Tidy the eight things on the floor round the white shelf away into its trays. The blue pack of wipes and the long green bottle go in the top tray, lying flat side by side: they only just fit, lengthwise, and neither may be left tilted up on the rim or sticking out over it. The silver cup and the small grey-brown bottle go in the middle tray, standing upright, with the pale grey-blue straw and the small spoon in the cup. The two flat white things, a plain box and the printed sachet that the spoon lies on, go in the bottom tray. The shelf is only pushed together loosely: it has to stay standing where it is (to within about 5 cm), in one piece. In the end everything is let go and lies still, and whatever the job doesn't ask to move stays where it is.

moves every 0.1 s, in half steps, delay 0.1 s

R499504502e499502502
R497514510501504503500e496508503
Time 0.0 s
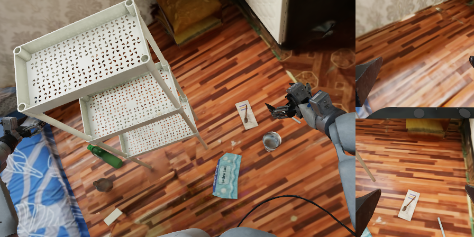C567 R529733348454561565580498560102e569688209 L297736349513559580599497487101e331702211

R494530521502510505500e492514507
R488548528503514508500e488522510
R484564532502518510500e485528512
R478578534499522511500e482532518
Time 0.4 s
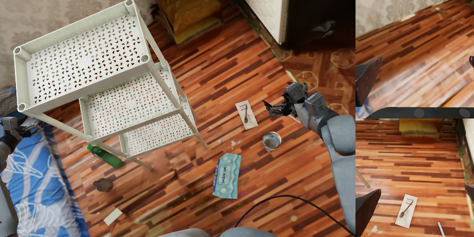C567 R527740354457558570585499553102e568691211 L297736349513559580599497487101e331702211

R474588534499524511500e479536523
R467600530497524510500e476538526
R462610526495526511500e473540531
R457616519491528509500e471540535
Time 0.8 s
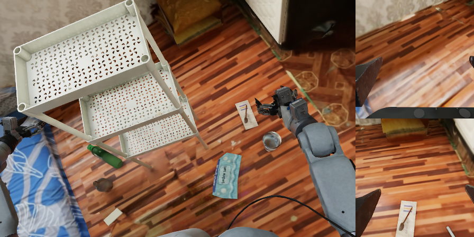C567 R523758361467555577593506536102e563698215 L297736349513559580599497487101e331702211

R453622508488528505500e470540537
R450620497490528502500e469538540
R448618487487526498500e470534541
R447614476486524497500e470532543
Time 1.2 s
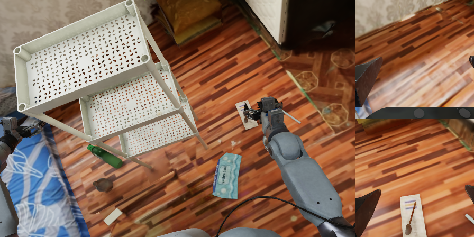C567 R515781362483560579599510514102e558706223 L297736349513559580599497487101e331702211

R454602472487522496500e470528541
R459594466486518493500e471524539
R464578464487516491500e474520538
R472562466489514490500e477516533
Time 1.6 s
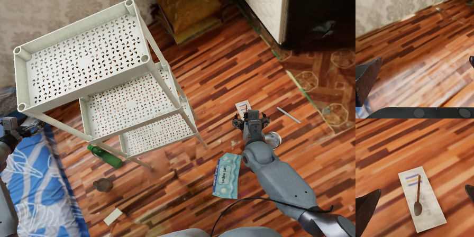C567 R507801356498567574600506497102e552711231 L297736349513559580599497487101e331702211

R479548471493510492500e482512527
R484536479494506495500e487508521
R491522487496504496500e492506512
R496506496e496502504
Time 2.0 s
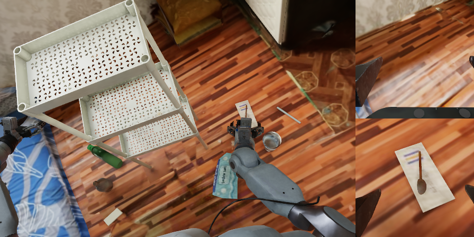C567 R503810351507571570599500489102e549713236 L297736349513559580599497487101e331702211

hold
hold
hold
hold
R502514514500500500460
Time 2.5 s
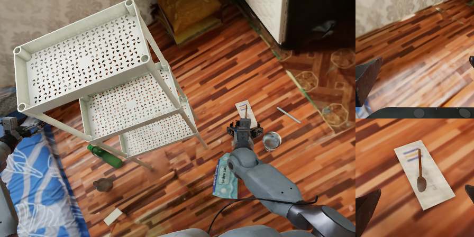C567 R503811350508571570599500489102e548714237 L297736349513559580599497487101e331702211

R504526527500500500460
R506534532500500500460
R508532529500500500460
R508526524501502498463
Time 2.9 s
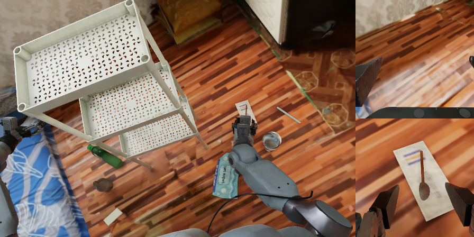C567 R503816355507571570599501489053e545716240 L297736349513559580599497487101e331702211

R506516514501502498476
R501514512500500500491
R503514513
R503512513
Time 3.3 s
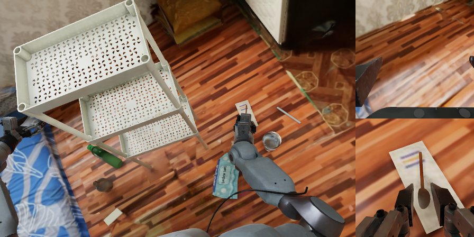C567 R504819359508571570599500488023e542717243 L297736349513559580599497487101e331702211

R502512510
R501510507
R502510510
R502512510
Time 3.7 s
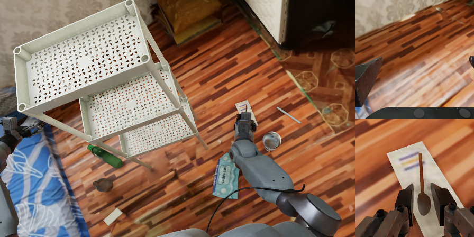C567 R504821361508571570599500488023e540718244 L297736349513559580599497487101e331702211

R501508507
R499504502
R501504498
R501504498
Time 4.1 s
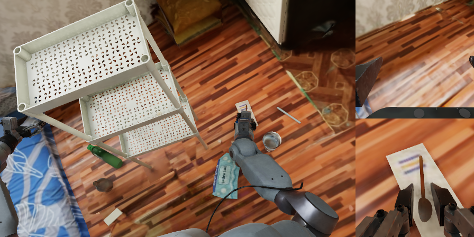C567 R504822363508571570599500488023e539718245 L297736349513559580599497487101e331702211

R499504497
R499504497
R499504497
R499504497
R500504496
R500504496
R499504497
R499504497
R499504497
R500504496
R500504496498500499478
R501502498498500499478
R502502496498500499488
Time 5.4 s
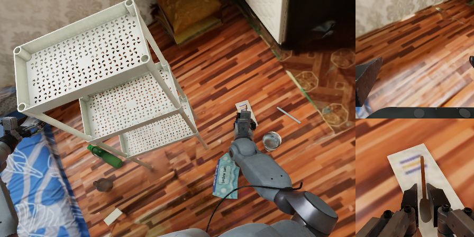C567 R504822363508571570599500488009e538718246 L297736349513559580599497487101e331702211

R504502497
hold
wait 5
R501486498
R501472498
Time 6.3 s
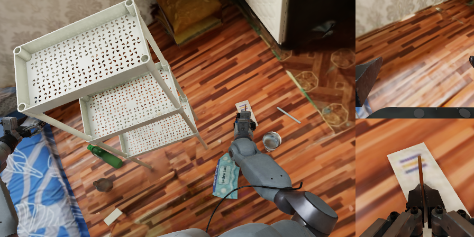C567 R504822362508571569599500488004e539718245 L297736349513559580599497487101e331702211

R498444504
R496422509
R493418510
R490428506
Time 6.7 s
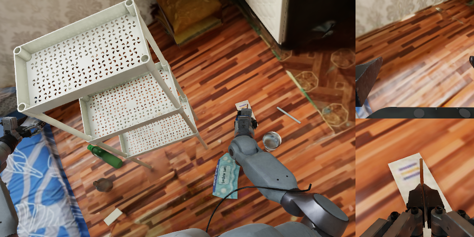C567 R505812361509572569599499488002e544715244 L297736349513559580599497487101e331702211

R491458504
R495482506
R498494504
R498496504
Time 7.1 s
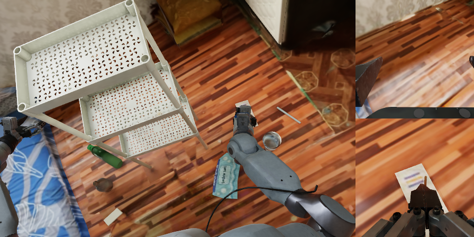C567 R504805362508572569599499488000e547713243 L297736349513559580599497487101e331702211

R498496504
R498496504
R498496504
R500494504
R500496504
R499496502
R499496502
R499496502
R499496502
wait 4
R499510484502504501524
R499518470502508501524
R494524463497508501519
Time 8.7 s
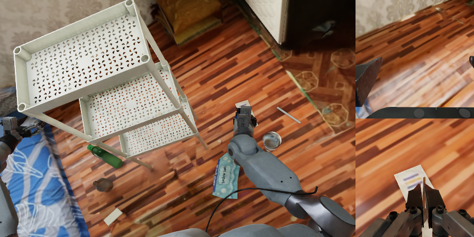C567 R505806360510571570599500486013e547714242 L297736349513559580599497487101e331702211

R495512479498504499505
R494508486500502500500
R495510484500504500500
R493514479
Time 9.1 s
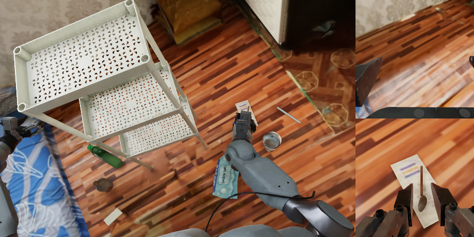C567 R505808356513571569598500482024e545715239 L297736349513559580599497487101e331702211

R493512483500502500500
R496510485
R495510484499504502500
R496510482
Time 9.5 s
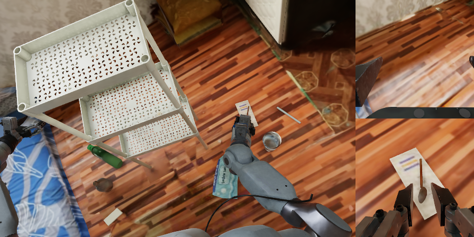C567 R504810353514571569598500480024e544716237 L297736349513559580599497487101e331702211

R495508488
R498504495
hold
R496502498
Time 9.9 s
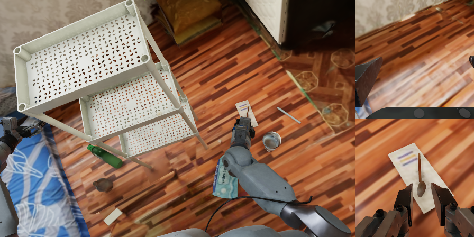C567 R504811352515571569598500478024e543717237 L297736349513559580599497487101e331702211

R496502498
R501514512
R504528527500502500500
R510532534
R509530531
R510528525
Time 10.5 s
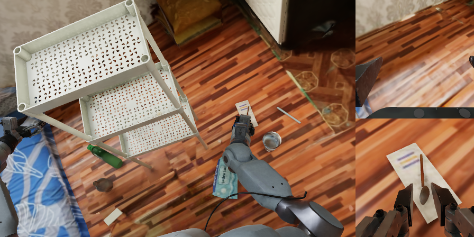C567 R504816356515571569597501478024e540718240 L297736349513559580599497487101e331702211

R505518516
R505514512
R503512513
R503512513
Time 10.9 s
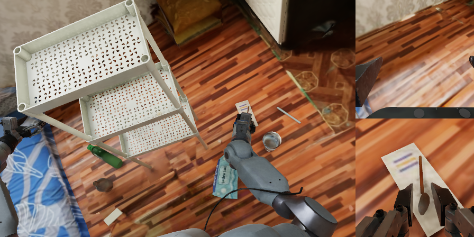C567 R506819359515571568597501477024e537719243 L297736349513559580599497487101e331702211

R503510513
R503510513
R503510513
R502510510
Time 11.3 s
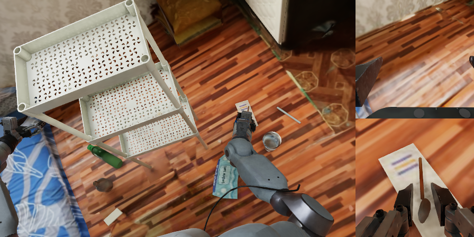C567 R506821362515571568597501477024e536720245 L297736349513559580599497487101e331702211

R501506507
R501506503
R501506498
R502506496
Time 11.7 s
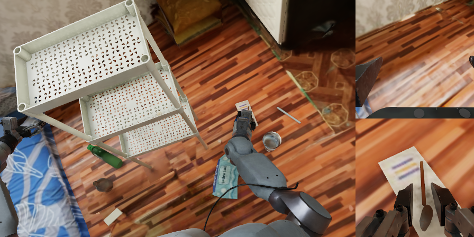C567 R506822363515571569597501477024e535720246 L297736349513559580599497487101e331702211

R502504496
R501504498
R501504498
R501504498
R502504496
R502504496
R501504498
R501504498
R502504496
R502504496
R501504498498500499476
R501504498498500499476
R502504496498502499487
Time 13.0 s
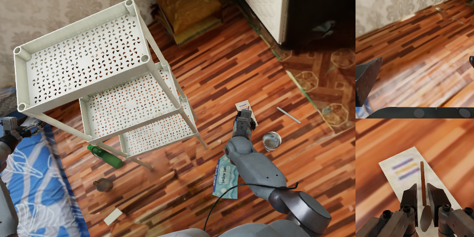C567 R506822364515571569597501478009e535720246 L297736349513559580599497487101e331702211

R502504496
hold
hold
hold
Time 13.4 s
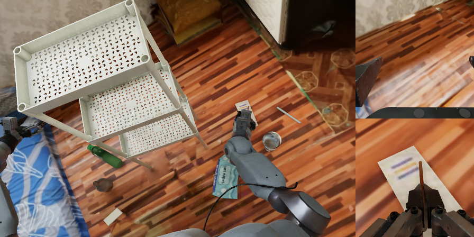C567 R506822363516571569597500477004e535720246 L297736349513559580599497487101e331702211

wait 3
R501486498
R501472498
R499444502
R497422505
R494422508
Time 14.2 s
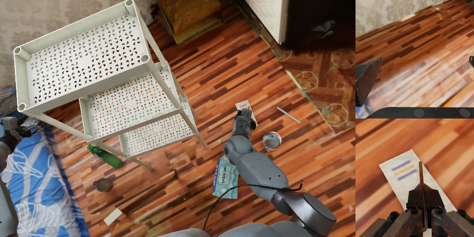C567 R507816362517572567597499476004e538719245 L297736349513559580599497487101e331702211

R495430506
R496458504
R497482505
R499494502
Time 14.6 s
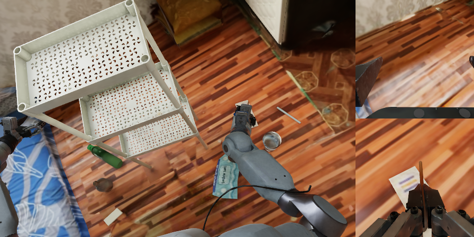C567 R506806363516572568597500477004e543716243 L297736349513559580599497487101e331702211

R500496500
hold
R499496502
R501496503
R501496503
R501496503
R499496502
R499494502
R499496502
R501496503
R501496503
hold
R503492495499492497497
R503488486498484495497
R505486473496476491497
R499484466492472489497
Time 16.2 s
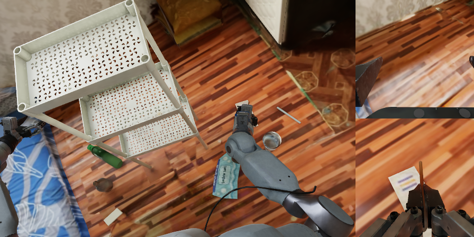C567 R507804361513572568599497484004e547713242 L297736349513559580599497487101e331702211

R503478463493468487497
R499476462492464489497
R502480456488464487497
R501478458487466489497
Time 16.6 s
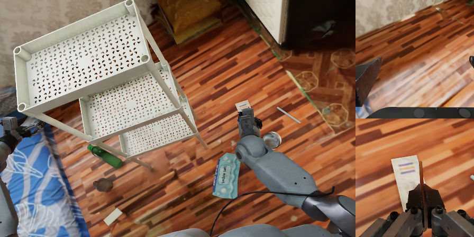C567 R508800354504576565599488508004e559704242 L297736349513559580599497487101e331702211

R500478460487466489497
R503480459487466489497
R503480459487466491497
R504482457486466493497
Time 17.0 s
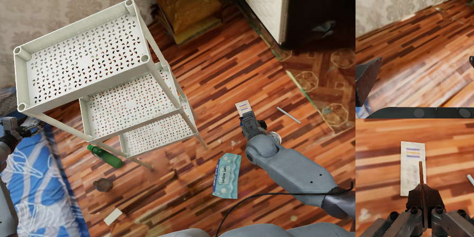C567 R509796346495582557593483533004e569691245 L297736349513559580599497487101e331702211

R505482460486466493497e536422531
R506482461484466492497e529424535
R506480465484466492497
R505480467486466493497
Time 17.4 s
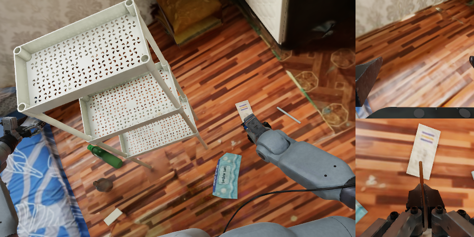C567 R511792337486588545581484556004e575676250 L297736349513559580599497487101e331702211

R507484468486466493497
R509484469486466493497
R510484471487466491497
R511484474488466492497e505462521
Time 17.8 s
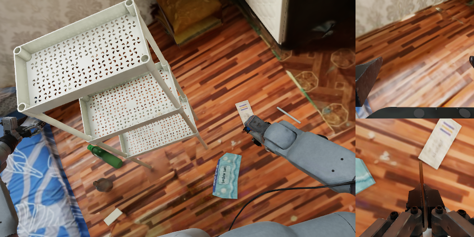C567 R512789330482593531563487576004e578667253 L297736349513559580599497487101e331702211

R508486475488466492497e502466519
R513486479488466492497
R512488481489466490497
R516488486492468489497
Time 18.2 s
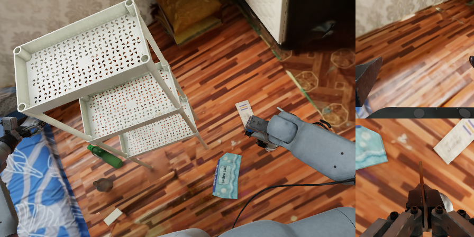C567 R514786325481597517540492591004e578661256 L297736349513559580599497487101e331702211

R512488486492468489497
R514488489496466487497
R512490495496466485497
R507492490496468485497
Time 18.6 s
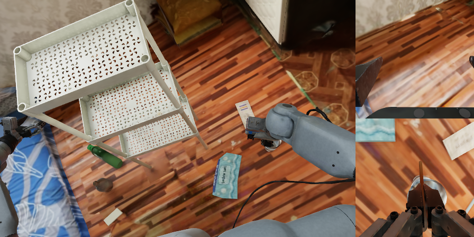C567 R518784322488599509516493598004e578660258 L297736349513559580599497487101e331702211

R503492495496468485497
R505492494497468483497
R504492500500468482497
R505494498501468480497
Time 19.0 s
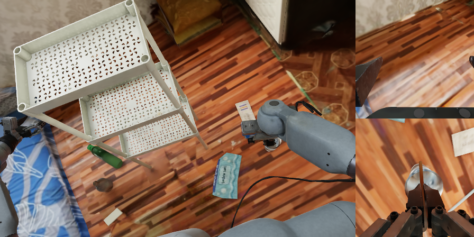C567 R520782321500600505492495600004e576662261 L297736349513559580599497487101e331702211

R503494499502470479497
R502494501500472478497
R501494503502474479497
R503494504504476479497
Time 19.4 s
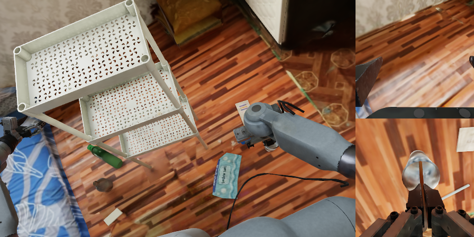C567 R522781322515599508470497595004e574665265 L297736349513559580599497487101e331702211

R501498498502480483497
R500498500500484487497
R500500500499492493497
hold
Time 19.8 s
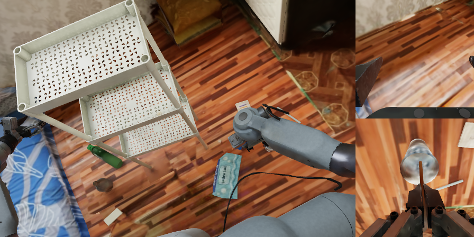C567 R523780322525596512459500591004e572667268 L297736349513559580599497487101e331702211

hold
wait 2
R513504504
R526508511
R535522511
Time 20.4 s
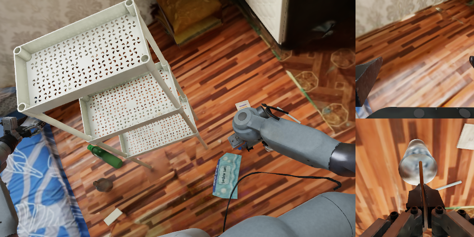C567 R524780323525596512457500590004e572667269 L297736349513559580599497487101e331702211

R532534507
R520550501
R504562496
R498564490
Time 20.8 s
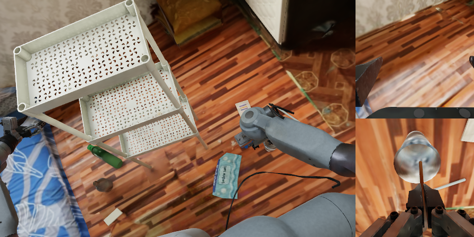C567 R528788325525596512458499591004e571669268 L297736349513559580599497487101e331702211

R499554493
R500542496
R500534496e490530493
R502528496e494528490
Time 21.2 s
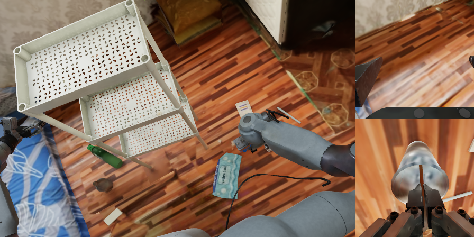C567 R527798324525596512457500590004e568675270 L297736349513559580599497487101e331702211

R502524496
R503518499
R502514501
R500514500
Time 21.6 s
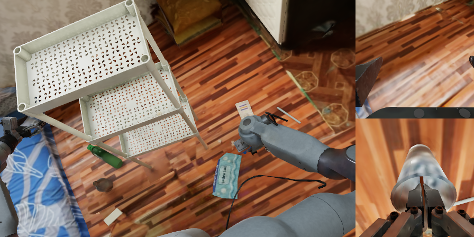C567 R527802324525596512458500591004e567679269 L297736349513559580599497487101e331702211

R503516499
R503516499
R503512499
R503506499e499512488
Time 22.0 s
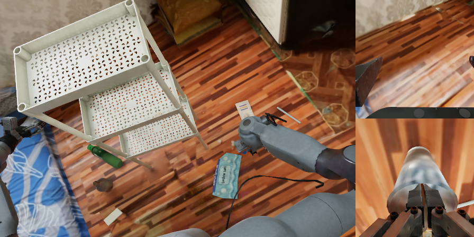C567 R527805324525596512458500591004e566680269 L297736349513559580599497487101e331702211

R504502497e501510489
hold
hold
hold
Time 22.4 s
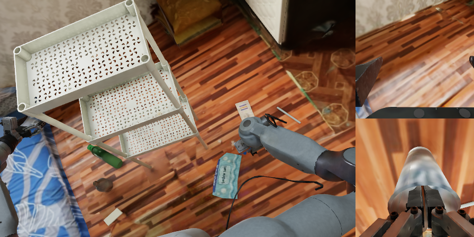C567 R527805324525596512458500591004e566682268 L297736349513559580599497487101e331702211

R500500500500500500519
R500500500500500500519
R500500500500500500515
R500500500500500500505
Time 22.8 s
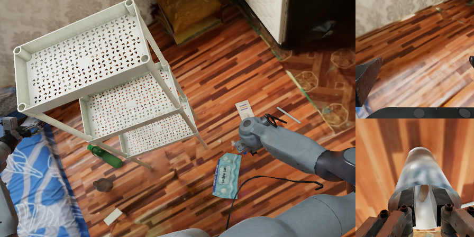C567 R527805324525596512458500591020e566682268 L297736349513559580599497487101e331702211

hold
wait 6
R500490500
R498478499
R496456500
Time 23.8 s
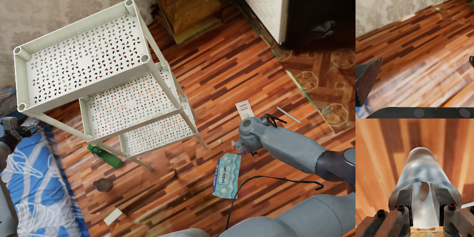C567 R527804323526596511458501591022e566681267 L297736349513559580599497487101e331702211

R492440503
R489424504
R488418501
R490426502
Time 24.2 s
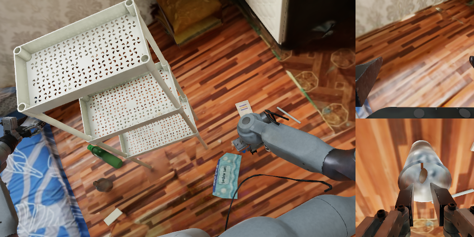C567 R527792323526596511458501591022e569675267 L297736349513559580599497487101e331702211

R490438502
R493466501e506492492
R494488504e501502494
hold
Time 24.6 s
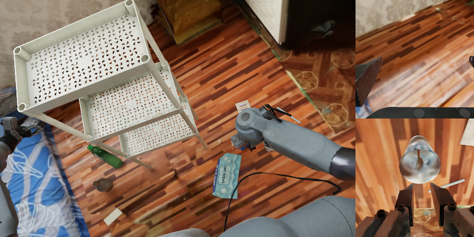C567 R526782323526596512458500591022e572670266 L297736349513559580599497487101e331702211

hold
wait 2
R499500506502502501500e500502500
R499498529505506503500e496510500
R501496561508512506500e490522502
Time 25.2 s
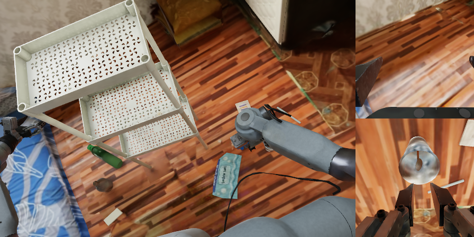C567 R525782324525596512458499591022e571672266 L297736349513559580599497487101e331702211

R505496588512518508500e486532502
R513494607514524512500e481540502
R524494613514530516500e479546498
R539494614515538519500e475552496
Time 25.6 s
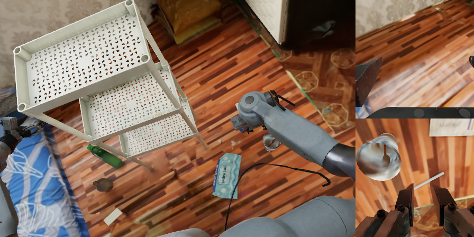C567 R525781342519597517471489595022e568679266 L297736349513559580599497487101e331702211

R553502605512544521500e470558494
R566514587508546524500e467560490
R580526563506550528500e465560485
R590544534502554528500e463560479
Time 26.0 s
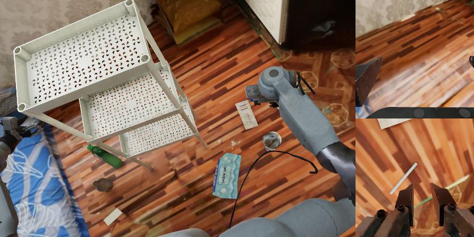C567 R535782362509597521502479598022e562690264 L297736349513559580599497487101e331702211

R593562506499554529500e462558477
R586574480495552531500e463554475
R578584456494550530500e464548473
R564586443493548528500e466544474
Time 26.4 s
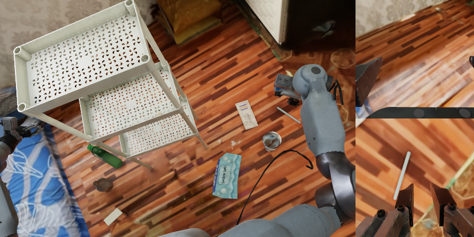C567 R551794363495598520541484590022e554702260 L297736349513559580599497487101e331702211

R549586433492542525500e470536476
R536574437492534521500e476528481
R524556447492526516500e482520487
R513532469497516510500e488512492
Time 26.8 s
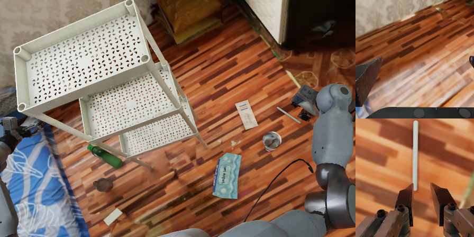C567 R559809351484597517565497576022e549709255 L297736349513559580599497487101e331702211

R506512487500506504500e496504494
R501504498
hold
hold
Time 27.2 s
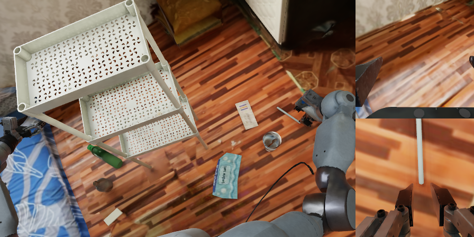C567 R561812348482597517568500573022e547710254 L297736349513559580599497487101e331702211

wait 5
R499516502500500500508
R496532504500502500508
R494528499498502499505
R495526497
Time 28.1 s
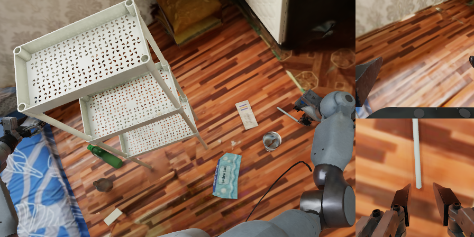C567 R560816349481597518569499573029e546710256 L297736349513559580599497487101e331702211

R497522501
R494522499
R496520498
R498518499
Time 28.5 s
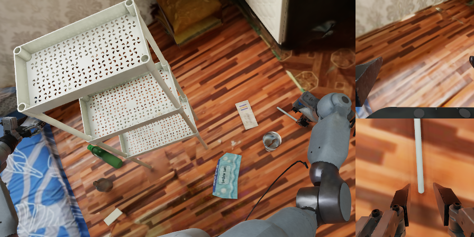C567 R559820350482597518569499572030e544711259 L297736349513559580599497487101e331702211

R499512497
R498512499
R499514502
R496514500
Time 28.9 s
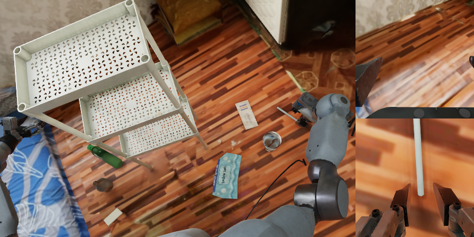C567 R559822350482597518569499572030e543711260 L297736349513559580599497487101e331702211

R499510497
R499504497
R500502496
R500502496
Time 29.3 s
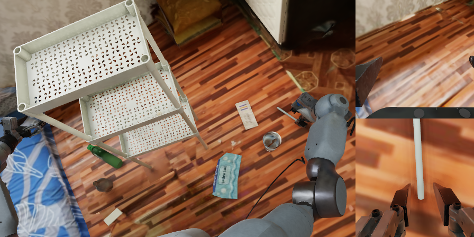C567 R559823351482597518569499572030e542711262 L297736349513559580599497487101e331702211

R500504496
R500502496
R499502497
R500504496
R502502496
R502502496
R500502496
R500502496
R502502496
R502504496498500499471
R501502498498500499471
R502502496498500499482
R499502497500498500495
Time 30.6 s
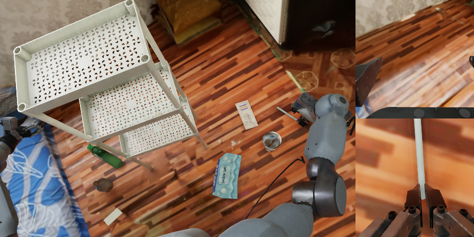C567 R559823351482597518569500572007e542711262 L297736349513559580599497487101e331702211

R500502496500498500495
R502502496498500499495
R502502496
R502502496
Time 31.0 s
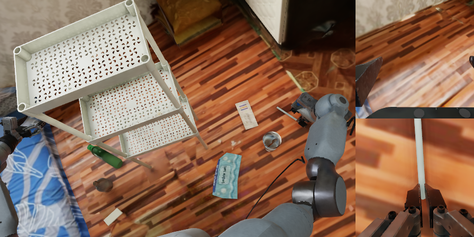C567 R558823351482597518569500573007e542711262 L297736349513559580599497487101e331702211

R502502496
hold
R502486496
R502470496
R502446501
R503426504
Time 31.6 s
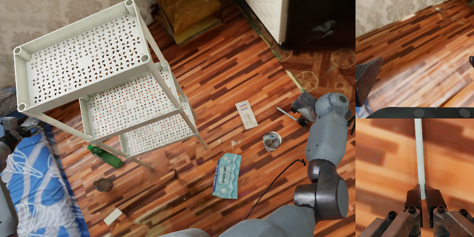C567 R558820349482597516569501573007e544711259 L297736349513559580599497487101e331702211

R502426505
R501434507
R500464504
R501486503
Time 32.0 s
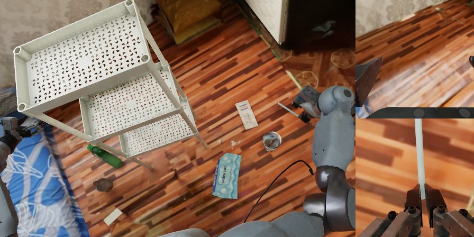C567 R558807350482597517569500573007e548710254 L297736349513559580599497487101e331702211

hold
hold
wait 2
R496492496501492498495
R488486492501486494495
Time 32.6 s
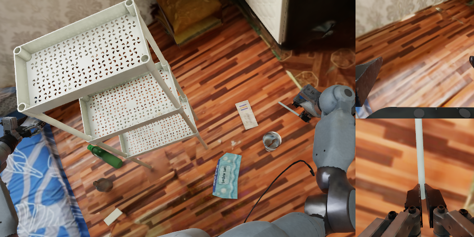C567 R558806350482597517568500573007e549710253 L297736349513559580599497487101e331702211

R483476489502478487495
R476472486501470485495
R473468482502466483495
R471464481503466481495
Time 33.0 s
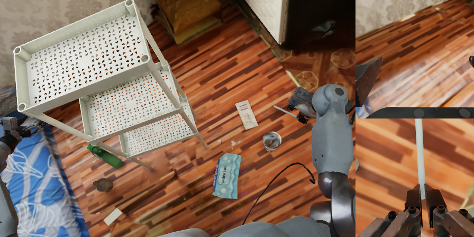C567 R555801347487598515555494583007e552708248 L297736349513559580599497487101e331702211

R470464480504464479495
R469462482505464480495e539468475
R468462479505466480495e544462475
R469462478505466480495
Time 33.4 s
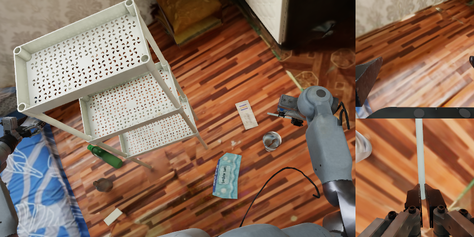C567 R549794343497599516532486594007e558704243 L297736349513559580599497487101e331702211

R467462477505466480495
R469462478508466479495
R468462479508466479495
R467464477508468479495
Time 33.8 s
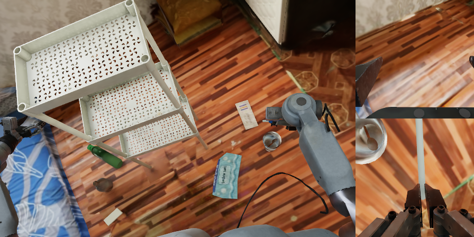C567 R544786339508597521507478597007e565697238 L297736349513559580599497487101e331702211

R469464478509468478495
R470466476509468478495
R469466478509470478495
R471466478512470477495
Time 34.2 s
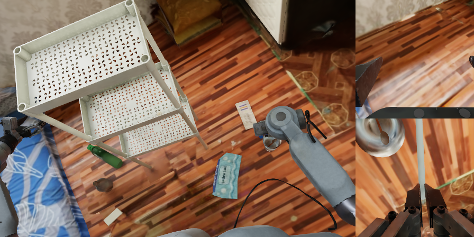C567 R539778335518593531482472594007e570691235 L297736349513559580599497487101e331702211

R470470476512470477495
R471474474510472476495
R471474477510472476495
R473476478508472475495e502498487
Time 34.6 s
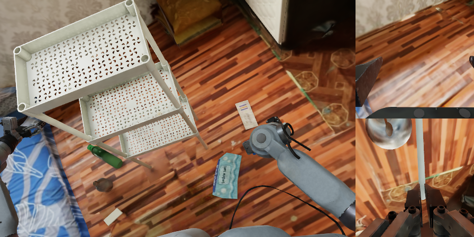C567 R535771332528586543459470586007e574685235 L297736349513559580599497487101e331702211

R476480477508474475495e497508483
R474484476509474478495
R478486478508474475495
R481488479509476473495e495512484
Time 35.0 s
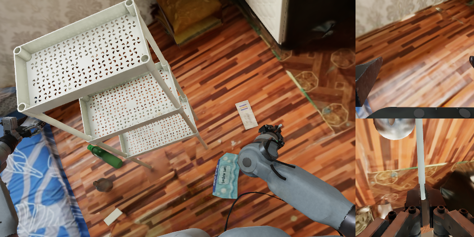C567 R531766328534576556438474574007e574684233 L297736349513559580599497487101e331702211

R480490481508476475495e490520475
R482494478506476474495
R485496481506476474495
R485500481505478476495e491514473
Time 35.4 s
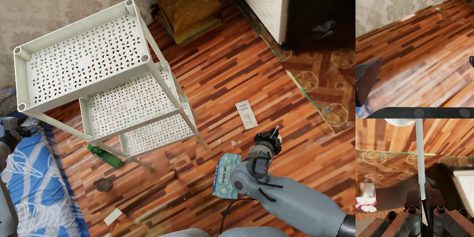C567 R529763326538564567422483560007e573686230 L297736349513559580599497487101e331702211

R491504487504486484495e488520467
R496508487504488484495
R498498495507482477495
R494508486504484479495
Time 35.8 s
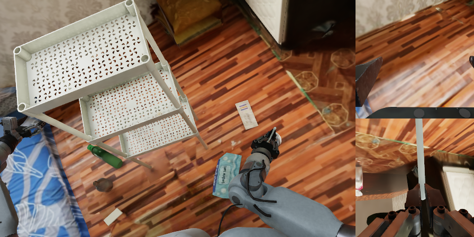C567 R527762325537554575413492549007e571689226 L297736349513559580599497487101e331702211

R496508487504488484495e490512470
R499506493502494492495e491510473
R503508495
hold
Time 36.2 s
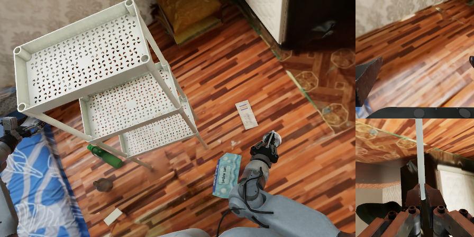C567 R526763323537549579409499543007e570690223 L297736349513559580599497487101e331702211

hold
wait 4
R509506513
R515510528
R521526533
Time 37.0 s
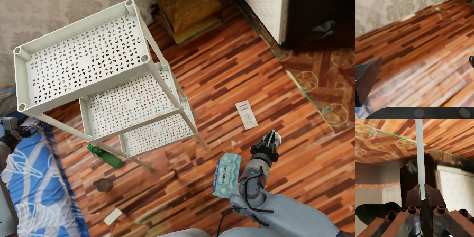C567 R526764324536550579409499542007e570691223 L297736349513559580599497487101e331702211

R521540530
R514560512e475532483
R507570499e469538478
R505550494
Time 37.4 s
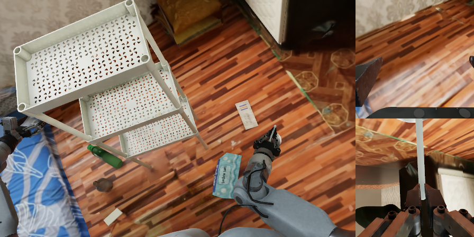C567 R529773329536549579409499542007e567695223 L297736349513559580599497487101e331702211

R504544496
R499548497
R502552492
R503540495
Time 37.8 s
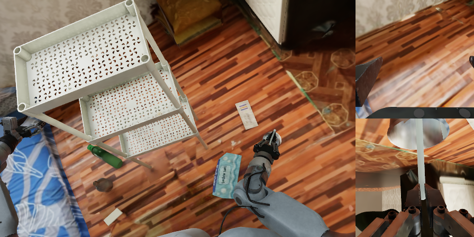C567 R529783328537549579409499542007e563700221 L297736349513559580599497487101e331702211

R501532498
R499528497
R499522497
R499518497
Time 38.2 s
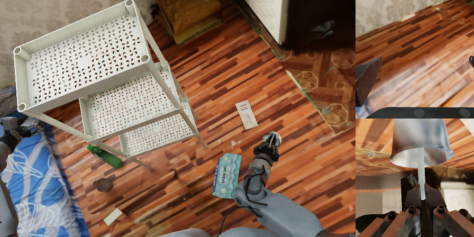C567 R529789328537549579410500543007e560703221 L297736349513559580599497487101e331702211

R500510500
R500510500
R500512500e488508487
R499516497e488510485
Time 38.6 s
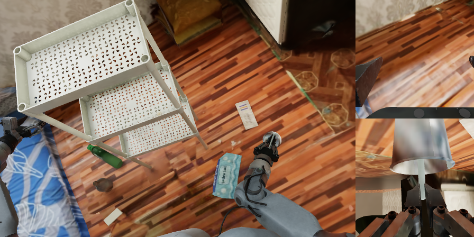C567 R529791328537549579409499542007e559704220 L297736349513559580599497487101e331702211

R504514497
R505508498
hold
hold
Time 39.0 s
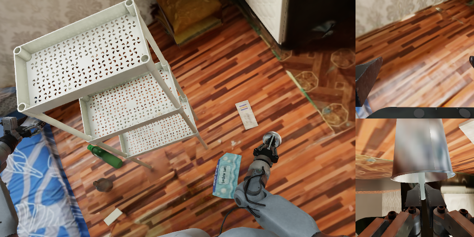C567 R529794328537550579409500542007e557705219 L297736349513559580599497487101e331702211

hold
R500498500500500500514
R500498500500500500514
R500498500500500500511
hold
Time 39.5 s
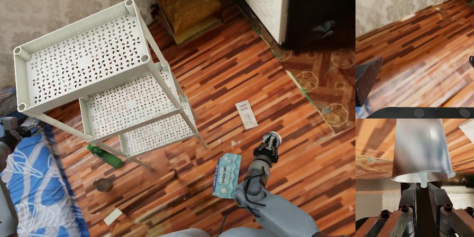C567 R529794328537549579409500542018e557705219 L297736349513559580599497487101e331702211

hold
hold
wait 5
R498492495
R497482492
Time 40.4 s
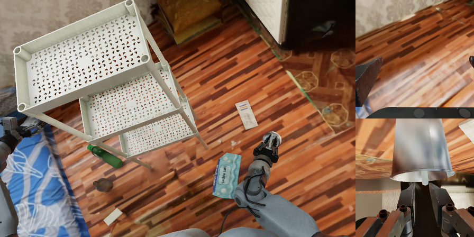C567 R529793328537549579409500543020e558705219 L297736349513559580599497487101e331702211

R492472485
R488464479
R485464477
R484468479
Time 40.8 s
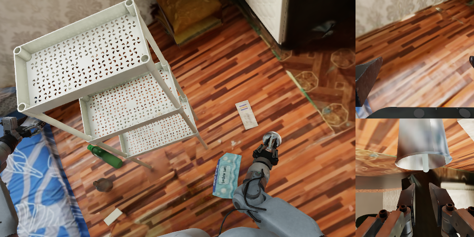C567 R528787324537549579410500543020e560703217 L297736349513559580599497487101e331702211

R488482487
R496494496
hold
hold
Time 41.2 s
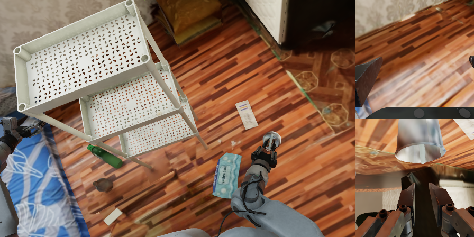C567 R526784322537549579409500542020e561701216 L297736349513559580599497487101e331702211

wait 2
R495496493501496507540
R489492486499492515540
R485486477500488522540
R479480476501488530532
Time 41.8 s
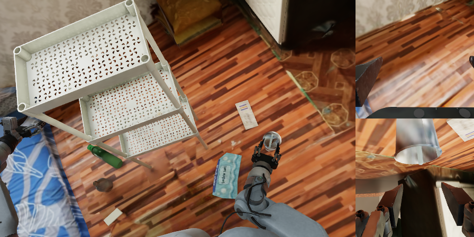C567 R525783320530552580408493539056e565696215 L297736349513559580599497487101e331702211

R479480471499488533521e538434470
R476474472499486533510e531432464
R481476470496490534500
R483476476494492535500
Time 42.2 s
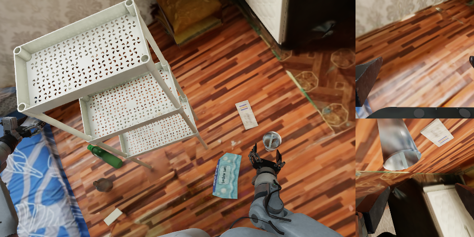C567 R520779314508558581409470530082e573682210 L297736349513559580599497487101e331702211

R480476481492492534500e520438474
R482478482490494533500e508450462
R488480485487500534500
R487480491486500533500
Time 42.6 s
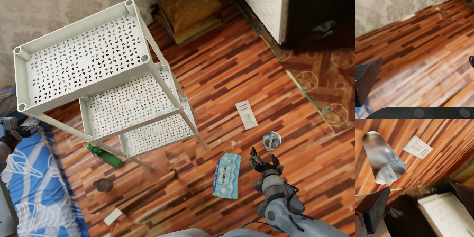C567 R515776310489563577419450530082e577670207 L297736349513559580599497487101e331702211

R487480496484502532500
R490482497482506531500e504472491
R491484504481508529500e501486489
R494488508480512526500
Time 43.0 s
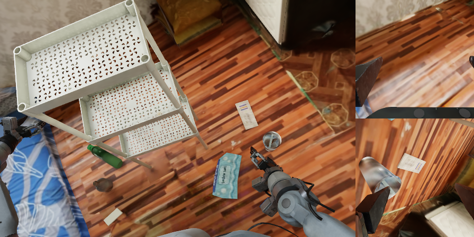C567 R512773308474569568434436540082e579662207 L297736349513559580599497487101e331702211

R494490513478514525500
R493492514477516524500
R496492521479518521500
R498494526479520519500
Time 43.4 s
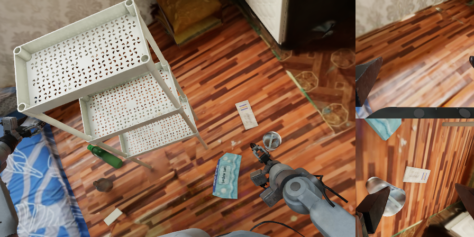C567 R510771309468575558452434558082e579663207 L297736349513559580599497487101e331702211

R500500527478522518500
R501500530478522518500
R503502530479524516500
R504504531478526513500
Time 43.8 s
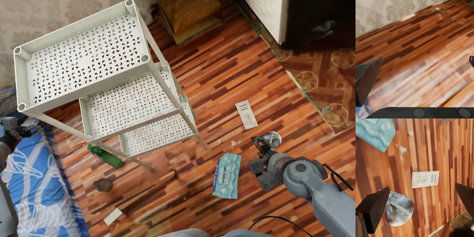C567 R509771313466580550472441575082e579667210 L297736349513559580599497487101e331702211

R504508533479526512500
R502512532479526512500
R503514530479528512500
R504514531479530510500
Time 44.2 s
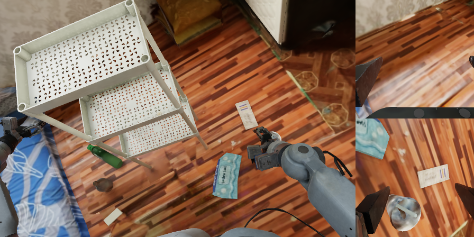C567 R510773319467584542493453588082e577674216 L297736349513559580599497487101e331702211

R504516533479530510500
R502518532481530511500
R504520533481532511500
R502522532482534509500
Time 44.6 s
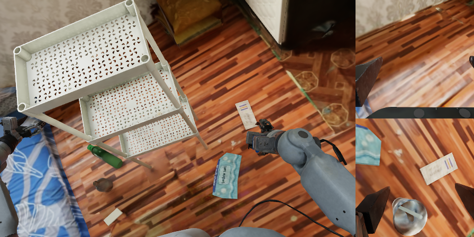C567 R510776325470588536516467593082e574683222 L297736349513559580599497487101e331702211

R503524535483534507500
R500526531482534509500
R501528534484534510500e462558523
R501528534485534508500e458558521
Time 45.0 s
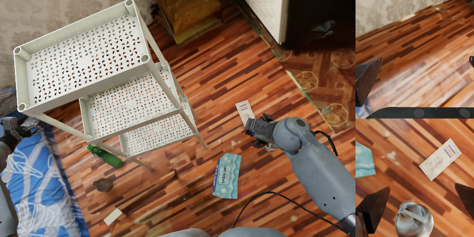C567 R511781332473591532541481589082e568693227 L297736349513559580599497487101e331702211

R500532531486536506500
R499532533487536507500
R498538530487536507500
R493540532486546511500e249650506
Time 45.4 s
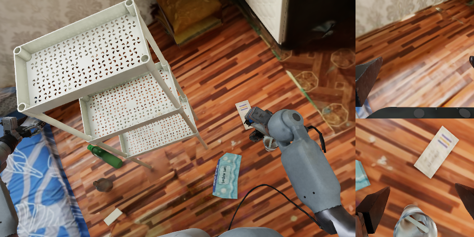C567 R512787338477593530559489580082e551710229 L297736349513559580599497487101e331702211

R492546534487550512500e275600530
R483546534491546513500e314556541
R487550531496542509500
R490530520498524504500
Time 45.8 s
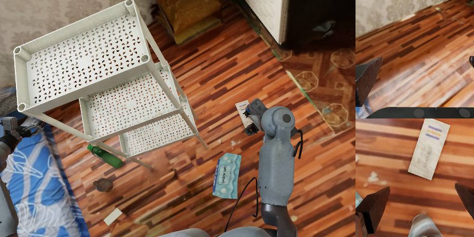C567 R512796344482594530582497558082e512729232 L297736349513559580599497487101e331702211

R488512505498506504500
R503498504
R499500502
hold
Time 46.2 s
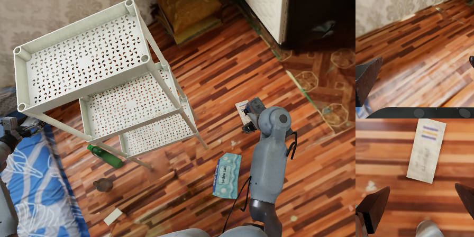C567 R511798345483594530585499552082e503730234 L297736349513559580599497487101e331702211

hold
R498500504e500500500
R495498511504500502500e504500500
R492494521508498502500e512500499
R489492526509496500500e519498498
R487492531511496501500e523498498
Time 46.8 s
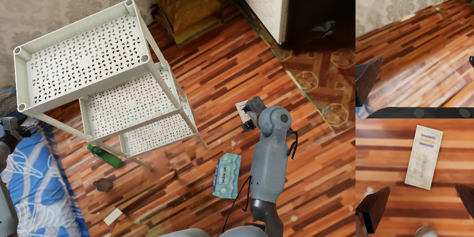C567 R510797349482592534585497553082e505730235 L297736349513559580599497487101e331702211

R482490536513496502500e528496498
R480490535515496501500e533496496
R478488536514496503500e538494495
R475490532512498504500e543492499
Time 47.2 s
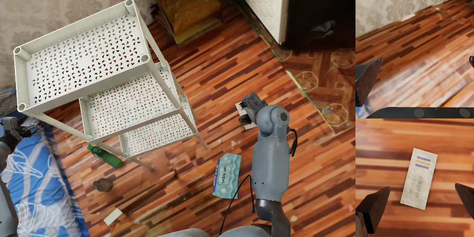C567 R507794357479588543584493554082e511729234 L297736349513559580599497487101e331702211

R475492532513500504500e546490498
R472498524512500504500e547490496
R478504518509500504500e548488497
R479508512506502505500e547486499
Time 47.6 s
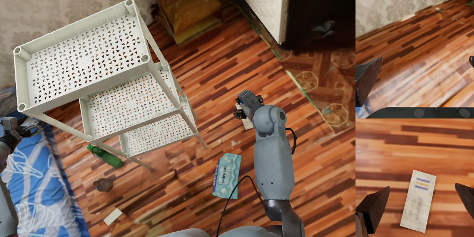C567 R502791365476582552585491552082e520727234 L297736349513559580599497487101e331702211

R485514504504506504500e548484497
R487520496500508504500e548482497
R494528486497508505500e547482499
R501534480496508504500e546480498
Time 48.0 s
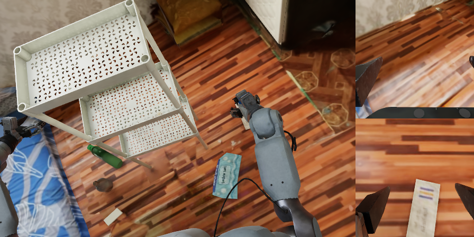C567 R499792366475579557588494547082e530724234 L297736349513559580599497487101e331702211

R507540472493510501500e543480499
R511542470491512500500e540480500
R515544465489512499500e538480501
R522546460487512498500e536480500
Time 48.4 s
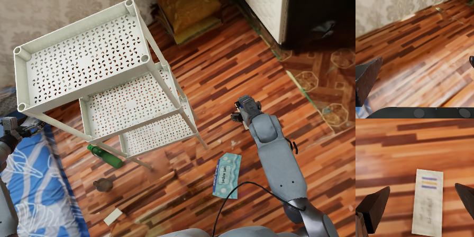C567 R501799362479580555592498539082e539720234 L297736349513559580599497487101e331702211

R523544458487510498500e531482500
R522542460487510498500e527482500
R522538462490508497500e522484500
R519530467491506496500e519488498
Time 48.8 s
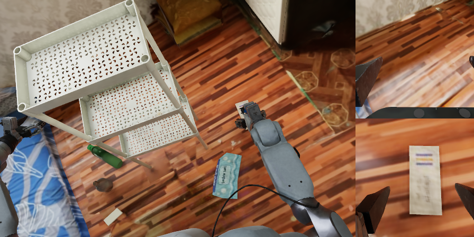C567 R506807355484585551595500531082e545716234 L297736349513559580599497487101e331702211

R513524473492504498500e513492500
R506514483e507494499
R504510491e503498499
R501506494
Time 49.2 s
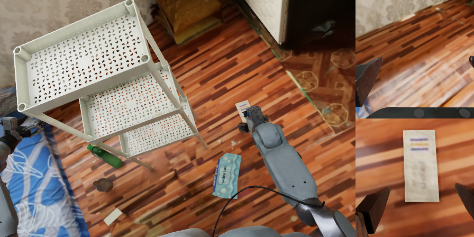C567 R508810351486587548596500528082e547714234 L297736349513559580599497487101e331702211

R498504495
R497502496
R497502496
R499502497
R499502497
R499502497
R497502496
R497502496
R499502497
R499502497
R497502496
R497502496
R498524499498502499500
R497542501
R496536500
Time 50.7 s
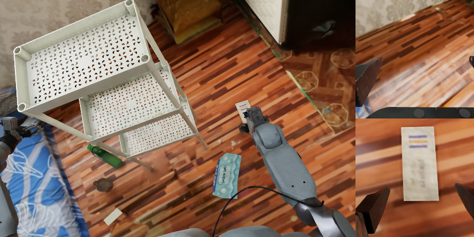C567 R508813351486587548596500528082e547715235 L297736349513559580599497487101e331702211

R498530504e506494523
R496526507e511490528
R502526505
R498524504
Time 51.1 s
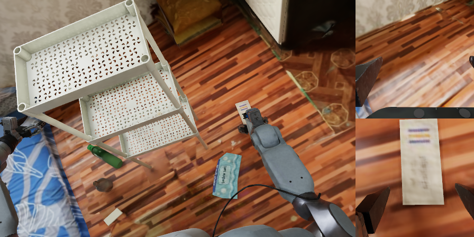C567 R508819352487587548596500527082e547714239 L297736349513559580599497487101e331702211

R498518504
R496514500e505494516
R496512503e508490520
R499514506
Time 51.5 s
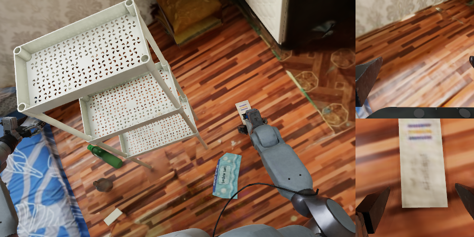C567 R508822353486587547596500527082e546714241 L297736349513559580599497487101e331702211

R498514508
R498510504
R496506500
R496502500e507494508
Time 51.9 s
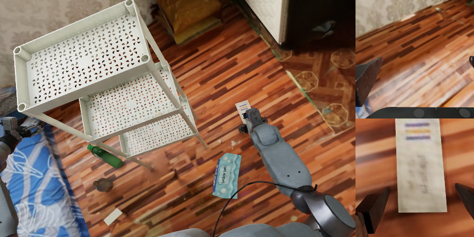C567 R508824354487587547596500527082e546714244 L297736349513559580599497487101e331702211

R496502500e507494508
hold
hold
hold
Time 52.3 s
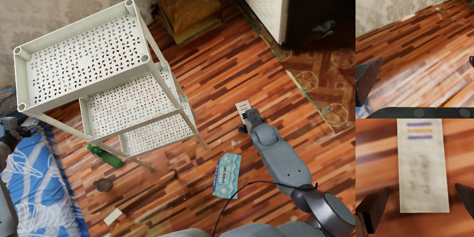C567 R507824354486587547596500527082e547713245 L297736349513559580599497487101e331702211

R500500500500502500460
R500500500500502500460
R498500499500500500460
R500504496500500500460
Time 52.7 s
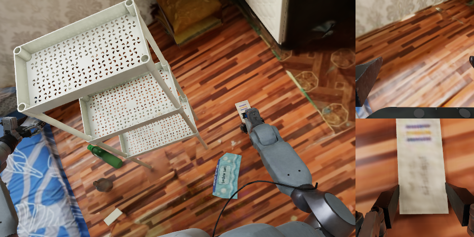C567 R507824355487587548596500527058e547713245 L297736349513559580599497487101e331702211

R501502498500500500460
R501502498500500500460
R502502496
R500502496
R500504496
R500504496
R500488496
R502472496
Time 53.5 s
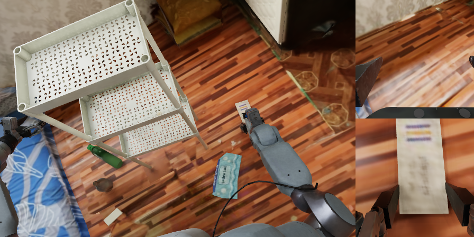C567 R507823354487587548596500527058e547713244 L297736349513559580599497487101e331702211

R500446500
R498426504e543468499
R494426504e545462505
R493434501
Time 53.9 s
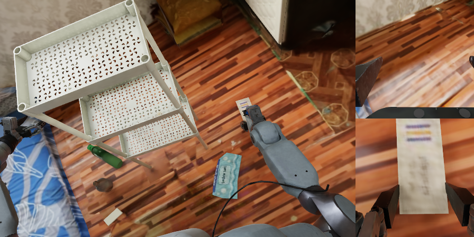C567 R509813354488587548597500526058e552709243 L297736349513559580599497487101e331702211

R489468495
R494488499
hold
hold
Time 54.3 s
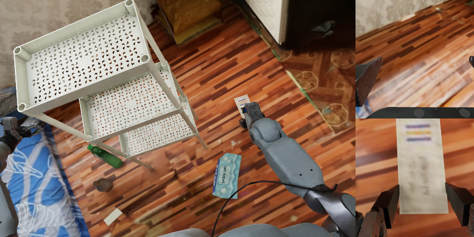C567 R507807354487587548596500527058e556706244 L297736349513559580599497487101e331702211

R491492504500492500490
R480486512499484502490
R471476521501474503490e527460549
R470474523502468501490e530450560
R476470521502464501490
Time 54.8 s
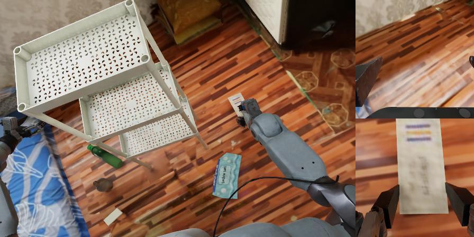C567 R502803357478586545592502540058e559701249 L297736349513559580599497487101e331702211

R470468519501462503490
R479466516501462503490
R479464514501462503490
R483464512501462503490e512454548
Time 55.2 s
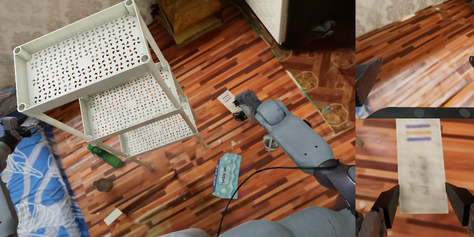C567 R496796360464585538576504564058e563693259 L297736349513559580599497487101e331702211

R483460512500464504490e507456548
R489460508499464502490
R488460505500464504490
R487458503500462504490
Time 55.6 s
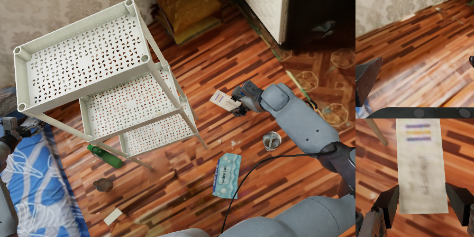C567 R492787361452584526555506583058e564685268 L297736349513559580599497487101e331702211

R492456503500462504490
R489452504501464507490
R490452502501466507490
R487450498501464507490
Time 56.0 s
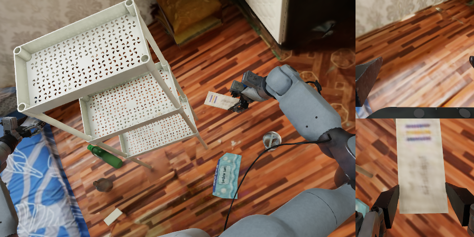C567 R489778360443581511530508595058e562681274 L297736349513559580599497487101e331702211

R487446496500464509490
R487442494502466510490
R487440491504466511490
R483434485504466513490
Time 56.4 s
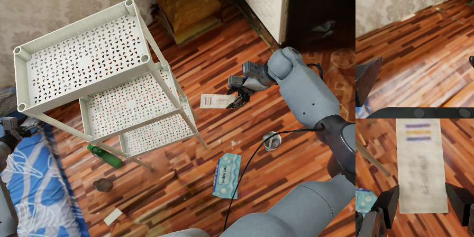C567 R486766358436577495502509600058e559679280 L297736349513559580599497487101e331702211

R481430484505466516490
R471434481508472515490
R461438480508478515490
R446452473505484512490e506480505
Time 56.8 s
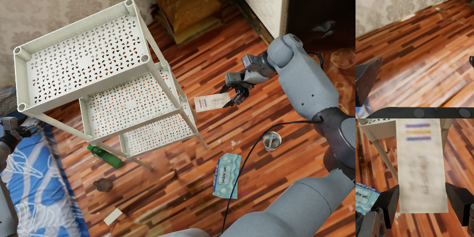C567 R481753353431570483480504598058e557677283 L297736349513559580599497487101e331702211

R437468478504490506490e505480507
R455486478502492501490
R450494479
R436498481
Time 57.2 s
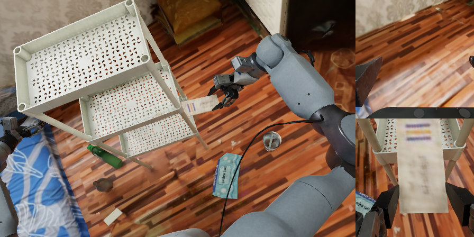C567 R471747350429568480474500596058e558675284 L297736349513559580599497487101e331702211

R439500478
R440502477
R436504477e491498509
R440502477e490498511
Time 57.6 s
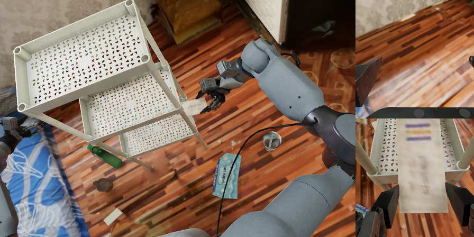C567 R459747347429568481474500597058e556676285 L297736349513559580599497487101e331702211

R442504478
R442508482
R455508482
R471516486
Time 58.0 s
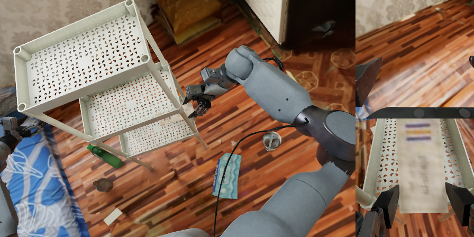C567 R447747343429568480473500596058e553677287 L297736349513559580599497487101e331702211

R476526490
R481524488
R492522494
R498524499
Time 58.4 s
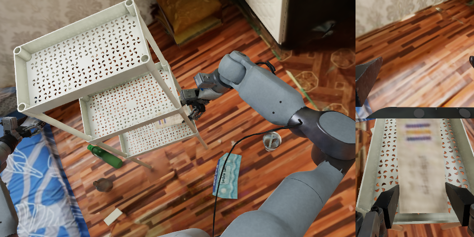C567 R443751342429567480473500596058e551679288 L297736349513559580599497487101e331702211

R497524496501500498490
R499520497
R499512497
R499514497
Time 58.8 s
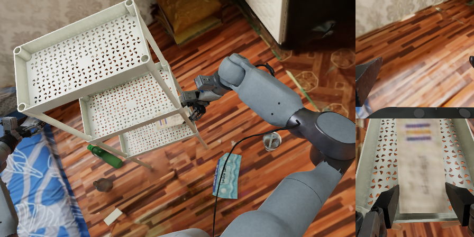C567 R443754342429568481473500596058e550680288 L297736349513559580599497487101e331702211

R499518497
R500520496
R499514497
R501508498
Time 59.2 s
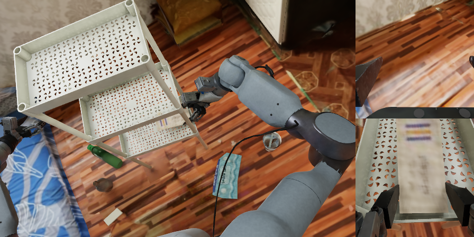C567 R443757342429568481473500596058e550681288 L297736349513559580599497487101e331702211

R499504497
R499504497
R499504497
R499504497
R499504497
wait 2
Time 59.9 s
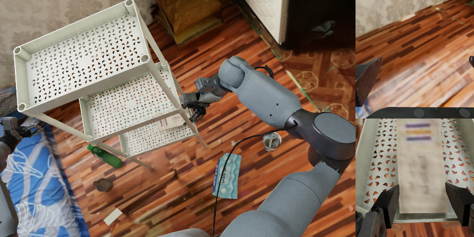C567 R443757342429568480473500596058e550681288 L297736349513559580599497487101e331702211

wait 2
R500500500501500498514
R500500500501500498514
R500498500500500500512
hold
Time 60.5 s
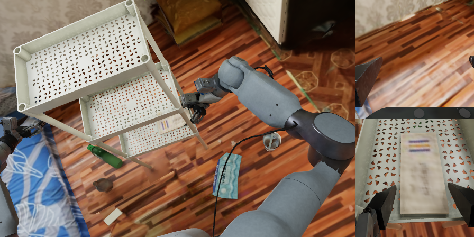C567 R443758341430569481473500596069e550681288 L297736349513559580599497487101e331702211

hold
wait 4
R510486503
R521476506
R536458513
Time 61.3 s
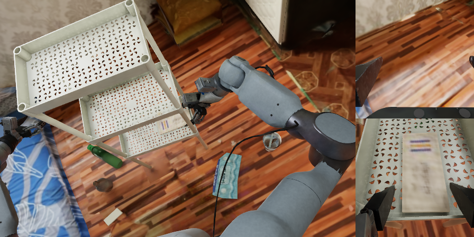C567 R444757341430569480473500596071e551680288 L297736349513559580599497487101e331702211

R544446515
R543448517
R536454513
R519474507
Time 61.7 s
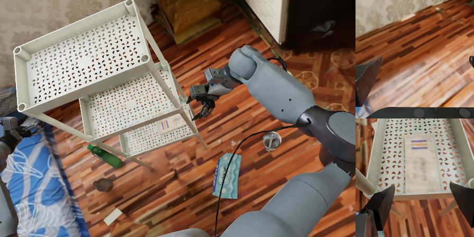C567 R453748344430569480473500596071e555676286 L297736349513559580599497487101e331702211

R504488504
hold
hold
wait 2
R506506501498508504531
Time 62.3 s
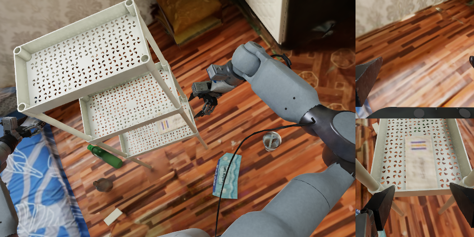C567 R455745345430569481473500596071e557675285 L297736349513559580599497487101e331702211

R513512500499514506531
R529524496500522509522
R530526495500526513506
R538534490500528513500
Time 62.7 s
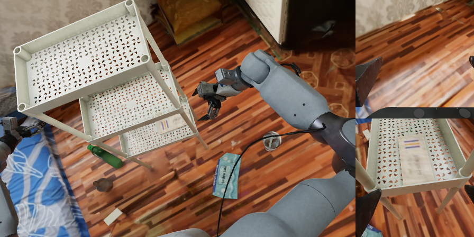C567 R458748345424564490486498599101e561674280 L297736349513559580599497487101e331702211

R540536487500530513500
R547540481500532513500
R549542478500532513500
R553544471501532512500
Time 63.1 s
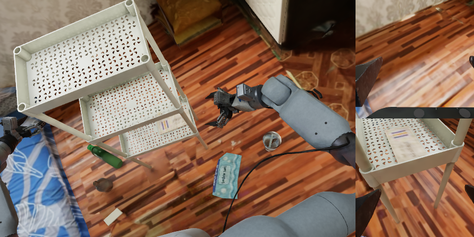C567 R466754344417555509509497600102e570672268 L297736349513559580599497487101e331702211

R553544466502530510500
R538534470500518504500
R537536467498516504500
R545532469504522506500
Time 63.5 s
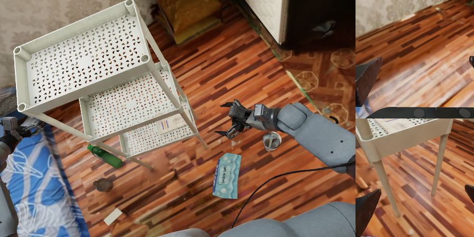C567 R476761340417550526528496596102e575668260 L297736349513559580599497487101e331702211

R551542461501520503500
R547542456499518502500
R549538460503520504500
R552542454501520503500
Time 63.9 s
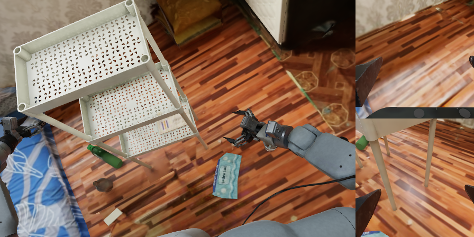C567 R485767334421546540543495590102e578665256 L297736349513559580599497487101e331702211

R553542453502518501500
R552538454503518499500
R553542453503516499500
R554540451503516499500e504512470
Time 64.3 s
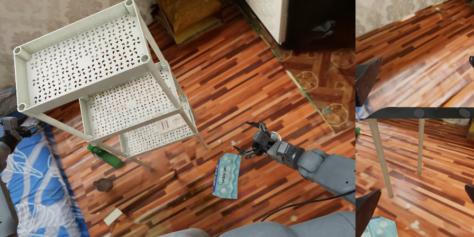C567 R495774326426543552555493583102e579664252 L297736349513559580599497487101e331702211

R556542452503518499500e504516466
R552538454503520499500
R553538457503520499500
R551538456503520499500
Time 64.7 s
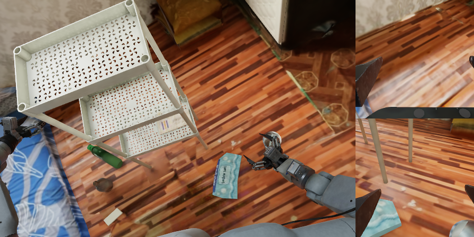C567 R506782317434541563566491575102e579668246 L297736349513559580599497487101e331702211

R552538459503520499500
R556534463504526502500e489548383
R562536466504530502500
R549530473502524501500
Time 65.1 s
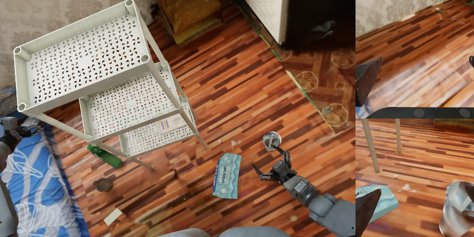C567 R515789309445539574577490563102e578676229 L297736349513559580599497487101e331702211

R544526479501524503500
R540522487501526503500
R531522482499522502500
R527518491498522504500e471526443
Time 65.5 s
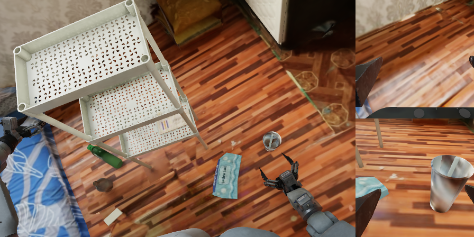C567 R523794305458538582587492548102e573683213 L297736349513559580599497487101e331702211

R525516495500524504500e465530436
R524516492498522504500
R517510497499512502500
R515508501499512502500e471518459
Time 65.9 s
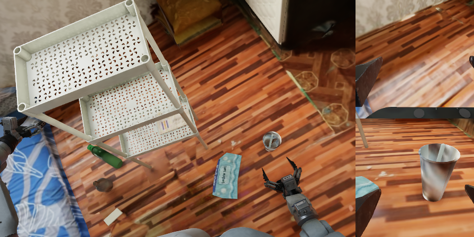C567 R526797304469537587593495536102e567688203 L297736349513559580599497487101e331702211

R515510501498518504500e460524446
R516510499497520505500
R511504501498512504500
R510504503498514504500e468516466
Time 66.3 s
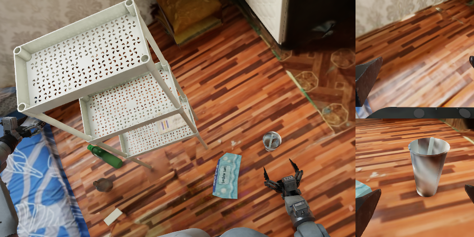C567 R529799304477538590597498525102e561692196 L297736349513559580599497487101e331702211

R512508504498518504500e457522456
R507504499499510502500
R506500501
R504500500
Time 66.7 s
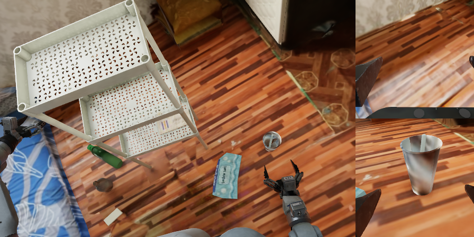C567 R530800304484538591599500517102e556694192 L297736349513559580599497487101e331702211

hold
hold
R499510524
R496518547
R492522565e469548522
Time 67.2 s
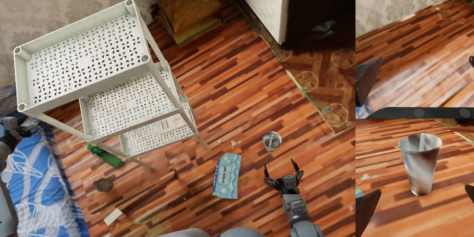C567 R530802307484539591598500518102e556696193 L297736349513559580599497487101e331702211

R490526560e463548520
R498516544
R502512537
R497516532
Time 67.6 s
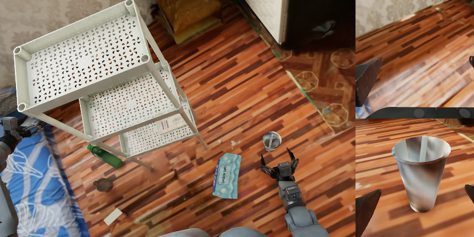C567 R529805318484538591598500518102e551704197 L297736349513559580599497487101e331702211

R495512527e476524508
R493512519e474522503
R500510518
R502506519
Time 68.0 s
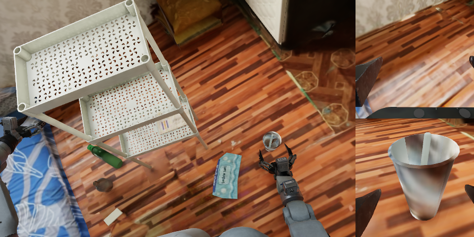C567 R527808323484539591598500518102e548707199 L297736349513559580599497487101e331702211

R499506515
R498506508
R498506508e483512498
R497508510e480514499
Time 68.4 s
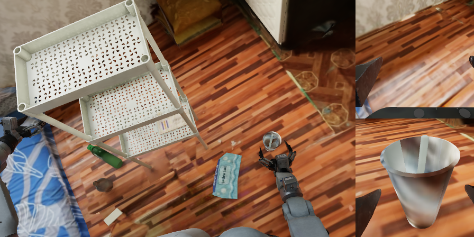C567 R527809325484538591598500518102e546709201 L297736349513559580599497487101e331702211

R501506516
R501502512
hold
hold
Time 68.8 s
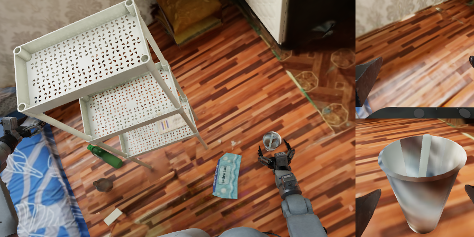C567 R527809327484538591598500518102e544711202 L297736349513559580599497487101e331702211

hold
R501502498500502500460
R501502498500502500460
R500500500500500500460
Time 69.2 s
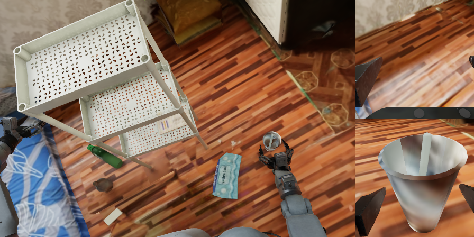C567 R527810327484538591599500517081e544711201 L297736349513559580599497487101e331702211

R502500501500500500460
R502500501500500500460
R502500501500500500460
R502500501500500500460
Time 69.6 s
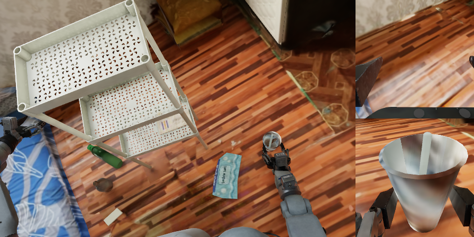C567 R527810327484538591599500517060e544711201 L297736349513559580599497487101e331702211

R500500500500500500460
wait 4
R500486500
R500474500
R502452501
R501436503
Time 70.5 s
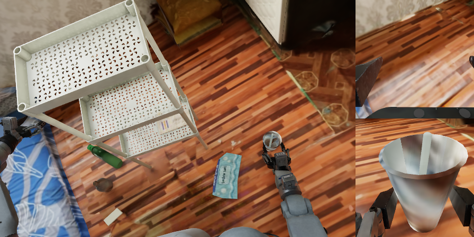C567 R527807327484539591599500517060e546709200 L297736349513559580599497487101e331702211

R498434504
R495438502
R496464500
R497484501
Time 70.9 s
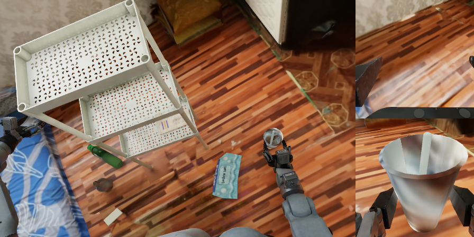C567 R527796327484539591599500517060e550703195 L297736349513559580599497487101e331702211

hold
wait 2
R495474502500492500490
R489450504500482500490
R482420509502474501490
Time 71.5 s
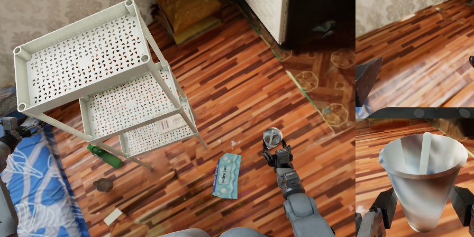C567 R526792327480539590598500521060e553700195 L297736349513559580599497487101e331702211

R474404507502468501490
R466392510502464501490
R463388511503462499490
R459386515503460499490
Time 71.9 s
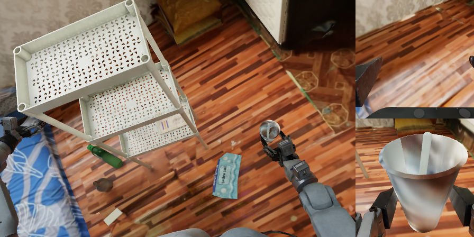C567 R521773329460539583590501543060e566686199 L297736349513559580599497487101e331702211

R457390514500460500490
R455390518501460498490
R453392519503460499490
R450392520502460501490
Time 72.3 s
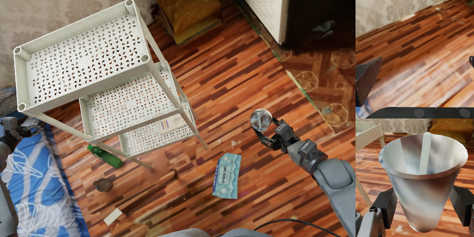C567 R512750332437539568574501568060e577671208 L297736349513559580599497487101e331702211

R452396520501462498490
R448398523503462499490
R445398524502462501490
R447398525501462498490
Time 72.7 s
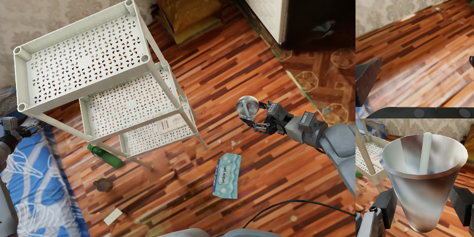C567 R501729335420538547551501586060e582662222 L297736349513559580599497487101e331702211

R450398529503464499490
R447398529503464499490
R446404527503464499490
R445406524503464499490
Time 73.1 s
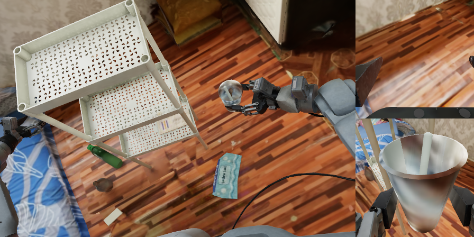C567 R489708340410538523525501597060e583651241 L297736349513559580599497487101e331702211

R446412522501464498490
R446410522501466498490
R446412522502466496490
R445416521501466498490e432410600
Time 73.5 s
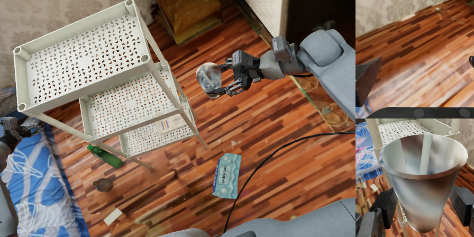C567 R476688343407537499499501600060e576631264 L297736349513559580599497487101e331702211

R442416522501468498490e425424592
R439434514502476496490
R434444507503482499490
R432468493500488500490
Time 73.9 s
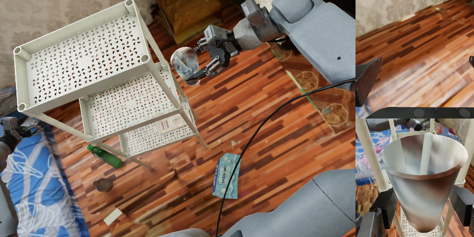C567 R462672345410538479478500597060e563617281 L297736349513559580599497487101e331702211

R432486488500494500490
R449496486
R448502483
R445508484
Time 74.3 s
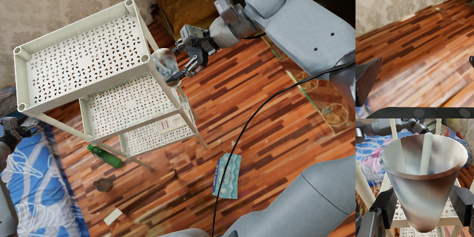C567 R450669344411538476474500597060e557613286 L297736349513559580599497487101e331702211

R460508482
R473516487
R475522492
R479520492
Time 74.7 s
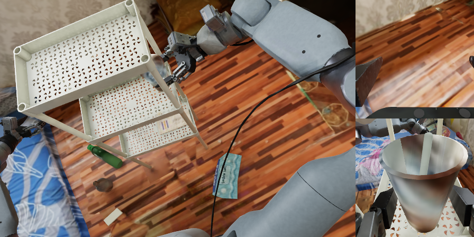C567 R442671342411538476474500597060e555613288 L297736349513559580599497487101e331702211

R491518496
R496520498
R499520497
R499518497
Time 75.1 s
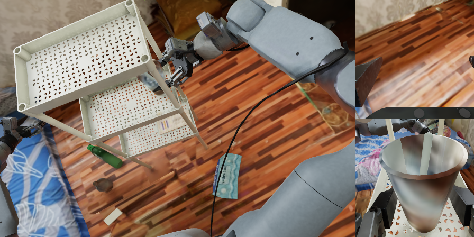C567 R440675341411538476474500596060e554613290 L297736349513559580599497487101e331702211

R500512500
R501514498
R502516501
R502518501
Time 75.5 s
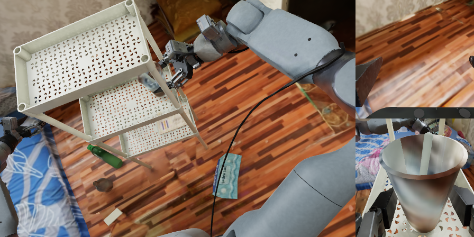C567 R440677341411538475474500596060e553614290 L297736349513559580599497487101e331702211

R502514501
R502508501
R502504501
R502504501
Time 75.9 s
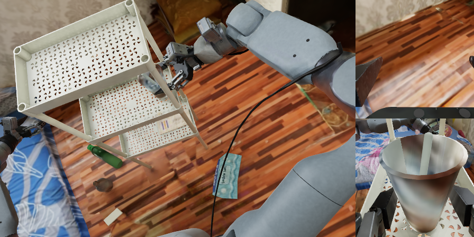C567 R440679340411538475473500596060e553615291 L297736349513559580599497487101e331702211

R504504502
R503504499
R502504501
R504502502
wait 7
R500502500500500500521
R500500500500500500521
R500500500500500500518
R500500500500500500505
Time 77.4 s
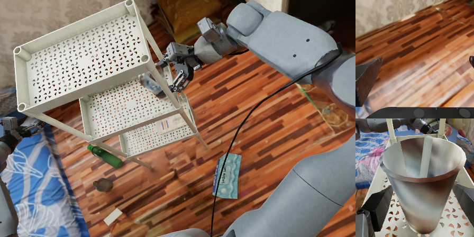C567 R440679341411538475473500596077e553615291 L297736349513559580599497487101e331702211

hold
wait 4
R513496504
R526490506
R538484513
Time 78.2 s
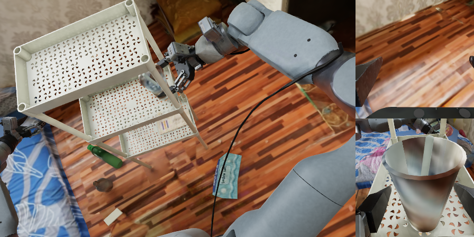C567 R441678341411538475473500596079e554615290 L297736349513559580599497487101e331702211

R539484515
R535486515
R526488511
R521490508
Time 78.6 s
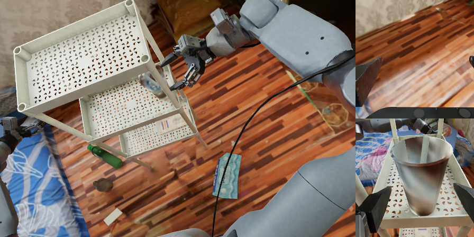C567 R449676343411538475473500596079e556615288 L297736349513559580599497487101e331702211

R517492506
R515494505
R515494505
R515494505
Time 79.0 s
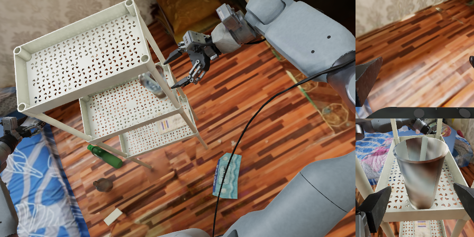C567 R452674344411538475473500596079e557615287 L297736349513559580599497487101e331702211

R513494506
R511494505
R507496504
hold
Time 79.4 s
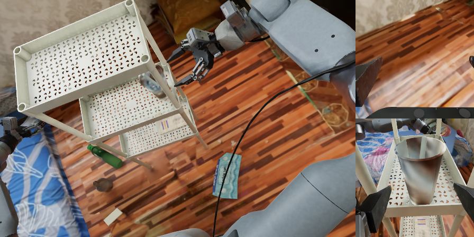C567 R454673344411538475473500596079e558615287 L297736349513559580599497487101e331702211

hold
hold
R512510481500500500523
R522520464501500503523
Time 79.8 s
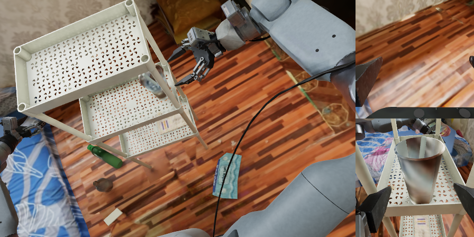C567 R455673344411538475473500596083e559616286 L297736349513559580599497487101e331702211

R529528447500500504516
R530530441500500504500
R524524447
R523526449502500505500
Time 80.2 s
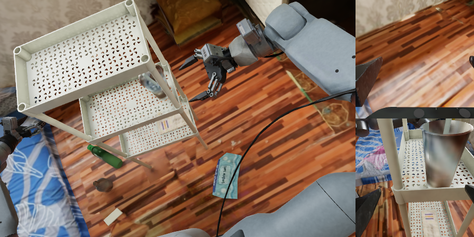C567 R462679335410536476474499597102e567621277 L297736349513559580599497487101e331702211

R525528445504500506500
R530534441
R513518464
R513520466503500504500
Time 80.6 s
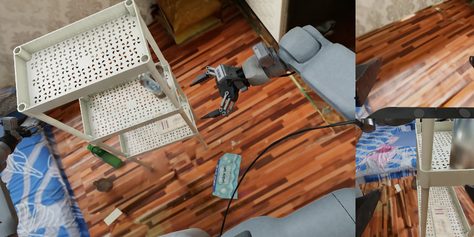C567 R467685325409534477475497597102e574628267 L297736349513559580599497487101e331702211

R521532454506500505500
R528542445504500504500
R513522466
R509522469505500503500
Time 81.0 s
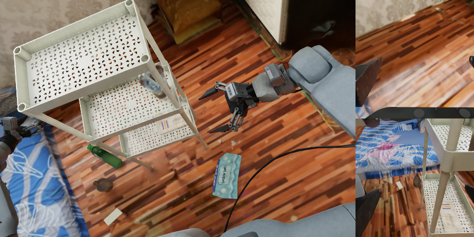C567 R472692317408533479475494597102e580637258 L297736349513559580599497487101e331702211

R517538462508500502500
R522546453507500504500
R510524471505500503500
R506528474508500502500
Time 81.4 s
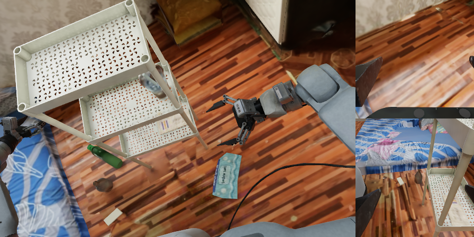C567 R476700310408534480476489596102e582647248 L297736349513559580599497487101e331702211

R511546470512500499500
R514558462511500501500
R507530477506500501500
R505536482508500497500
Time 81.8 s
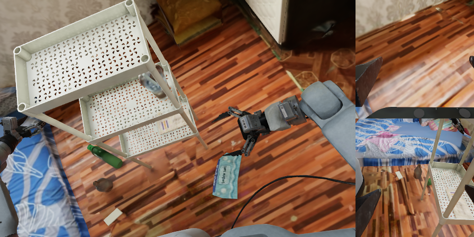C567 R479709304408535483476482595102e583654240 L297736349513559580599497487101e331702211

R505554482515498496500
R505566473513498496500
R502570479513498493500
R497568487515496492500
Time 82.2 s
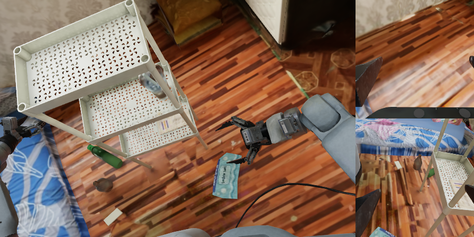C567 R480721301409540486474473593102e583657236 L297736349513559580599497487101e331702211

R496570489516494490500e495534493
R497538492509496496500e494544481
R491536500509498496500
R493558510515496488500
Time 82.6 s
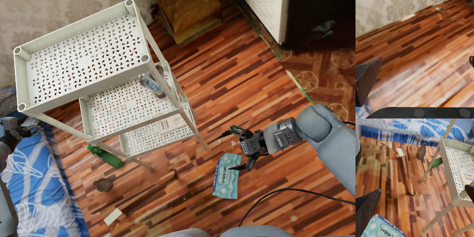C567 R480733299412547488470467589102e582662235 L297736349513559580599497487101e331702211

R490568502515494488500
R493538501510496494500e490540493
R491538504508494493500e486550493
R490556515513492487500
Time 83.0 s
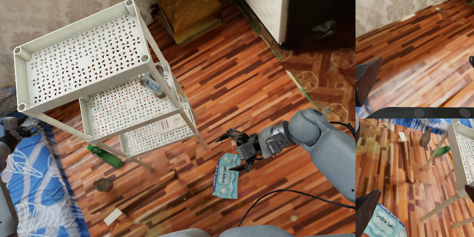C567 R479744300417555489463461585102e581668236 L297736349513559580599497487101e331702211

R487564516514492485500
R487564513513490484500
R486564515513488482500
R487556516511488483500
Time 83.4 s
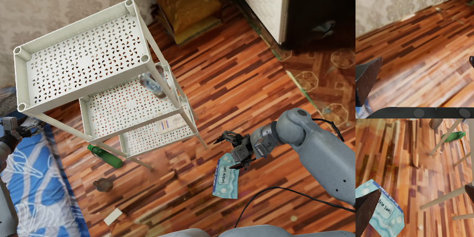C567 R477758302426566489452458577102e577678238 L297736349513559580599497487101e331702211

R488558514509486482500
R492564516510484480500
R490550511507488486500
R493552510506486483500
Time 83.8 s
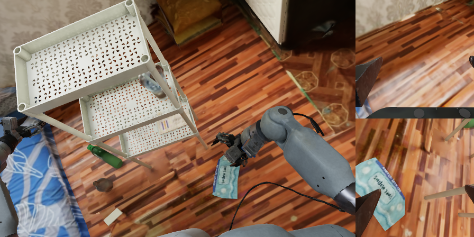C567 R475771305437576487439461569102e570689243 L297736349513559580599497487101e331702211

R496564512507480477500
R493542510504486487500
R496542507503486486500
R505562507505478478500e470520547
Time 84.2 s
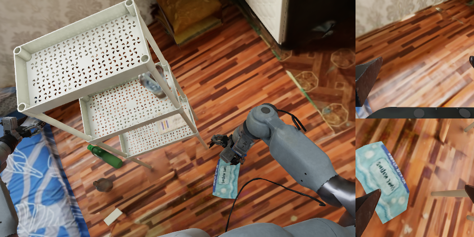C567 R475782307449584484427467560102e564696249 L297736349513559580599497487101e331702211

R499566502503474477500e464518558
R508564502502472474500
R508558497499472475500
R506550496498476481500
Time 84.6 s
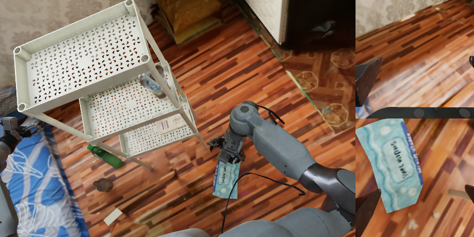C567 R477795307469592478412481544102e557700258 L297736349513559580599497487101e331702211

R507534499499484488500e485488548
R510528498499486488500e493478550
R516526499498486486500
R509524496498488490500
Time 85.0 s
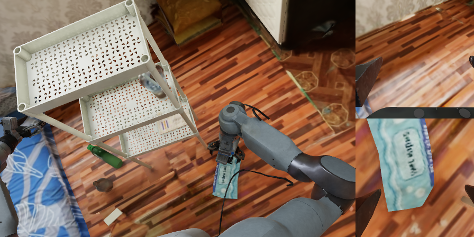C567 R478802306482595474406491532102e552700267 L297736349513559580599497487101e331702211

R504520496499490493500e489488530
R505512498498494495500e497478532
R506510501498494495500
R509512500499494493500
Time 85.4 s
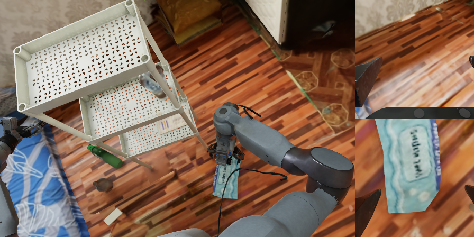C567 R479806305488595472404496526102e549699272 L297736349513559580599497487101e331702211

R506514496498492495500
R504514497500492496500e492484530
R504508500500494496500e500476531
R506502501
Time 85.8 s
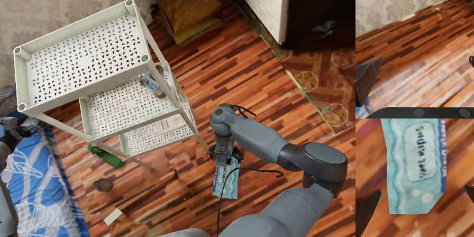C567 R479809305493595471402499521102e547698275 L297736349513559580599497487101e331702211

R505500503
hold
hold
hold
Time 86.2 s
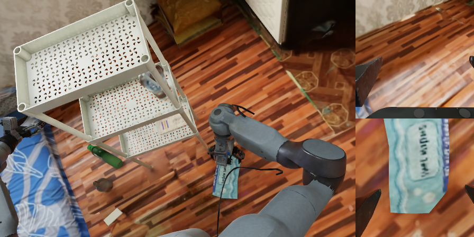C567 R480809305494595470402500520102e547697277 L297736349513559580599497487101e331702211

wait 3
R499518493
R500536487500502500500
R502546479
R502544479e492504503
R501536485e492500507
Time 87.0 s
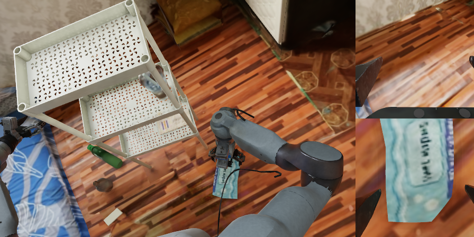C567 R480815303493595471402500521102e545699277 L297736349513559580599497487101e331702211

R502528492
R500522496
R498518495
R500516491
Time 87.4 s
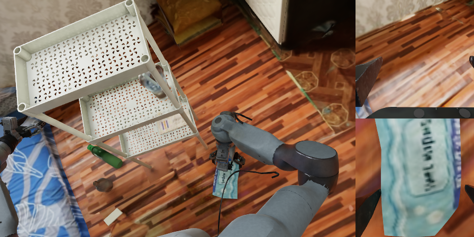C567 R480820301494595471402500521102e544700277 L297736349513559580599497487101e331702211

R499512493
R501512494e498494508
R499514493e497494510
R500514496
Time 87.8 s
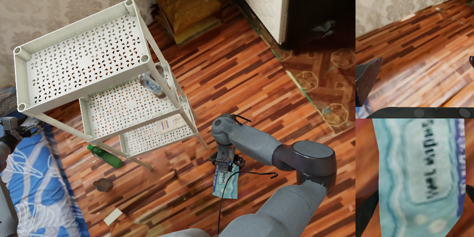C567 R480823300494595470402500521102e543700278 L297736349513559580599497487101e331702211

R501508498
hold
hold
hold
R500502500500500500460
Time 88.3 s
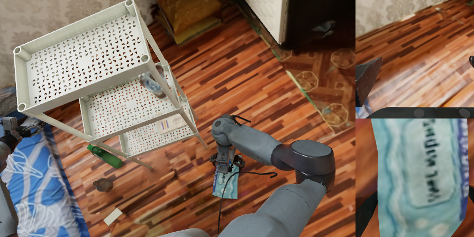C567 R480824300494595470402500521102e542700278 L297736349513559580599497487101e331702211

R500502500500500500460
R498502499500500500460
R498502499500500500460
R498502499500500500460
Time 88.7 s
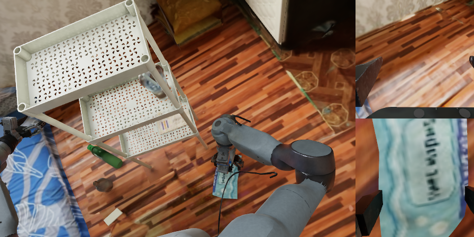C567 R480824300494595470402500521089e542700278 L297736349513559580599497487101e331702211

R498502499500500500460
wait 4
R498484499
R498468499
R497436501
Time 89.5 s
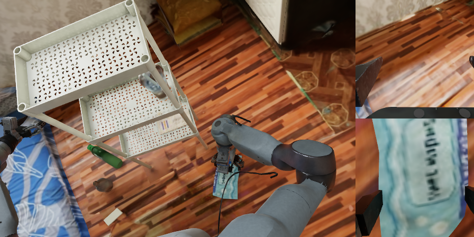C567 R480822299494595470402501521089e544699278 L297736349513559580599497487101e331702211

R493414505
R489416508
R487426503
R490458502
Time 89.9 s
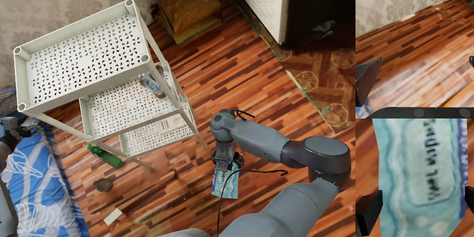C567 R481808299495595470402501521089e549693279 L297736349513559580599497487101e331702211

R492484503e505486507
R496496500e503490508
hold
hold
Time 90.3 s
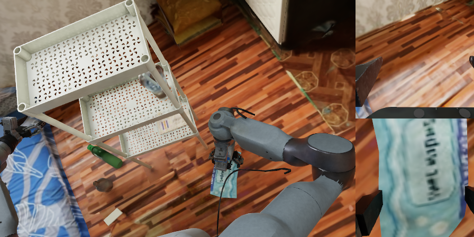C567 R480804300494595470402501521089e552690279 L297736349513559580599497487101e331702211

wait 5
R508478502504506506490
R516456504505510512490
R527432505507514517490
R523416503510518521490
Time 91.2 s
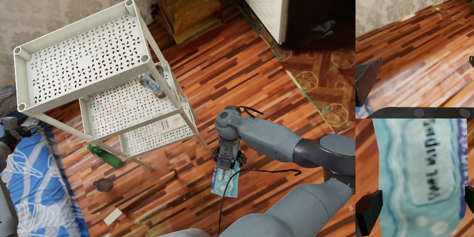C567 R482798300487595473404494526089e558684276 L297736349513559580599497487101e331702211

R526400502512518521490
R520392496510518521490
R515388496511518519490
R511388496511516519490
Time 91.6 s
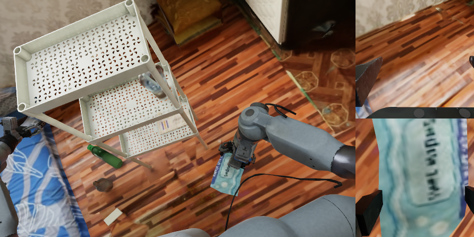C567 R488778301469594484411478539089e573665265 L297736349513559580599497487101e331702211

R506386496508514515490
R504386496509514513490
R500386500509512513490
R500386500508512511490
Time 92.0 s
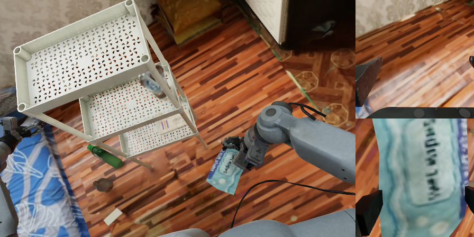C567 R490754301458590494419466548089e581644253 L297736349513559580599497487101e331702211

R493384501508512511490
R492386498508512511490
R491386500509512509490
R488386501509510509490
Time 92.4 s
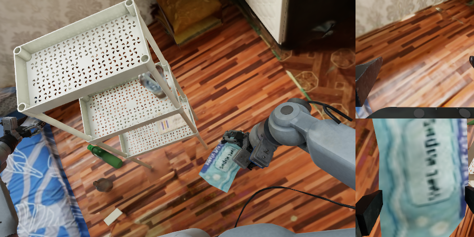C567 R489731301450587503428457555089e582626240 L297736349513559580599497487101e331702211

R486386502507510508490e482426437
R486388502506510505490e479432440
R486390502507508504490
R481390502507508504490
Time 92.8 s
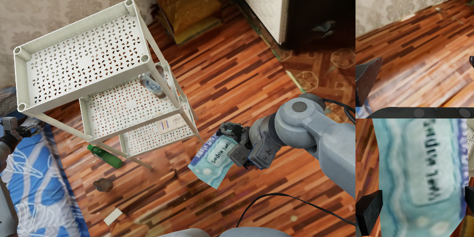C567 R486707301446583510436451559089e579612227 L297736349513559580599497487101e331702211

R480388508509510504490
R478388509507510504490
R478390509505510503490
R477388511507510504490
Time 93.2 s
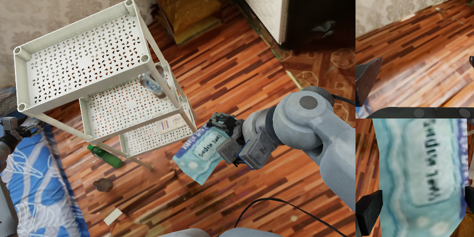C567 R482685301444581517443447563089e576607217 L297736349513559580599497487101e331702211

R475388514507510504490
R472388515505510503490
R469388518504510500490e487472507
R468388520504512500490e482462513
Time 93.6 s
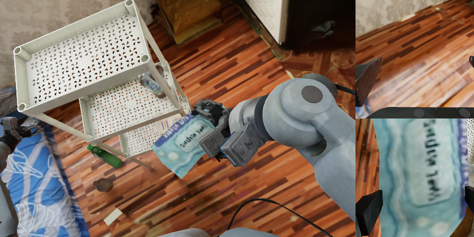C567 R475662302443579522449445566089e574604215 L297736349513559580599497487101e331702211

R465390521504512502490
R462392523504510502490
R458394526503512499490
R453396528500512500490
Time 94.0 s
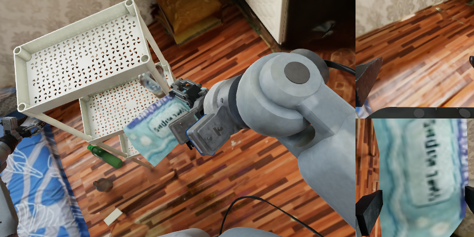C567 R468641305445579528456444570089e568594218 L297736349513559580599497487101e331702211

R448398532498512499490e441424529
R445402537498514499490
R436406542496514498490
R435414546495514497490
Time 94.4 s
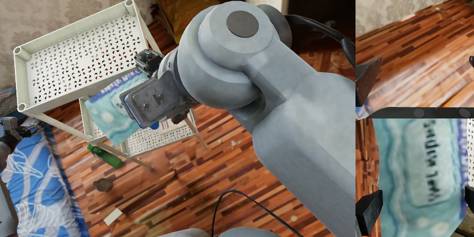C567 R457622311448580531462447576089e555578222 L297736349513559580599497487101e331702211

R440432548494512499490
R446448545494512499490
R449458544492512498490
R467472526496506498490
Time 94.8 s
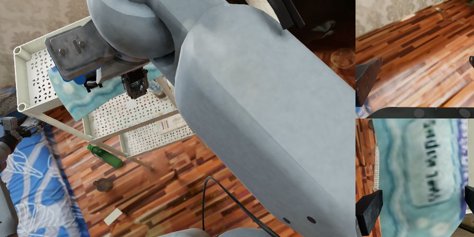C567 R445610319453583531469452582089e538566229 L297736349513559580599497487101e331702211

R468480533496506498490
R454482542490510497490
R444482550488512496490
R448486550490510497490
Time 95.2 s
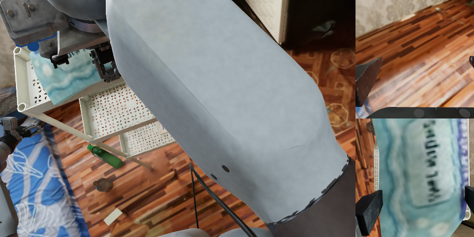C567 R437607326457586528473458587089e526561236 L297736349513559580599497487101e331702211

R455494545492508498490e453496562
R465498538492508498490e467502557
R470496529494506499490
R479496519
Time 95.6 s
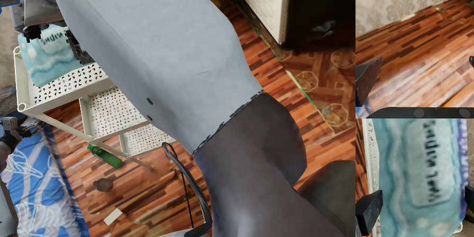C567 R429607333461588525478465591089e515559247 L297736349513559580599497487101e331702211

R486498515497502501490
R486500515
R486502515498502499490
R487500512496502498490
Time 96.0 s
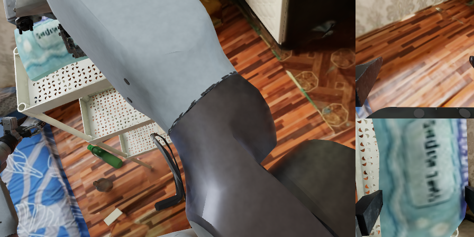C567 R426607337462589524480466592089e511559251 L297736349513559580599497487101e331702211

R487498512e490506524
R488498514497502501490e495506524
R489500513
R493498510499502502490
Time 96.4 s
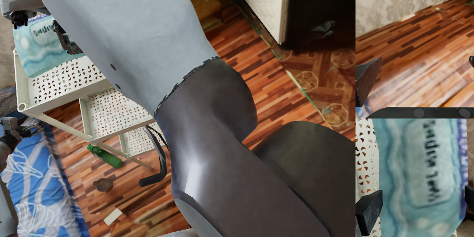C567 R423608338463590522480469593089e509560254 L297736349513559580599497487101e331702211

R496498504
R496496503
R497496501
hold
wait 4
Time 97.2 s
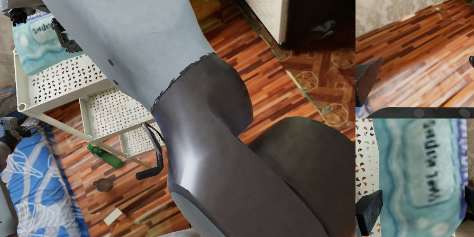C567 R423608339462590522481469593089e508560255 L297736349513559580599497487101e331702211

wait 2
R499512502
R498522504
R501538503
R500544504
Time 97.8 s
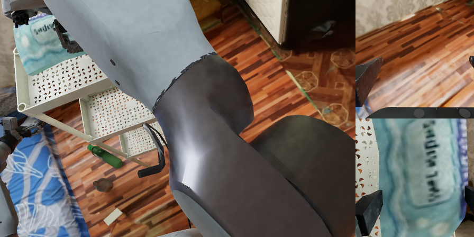C567 R422610340462590523482468593089e508560256 L297736349513559580599497487101e331702211

R500530500
R500526500
R498524504
R501528503
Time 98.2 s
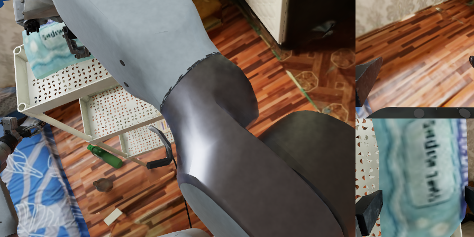C567 R422616341462590523482468593089e510561257 L297736349513559580599497487101e331702211

R500518500
R501514498
R500514500
R500516500
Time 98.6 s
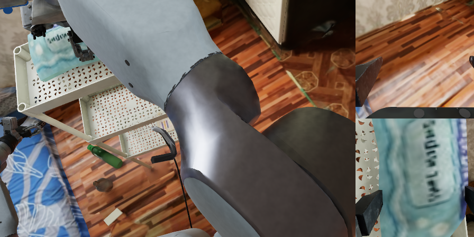C567 R422619341462590523482469593089e510561257 L297736349513559580599497487101e331702211

R499514502
R501514503
R501514503
R500510500
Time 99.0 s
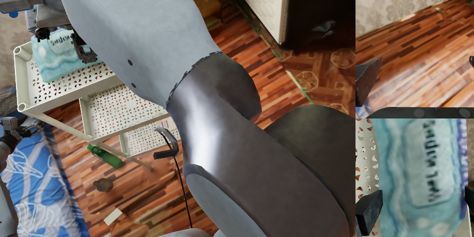C567 R422622342462590523482469593089e511561258 L297736349513559580599497487101e331702211

R501506498
hold
hold
hold
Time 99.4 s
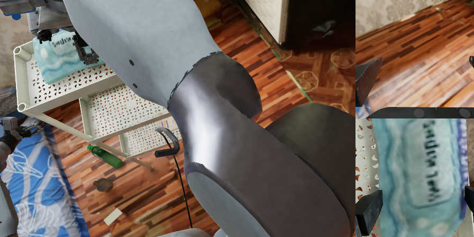C567 R422623342462590522481469593089e511561258 L297736349513559580599497487101e331702211

R500500500500500500514
R500500500500500500514
R500500500500500500511
hold
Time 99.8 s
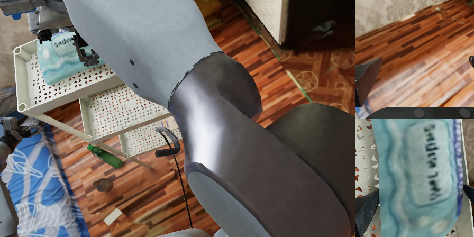C567 R422623342462590522481469593100e511561258 L297736349513559580599497487101e331702211

hold
hold
hold
hold
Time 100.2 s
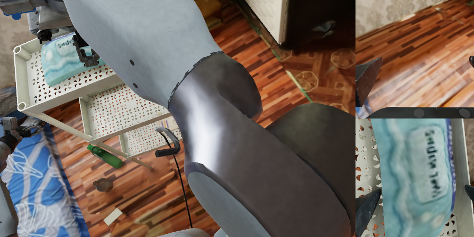C567 R422623342462590522481469593102e511561258 L297736349513559580599497487101e331702211

hold
R506488496
R512476495
R520450492
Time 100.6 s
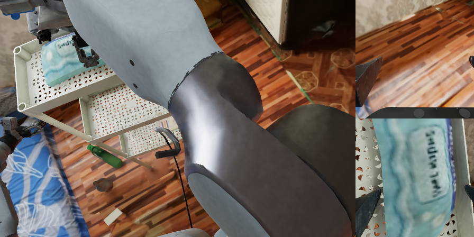C567 R422622341462590522481469593102e511561257 L297736349513559580599497487101e331702211

R527432491
R526428493
R522436496
R513464500
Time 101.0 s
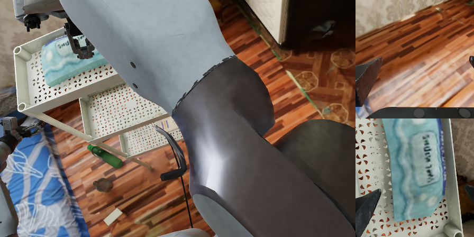C567 R427610338462590522481470593102e512560254 L297736349513559580599497487101e331702211

R505486503
hold
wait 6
R523502503501502498500
R545502505501504498500
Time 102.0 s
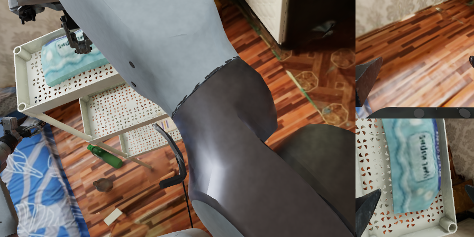C567 R429606338462590523481469593102e513560253 L297736349513559580599497487101e331702211

R563502507502508501500
R570504508502508501500
R560504505502508501500
R560508505503508499500
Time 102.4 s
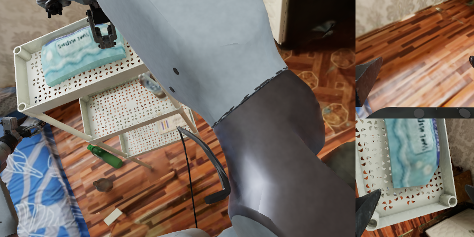C567 R441607340464590526486467593102e519561249 L297736349513559580599497487101e331702211

R566508506503510499500
R566508506503510499500
R566510506504510500500e522502464
R568512507504512500500e521502459
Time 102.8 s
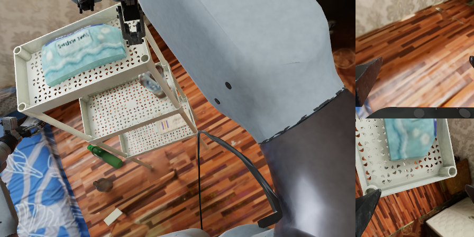C567 R454608342466589531492465593102e526562245 L297736349513559580599497487101e331702211

R566512506504512500500
R563514507507514499500
R560516505507516499500
R551516501504514500500
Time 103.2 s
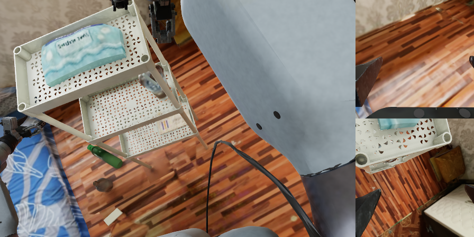C567 R467610344470587538501460592102e531563237 L297736349513559580599497487101e331702211

R536512500503510499500e499498470
R529510501504510500500e491496469
R526510502504510500500
R524512501504510502500
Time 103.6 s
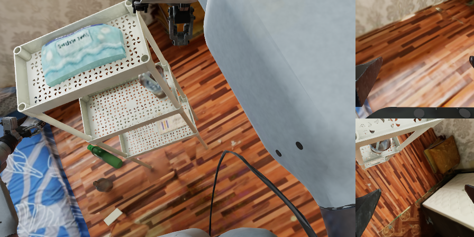C567 R475612344474586544508457590102e532563231 L297736349513559580599497487101e331702211

R517510502504508502500
R514508498502508501500e487494478
R512508499501506503500e480492477
R509504500
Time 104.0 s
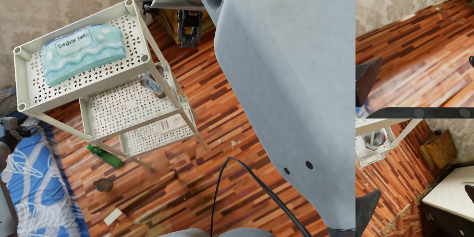C567 R479613345476585547514455588102e532563227 L297736349513559580599497487101e331702211

R511508501502510501500
R509508500505514503500
R506508496503510504500
R503506495e481494484
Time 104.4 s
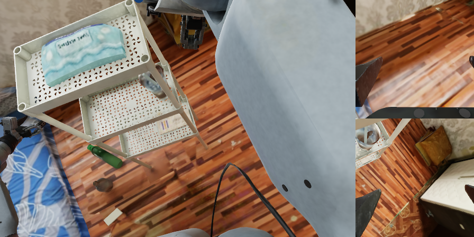C567 R481614345478583551520453586102e531563224 L297736349513559580599497487101e331702211

Re480492490
hold
hold
hold
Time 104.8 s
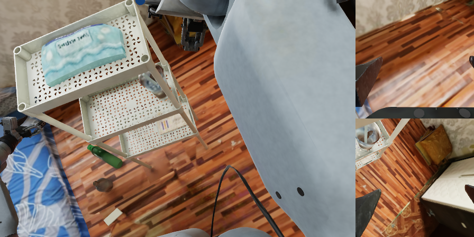C567 R481615345478583551521453586102e529562222 L297736349513559580599497487101e331702210

hold
L507514481497504501460
L513526464496508503460
L519538449493510505469
L523540445493510505488
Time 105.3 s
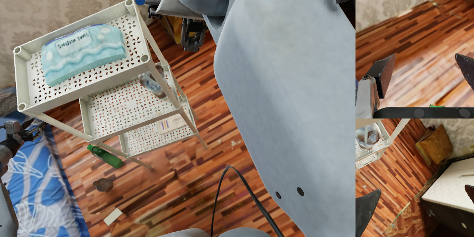C567 R481615345478583551521453586102e529562222 L299740345515561578599498483069e331702207

L521532454494510504500
L522534453494510504500e489486459
L522536448493510505500e488482453
L525546441490512506500
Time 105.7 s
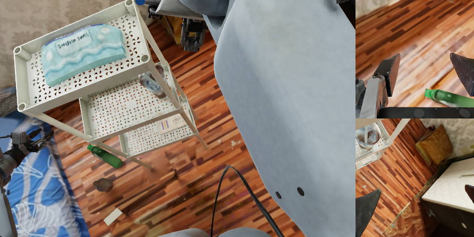C567 R481615345478583551521453586102e529562222 L303747335518565574597500477062e329700198

L519528467495508502500
L517526466496506503500
L522534453496510504500
L525544441491512504500
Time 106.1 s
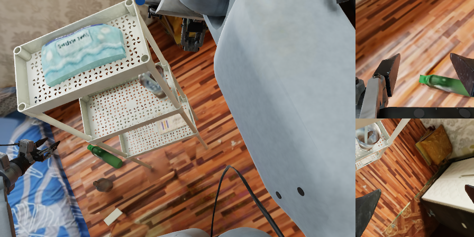C567 R481615345478583551521453586102e529562222 L307754326521568570596501471062e329698191

L515524465494506504500
L514522467496506504500
L519532454496510504500e491480469
L522544442491512504500e491476464
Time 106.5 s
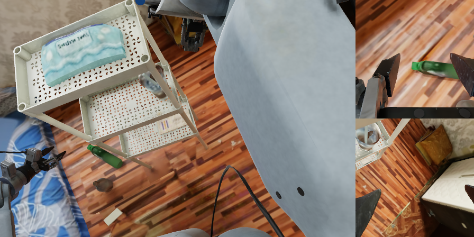C567 R481615345478583551521453586102e529562222 L311760317523572566594503465062e329697185

L516530463494508504500
L520526465495508502500
L522534453494510504500
L522542442493512505500
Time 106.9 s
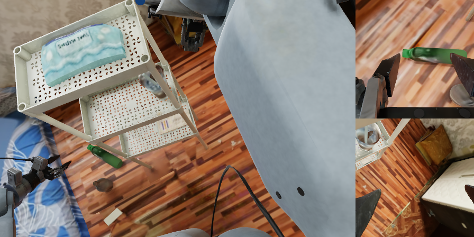C567 R481615345478583551521453586102e529562222 L314767308525575561591503459062e328693180

L515526465495506502500
L515524465495506502500
L521532454494510504500
L525544441493512505500
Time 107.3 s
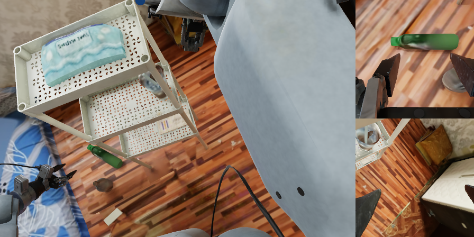C567 R481615345478583551521453586102e529562222 L318773300527578556588503453062e328691175

L515526465496508504500
L516526463494506504500
L518530455494510504500
L525542441492512503500
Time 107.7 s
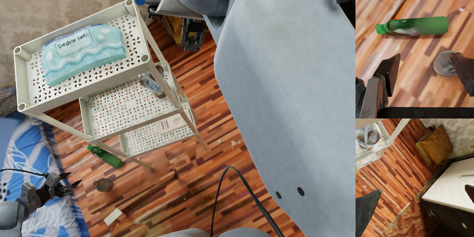C567 R481615345478583551521453586102e529562222 L321779291527581551585504448062e328689171

L516526463495508502500
L518526464496508504500
L521534454495510506500
L527542442491510504500
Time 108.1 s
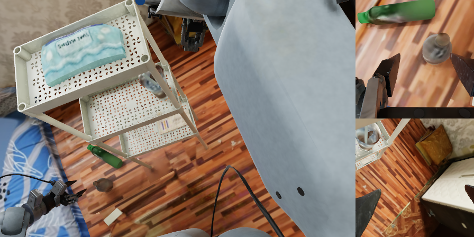C567 R481615345478583551521453586102e529562222 L324786282528584546582504442062e328687168

L518526464495506502500
L517524466495508502500
L519534454494510504500
L526544439491512504500
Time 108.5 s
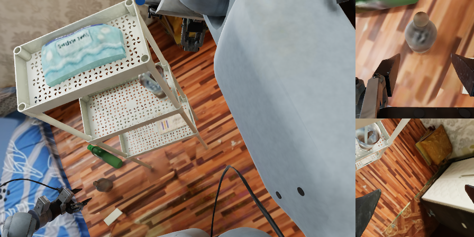C567 R481615345478583551521453586102e529562222 L328792274529587541578504438062e329686166

L519526462495508502500
L517524466496508503500
L519532454496510504500
L529544438492510503500
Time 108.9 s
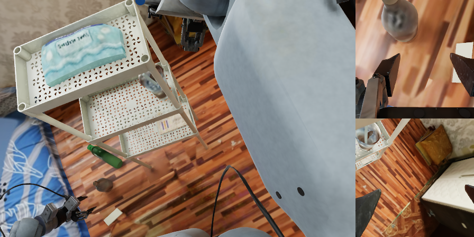C567 R481615345478583551521453586102e529562222 L331799265529589536574503432062e329684164

L519526462495506502500
L515522470495506502500
L516524468496508503500
L519528462495508502500
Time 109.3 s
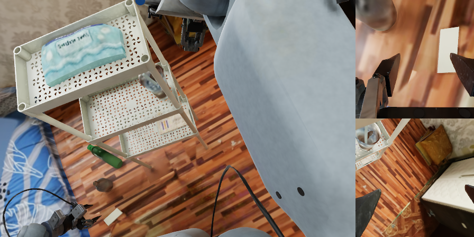C567 R481615345478583551521453586102e529562222 L335805257528591530570502429062e330684162

L514524467495506502500
L510514480
L508512484497502501500
L508512484497504501500
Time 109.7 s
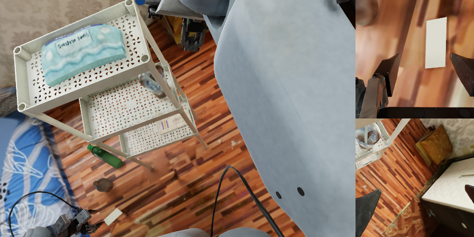C567 R481615345478583551521453586102e529562222 L337808251528592527567501426062e330683161

L507512486
L504510487499502502500
L504510484
L508510484497502501500
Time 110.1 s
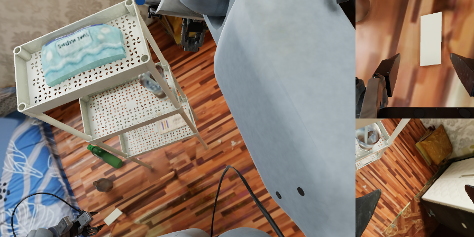C567 R481615345478583551521453586102e529562222 L338810249528593525566501425062e330683161

L508510488
L507506495
L504502497
hold
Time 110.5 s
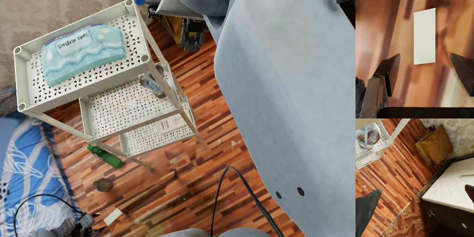C567 R481615345478583551521453586102e529562222 L339812247528593524565500424062e331684161

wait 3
L505518503
L510532507
L509528504
L504522504500502500500
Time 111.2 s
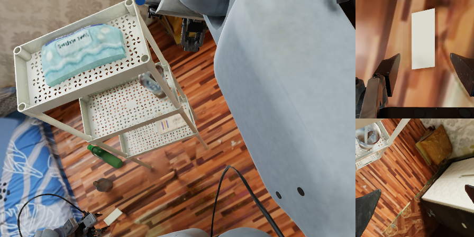C567 R481615345478583551521453586102e529562222 L341816247528593524565500424062e332687161

L502522505
L504522504
L504520502
L504516502
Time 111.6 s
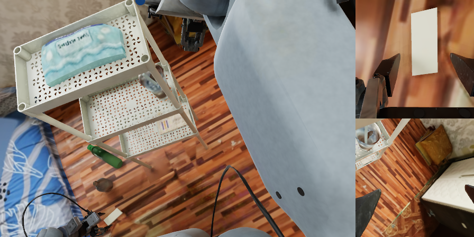C567 R481615345478583551521453586102e529562222 L342820248528593524564500423062e333690163

L501510503
L501510503
L501512503
L503514504
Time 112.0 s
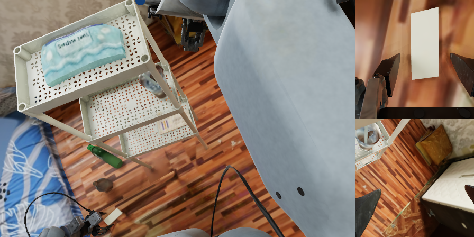C567 R481615345478583551521453586102e529562222 L342822249528593524564500423062e334692164

L501510503
L499504502
hold
hold
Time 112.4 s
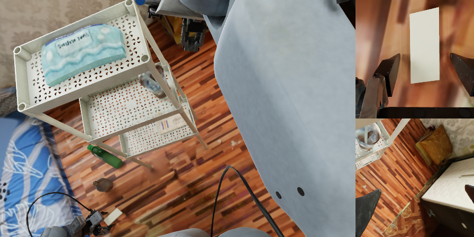C567 R481615345478583551521453586102e529562222 L343823249528593524564500423062e335693165

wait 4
L500500500500500500460
L500500500500500500460
L500500500500500500460
L500500500500500500466
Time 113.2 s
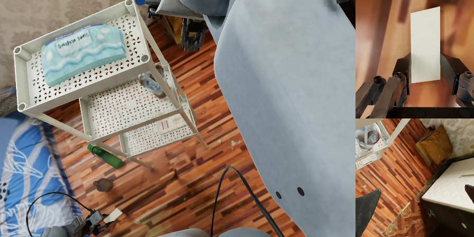C567 R481615345478583551521453586102e529562222 L343823249528593524564500423034e335693165

L500500500500500500466
L500500500500500500466
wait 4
L500486500
L500470500
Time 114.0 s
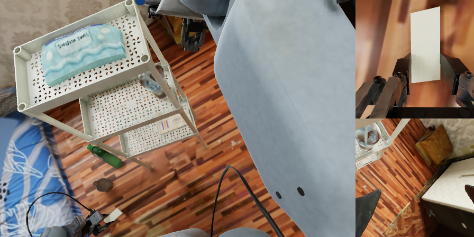C567 R481615345478583551521453586102e529562222 L343823249528593524564500423034e335693164

L499444502
L501426503
L504428502
L505436503
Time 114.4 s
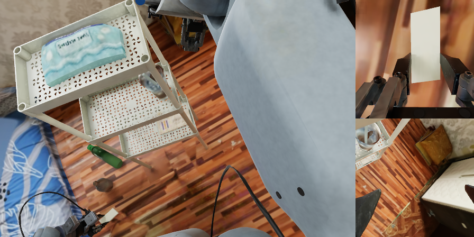C567 R481615345478583551521453586102e529562222 L342812249528593524565500424034e331686162

L506464501
L504486502
L504498497
hold
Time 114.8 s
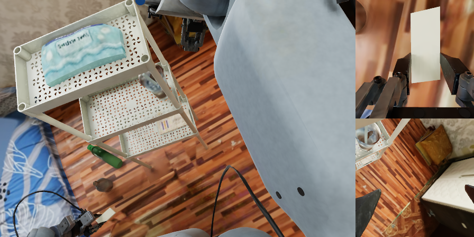C567 R481615345478583551521453586102e529562222 L342806249528593524564501423034e329681160

hold
hold
hold
hold
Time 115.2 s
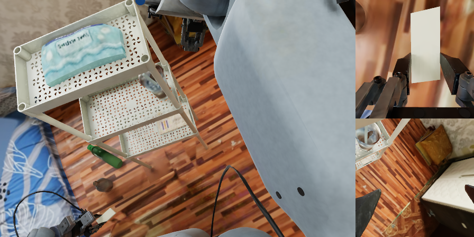C567 R481615345478583551521453586102e529562222 L343806249528593524564500423034e329680160

hold
L506484519502500496490
L512468535503502495490
L515450559508504493490
L520440572509504491490
L522432581510506489490
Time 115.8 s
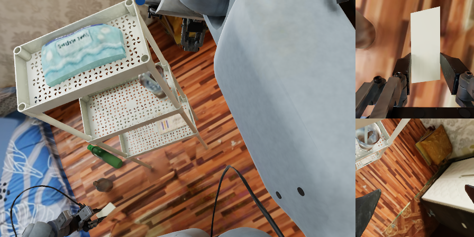C567 R481615345478583551521453586102e529562222 L346799256533591526563499423034e328681162

L524426586510506489490
L524424586510506489490
L526424587511506487490
L524426586511506487490
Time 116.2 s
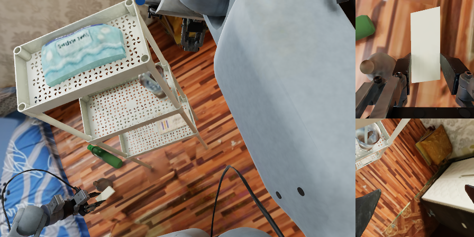C567 R481615345478583551521453586102e529562222 L351784273542586530560499420034e326683168

L524428586511506487490
L525430584510504489490
L522428585510504489490
L525426584511506487490
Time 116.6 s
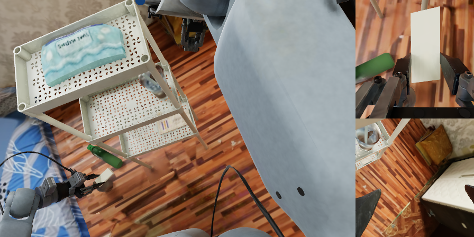C567 R481615345478583551521453586102e529562222 L357769290551579534556499417034e325688177

L522428585511504487490
L523432583508504488490
L526432582508504488490
L530446573507504490490
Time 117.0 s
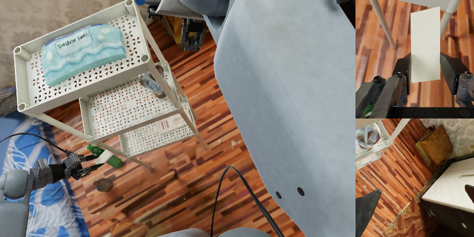C567 R481615345478583551521453586102e529562222 L363754306559572536553499415034e325693189

L532462561505502494490
L528476543504502497490e496500538
L537484539e496498534
L546492541501500498490
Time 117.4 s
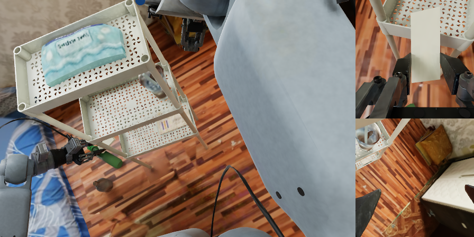C567 R481615345478583551521453586102e529562222 L369746317563568538552500414034e326696199

L546494534
L546498530
L552500535
L551500528
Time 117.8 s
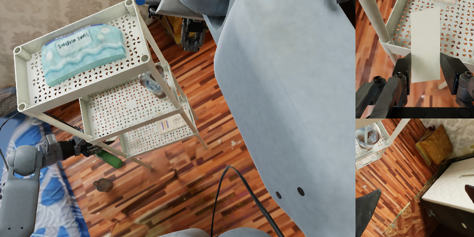C567 R481615345478583551521453586102e529562222 L378746324563568538552500415034e328699206

L546506525499502502490e506504532
L540512527497500505490e507502535
L533508519
L521518513497502505490
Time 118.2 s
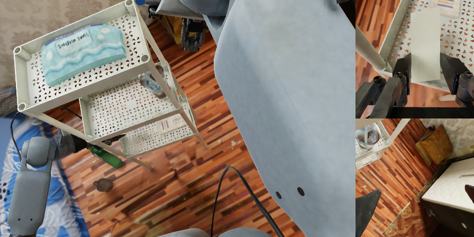C567 R481615345478583551521453586102e529562222 L388747329562569537552499414034e331701212

L513526511496500509490
L513520509496500507490
L506520505496500507490
L501520503496500507490
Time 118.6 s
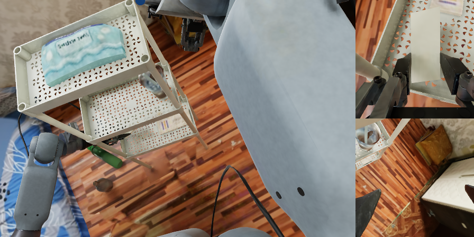C567 R481615345478583551521453586102e529562222 L390751331559573535551500414034e332702216

L500520500497500505490
L499518502497500505490
L499512502
L501510503498500504490
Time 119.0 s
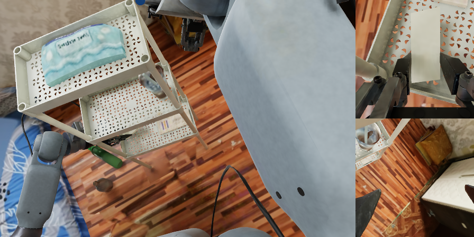C567 R481615345478583551521453586102e529562222 L391754331556576534551500414034e332702217

L499514502497500505490
L499516502496500504490
L499510502
L499504502
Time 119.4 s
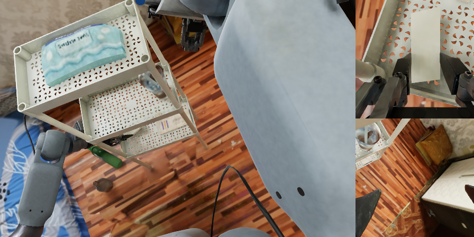C567 R481615345478583551521453586102e529562222 L391757331554578532551500414034e333702218

hold
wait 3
L500500500500500500514
L500500500500500500511
L500500500500500500509
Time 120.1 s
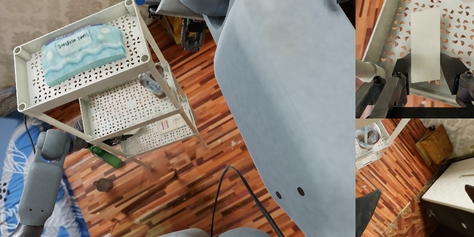C567 R481615345478583551521453586102e529562222 L391757331554578532551500414038e333702219

hold
hold
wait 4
L491490496
L482478491
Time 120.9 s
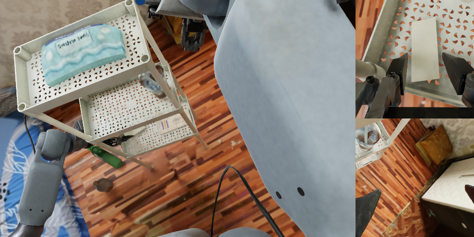C567 R481615345478583551521453586102e529562222 L390757331554578532551500414043e332701219

L470458485
L464446482
L466446483
L471452486
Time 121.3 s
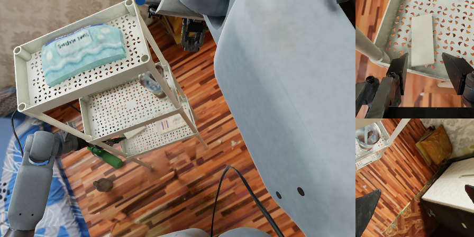C567 R481615345478583551521453586102e529562222 L384749328554578531551499414043e329698216

L486472493
L496488500e489488495
L503496499e493490496
hold
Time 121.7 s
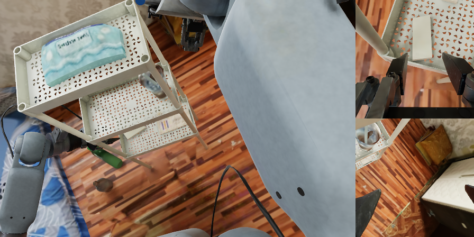C567 R481615345478583551521453586102e529562222 L382745326554578532551499414043e326695214

hold
hold
L482510491505496498540
L464522482509494496540
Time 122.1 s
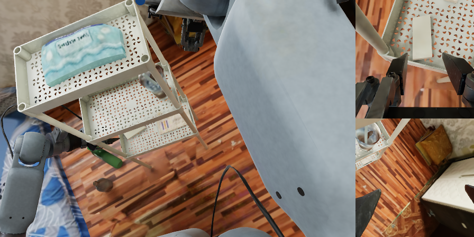C567 R481615345478583551521453586102e529562222 L381745326554578533552500414048e325694212

L449538468508490493540
L447540467509488491528
L453538470507490495517
L453538470505490494508
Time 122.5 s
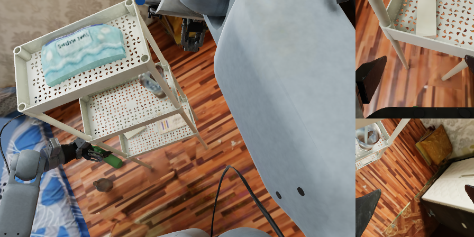C567 R481615345478583551521453586102e529562222 L372751321555572542557504418096e325694200

L450538466506488492500
L444546461505484494500
L466530474502490496500
L470530471502490496500
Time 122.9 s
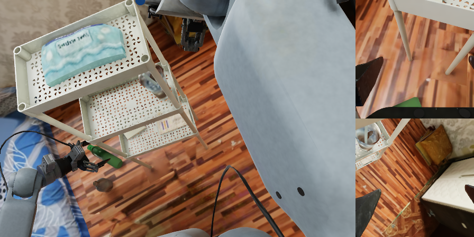C567 R481615345478583551521453586102e529562222 L363758315555567549564505423100e325693188

L460532469504486496500
L452550453503482495500
L470532471502488496500
L472534466499488497500
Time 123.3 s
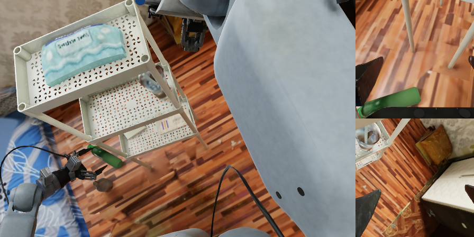C567 R481615345478583551521453586102e529562222 L357764309552564557571505429100e326691180

L465534462502482496500
L462550447499480497500
L477532466498488499500
L479530467499486497500
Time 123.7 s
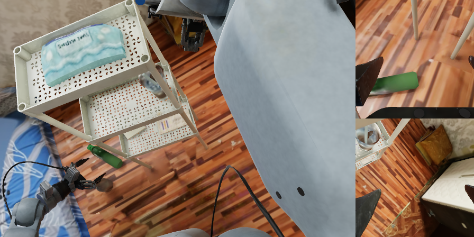C567 R481615345478583551521453586102e529562222 L351771302547563562578504438100e329690172

L472534461499478497500
L476548445497476496500
L480544445497476496500
L480544445496474498500e527494451
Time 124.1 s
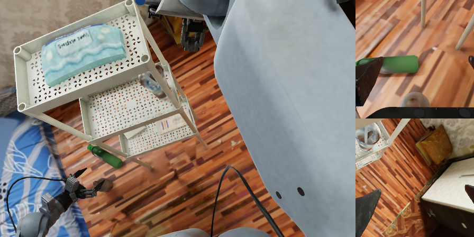C567 R481615345478583551521453586102e529562222 L345778294538562569587502450100e332689164

L485536454498478499500
L490538453500474500500
L486540448499468502500
L499532457498480499500
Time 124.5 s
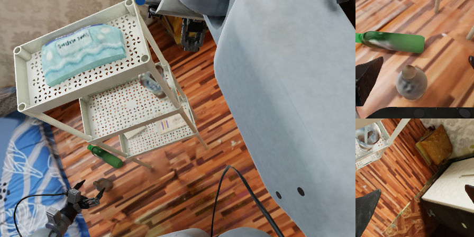C567 R481615345478583551521453586102e529562222 L341787284523563574595502468100e339689155

L498526463500478500500
L488526465504470502500
L503528463501480498500
L501522471503482499500
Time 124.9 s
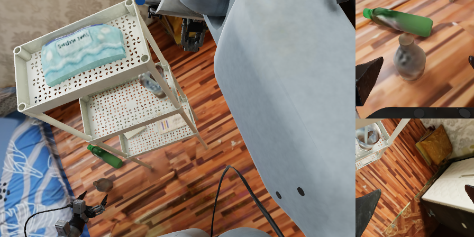C567 R481615345478583551521453586102e529562222 L340793276510563577599502486100e348691147

L493516479506478501500
L503522472503480499500
L498516481500486500500
L498512486503488499500
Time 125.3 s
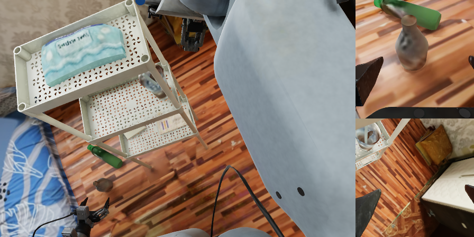C567 R481615345478583551521453586102e529562222 L340796272499560580600503499100e356694143

L498510486507486499500
L499514484505486498500
L500518482504486497500
L498510490503492499500
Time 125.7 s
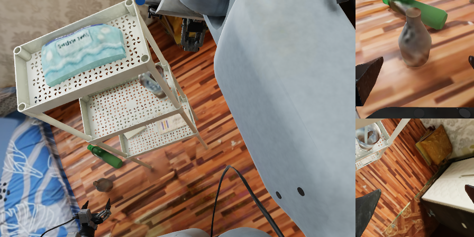C567 R481615345478583551521453586102e529562222 L339798271492557582600502509100e362696142

L499510488504490500500
L494510490507486499500
L499512488504490497500
L498506495
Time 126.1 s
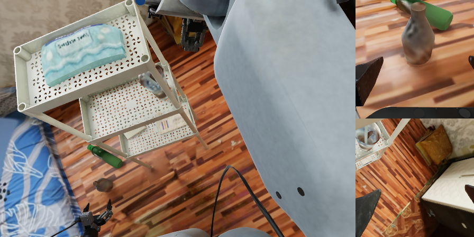C567 R481615345478583551521453586102e529562222 L339800269486554583599500517100e367698141

hold
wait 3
L490514520
L485528539
L484536555
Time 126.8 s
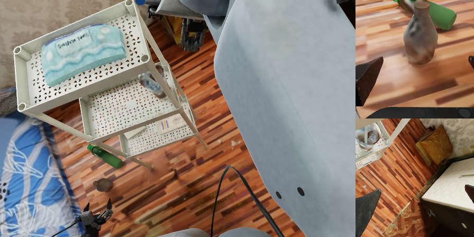C567 R481615345478583551521453586102e529562222 L338801271485553583598500518100e367701143

L487538552
L490528538
L495524529
L496524525
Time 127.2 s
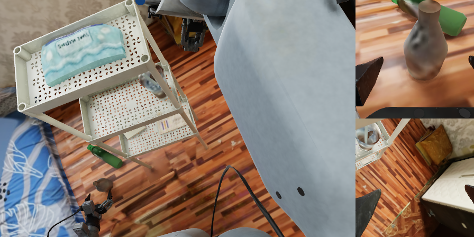C567 R481615345478583551521453586102e529562222 L335807281485553583598500518100e366708152

L498518521
L498514517
L500514513
L500514513
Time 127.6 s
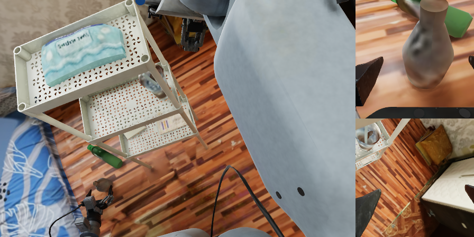C567 R481615345478583551521453586102e529562222 L334810285485553583598500518100e366711156

L501512512
L501508507
L502508505
L501510507
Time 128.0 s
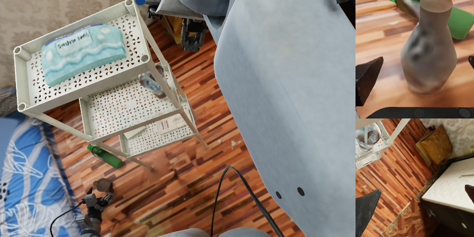C567 R481615345478583551521453586102e529562222 L334812288485553583598500518100e366713159

L501510512
L501508507
L502504501
L504504497
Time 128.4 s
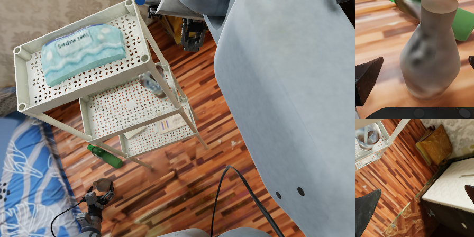C567 R481615345478583551521453586102e529562222 L333813289485553583598500518100e366714161

L504502497
L504502497
L504502497
L504502497
L504502497
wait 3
L502500501500500500460
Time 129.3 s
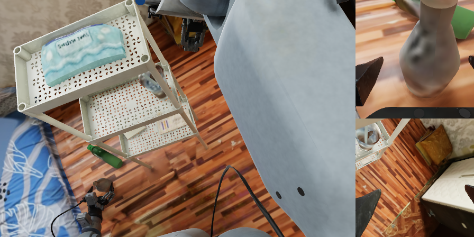C567 R481615345478583551521453586102e529562222 L334813289485554583598500518100e366714161

L500500500500500500460
L500500500500500500460
L499500502500500500460
L499500502500500500460
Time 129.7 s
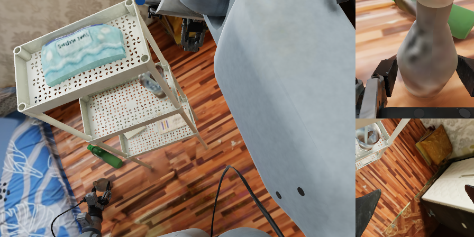C567 R481615345478583551521453586102e529562222 L334813289485554583598500518063e366714161

L500500500500500500460
L500500500500500500460
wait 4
L499486502
L499474502
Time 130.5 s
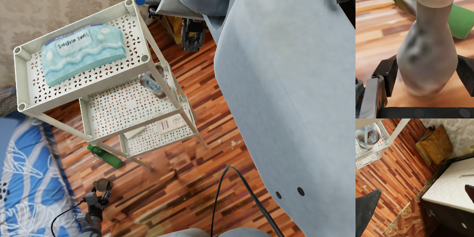C567 R481615345478583551521453586102e529562222 L334813289485554583598500518063e366713160

L496452500
L493436501
L496434503
L497438505
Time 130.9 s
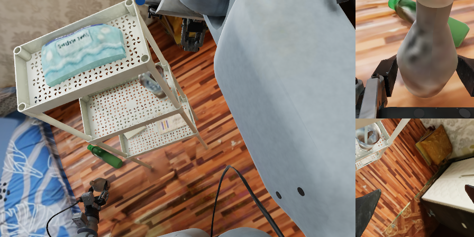C567 R481615345478583551521453586102e529562222 L334804289485554583598500518063e365710156

L498464504
L496484503
hold
L496500498
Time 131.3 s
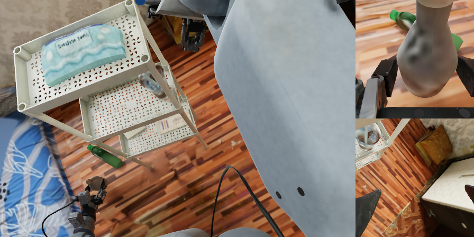C567 R481615345478583551521453586102e529562222 L335798289486554583598500517063e364708153

hold
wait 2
L497474501500508500490
L499450502500516500490
L495420506502526501490
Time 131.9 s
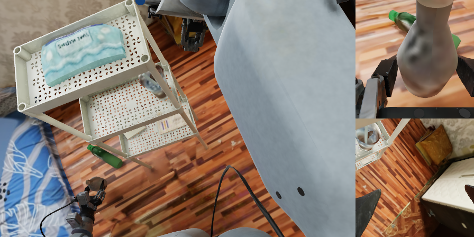C567 R481615345478583551521453586102e529562222 L334796289489554583599500514063e361705152

L504406506500532500490
L501392507499534502490
L507384508502538501490
L509382509502538501490
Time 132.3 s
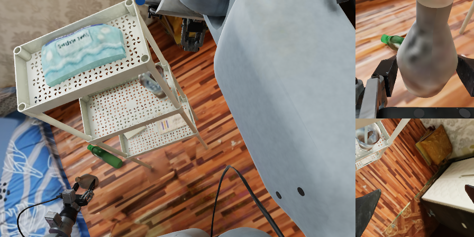C567 R481615345478583551521453586102e529562222 L335776290509554583600499490063e347692149

L508386511501536503490
L513384513501536503490
L515386514501536503490
L518388518501536503490e459460524
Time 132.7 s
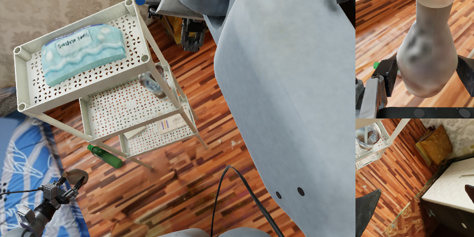C567 R481615345478583551521453586102e529562222 L337753292531554578593499464063e334678151

L520390519502536501490e461468532
L522388527502534501490
L521390529501532503490
L525394530503532504490
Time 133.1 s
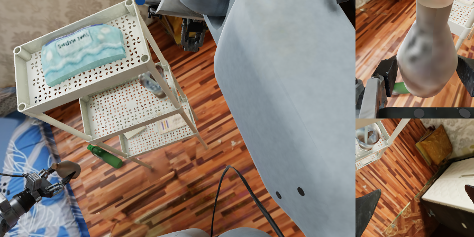C567 R481615345478583551521453586102e529562222 L343730295550554567581499441063e325669159

L529398532504532502490
L531398536502532501490
L533402537499530502490
L536408540499530502490e460372592
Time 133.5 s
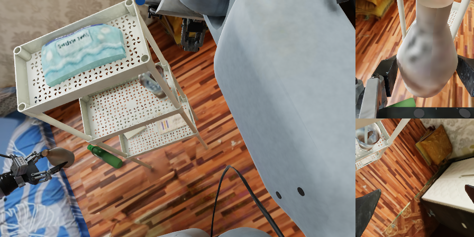C567 R481615345478583551521453586102e529562222 L351708302565554554564500423063e315654173

L538412539501530503490
L541418543499528502490
L544418547500526500490e509360612
L546424550501526503490e519372613
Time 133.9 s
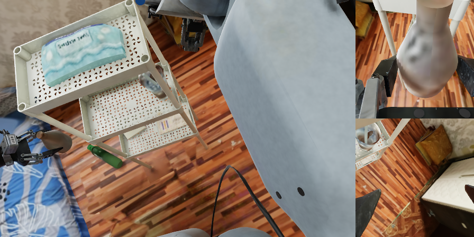C567 R481615345478583551521453586102e529562222 L362689311576553539546500411063e310631193

L542432546497524505490
L546446543499516502490
L547462539502512501490
L540476527500508500490
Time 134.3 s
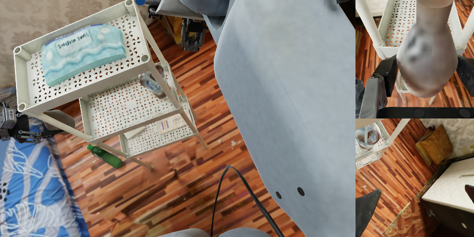C567 R481615345478583551521453586102e529562222 L372675319580554526531500405063e315612212

L546484523500506500490
L557488524
L550494516
L553504511
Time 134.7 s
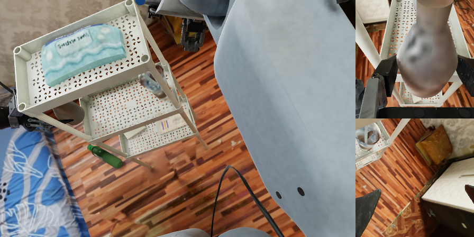C567 R481615345478583551521453586102e529562222 L383672325581554524528500404063e317608220

L554512514
L542510505
L528516503
L521522506
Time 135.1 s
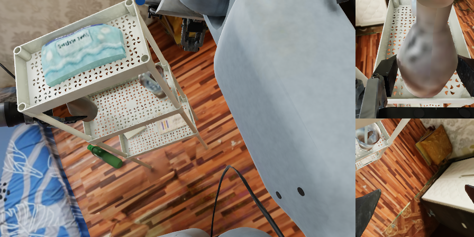C567 R481615345478583551521453586102e529562222 L391674327581554524528500404063e319607224

L520520501
L509518500
L504518500
L503520499
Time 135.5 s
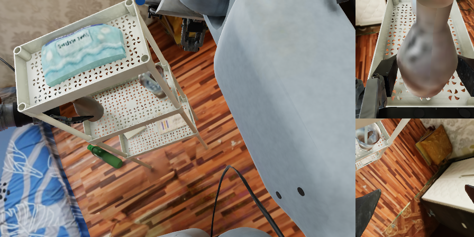C567 R481615345478583551521453586102e529562222 L394678328581553524528500404063e319607226

L501516498
L500512500
L500512500
L500514500
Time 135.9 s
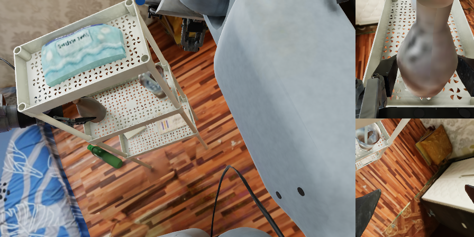C567 R481615345478583551521453586102e529562222 L394680328581553524528500404063e319608227

L498516499
L498512499
L500506500
hold
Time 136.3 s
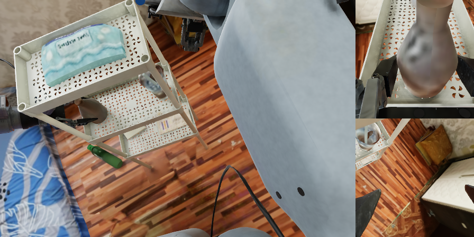C567 R481615345478583551521453586102e529562222 L394682328581553524528500404063e319609227

hold
hold
L498500499500502500516
L498500499500502500516
L497500501500500500514
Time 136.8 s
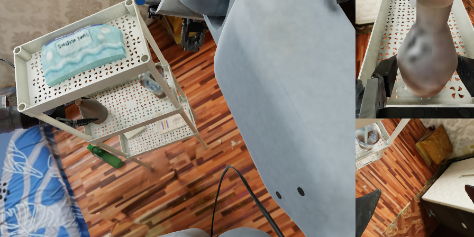C567 R481615345478583551521453586102e529562222 L395683328581553523527500404068e319609228

L499500502500500500505
hold
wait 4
L487492496
L475484492
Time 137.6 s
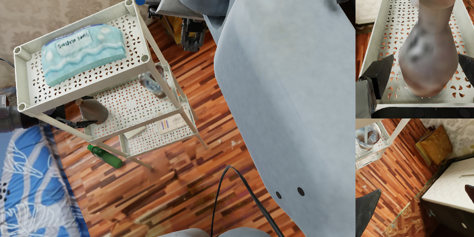C567 R481615345478583551521453586102e529562222 L394683327581553522527500404077e319609227

L455472491
L444466487
L444466492
L450470493
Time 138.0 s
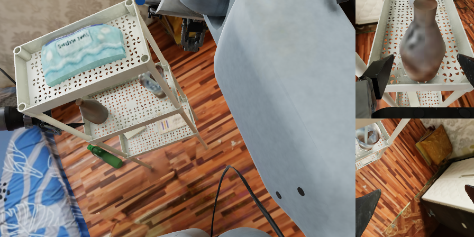C567 R481615345478583551521453586102e529562222 L386677325582553522526500403077e318609223

L470484496
L488496501
hold
hold
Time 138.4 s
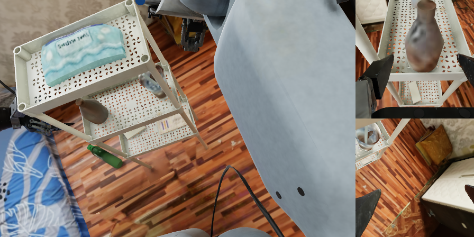C567 R481615345478583551521453586102e529562222 L381674324582553523527500404077e317609220

L487524498500498504500
L478546500501498507500
L474560498501498507500
L471568499500498509500
L471560499498498508500
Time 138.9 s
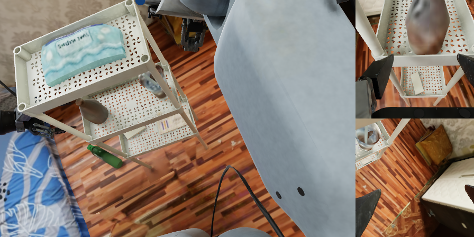C567 R481615345478583551521453586102e529562222 L377683324578557524527503404077e317610221

L473560500497498510500
L470564501498500513500
L471568499497500514500
L479544501498498508500
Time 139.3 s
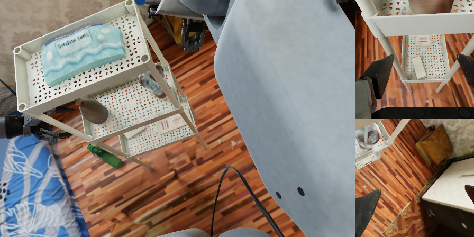C567 R481615345478583551521453586102e529562222 L371696324573564524528504404077e317612223

L483544498496500509500
L476560499496502513500
L472570497495504515500
L480546499496502509500
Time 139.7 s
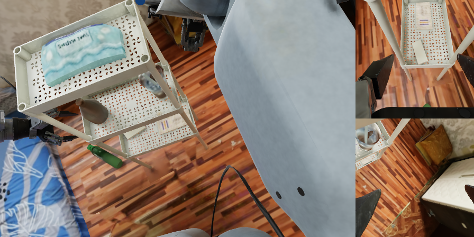C567 R481615345478583551521453586102e529562222 L367707324568570521526504404077e318612228

L482544500495502511500
L476558499495504515500
L475572496493504519500
L481546497495502511500
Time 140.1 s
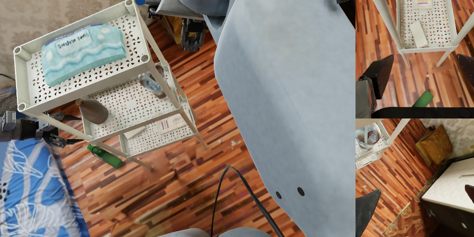C567 R481615345478583551521453586102e529562222 L363718324561577517523503403077e320613234

L484544496495504511500
L477560497494506517500
L478572495492508521500
L484546496494504513500
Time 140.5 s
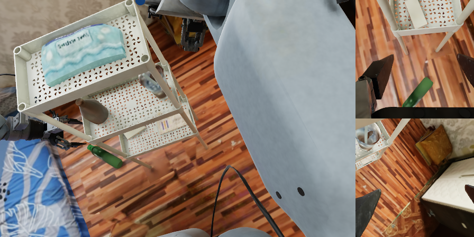C567 R481615345478583551521453586102e529562222 L359729323553584511519501402077e322614240

L484546496494506513500
L477560497494510517500
L479572494492512521500
L484544496496506513500
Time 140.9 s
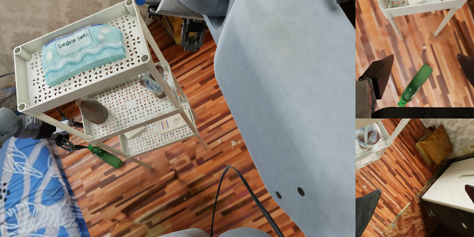C567 R481615345478583551521453586102e529562222 L356740322544590504513498401077e326616248

L484542496496506512500e509518522
L476558495495510518500e515524532
L483570494495512520500
L482568495495516520500
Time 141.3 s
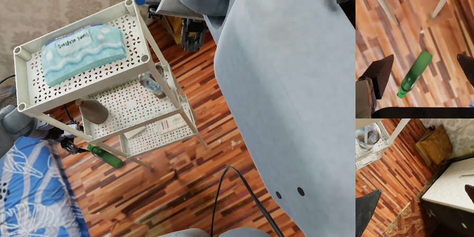C567 R481615345478583551521453586102e529562222 L352751321533594498506496400077e330620255

L477570493496516521500
L479564494497514519500
L480564490499516520500
L479568494503518521500
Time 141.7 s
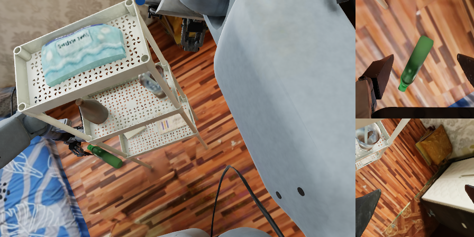C567 R481615345478583551521453586102e529562222 L348764320519598494495494400077e335625263

L485558490501516516500
L486560484503516517500
L480568490506520519500
L490554484502516514500
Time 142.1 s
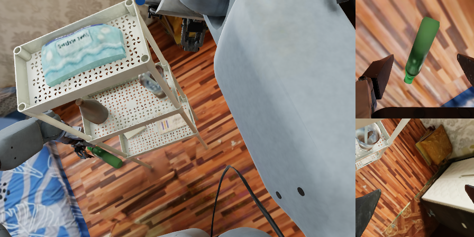C567 R481615345478583551521453586102e529562222 L343777321504600496483497401077e340629269

L488554483508516515500
L482562491515522519500
L495548479505516512500
L496544480507514508500
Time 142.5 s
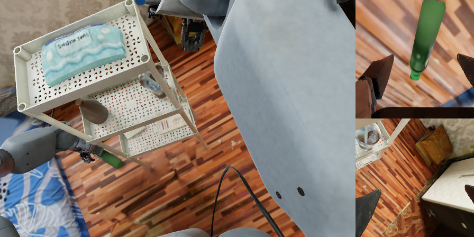C567 R481615345478583551521453586102e529562222 L340788319492600504470501404077e343634272

L486542497516516513500e496526500
L492544480511512510500
L498536481510510507500
L495528493512510508500
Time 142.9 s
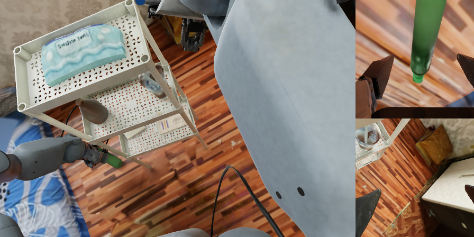C567 R481615345478583551521453586102e529562222 L338796319485598515461508408077e343639272

L496526487508508506500
L497522487507508504500
L497516492505506503500
L497514492504504502500
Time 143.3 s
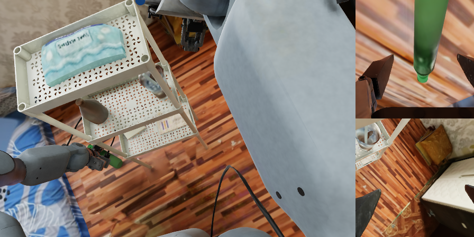C567 R481615345478583551521453586102e529562222 L337800318482596523455512412077e343642273

L496514494505504503500
L495516493507504504500
L496516489507504504500
L498510490
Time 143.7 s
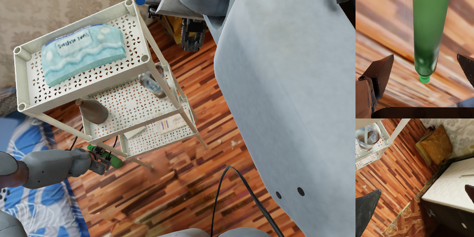C567 R481615345478583551521453586102e529562222 L336802318480594528452516414077e343644272

L500506491
hold
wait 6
L494520504
L489540508
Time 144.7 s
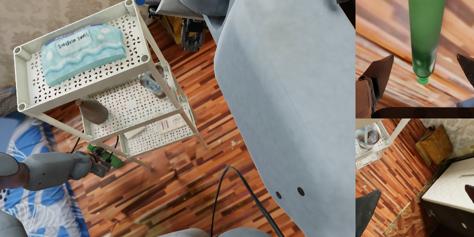C567 R481615345478583551521453586102e529562222 L336804317480594529451516414077e343647272

L487546512
L492538516
L492532516
L496518513
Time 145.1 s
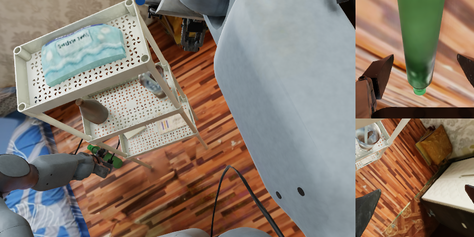C567 R481615345478583551521453586102e529562222 L334813318480594529451516414077e344654272

L496514512
L498514513
L499516511e516516508
L499514511e516514508
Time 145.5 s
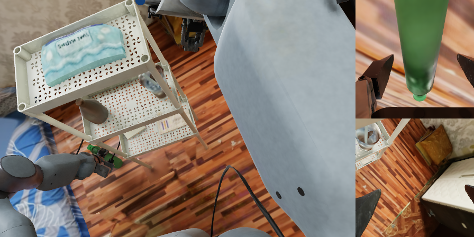C567 R481615345478583551521453586102e529562222 L333816319480594529451516414077e345658273

L496508509
L495508506
L496510507
L498512508
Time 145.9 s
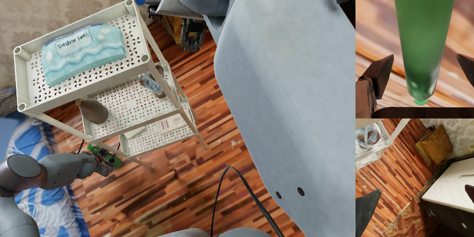C567 R481615345478583551521453586102e529562222 L332819320480594529451516414077e347660273

L501506507
L501500507
L504498506
L504498506
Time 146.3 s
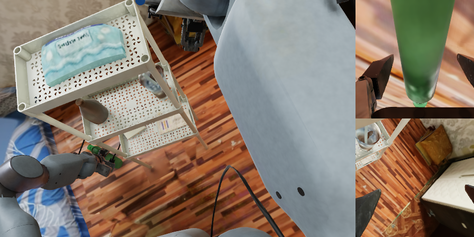C567 R481615345478583551521453586102e529562222 L332820320480594529451516414077e347662273

L504498506
L504498506
L502498505
L500498504
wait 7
L500500500500500500460
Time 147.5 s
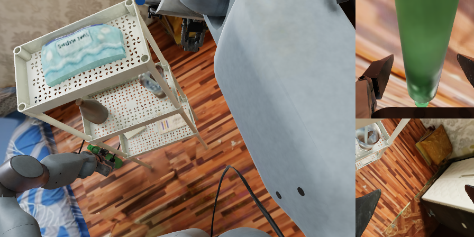C567 R481615345478583551521453586102e529562222 L332820320480594529451516414077e347662273

L500500500500500500460
L500500500500500500460
L500500500500500500460
L500500500500500500460
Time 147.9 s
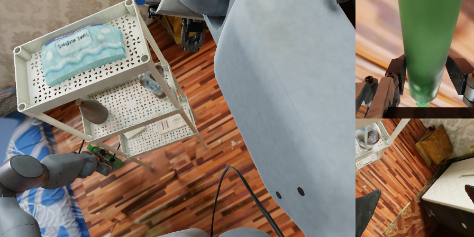C567 R481615345478583551521453586102e529562222 L332820321480594529451516414044e347662273

L500502500500500500460
L500502500500500500460
L500500500500500500460
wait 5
L501486498
L501470498
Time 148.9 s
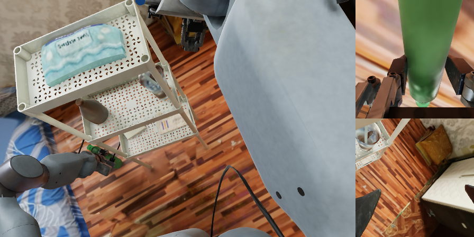C567 R481615345478583551521453586102e529562222 L332819321480594529451516414042e347661273

L497444501
L496428500
L500430500
L501438498
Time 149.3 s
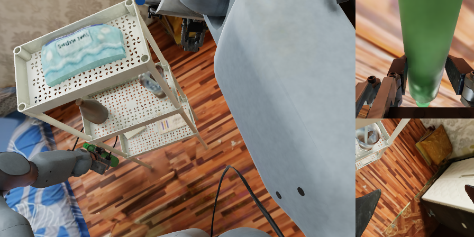C567 R481615345478583551521453586102e529562222 L332808321480594529451517414041e345651273

L500466496
L497490496
L500500496
hold
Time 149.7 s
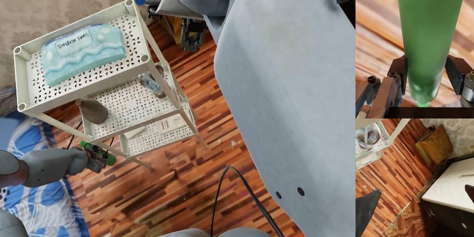C567 R481615345478583551521453586102e529562222 L333802321481594529451517414041e344644273

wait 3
L500476500496506498490
L504452500494512495490
L506420505493518492490
L509404504491522491490
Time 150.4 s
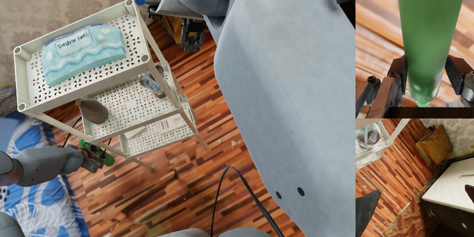C567 R481615345478583551521453586102e529562222 L334796321485595527446515417041e343637272

L509392504494524490490
L512386504494524490490
L509384500497524492490
L509382504501524494490e487410446
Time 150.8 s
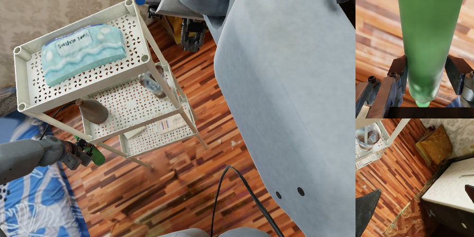C567 R481615345478583551521453586102e529562222 L336774321496597523433515427041e342618266

L511384501501522494490e484416438
L513384504503520495490
L511384505505520498490
L509384504509520500490
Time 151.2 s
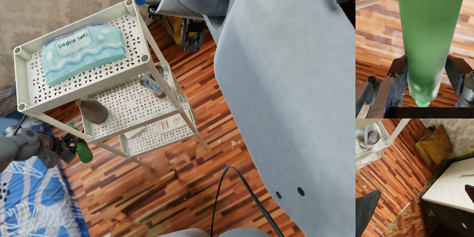C567 R481615345478583551521453586102e529562222 L338750321503597524422518440041e340601255

L513384502511518501490
L513384500511518501490e497436418
L513384500512518504490e497444413
L512384504513518504490
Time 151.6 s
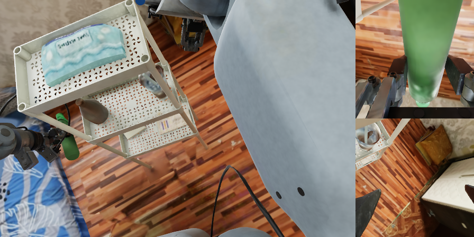C567 R481615345478583551521453586102e529562222 L339727321505595530414520453041e341586240

L516382504515518505490
L513384502516518508490
L515384501517518511490
L514384503517516511490
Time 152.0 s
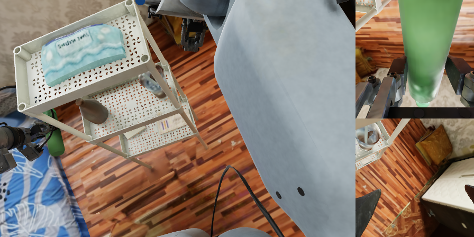C567 R481615345478583551521453586102e529562222 L342703322504592539408519467041e344576223

L517384502518518513490
L517384502519518516490
L520382501518518518490
L520384501518518518490
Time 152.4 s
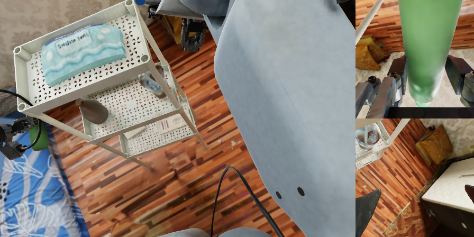C567 R481615345478583551521453586102e529562222 L344680322500587550403512481041e349570206

L523382503519518521490
L525384504518518522490
L530384504517520524490
L530384502516520526490
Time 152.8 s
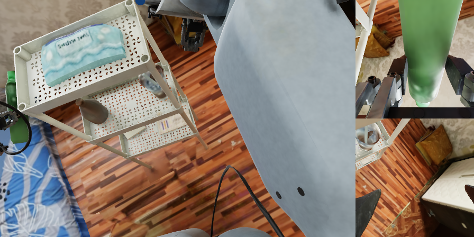C567 R481615345478583551521453586102e529562222 L348657322495579561400498495041e356566192

L537386503515520528490e561482450
L538388504515522528490e569482456
L541394503512522529490
L543396504510522530490
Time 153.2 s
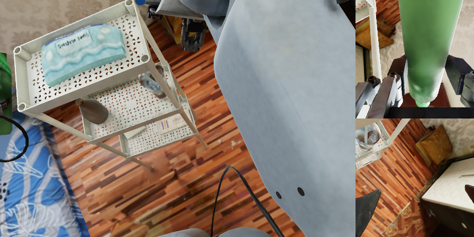C567 R481615345478583551521453586102e529562222 L355635322490572569403477509041e367563182

L551402505505524530490
L555406505504524527490e559488485
L560416505501526525490e564486492
L558422505498526526490
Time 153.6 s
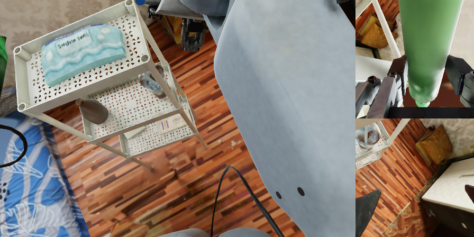C567 R481615345478583551521453586102e529562222 L366617322489568572413458525041e375562177

L564436505495528522490
L572444505492530521490
L572458505487530516490e536486527
L572466507485530512490e536484536
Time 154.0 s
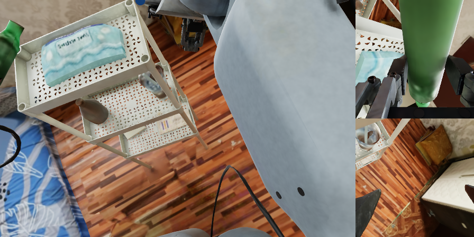C567 R481615345478583551521453586102e529562222 L380607322493571570428448546041e380560179

L540476509492516507490
L543482508492518503490
L562490502484528505490
L575492506480532504490
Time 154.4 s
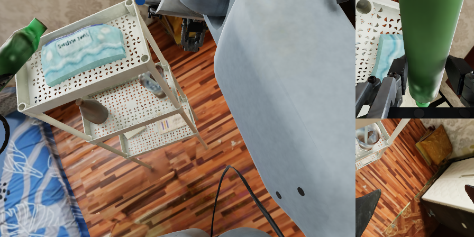C567 R481615345478583551521453586102e529562222 L391604322500578563440450562041e384558186

L572494507479530501490
L565500508480528499490
L560502510483526498490e478498565
L541502507487518498490e470502552
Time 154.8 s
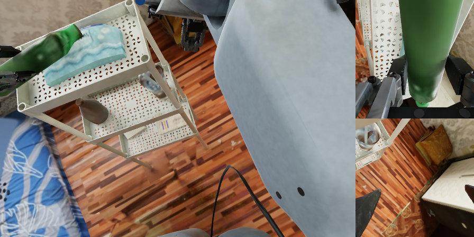C567 R481615345478583551521453586102e529562222 L405605322511587549457460581041e385557197

L538502505489516495490
L534502504491514496490
L529502505493512496490
L525502504492510498490e480506535
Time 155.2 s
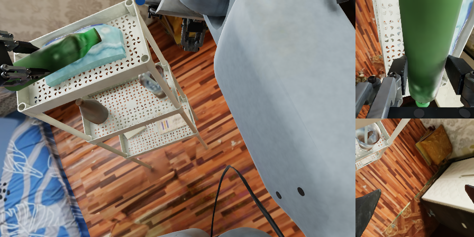C567 R481615345478583551521453586102e529562222 L412606323519590539465468588041e382557206

L516500504496506498490e475506528
L516498504497506496490
L515500501495506497490
L516502504495506497490
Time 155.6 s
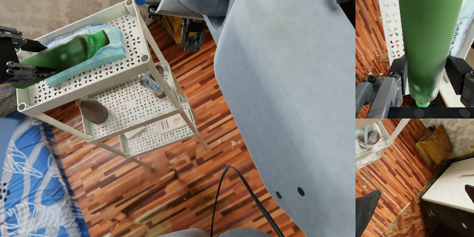C567 R481615345478583551521453586102e529562222 L415607323521591535470472591041e379558211

L516500504496506498490
L515500501496506498490e484506523
L510498503e482506518
L508496502
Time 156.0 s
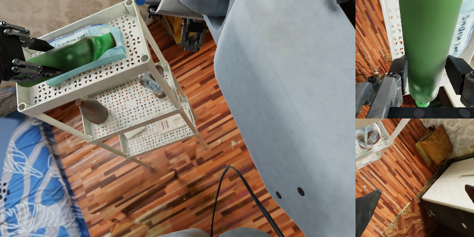C567 R481615345478583551521453586102e529562222 L418608323523592531473475593041e378558214

L504496502
hold
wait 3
L500510500
L500522500
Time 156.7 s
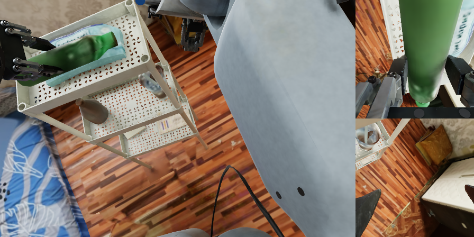C567 R481615345478583551521453586102e529562222 L418608323524592531473475593041e377559215

L501536498
L502536496
L500532496
L502526496
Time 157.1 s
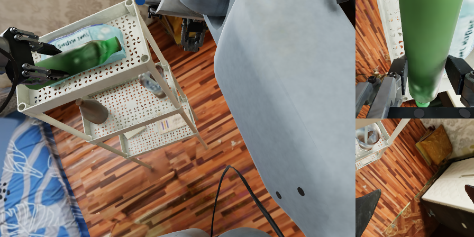C567 R481615345478583551521453586102e529562222 L418613323524592531473475593041e375559214

L502522496
L502520496e485504504
L501518498e485504504
L503512499
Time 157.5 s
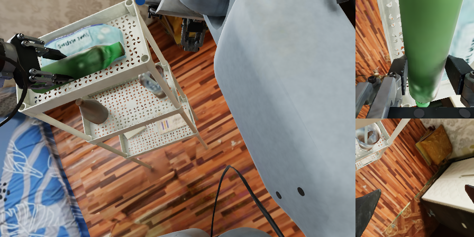C567 R481615345478583551521453586102e529562222 L418617323524592531473475593041e373559214

L501512498
L501514498
L502512496
L502508496
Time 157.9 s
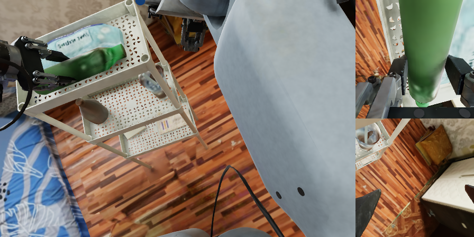C567 R481615345478583551521453586102e529562222 L418619323524592531473475593041e372560214

hold
hold
hold
L502502501500500500517
L500500500500500500517
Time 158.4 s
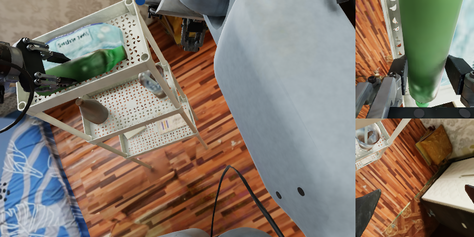C567 R481615345478583551521453586102e529562222 L418620323524592531473476593042e372560214

L500500500500500500515
L500502500500500500505
hold
hold
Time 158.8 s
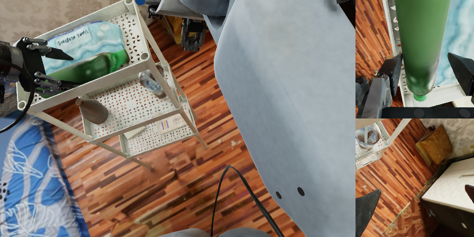C567 R481615345478583551521453586102e529562222 L418620323524592531473475593057e372560214

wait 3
L498488495
L494474490
L487446487
L483428485
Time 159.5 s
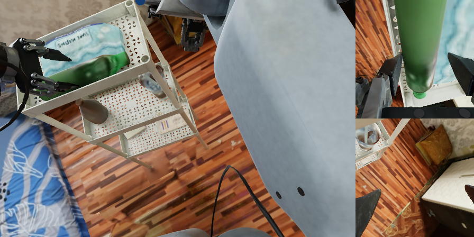C567 R481615345478583551521453586102e529562222 L418617321524592530474477594057e372560213

L483426489
L487432491
L490460497
L496484503
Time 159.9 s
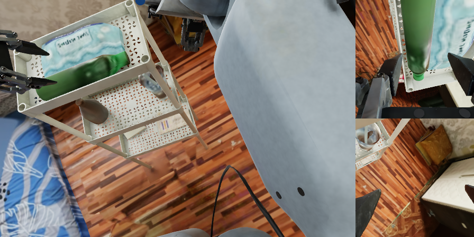C567 R481615345478583551521453586102e529562222 L415604318524592530473476593057e374559211

hold
hold
hold
hold
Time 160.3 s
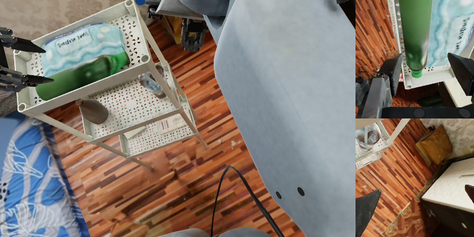C567 R481615345478583551521453586102e529562222 L415603318524592531473476593057e374559211

hold
hold
hold
hold
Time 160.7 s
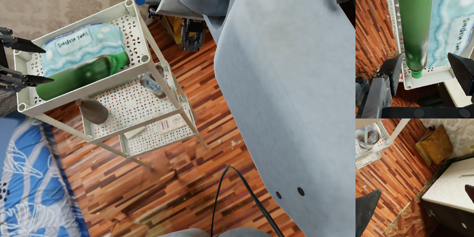C567 R481615345478583551521453586102e529562222 L415603318524592531473476593057e374559211

hold
hold
hold
hold
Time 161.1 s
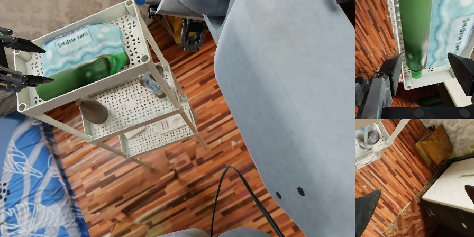C567 R481615345478583551521453586102e529562222 L415603318524592531473476593057e374559211

done
